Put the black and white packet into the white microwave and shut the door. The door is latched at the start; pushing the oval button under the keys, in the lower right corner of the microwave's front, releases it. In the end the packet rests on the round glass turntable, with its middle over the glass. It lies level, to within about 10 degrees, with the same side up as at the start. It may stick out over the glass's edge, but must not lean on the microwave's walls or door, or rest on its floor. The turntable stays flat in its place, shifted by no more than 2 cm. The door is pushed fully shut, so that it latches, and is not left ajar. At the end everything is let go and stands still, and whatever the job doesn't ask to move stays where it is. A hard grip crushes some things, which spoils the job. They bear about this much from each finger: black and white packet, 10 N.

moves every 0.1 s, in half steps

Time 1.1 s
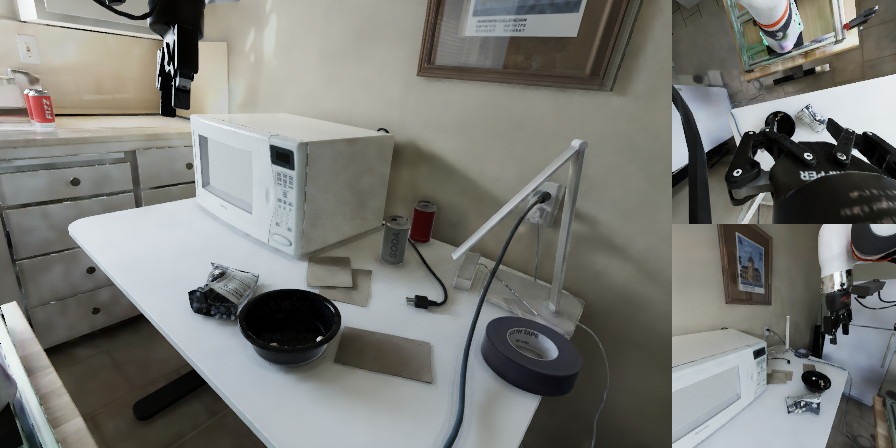C522 R446520388501596472445524580089e379436308

R509514517501486492461
R519530533503470486461
R528542546502458480464
R530550552502452476474
R534552554502448476485
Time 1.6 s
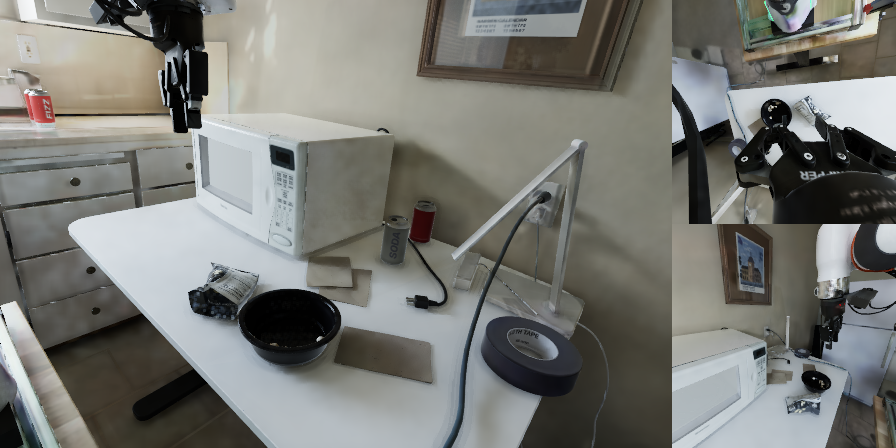C522 R449525395515596476434528570052e380436309

R534552554502448476495
R536550553500448476500
R536548553500448474500
R534550556500446474500
R532552558502446476500
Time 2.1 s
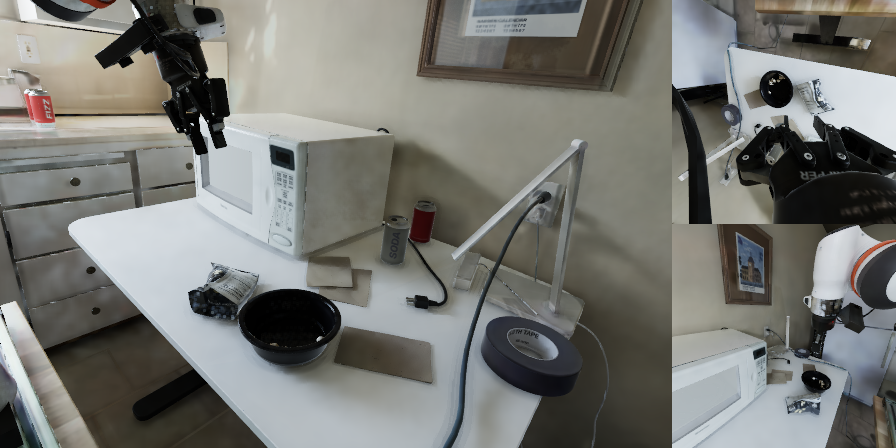C522 R455534405536592486421538548050e382435312

R529556560500446476500
R527560560500448476500
R525566562500448476466
R525572564500448476467
R521576565500452478469
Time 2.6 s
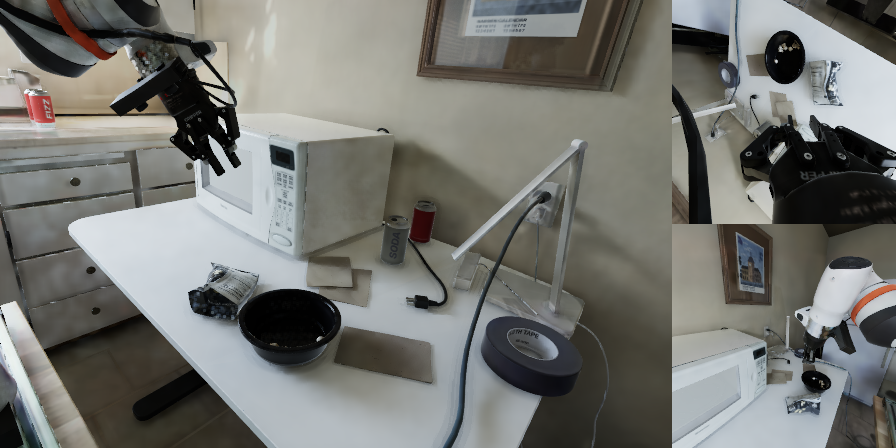C522 R459544416552585501417551523037e385433318

R517582567500456480480
R510564553499468486490
R506566556499470488500
R507566564501468486500
R507556564503470488500
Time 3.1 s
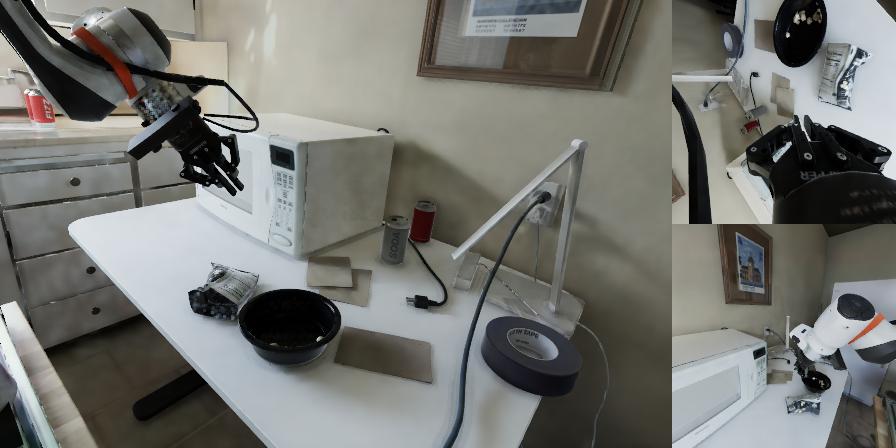C522 R461556424562578513422562501016e392432331

R505566570503470490500
R506572576501468490500
R505568572501470490500
R508574574501470490500
R508578578501470488500
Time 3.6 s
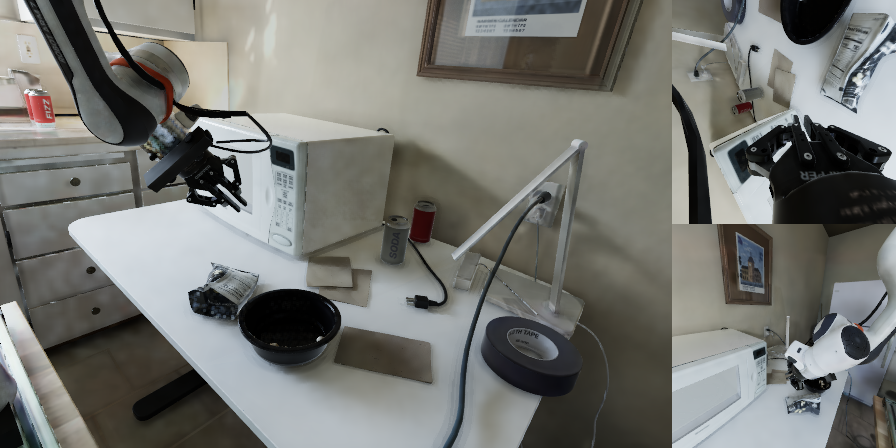C522 R461569434564571528430570483016e409434343

R508572574503472488500
R506578576503470486500
R502576576503470486500
R499572572503472486500
R500554558501480492500
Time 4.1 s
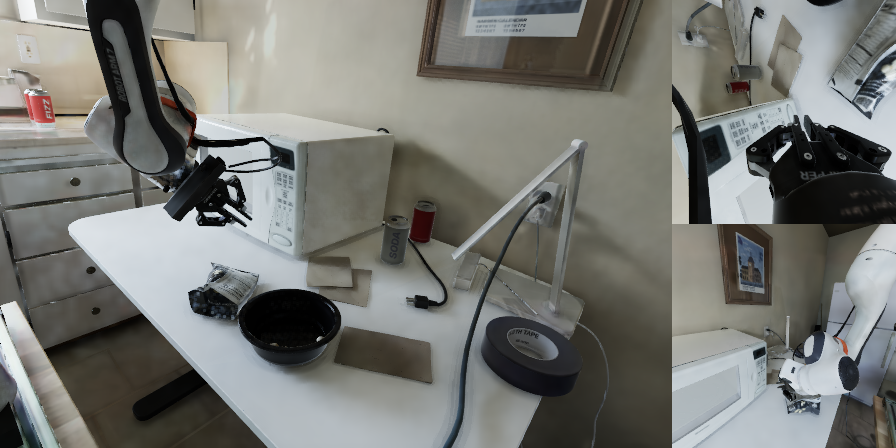C522 R461580443565566539441575471016e425441353

R502548550501484492500
R505538544501484492500
R507532542501484492500
R507530536501486492500
R506526532502490494500
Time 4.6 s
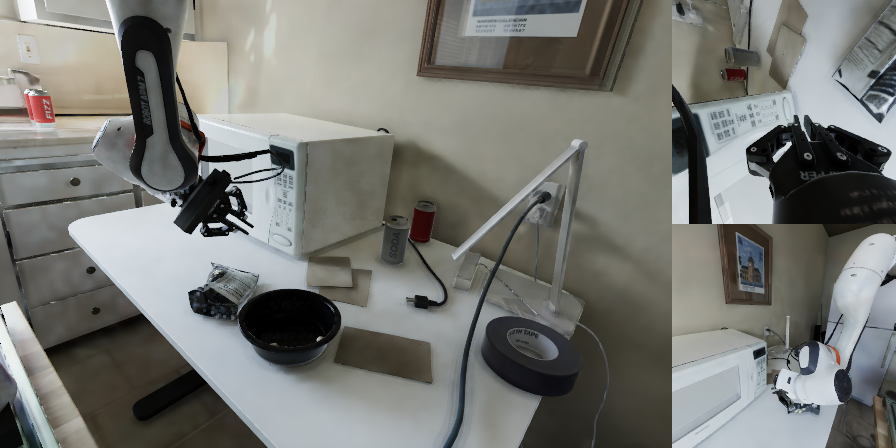C522 R461587448563563545447577465016e433447359

R506522530502490494500
R506520528502490494500
R506518528502490494500
R508518525501490492500
R508516521502492494500
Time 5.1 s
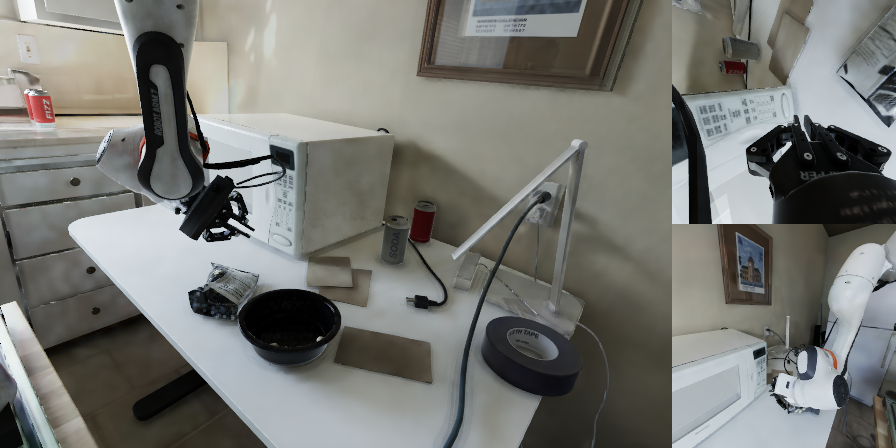C522 R461591451562562549451579462016e437450362

R505512518502496496500
R505506516
R505502516
R507500514
R507500514
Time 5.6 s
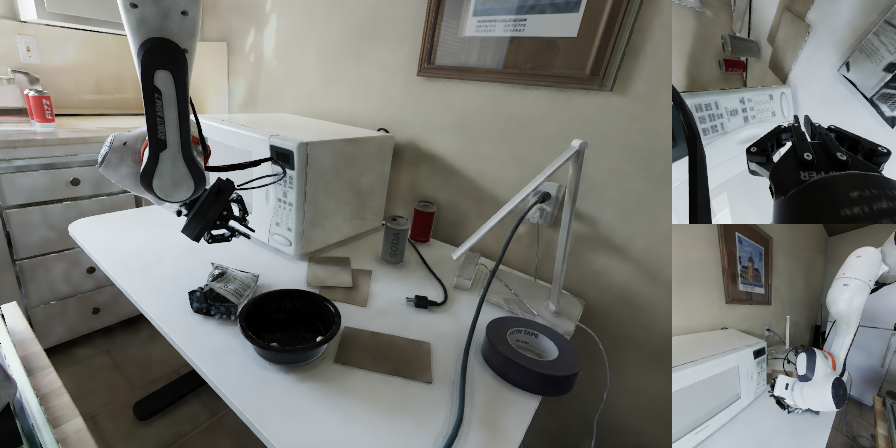C522 R461592452562561549452579462016e438452363

R505500510
R503502508
R502502504
hold
hold
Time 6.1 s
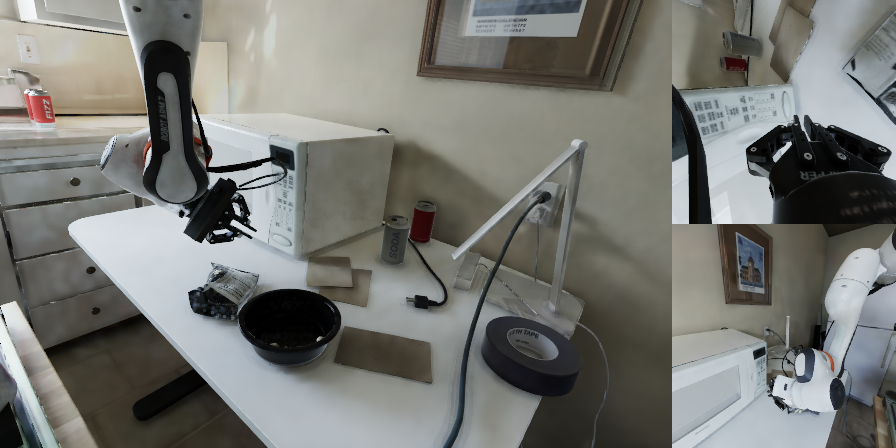C522 R461592454562560550453580462016e438452364

hold
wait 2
R517518509
R535538517
R550558526
R556570530
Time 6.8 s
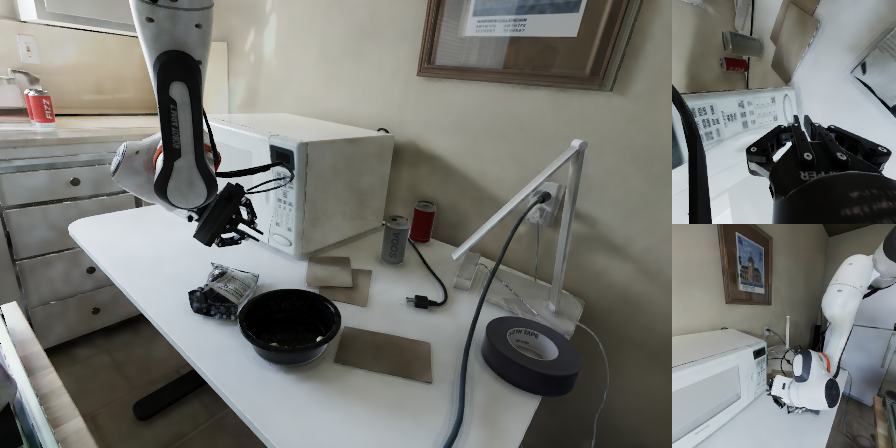C522 R465594455562560551454580462016e440455365

R540560527
R534548532
R531534536
R524520532
R522512532
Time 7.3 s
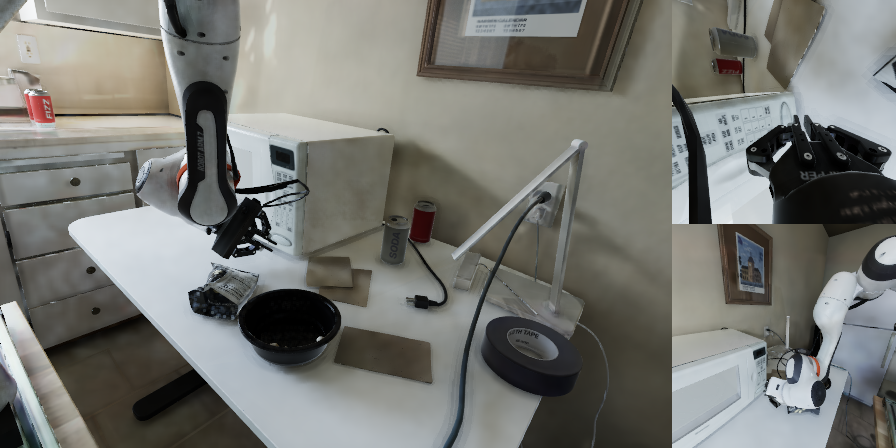C522 R474603460563560550453580464016e448464369

R518508529
R516506527
R510504521
R507506517
R509504519
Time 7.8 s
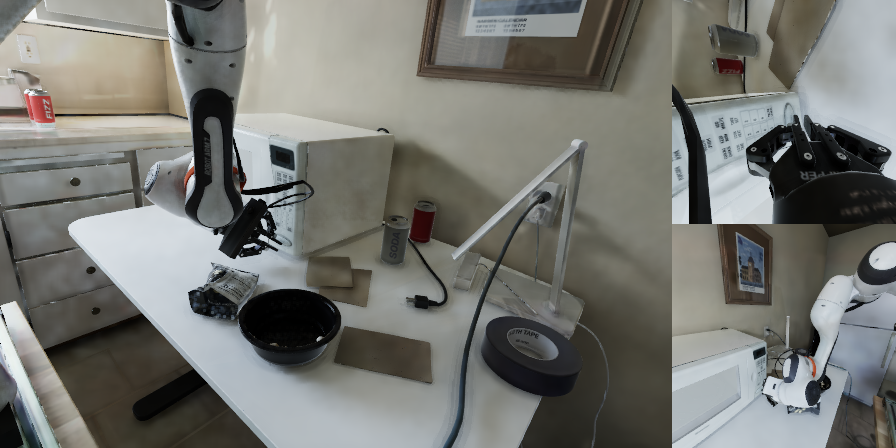C522 R476604463563559550453581464016e449466370

R514500523
R516500527
R518498529
R516496527
R514494525
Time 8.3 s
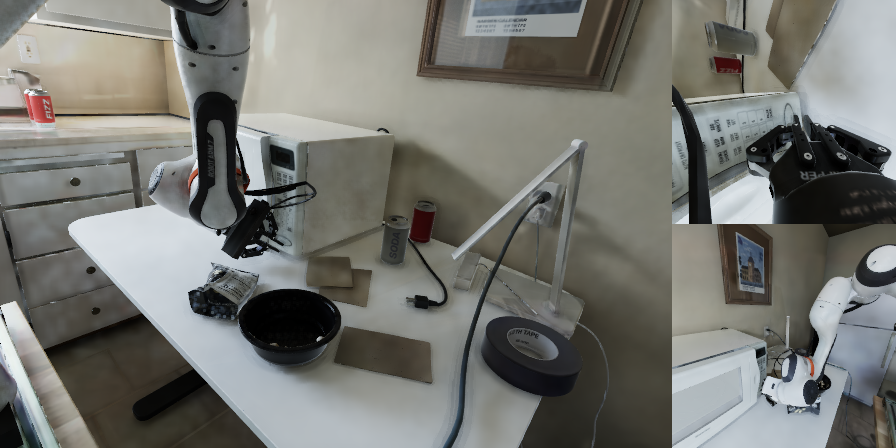C522 R477605464563560550453580463016e450467371

R514492523
R512490521
R512490521
R512490521
R512490521
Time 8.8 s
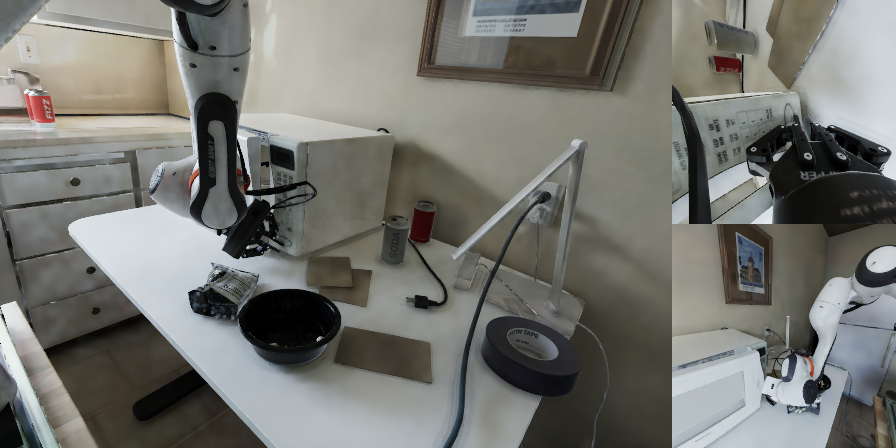C522 R477605464563560550453580463016e450467371

R512490521
R512490521
R512490521
R512490521
R512490521
R512490521
R494470496
R476448472498498502500
R458424449496498504500
R442402426494498506500
R438374418493500511484
R437362410487502513484
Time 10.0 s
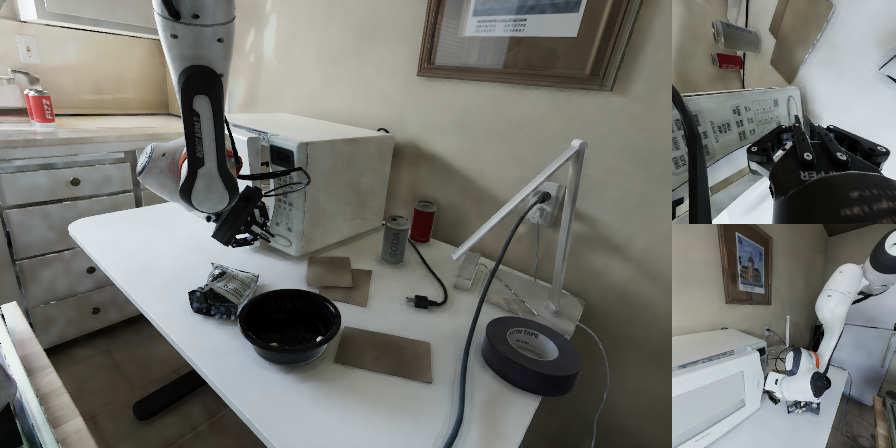C522 R471598461560563550451578460014e445459367

R454390421489502509487
R463382433483500513500
R464378443477498520500
R464366453474498524500
R475388462481498517500
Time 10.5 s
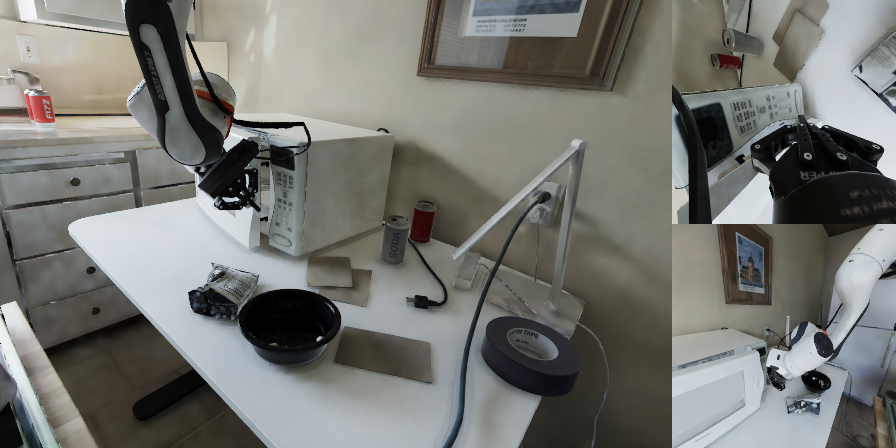C522 R464574456550575543442566452000e429443354

R477398462483498513500
R479428457485498511500
R477436460483498513500
R481438461483498515500
R483434465483498513500
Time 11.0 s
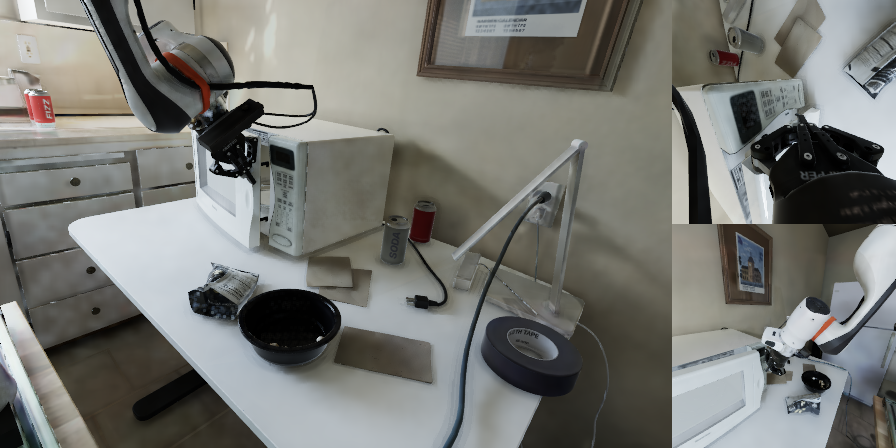C522 R461561456543582538437557447000e418437347

R483430465485498513500
R484422477483496513500
R481434481483496511500
R479420494477494516500
R486416521473494520500
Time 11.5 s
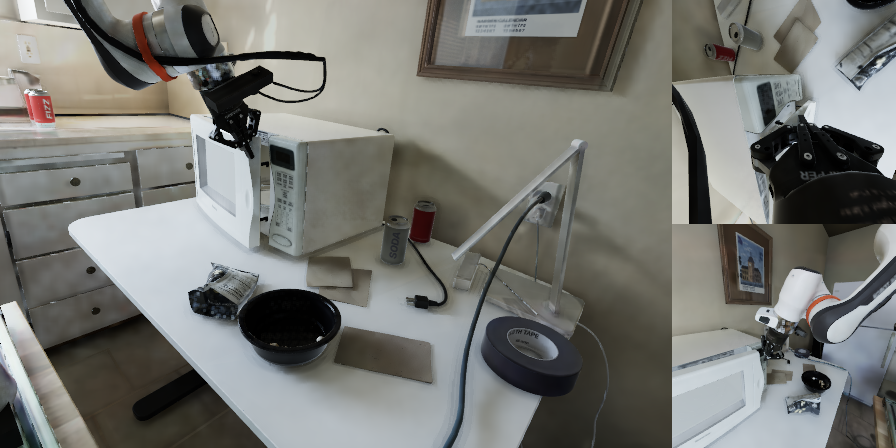C522 R460546458533589532434546441000e407434341

R492408551470492524500
R497422568474492522500
R500446578476492524500
R502472580478492524500
R503500588478492526500
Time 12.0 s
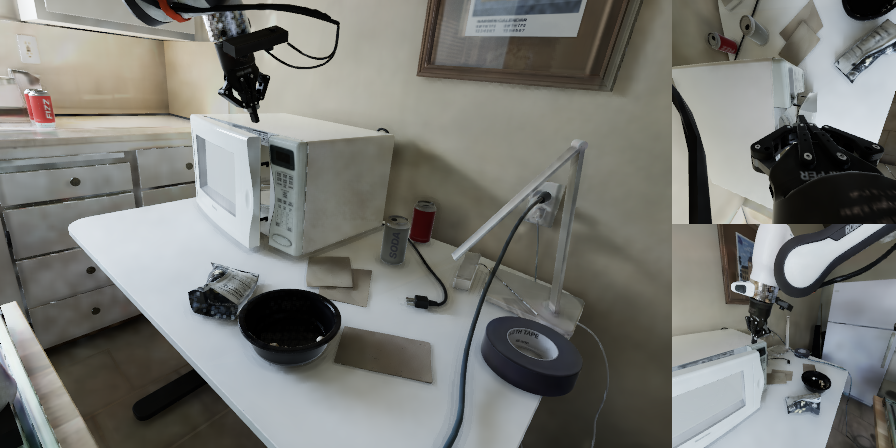C522 R460527471524595521433532433000e412436346

R503514594478492528500
R502520578482492523500
R502542556485494517500
R500556530489496511500
R497562512490496507500
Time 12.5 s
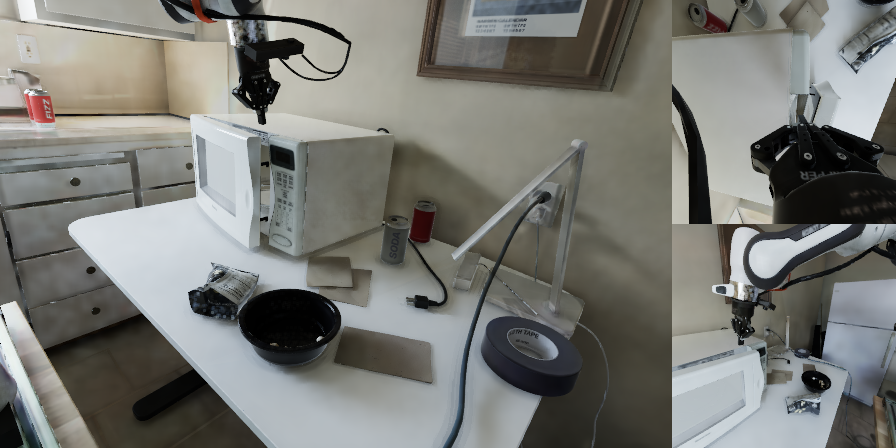C522 R461530483514598516432522429000e424442358

R494546500490498505500
R494536496492498503500
R494530496
R496528494
R496528496
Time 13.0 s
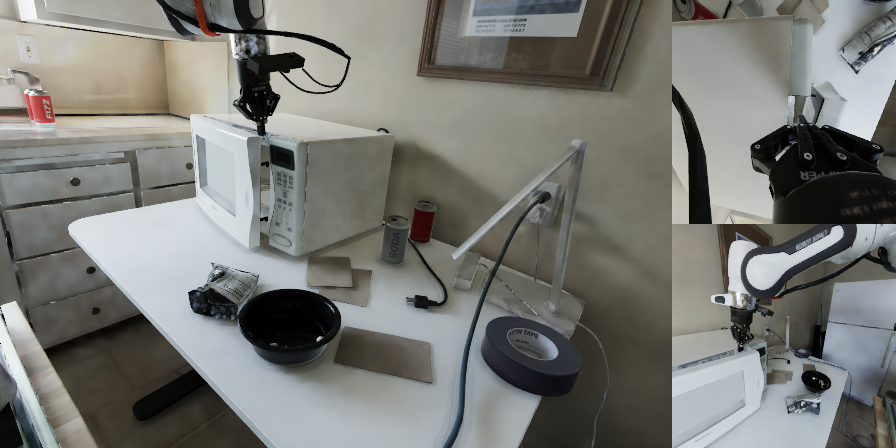C522 R461537484512598513433518428000e426445361

R496528496
R496530496
R496530496
R496526496
R496522494
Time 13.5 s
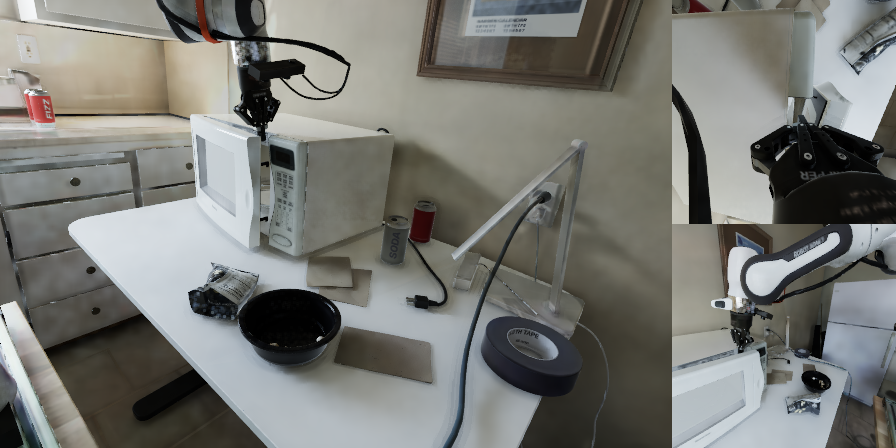C522 R461541484512598513434517427000e427446362

R496516494
R494512494
R494510494
R493510492
R495510492
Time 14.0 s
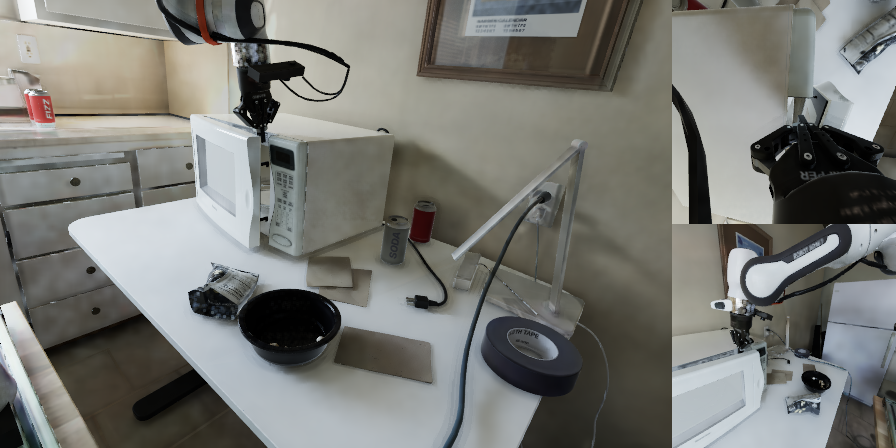C522 R461542484512599512434517427000e427446362

R498508494
R498506494
hold
hold
hold
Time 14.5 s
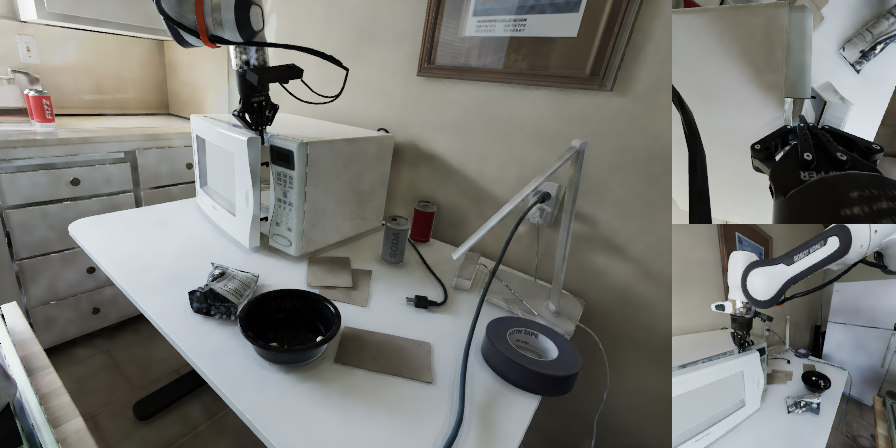C522 R460543483512599512433517428000e427446362

R502496498
R502496498
R502496498
R500496498
R500496498
R500496498
R500496498
R481496481
R459498463
R436500449
R415498440
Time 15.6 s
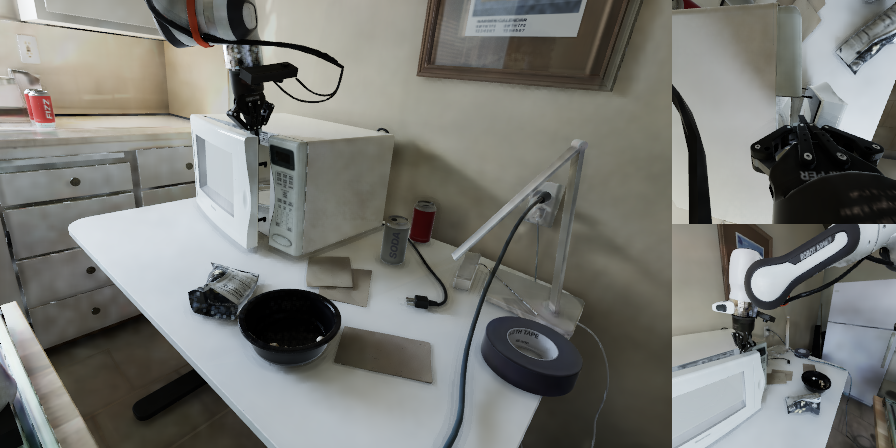C522 R457543480513598512434518427000e425444360

R426498447
R420498452
R414498456498502506500
R413500462499502508500
R401500467499502508500
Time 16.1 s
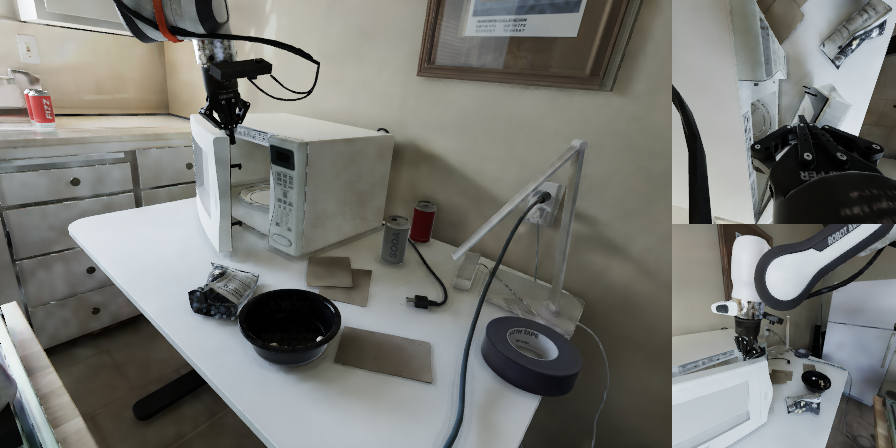C522 R443542473513598511434517427000e417439354

R397500470499502508500
R400500473499502508500
R396500478499502508500
R394500482497502508500
R399500486497502508500
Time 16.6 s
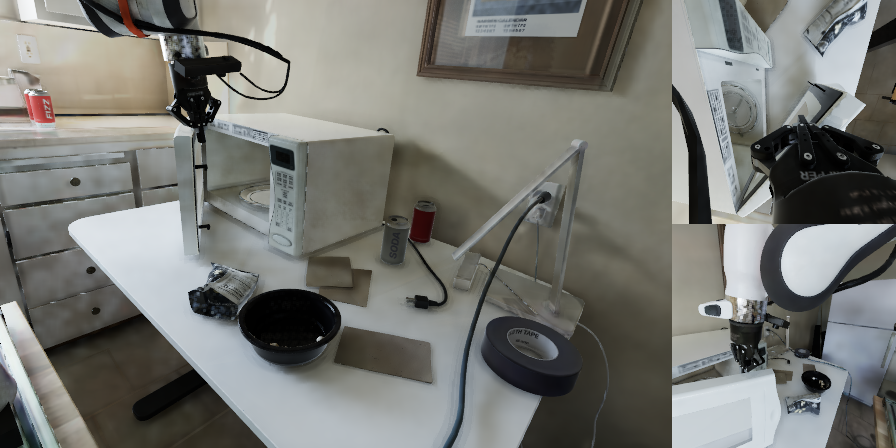C522 R426542470512599510434515427000e411437351

R397500490497502508500
R395500492495502508500
R399500494495502508500
R398498498493502509500
R396500502491504509500
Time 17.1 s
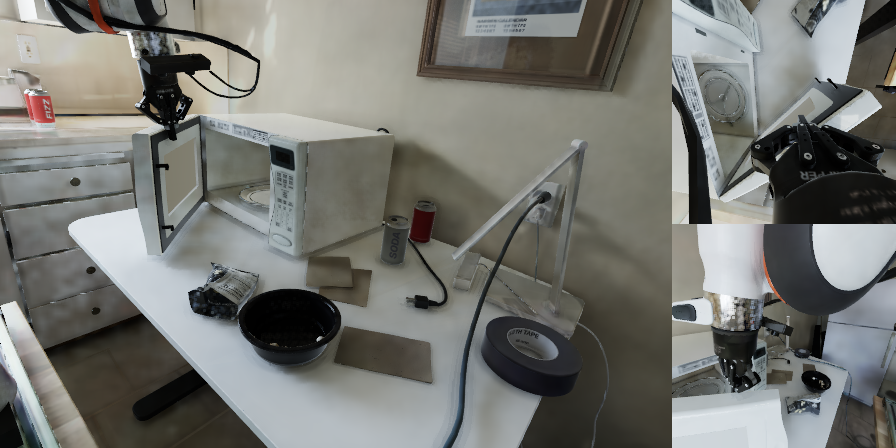C522 R410542471510599511434515427000e408436351

R400500506491504509500
R399498518489502509500
R400500528489500509500
R406502535489500509500
R407504545489500509500
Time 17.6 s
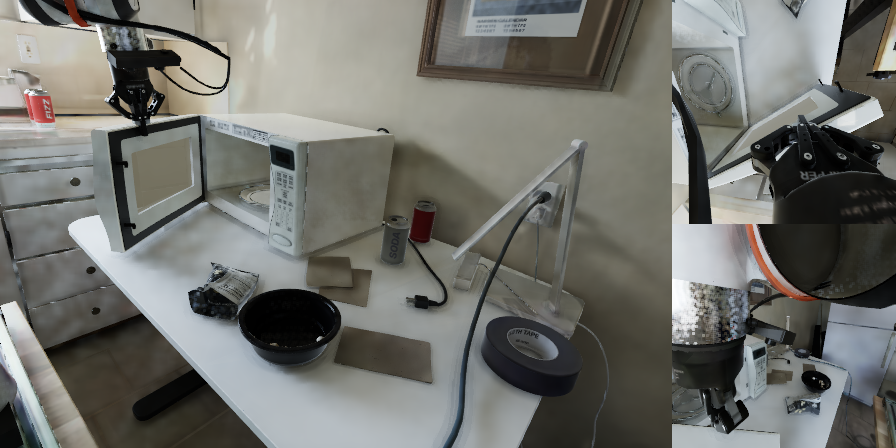C522 R391542472508599509433512427000e406438355

R410506551489500509500
R416506552489502509500
R437506545491502509500
R447506542490502507500
R457506537490500507500
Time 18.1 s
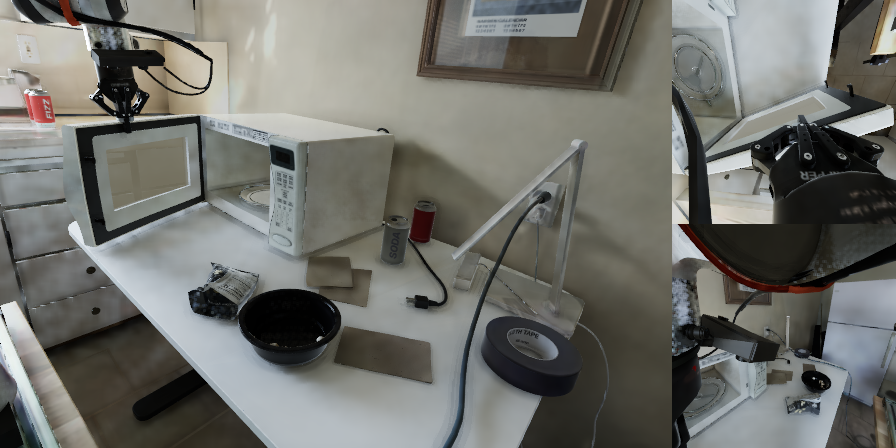C522 R380542478506600507432509427000e408442362

R459504535490500505500
R462504531490500505500
R466504527490500505500
R470504524490500505500
R476504522492502505500
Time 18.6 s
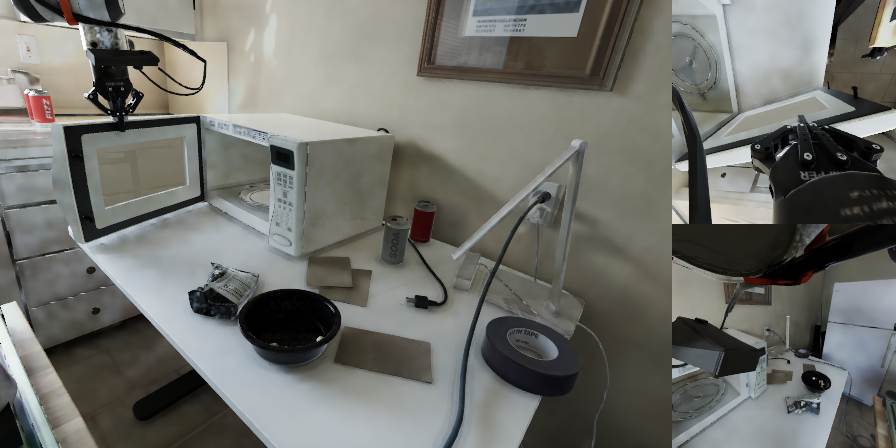C522 R374542482504600506432507427000e409445368

R478502522492502503500
R479502520492500503500
R479502518492500503500
R485504515492500503500
R491504511492500503500
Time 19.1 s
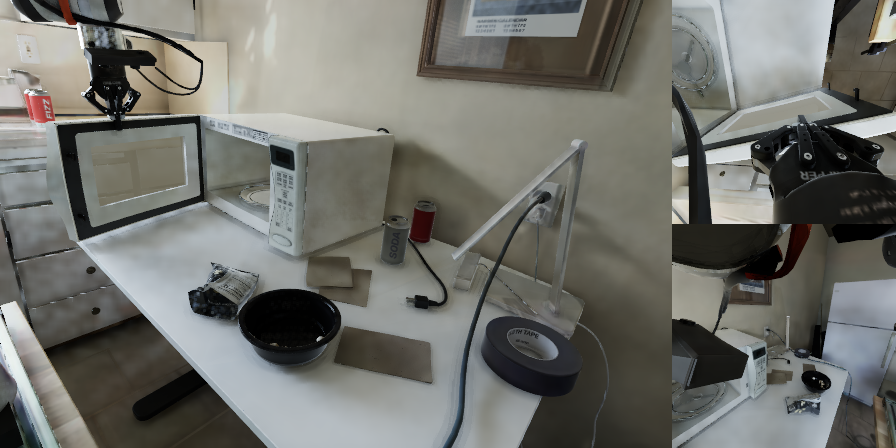C522 R371542484503600505432506427000e408447371

R495504508492502503500
R497504508492502501500
R496504506492500501500
R494504506494500500500
R495502508
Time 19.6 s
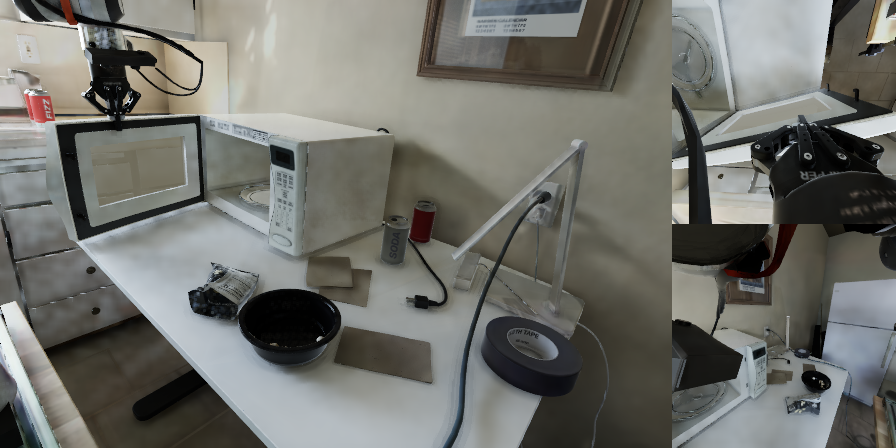C522 R371542485503600503432505427000e409448372

R496502506
R498500504
hold
hold
hold
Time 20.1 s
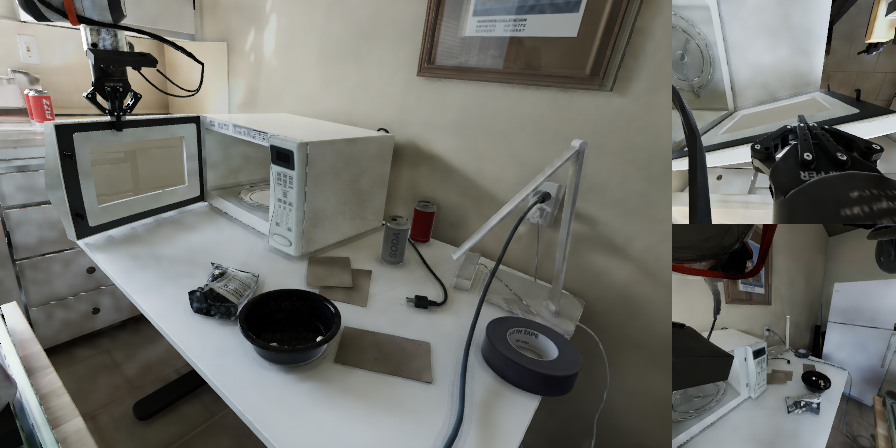C522 R370543486503600502432503427000e409449373

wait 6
R527494480502504498500
R549488462506508494500
R568484447507510491500
R579486434511512489500
R580488424513514489500
R576494418513516491500
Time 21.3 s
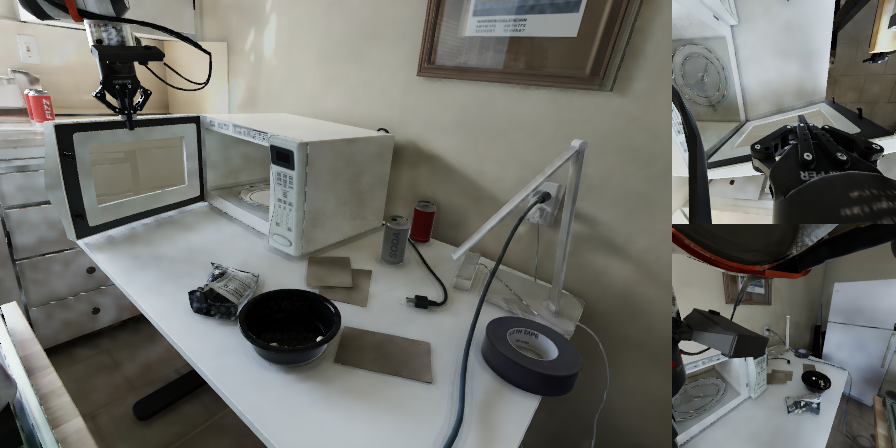C522 R382540479510599505428511431000e408443364

R572508412513520489540
R569518411515522485540
R569528409517524483540
R567536407517526481540
R567540409516526479540
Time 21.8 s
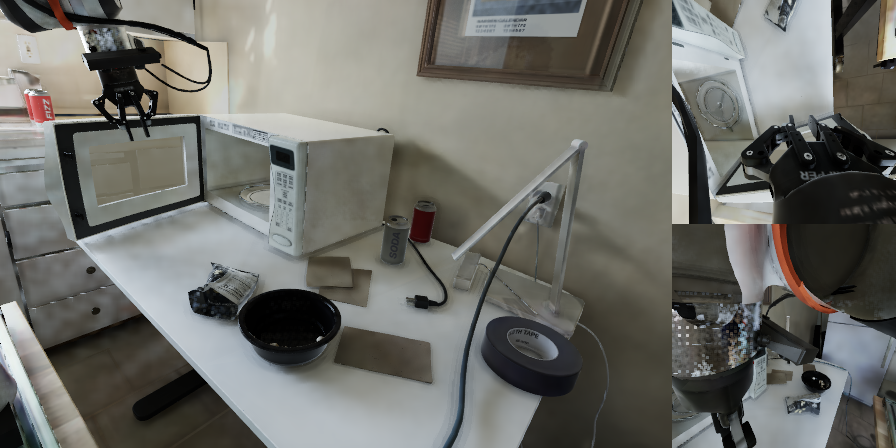C522 R393543466521597509421522443037e403436351

R568542413516526477533
R566544415518526477523
R566544417518526477513
R564544419516524477500
R564544419516524477500
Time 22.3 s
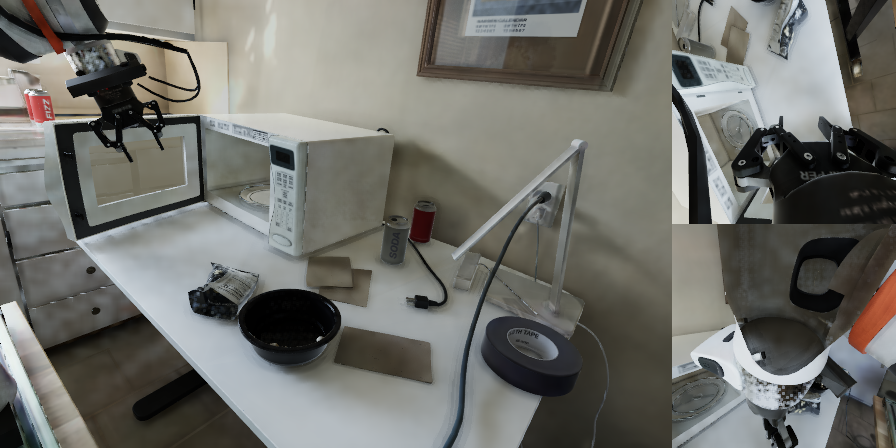C522 R404551452538592511418539459066e398433342

R562544419516524477500
R558544421516524479500
R558546421516524479500
R556550424514524479500
R556552424514522479500
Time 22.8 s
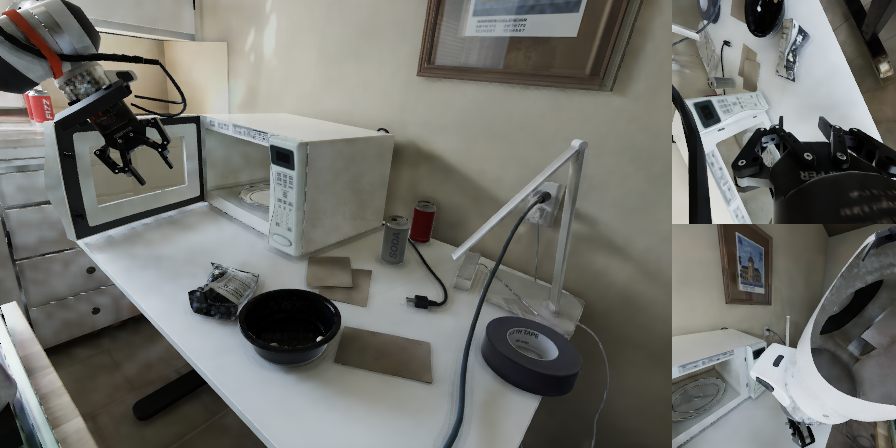C522 R414558440553584511419554475066e395433338

R559558427510522477500
R561562429508522477500
R561566433504522476500
R540556451501516486500
R537566457499516486500
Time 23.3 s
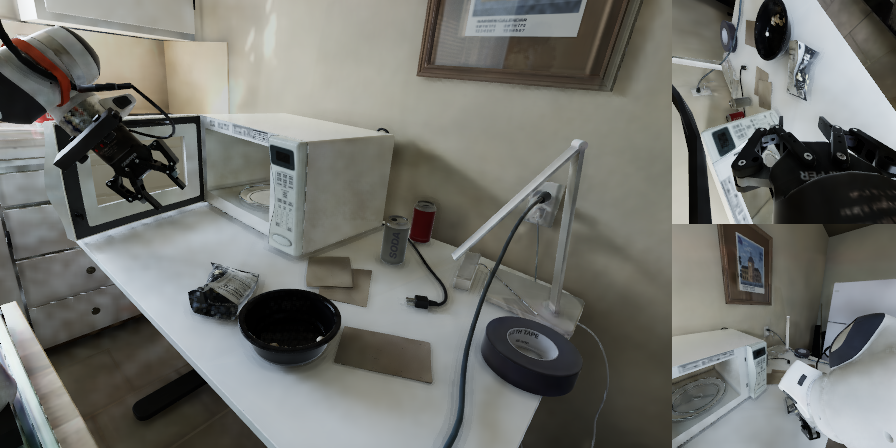C522 R426566429568573508428569490066e398434342

R541572459497518484500
R547578456497518482500
R533574465495516488500
R528572472495514492500
R524564478496512494500
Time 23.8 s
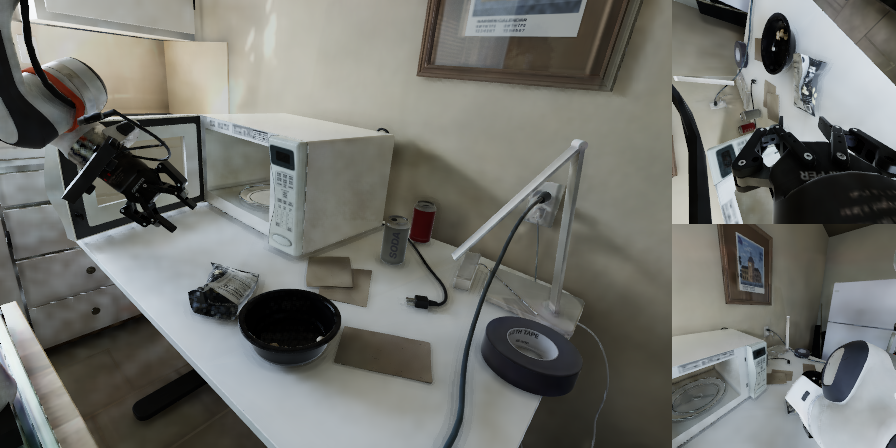C522 R435575423578563502437578497066e407437353

R525558480496512494500
R519554481494510496500
R513550481494508496500
R507544483494506498500
R505540484496506498500
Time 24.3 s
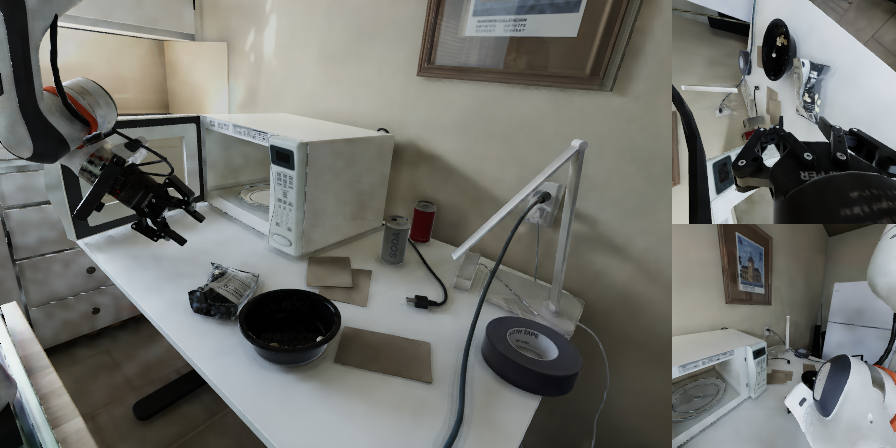C522 R440580420581559497441581500066e413441361

R503536486496504498500
R505534486496504498500
R505534484494504498500
R501530486494504500500
R497528486494502502500
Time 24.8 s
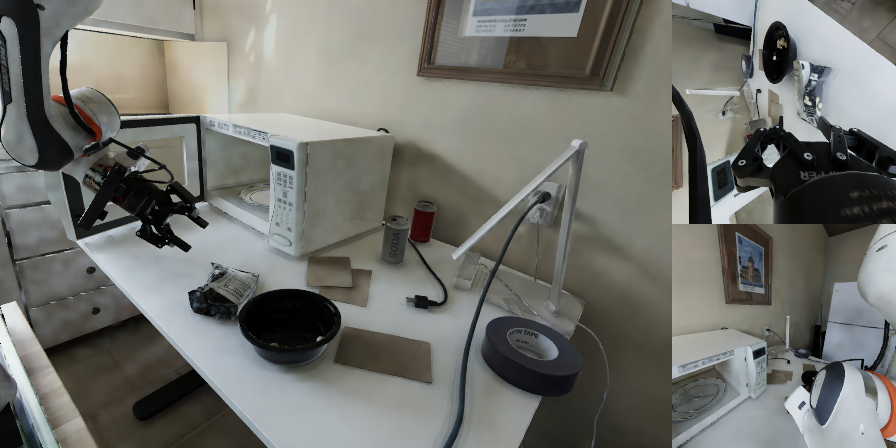C522 R442583419582556495444583502066e415444365

R493524490494502502500
R493520490
R493518490
R493520488
R495518488
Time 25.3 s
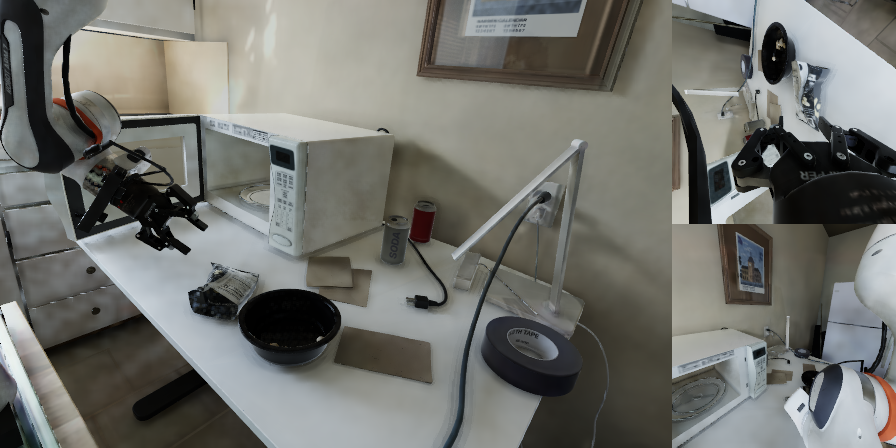C522 R441584419582557494443582501066e416445366

R495512492
R498506496
hold
hold
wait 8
R512524497499500492493
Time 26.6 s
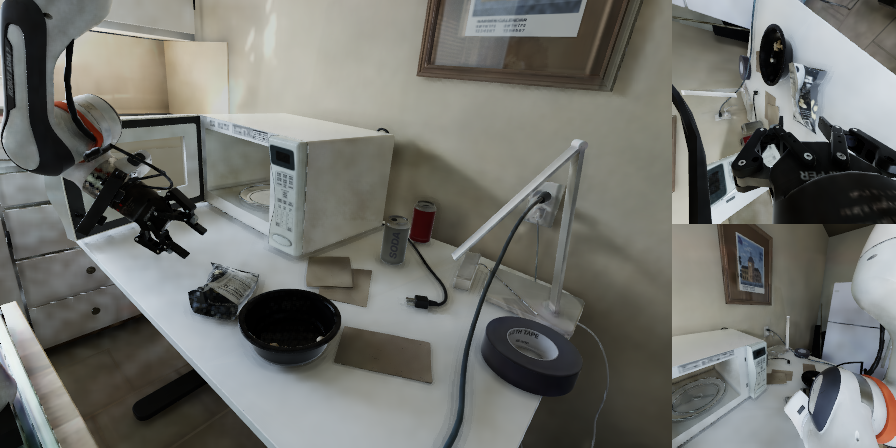C522 R441586418582557493443582500066e417446367

R522552498499500484493
R518554501499500486494
R518574505501500486500
R519578507501500488500
R521574510503498488500
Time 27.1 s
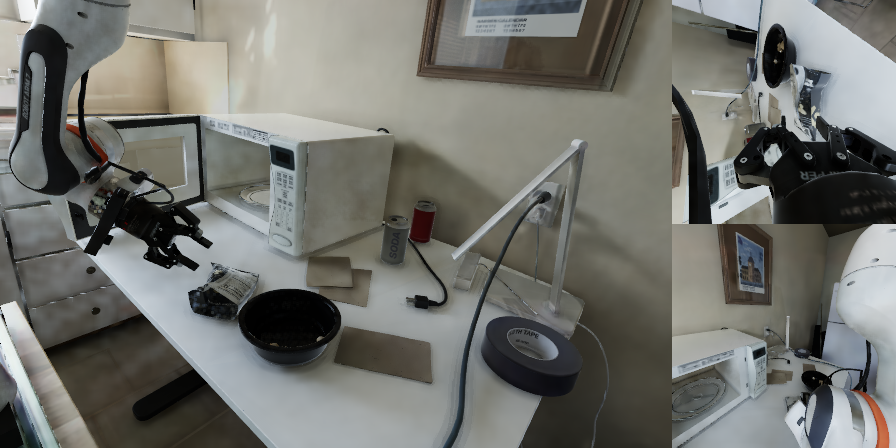C522 R445592417587549492451587498058e419453376

R515558509503498492500
R513550509504500496500
R513542511
R515536511
R515532511506498498500
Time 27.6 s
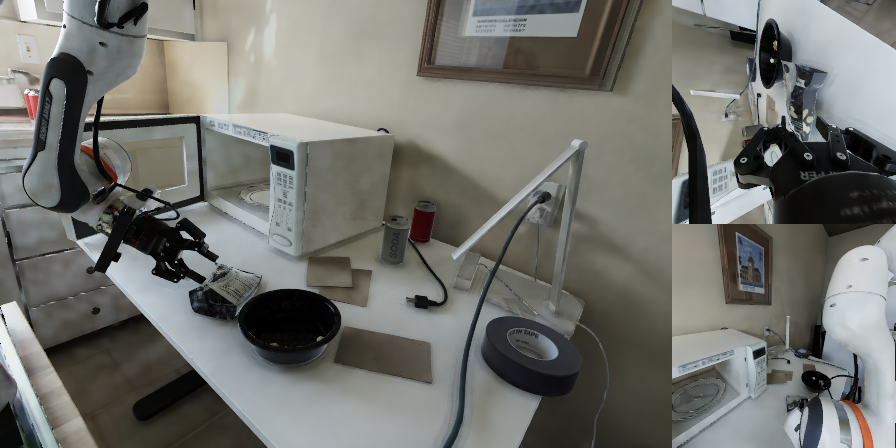C522 R448599417588546491454589498058e422460382

R511528509506498498500
R511524507506498500500
R511522507
R515520507
R515520507
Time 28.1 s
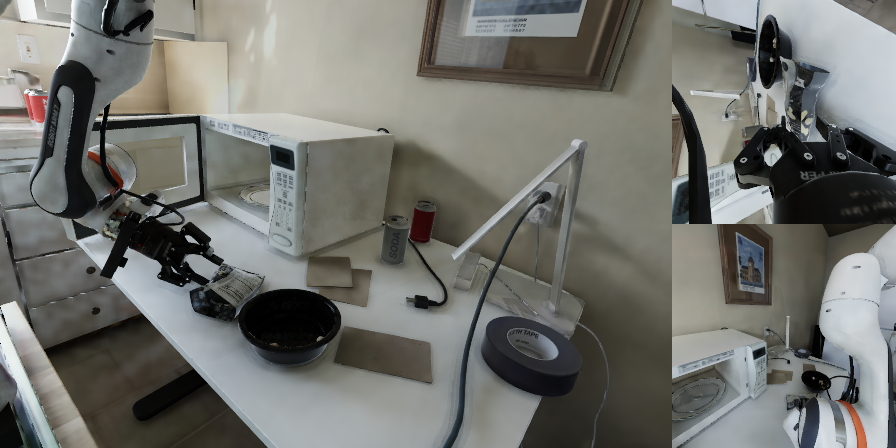C522 R451601417589545491455589498058e423462384

R508520505
R504520506
R500518506504498504500
R498518506504498504500
R498518506504498504500
R498518506504498504500
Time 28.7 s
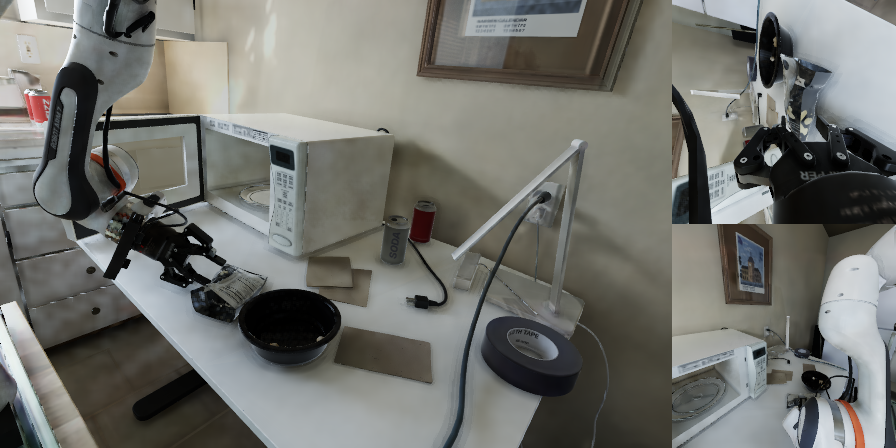C522 R452602417589544492456590498058e424463384

R498516504
R500514502
R500510500
R500506500
hold
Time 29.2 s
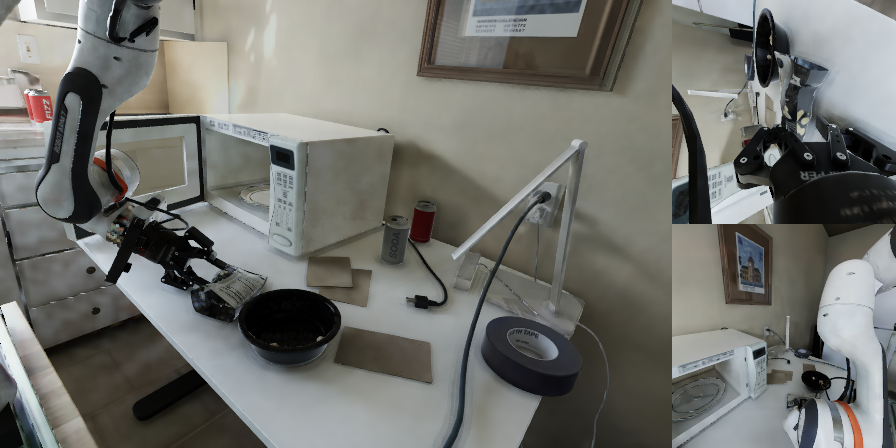C522 R452604417589545492455589499058e424464385

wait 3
R498498500
R498494500
R498494500500498502486
R498494500500498502486
R498492498500498500489
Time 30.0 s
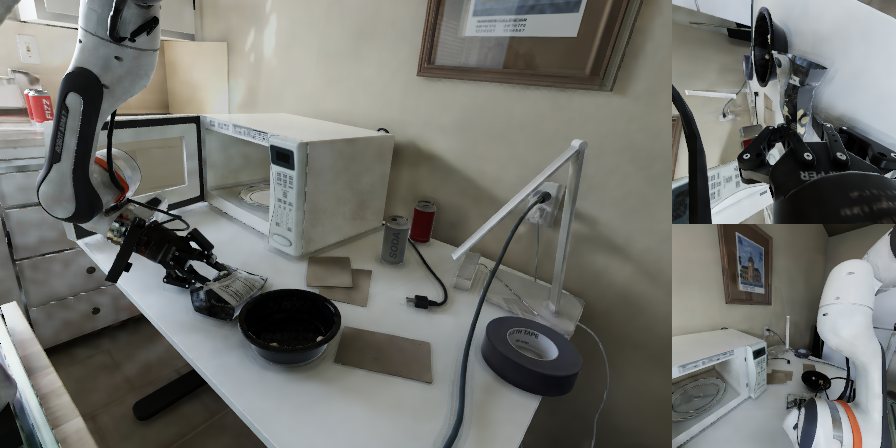C522 R452604418589546493454589500045e425464384

R500492498
R500492496
R500492496
R500492496
R500492496
R500492496
R500492498
R502494498
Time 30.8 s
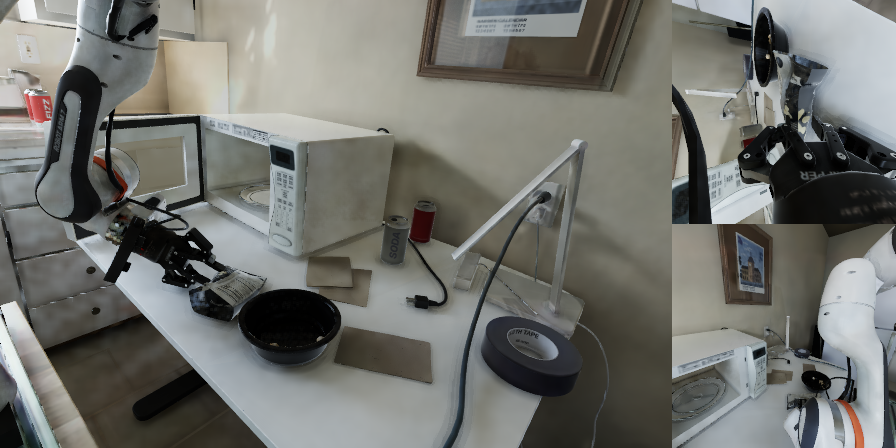C522 R451604417589546493454589499044e424463384

R502494500
R502496502
R502496502
hold
hold
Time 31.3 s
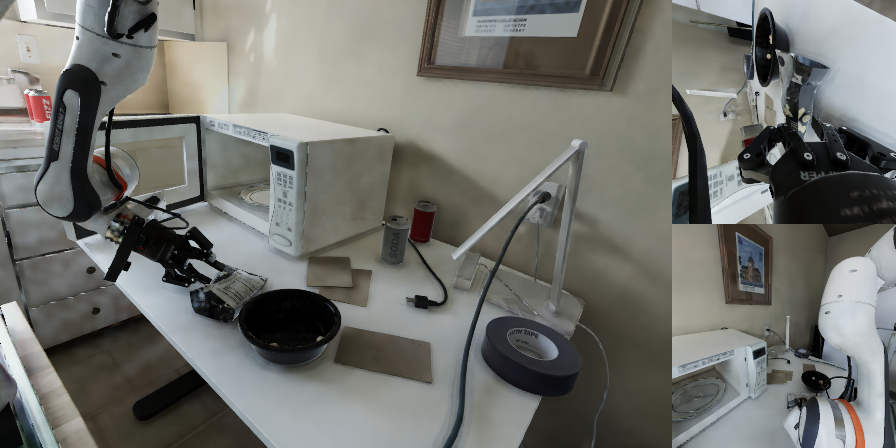C522 R452603417589546493454589500044e424463384

R500478500
R498456500
R492424503
R484400503
R478382500
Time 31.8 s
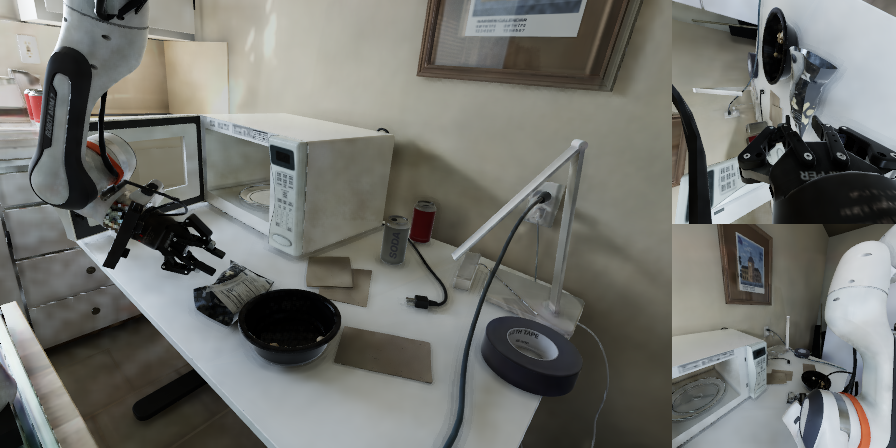C522 R451596419589545495455589500044e423458380

R474374500
R482406495
R489442491
R497476486
R499498484496506502500
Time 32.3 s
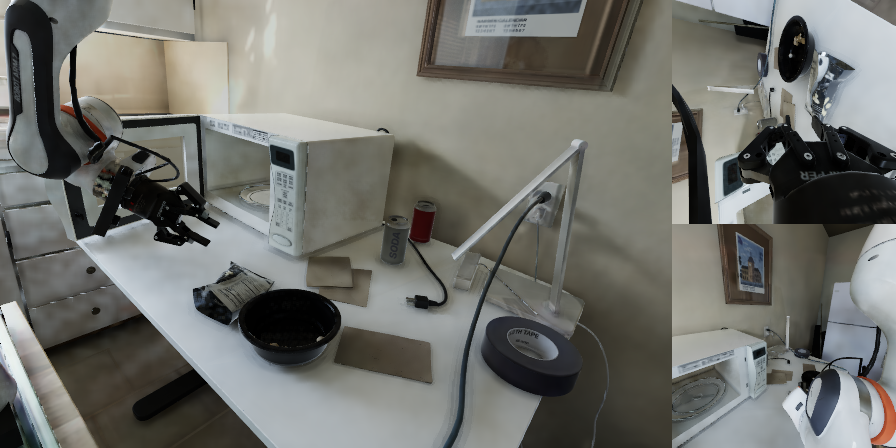C522 R448580420589545495455589500044e415446369

R497504490496504502500
R496504498
R496504502
R498502504
R498502504
R498502506
R498502506
R498502504
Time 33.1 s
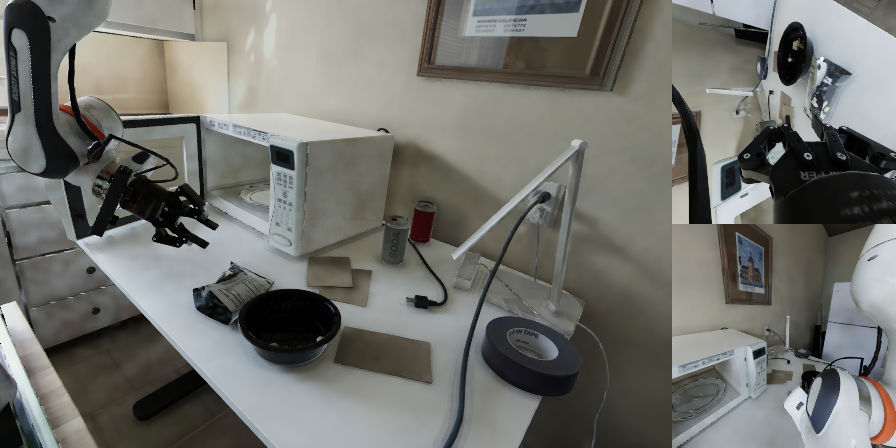C522 R448580419589545493454589499044e415446368

R498502504
hold
hold
hold
hold
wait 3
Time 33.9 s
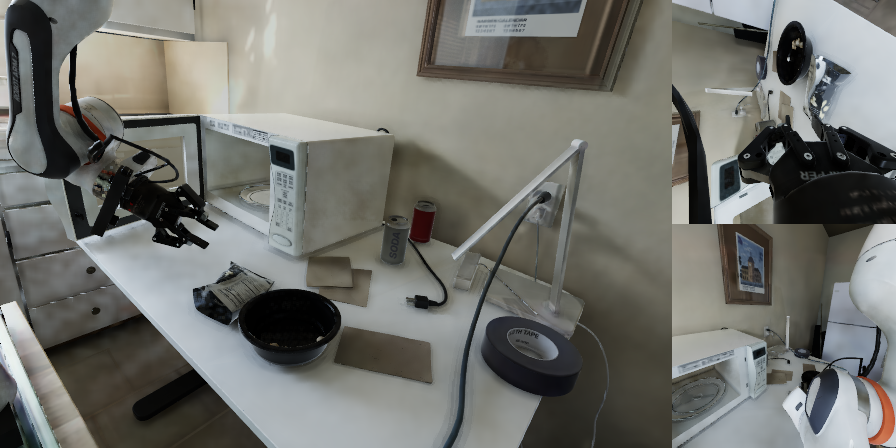C522 R448581419589546493454589499044e416447369

hold
hold
hold
R496520504502514502517
R491542509502530504517
R489564513502540506514
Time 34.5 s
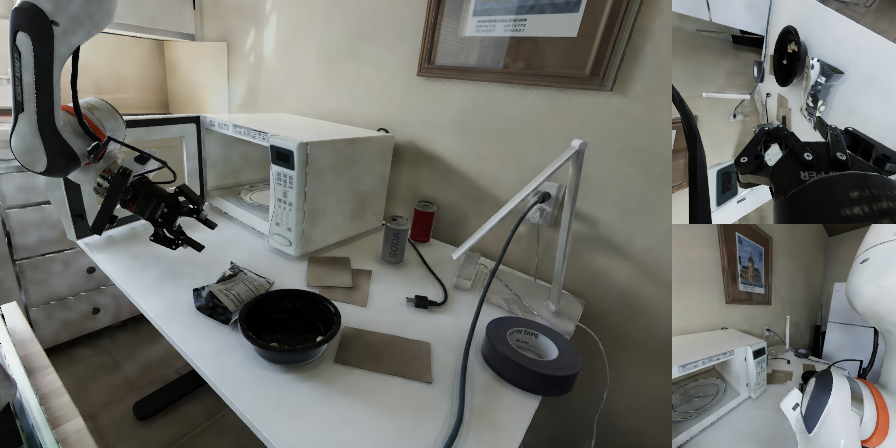C522 R447582419587547490452588501057e416448370

R491580515504548506500
R510588505504540504500
R530586496502530500500
R531562492502518498500
R537548487502512496500
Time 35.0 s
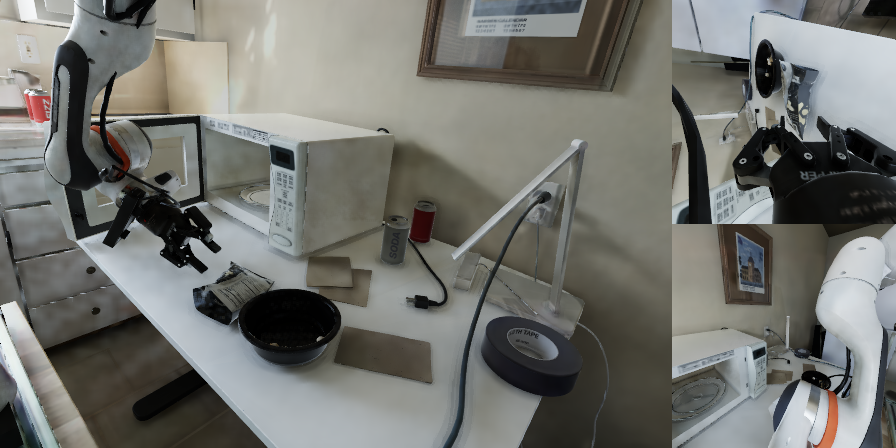C522 R448597419580552471449585512061e423460381

R537534491504506494500
R538524495506502494500
R540520499506498494500
R538518499506498496500
R534518499506498496500
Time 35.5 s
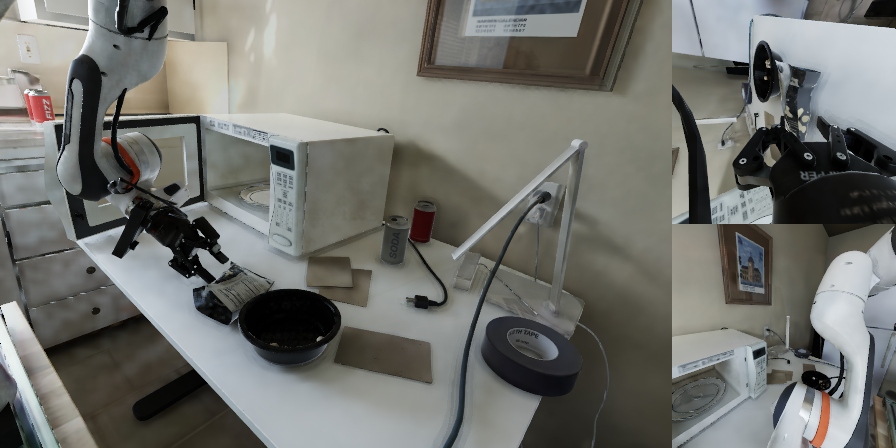C522 R453600417580550468451586512061e425463383

R532518502508498497500
R524514504508498497500
R524514504508498499500
R524514504508498499500
R526516504508496499500
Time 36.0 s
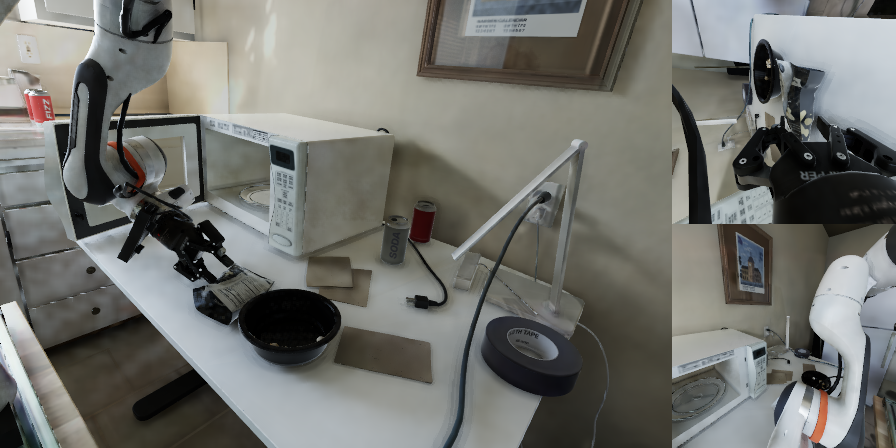C522 R456602416581550468451586512061e426464384

R524514504508496499500
R520514502508496499500
R514510503506498500500
R512510503506498500500
R510508505508498499500
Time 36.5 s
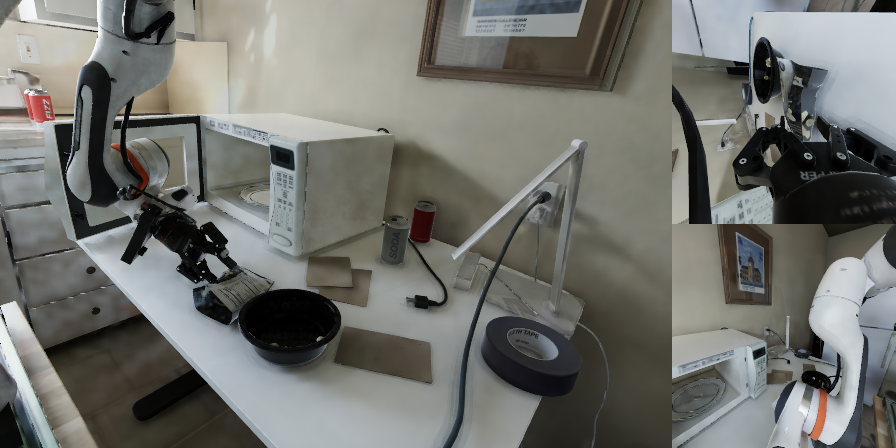C522 R457602416581550468451586512061e427464384

R510508505508498499500
R510508503506498500500
R508506499
R504504498
hold
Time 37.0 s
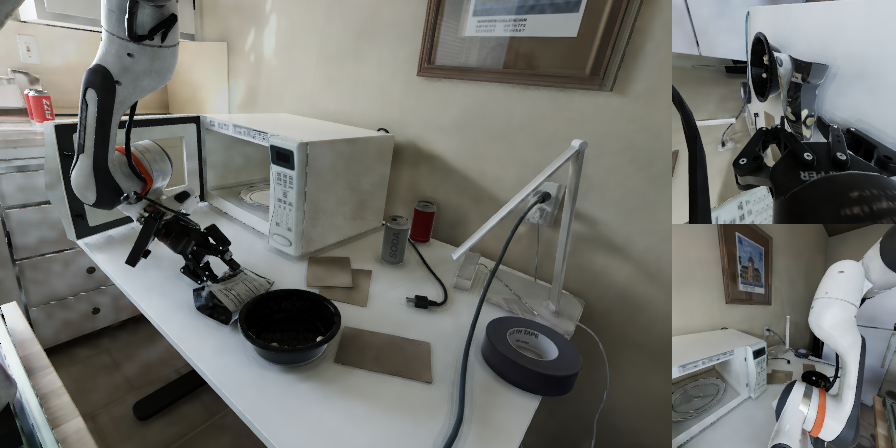C522 R459604417581551470451586514061e428465384

R498498498
R498496498
R498496500
R498496500
R498496500
R498496500
R498496500
R498496500
R498494500
R498494500
R498494500500498500484
R498494500500500500484
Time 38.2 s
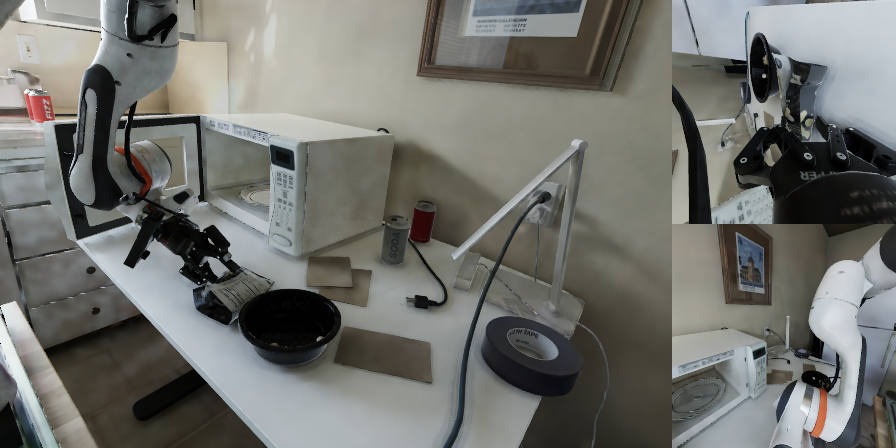C522 R458604416581551471451586514054e428465384

R500494502500500500487
R502494502
R502496502
hold
hold
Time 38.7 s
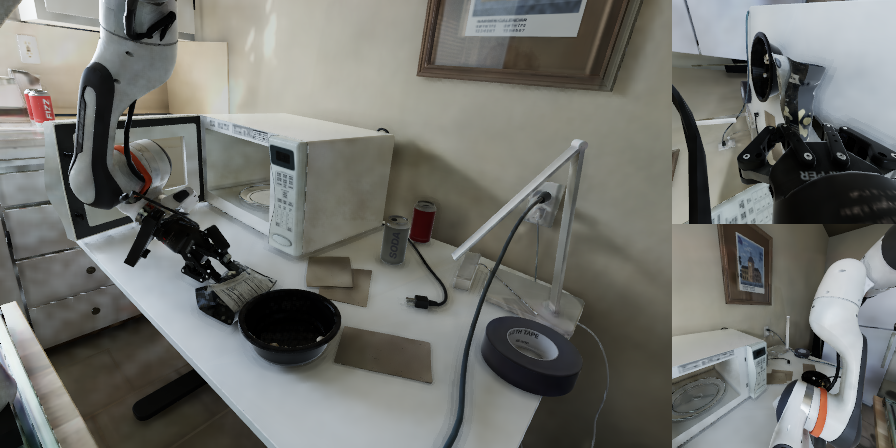C522 R458603417581551471451586515046e427463383

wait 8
R500478498
R498456498
R492424501
R484398503
R478380504
R476370502
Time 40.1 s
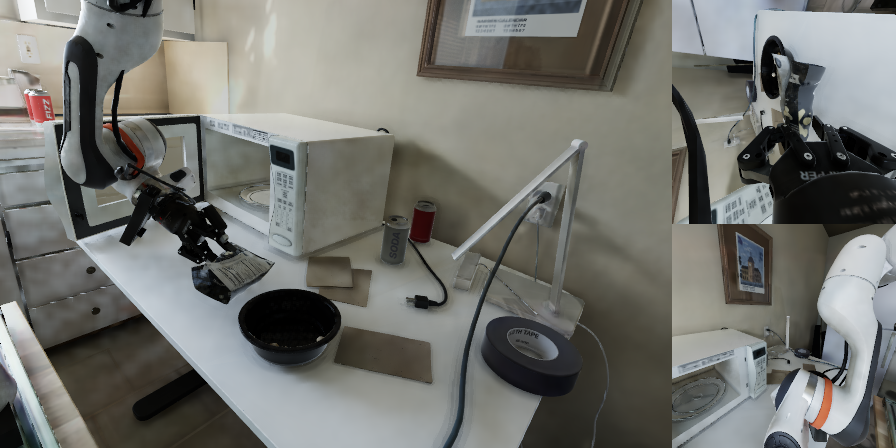C522 R456591419581551471451586515046e424456377

R486402495
R495438490
R501472486
R503494486
R501502488
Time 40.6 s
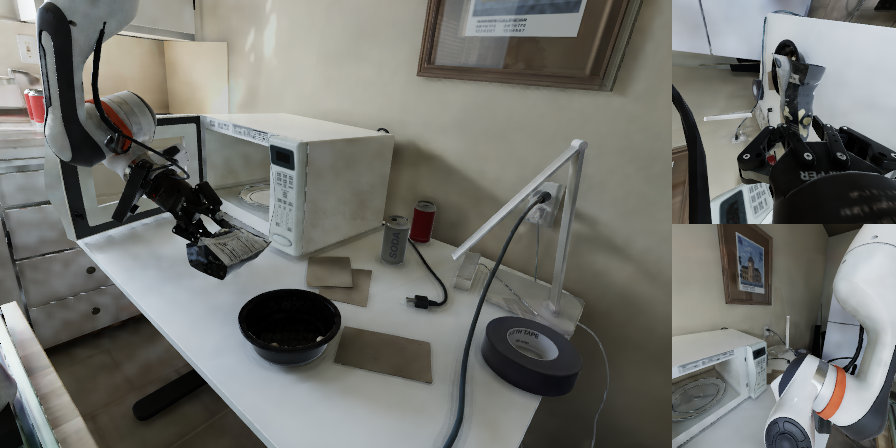C522 R454580419582551472451586515046e419449371

R501502492
R500500496
hold
hold
hold
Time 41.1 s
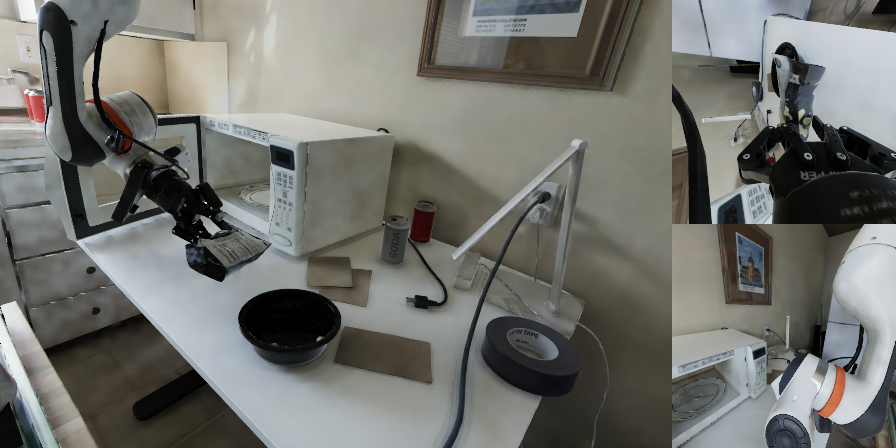C522 R455581418581551471451586514046e420449370

hold
hold
hold
hold
hold
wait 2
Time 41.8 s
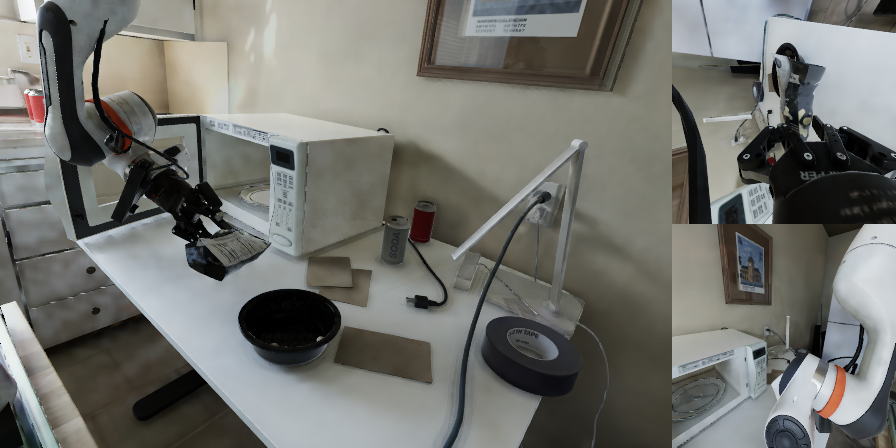C522 R455580418581551471451586514046e420449370

hold
hold
hold
hold
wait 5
R482494523500484500500
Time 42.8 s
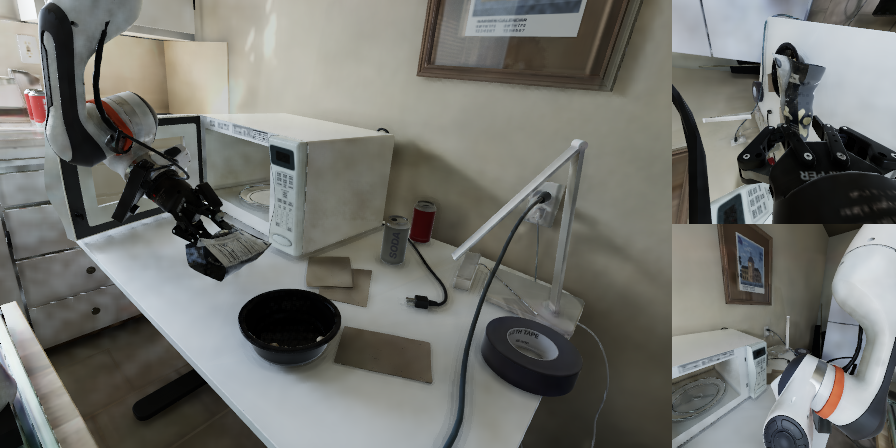C522 R454581418581551471451586514046e420449371

R463488547500468500500
R465488545502468498500
R458486557504460498500
R457482563504452498500
R470486548502460500500
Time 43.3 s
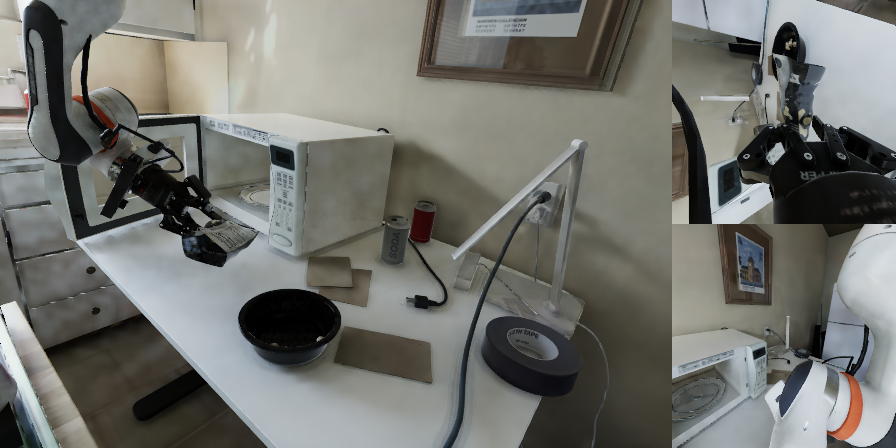C522 R446579428585550485450586504046e417449371

R464484551502456500500
R458482559502450502500
R467484547504458502500
R462482551504454502500
R456482557504450502500
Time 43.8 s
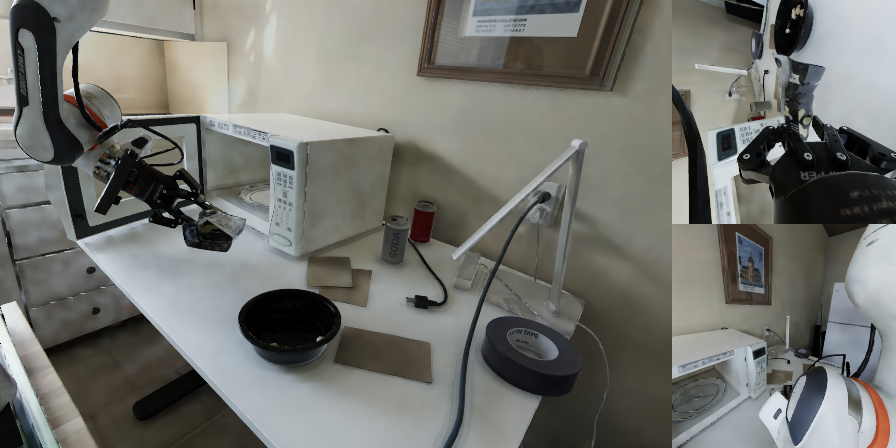C522 R440578437586550502450586494046e414448371

R451486568502442502500
R445488572502438502500
R445492572502438502500
R445496572500438502500
R445498570500438502500
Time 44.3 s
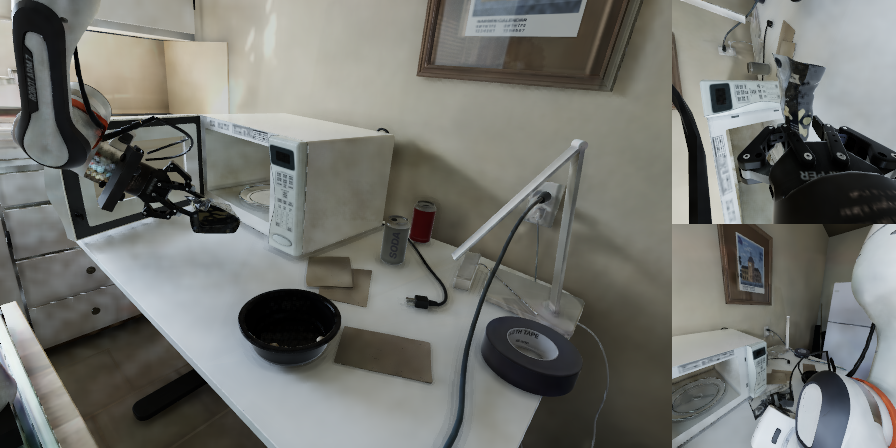C522 R430577453580550534455587478046e413447370

R443502570500436502500
R445506572498438502500
R449510572498438502500
R465512547496454502500
R474516554496460502500
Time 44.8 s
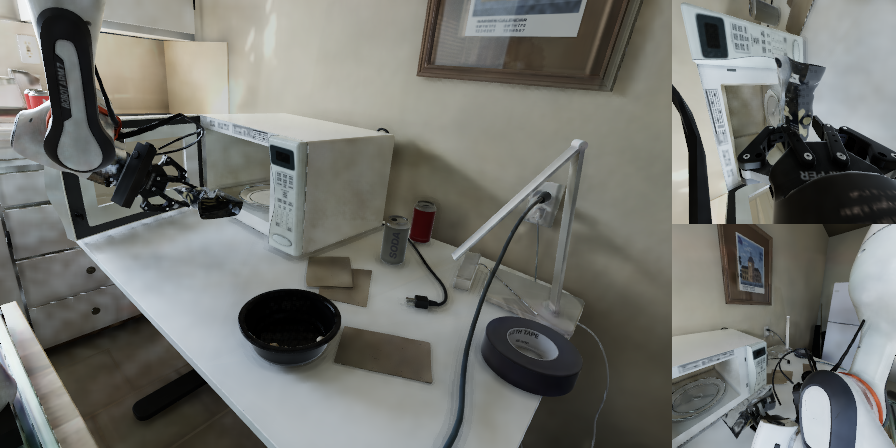C522 R422576466566548557465588467046e413447370

R477520568496460502500
R478524576496460504500
R486530585494464504500
R497534589494466504500
R498536586494470504500
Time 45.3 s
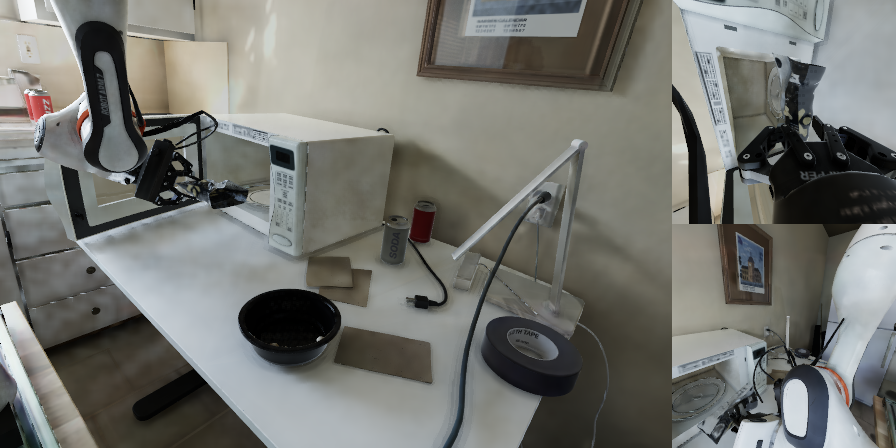C522 R420576480555546569474589462046e416450373

R510536585494476506500
R518536585492480507500
R520532575492484507500
R524530576492486505500
R526530578492488505500
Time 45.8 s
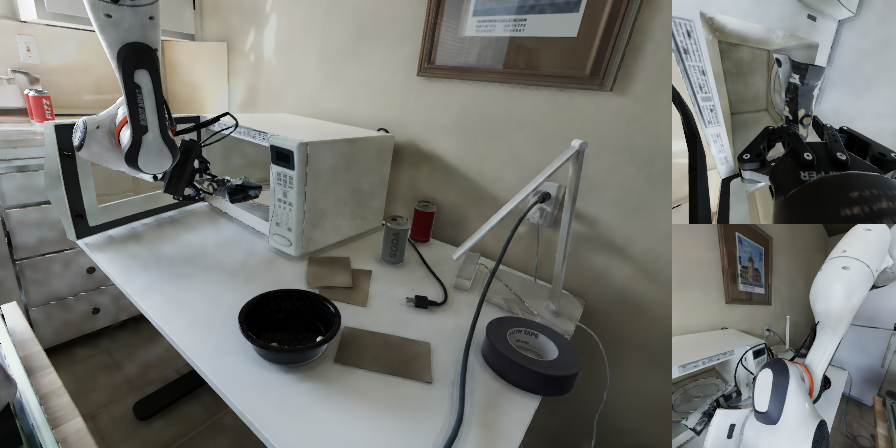C522 R426577496551546573476589461046e422457379

R524530572494488504500
R526530576494488506500
R528532578494488506500
R526530572494488506500
R530530576494488504500
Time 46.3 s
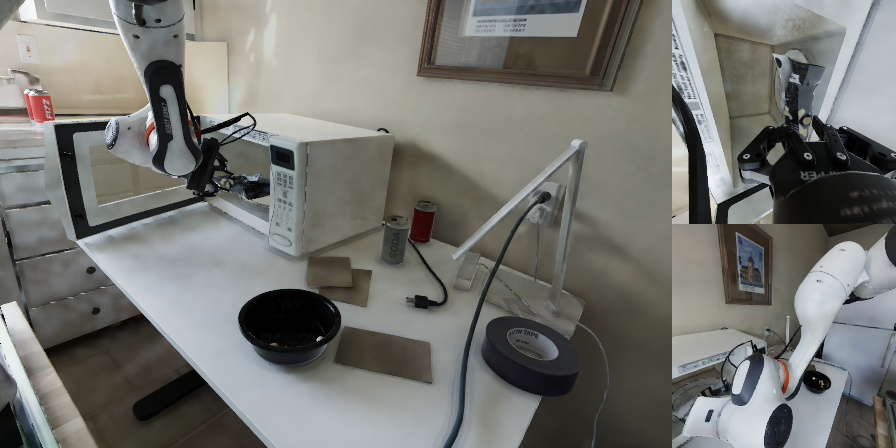C522 R433578509551546572476589461046e426465385

R532530578494486504500
R521528563494486504500
R523528562494488506500
R520528559494488506500
R514526551494488504500
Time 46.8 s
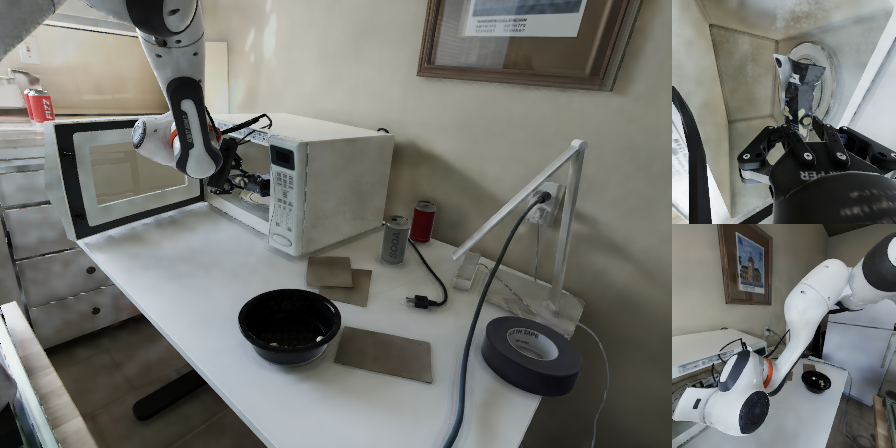C522 R442579522551546573476589460046e429474389

R513528545494488504500
R509528539494490506500
R505528534494490506500
R502526530494490506500
R498524524494490506500
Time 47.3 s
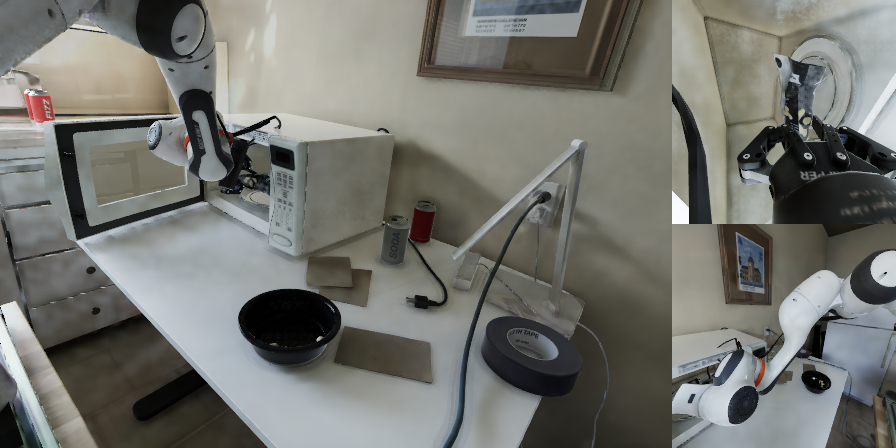C522 R446581528550546573477589460046e431480392

R493528517494490506500
R491530513494490506500
R489534509494490504500
R489536509494490504500
R486530507496490504500
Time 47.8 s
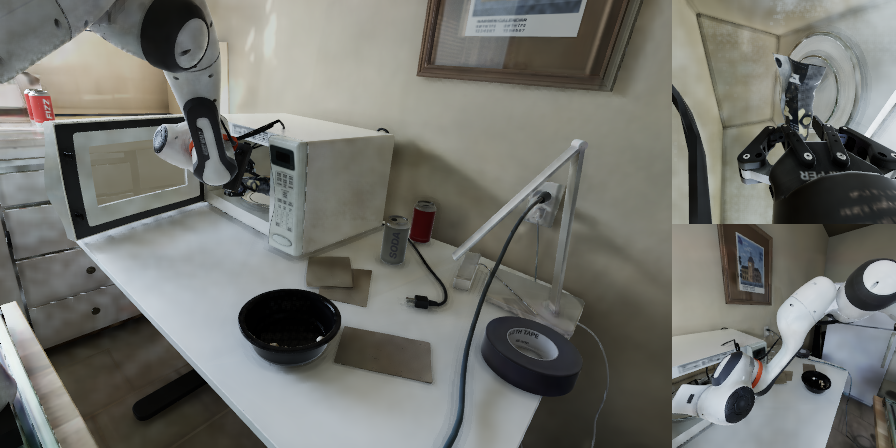C522 R448584530550547573476588460046e432484393

R484524505496490504500
R482518505496490504500
R480512503496488504500
R480510503496488504500
R478512502496488504500
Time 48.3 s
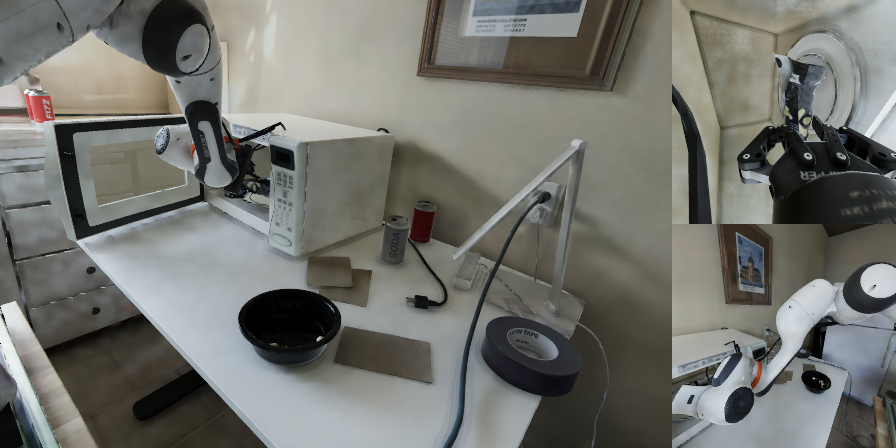C522 R448585531549548573475588459046e432485394

R482510501496490502500
R486508501498492500500
R490504503
R494500502
hold
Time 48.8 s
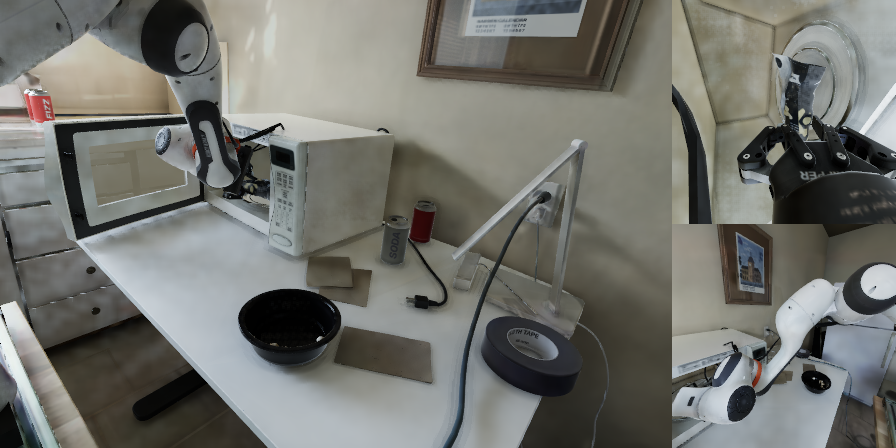C522 R446586531546549574477587456046e431485394

hold
hold
hold
hold
R502500500500502502515
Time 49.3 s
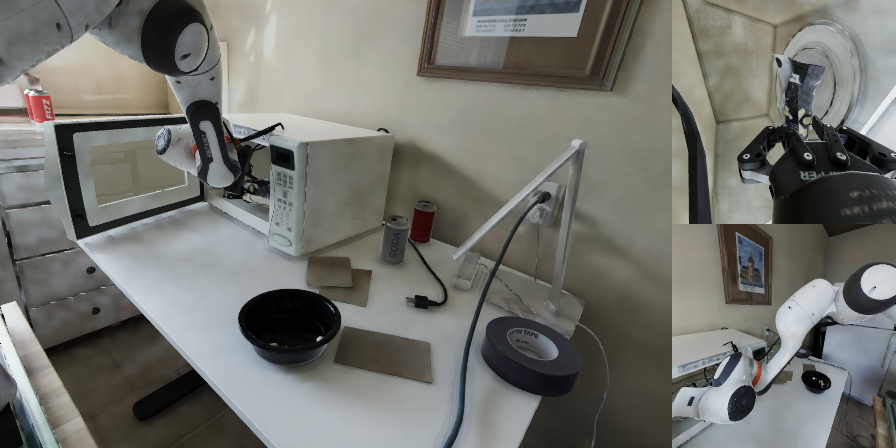C522 R446586531546549574477587456047e431485394

R502500500500502502515
R502500498500502502513
R500502498
hold
hold
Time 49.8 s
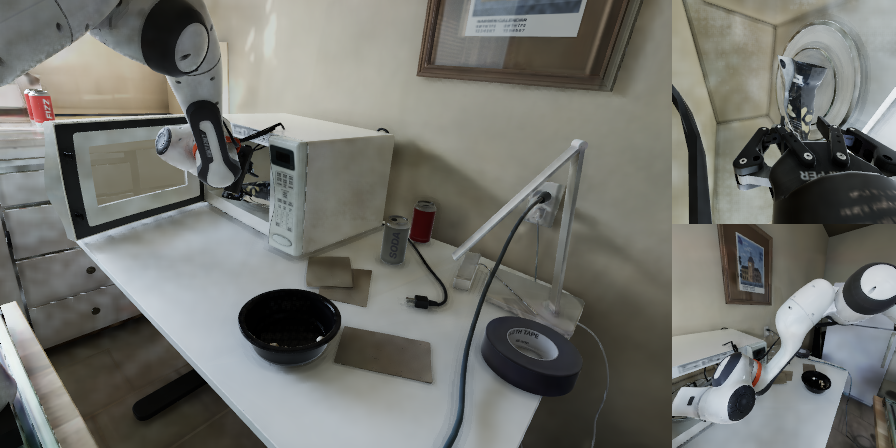C522 R446586531546549574477587457061e431485394

hold
hold
hold
hold
hold
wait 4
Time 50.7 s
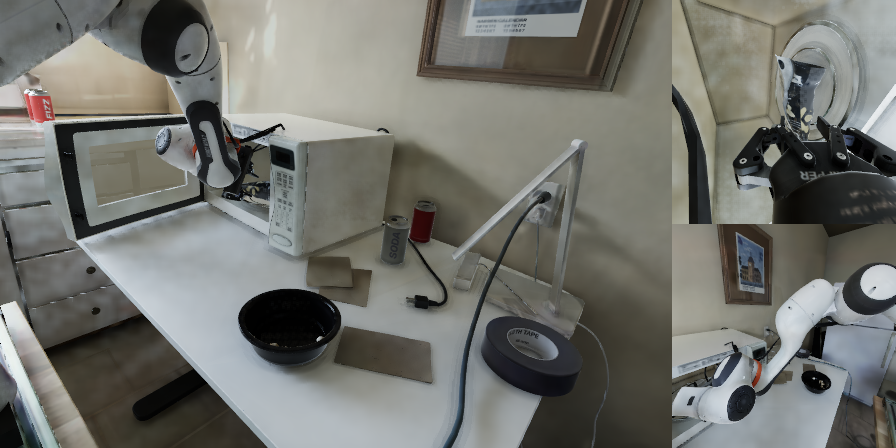C522 R446586531546549574476587457061e431485394

R491494485
R482486469
R468478446
R458466425
R455454409500502500500
R454446397498504498500
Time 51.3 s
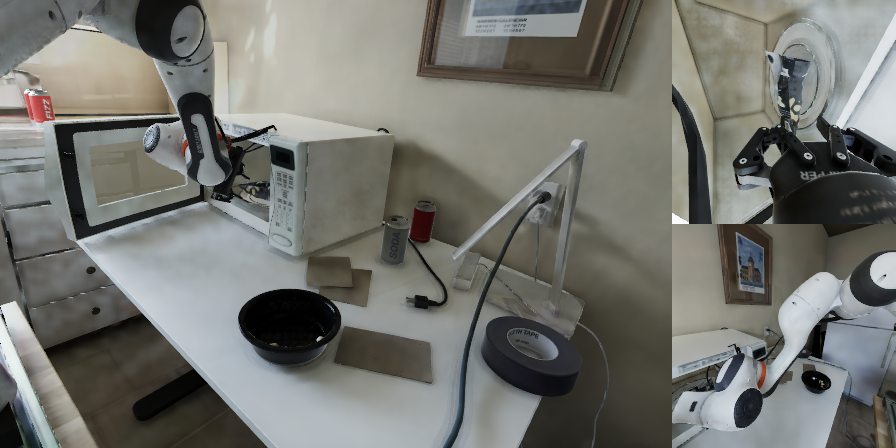C522 R440587526544552574474586456061e430481393

R458444391
R459444387496506498500
R461444385496508498500
R461444383496508498500
R459426379490508503460
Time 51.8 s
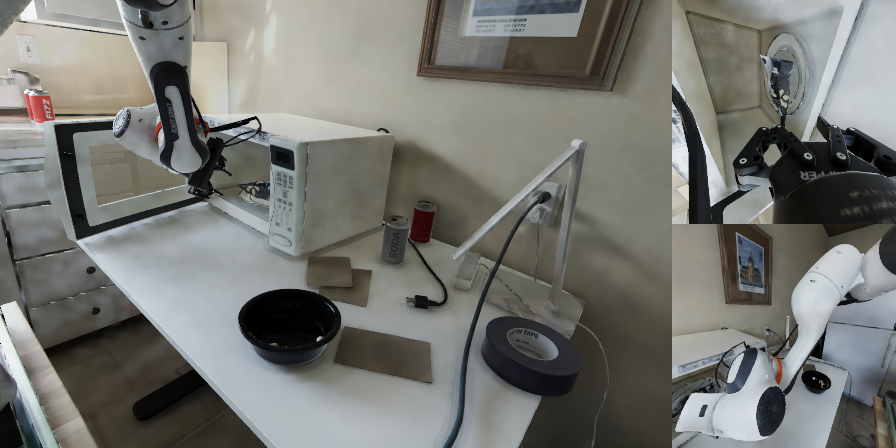C522 R428580510542557571469582453060e426465384

R454410373484510507460
R455382383475510512460
R458360393467508515460
R478386417477504508463
R486390427476502506473
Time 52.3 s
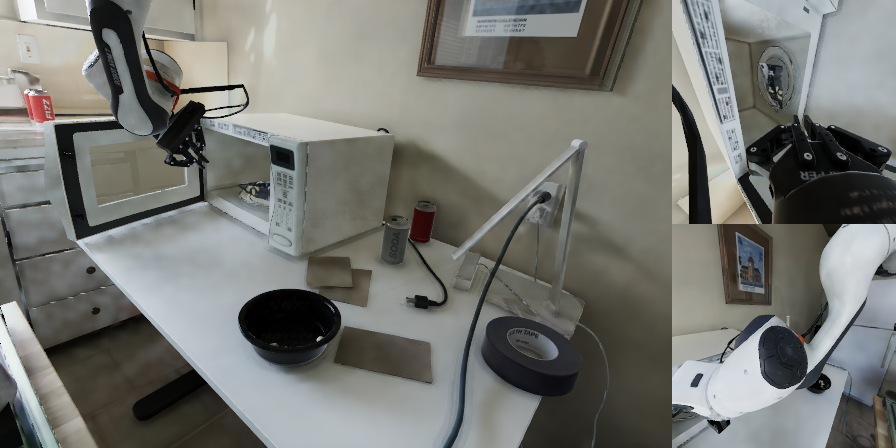C522 R419561497539571559455571445011e419449371

R495432436480500503484
R491430438473502508495
R494446446476500506500
R482428447473500508500
R486442451476500506500
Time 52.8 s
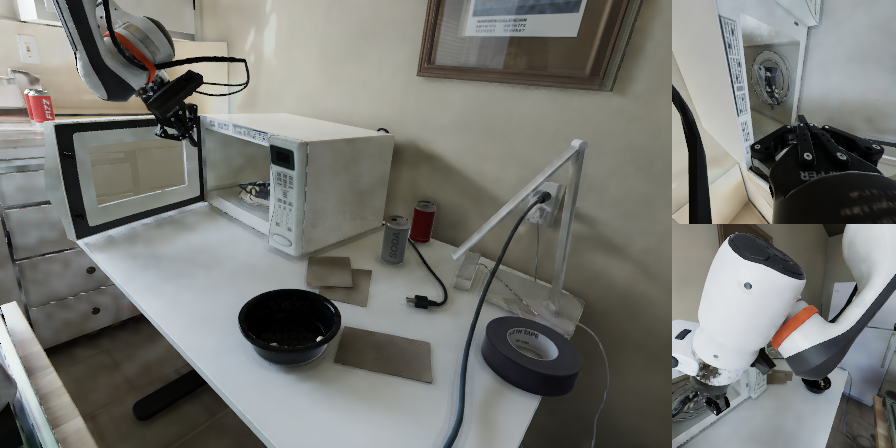C522 R414548493532581549447558438001e414442361

R476424446471502508500
R456418447463502509500
R432408455457502513500
R420418472461500511500
R417438484467498509500
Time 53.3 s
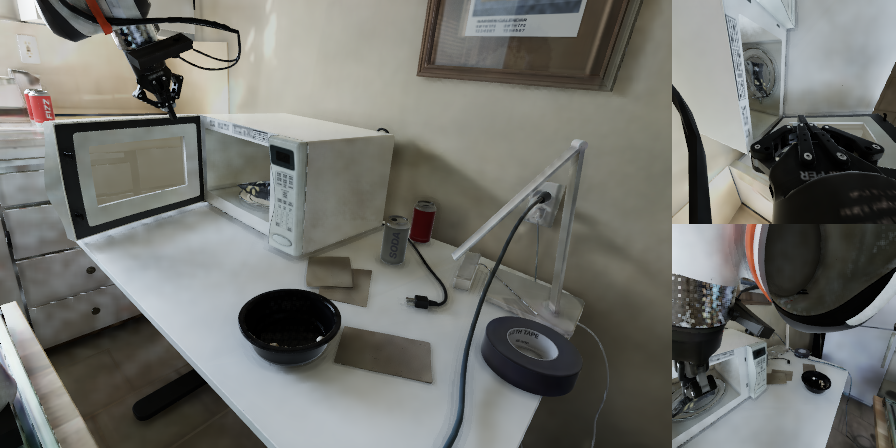C522 R402531490522592533439540431001e409439356

R419462494469498508500
R420482504471498510500
R417494512471496512500
R415500520473496512500
R441506512477496508500
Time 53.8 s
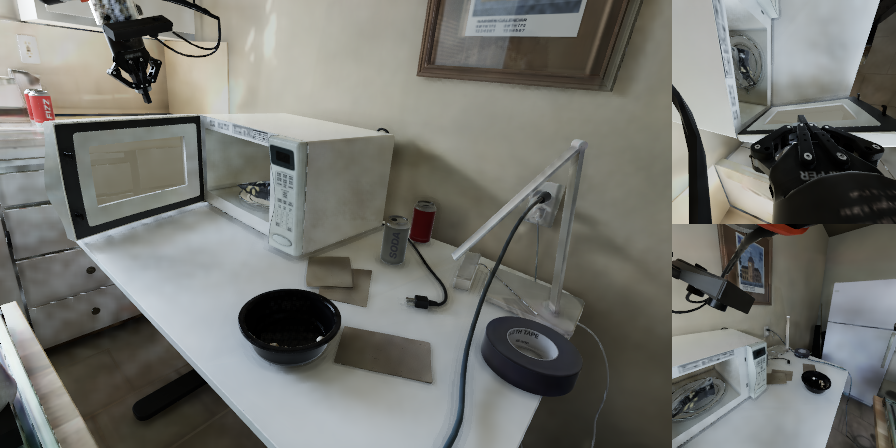C522 R386524493515596523437528427001e409442363

R439502515479498508500
R433498513479500508500
R421490516477500508500
R439494511480500505500
R437494513480502505500
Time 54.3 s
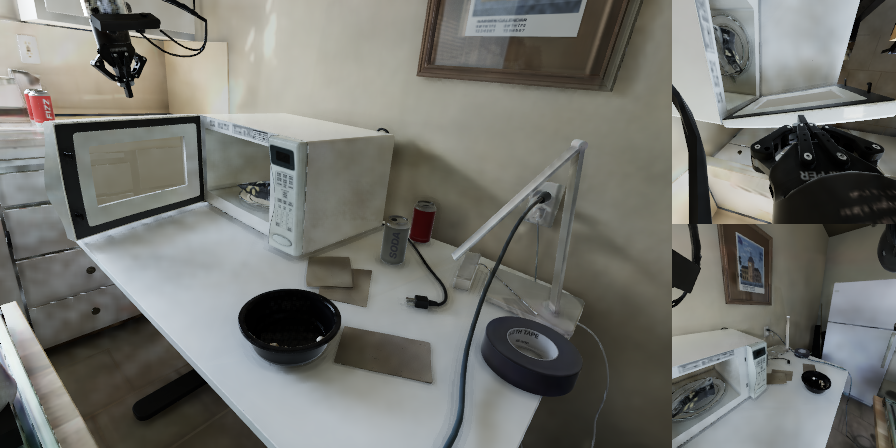C522 R374523496509598517437519424001e409448373

R435496515479502508500
R425494518477502508500
R423518520479502508500
R427544522478502506500
R451550514482502503500
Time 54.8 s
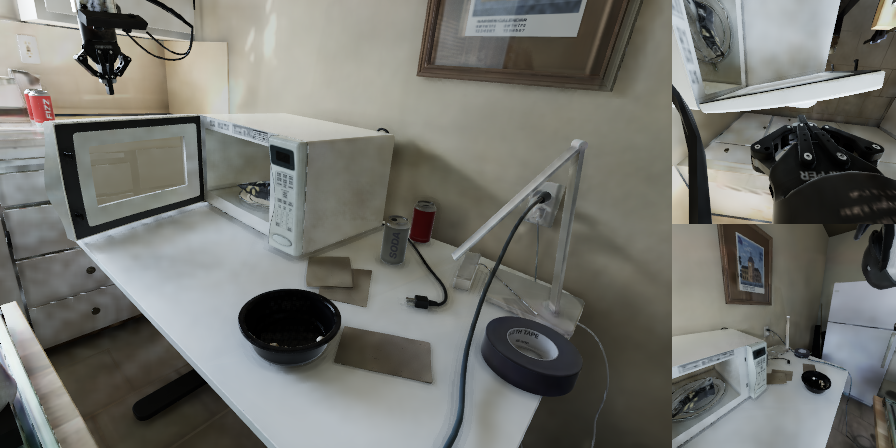C522 R358523501502600508437507423001e404458384

R477564508486504499500
R496564502490504497500
R510560497493504492500
R512540497495502492500
R510534497499500492500
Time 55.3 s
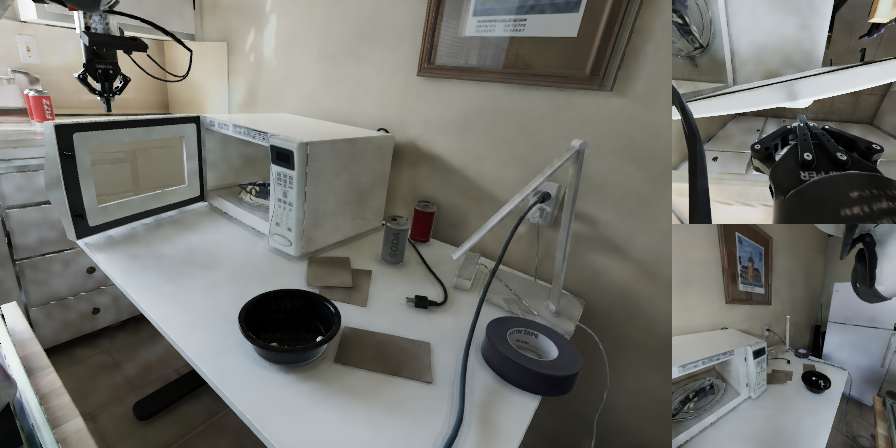C522 R355534502498600502436501423001e403465389

R508530495499500490500
R510530495501500490500
R512532493501500490500
R512530493501500490500
R513530491501500488500
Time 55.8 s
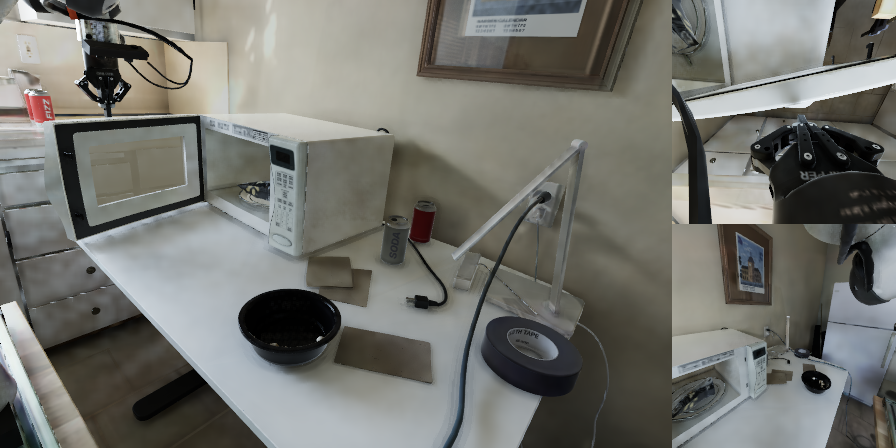C522 R355538502498600502436500423001e403466390

R513528491499500488500
R516528493499500488500
R514522493501500490500
R514518495501500490500
R514512493501500490500
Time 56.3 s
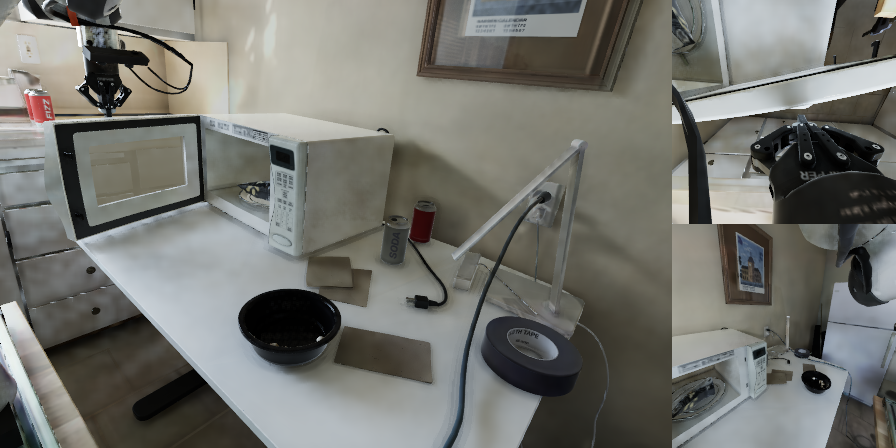C522 R355541502498600502436500423001e404466390

R515510491501500490500
R516508493501500490500
R515508491501500488500
R513506491499500490500
R509502491499500492500
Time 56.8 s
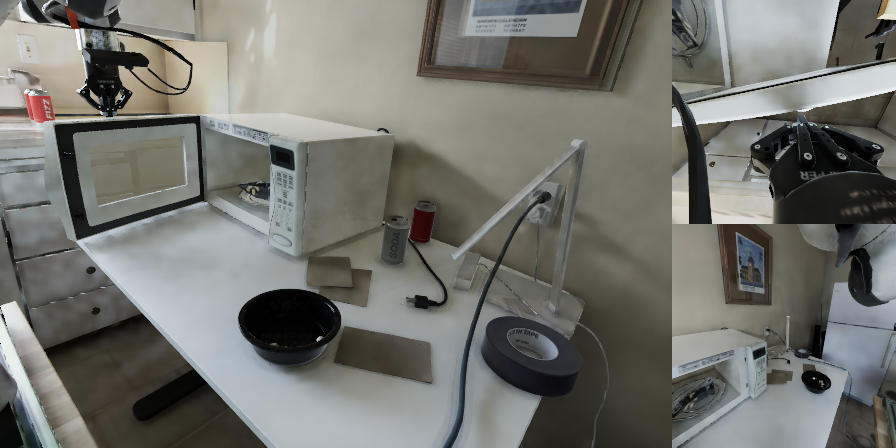C522 R356543502501600502436502423001e404466390

R506498494
R506494494
R504492494
R504492494
R502494496
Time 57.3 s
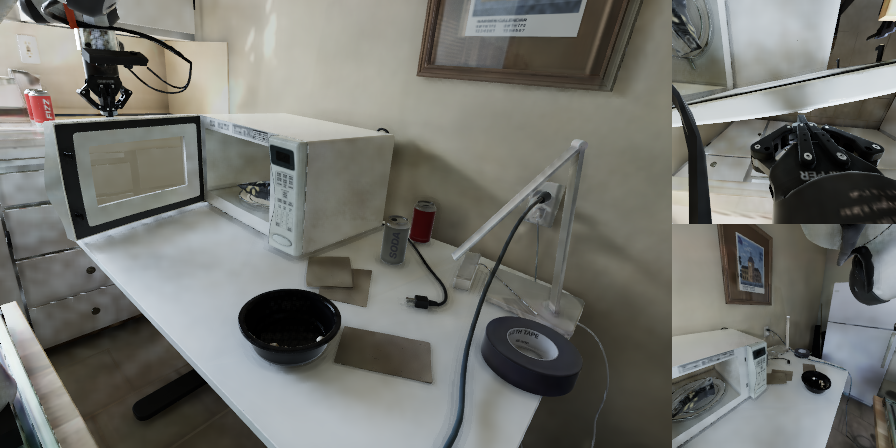C522 R356542502502600503436504423001e403466390

R502498496
R502502496
R502502496
hold
hold
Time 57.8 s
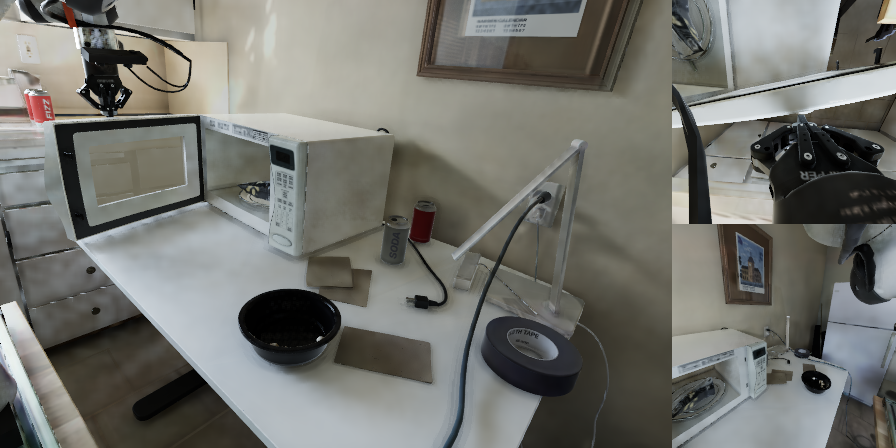C522 R357542501504600503436504423001e403465390

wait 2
R519500487
R542500471
R565500457502500502500
R576498446
R581496436506498502500
R581496428508496499500
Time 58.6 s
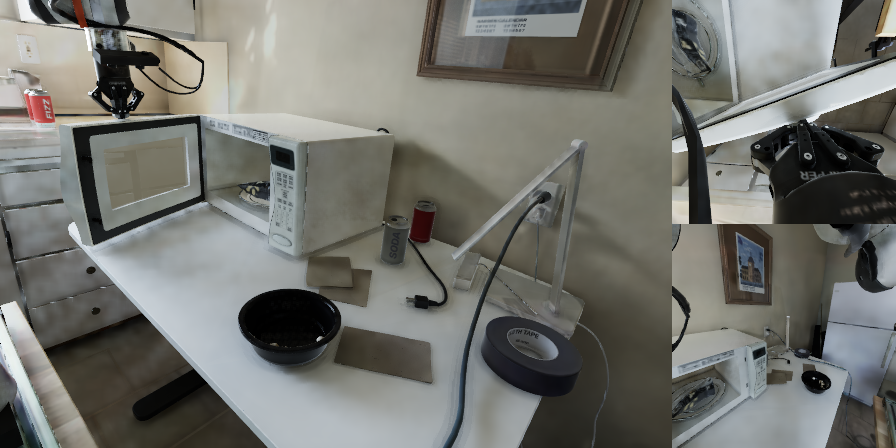C522 R369543495505600502434505425001e409458383

R563496433508496497500
R559498429510494497500
R557498430512494495500
R555498430514492497500
R563496433514494495500
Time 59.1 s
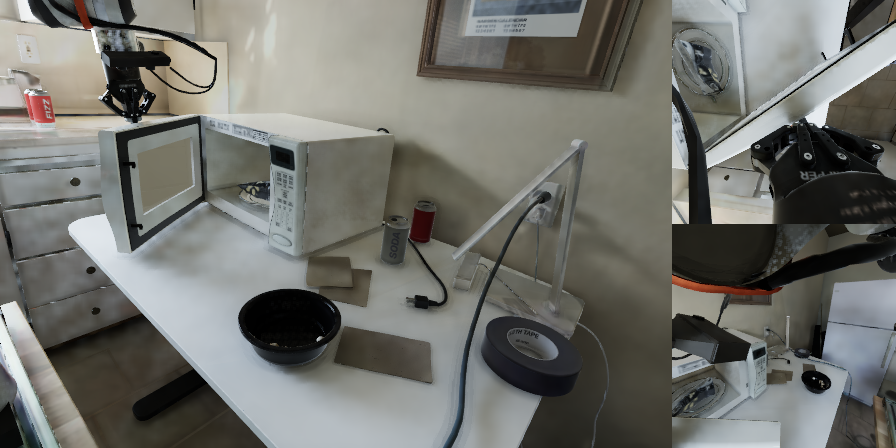C522 R382543485509599507434511425001e412447370

R571496434514494495500
R572496438514494495500
R576496444514494495500
R578496450514492495500
R575494456514492493500
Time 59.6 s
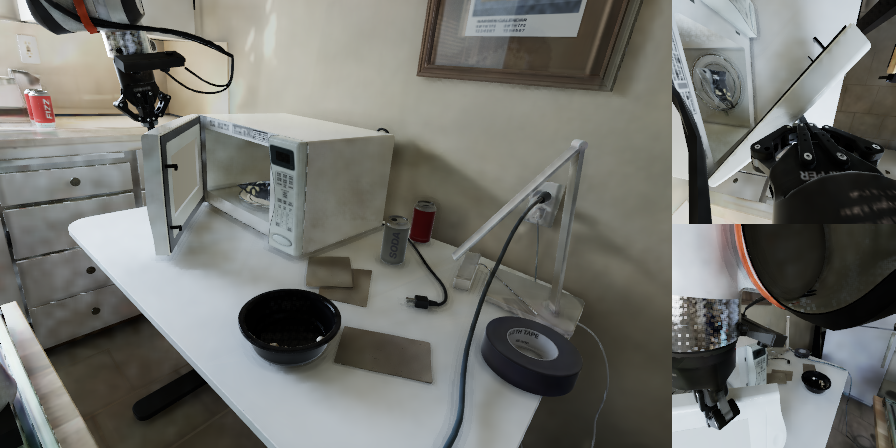C522 R398543475514598512435518426001e409439356

R577494462514492493500
R580494468514494493500
R578496474514494495500
R581496482514494495500
R583496488514492495500
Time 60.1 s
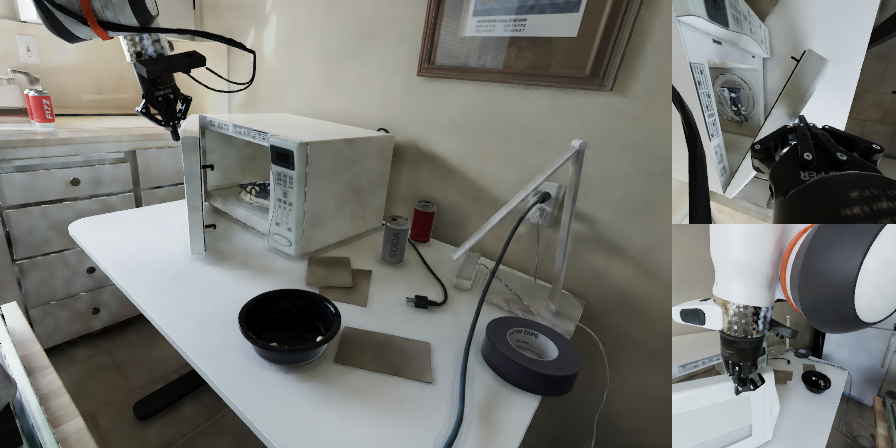C522 R415542470519597518436526428001e406435348

R580496492514492495500
R582496498514492495500
R582498502514492495500
R579498506512492495500
R581498512512492495500
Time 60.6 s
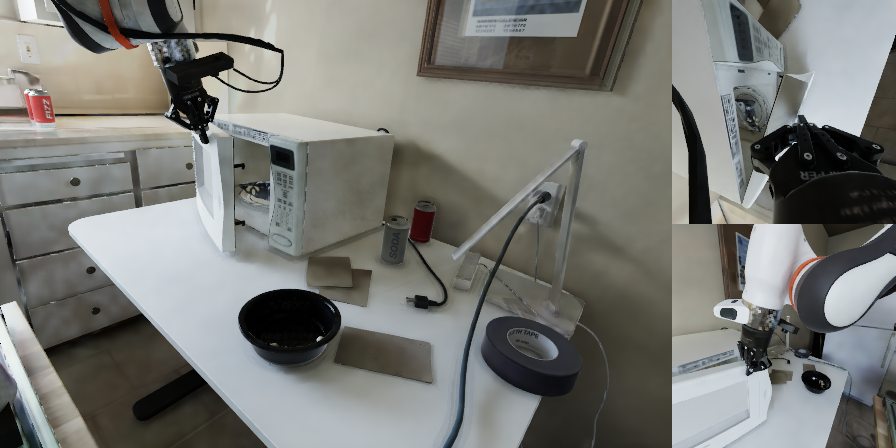C522 R432542468522595523437532430001e406434345

R584498520512492493500
R578498524512490493500
R577502532512490493500
R575508538512490495500
R549510538508490497500
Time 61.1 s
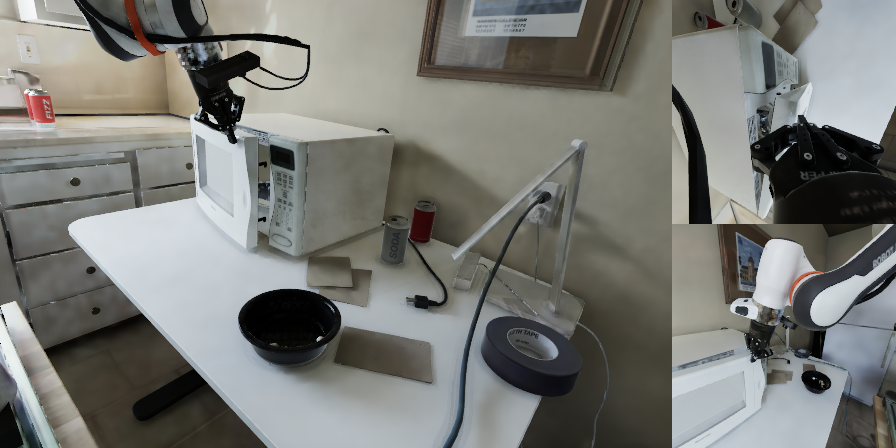C522 R448541468527592527438538432001e409435345

R541510545508490499500
R538508551506488500500
R536506555506488500500
R536506555506490500500
R526506550506490502500
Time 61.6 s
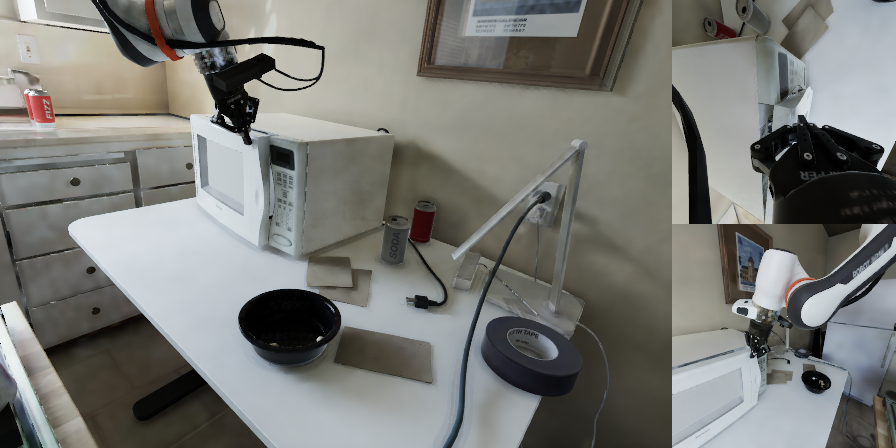C522 R456541471529592528439540432001e413436347

R522508549506490502500
R524506546506490502500
R528502548506490500500
R528500546506490500500
R530500548506490500500
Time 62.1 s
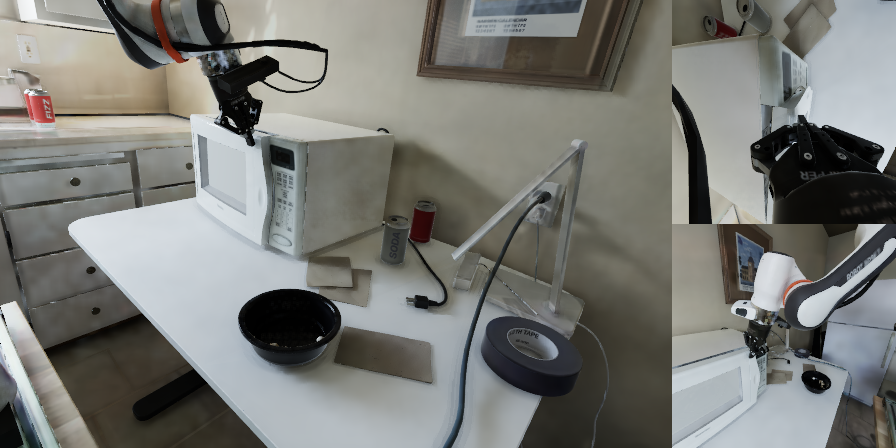C522 R457542472528592528439540432001e415436349

R534500550506490500500
R538500551506490500500
R540500551508490499500
R538500549506492500500
R534500548506492500500
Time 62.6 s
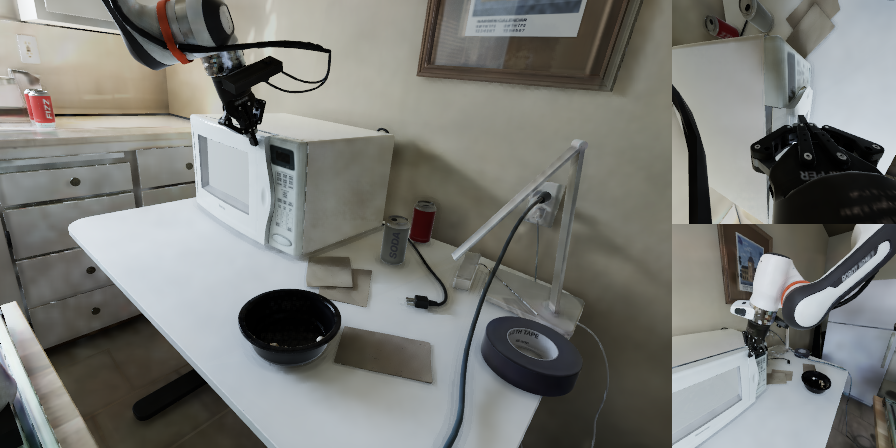C522 R459542474528591529439540432001e416437350

R531500544506492500500
R527500540506492500500
R525500538506492500500
R523500536506490500500
R521500535506492500500
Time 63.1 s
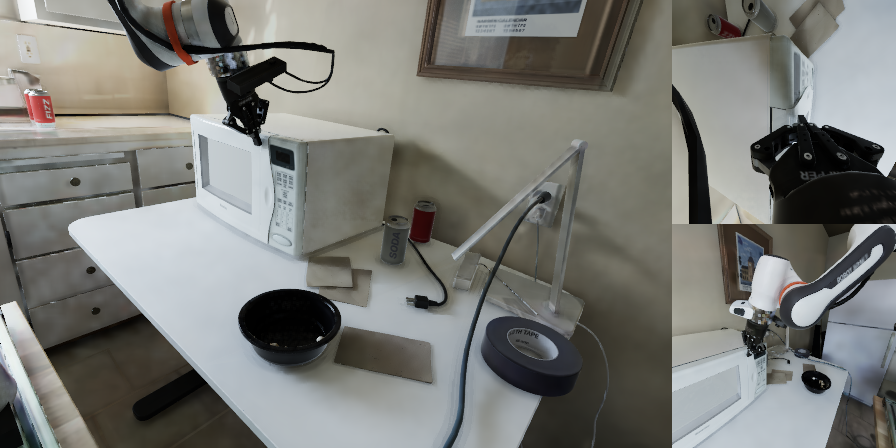C522 R461542475528591529440541431001e418438351

R516500531506492500500
R500500500500500500500
hold
hold
hold
R481486481500500500540
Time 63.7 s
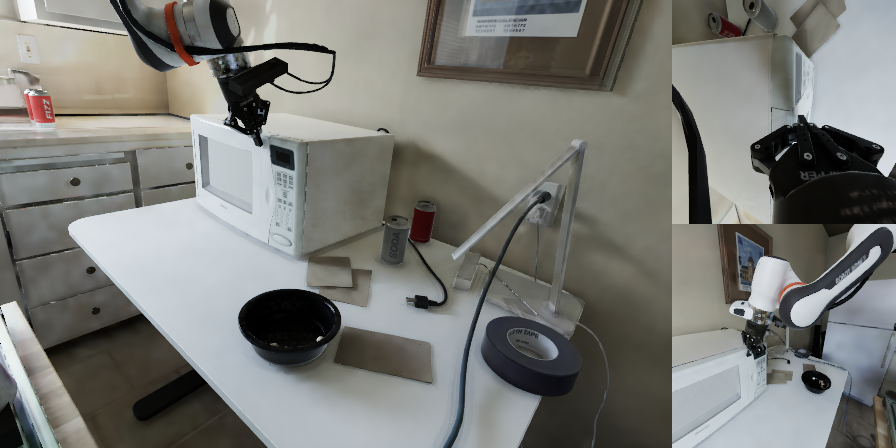C522 R461542475528591529440541431002e418438351

R463470463500500500540
R459466461500500500540
R448450452502500500540
R442448444502500498540
R439454438500500498540
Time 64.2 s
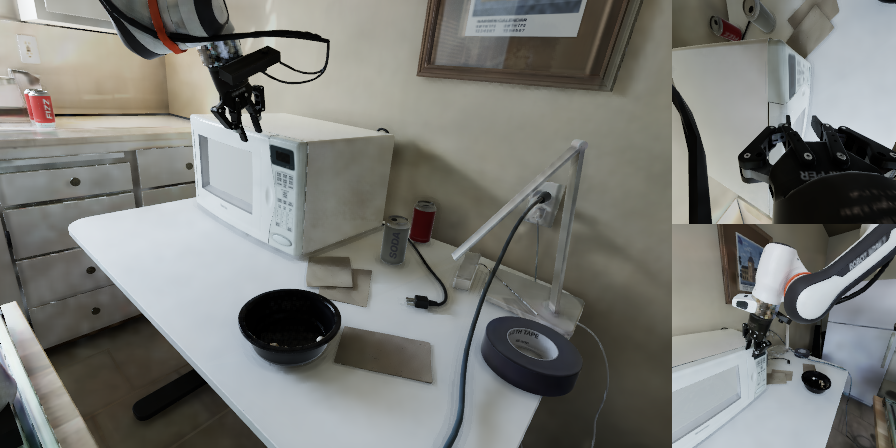C522 R457537473528591530440541432043e413436347

R445472440498500500540
R447484440496500500536
R450492444496500500527
R452494447494500502517
R454496451494500502507
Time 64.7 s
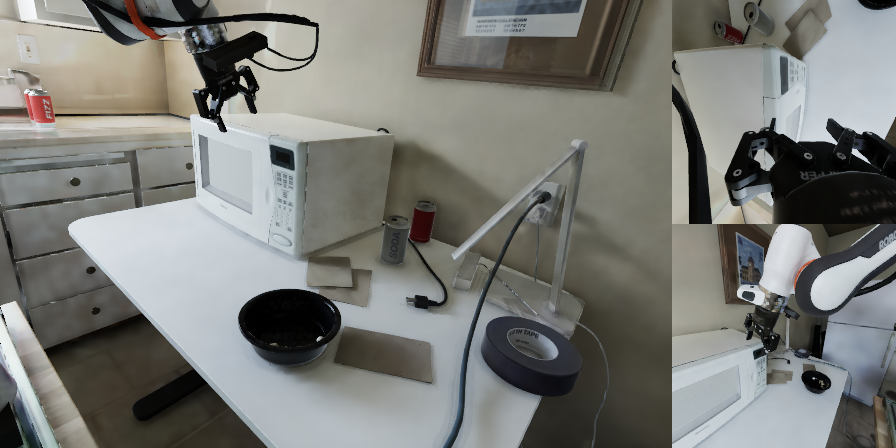C522 R452531467529590531441543432089e404433340

R458496453
R462498455
R463500457
R465500457
R465502457
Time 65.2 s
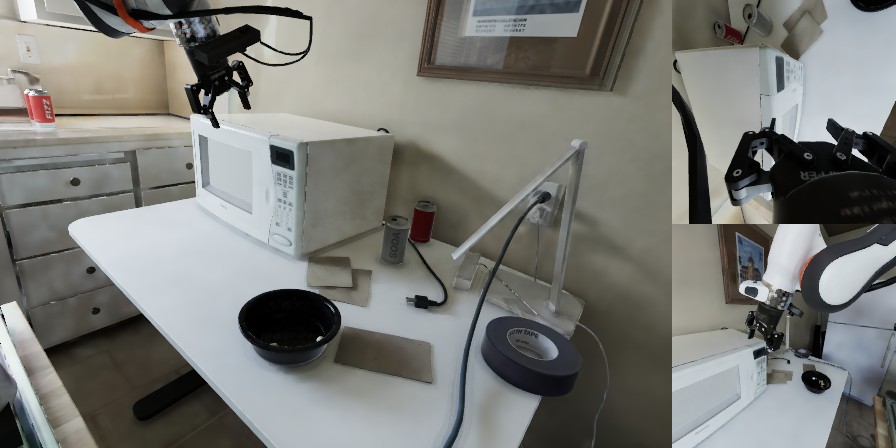C522 R449529465529590531441543432089e399432337

R469504460
R473506464
R476508468
R478510470
R478512470
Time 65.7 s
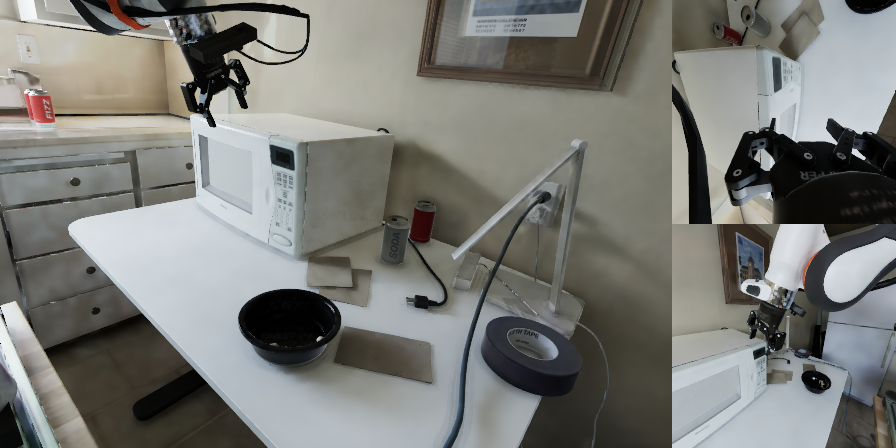C522 R447529463529591531440542431089e397432335

R480508475
R487504481
R493500490
R500500496
hold
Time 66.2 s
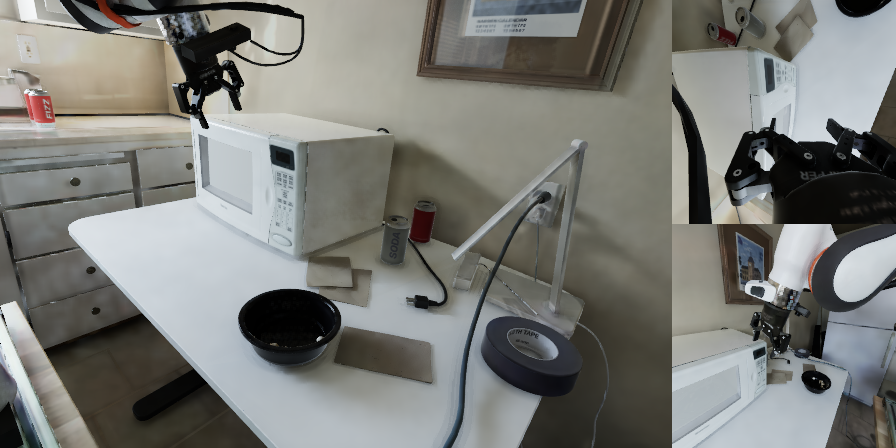C522 R445529459529591529440541431089e395432333

R502502504
R502502504
R502502506
R500502506
R500502506
R500502506
R500502506
R500502506
R500502506
R500500506
R500500506
R500498506
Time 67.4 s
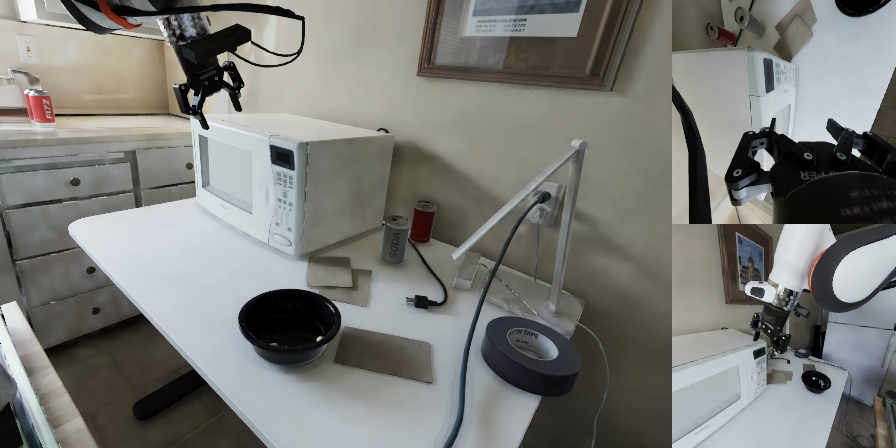C522 R445530459528592529440540431089e395432334

R502498504
hold
hold
hold
hold
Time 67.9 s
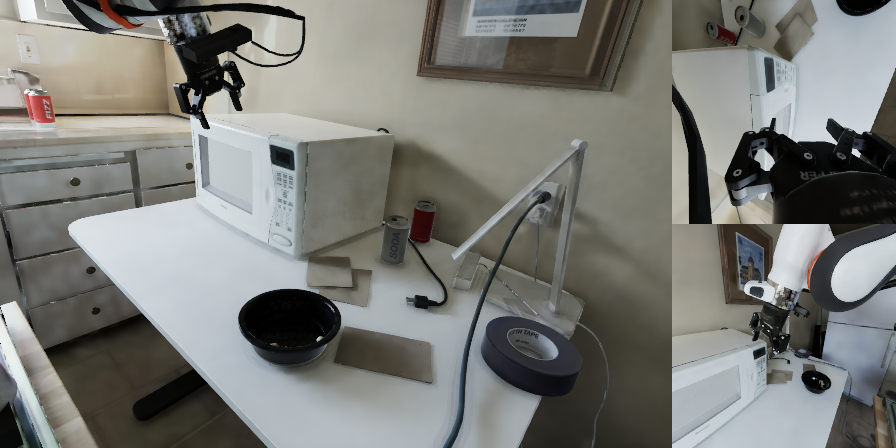C522 R445529460528592529440540431089e396432334

hold
hold
hold
hold
hold
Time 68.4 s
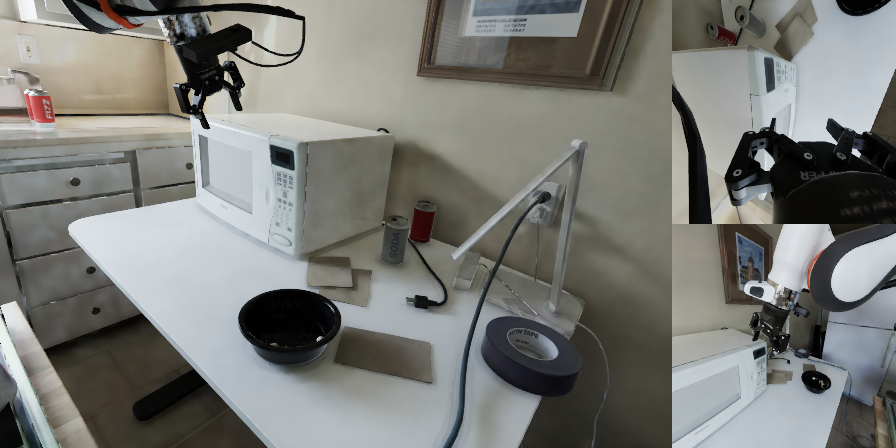C522 R445529460528592529440540431089e396432334

done
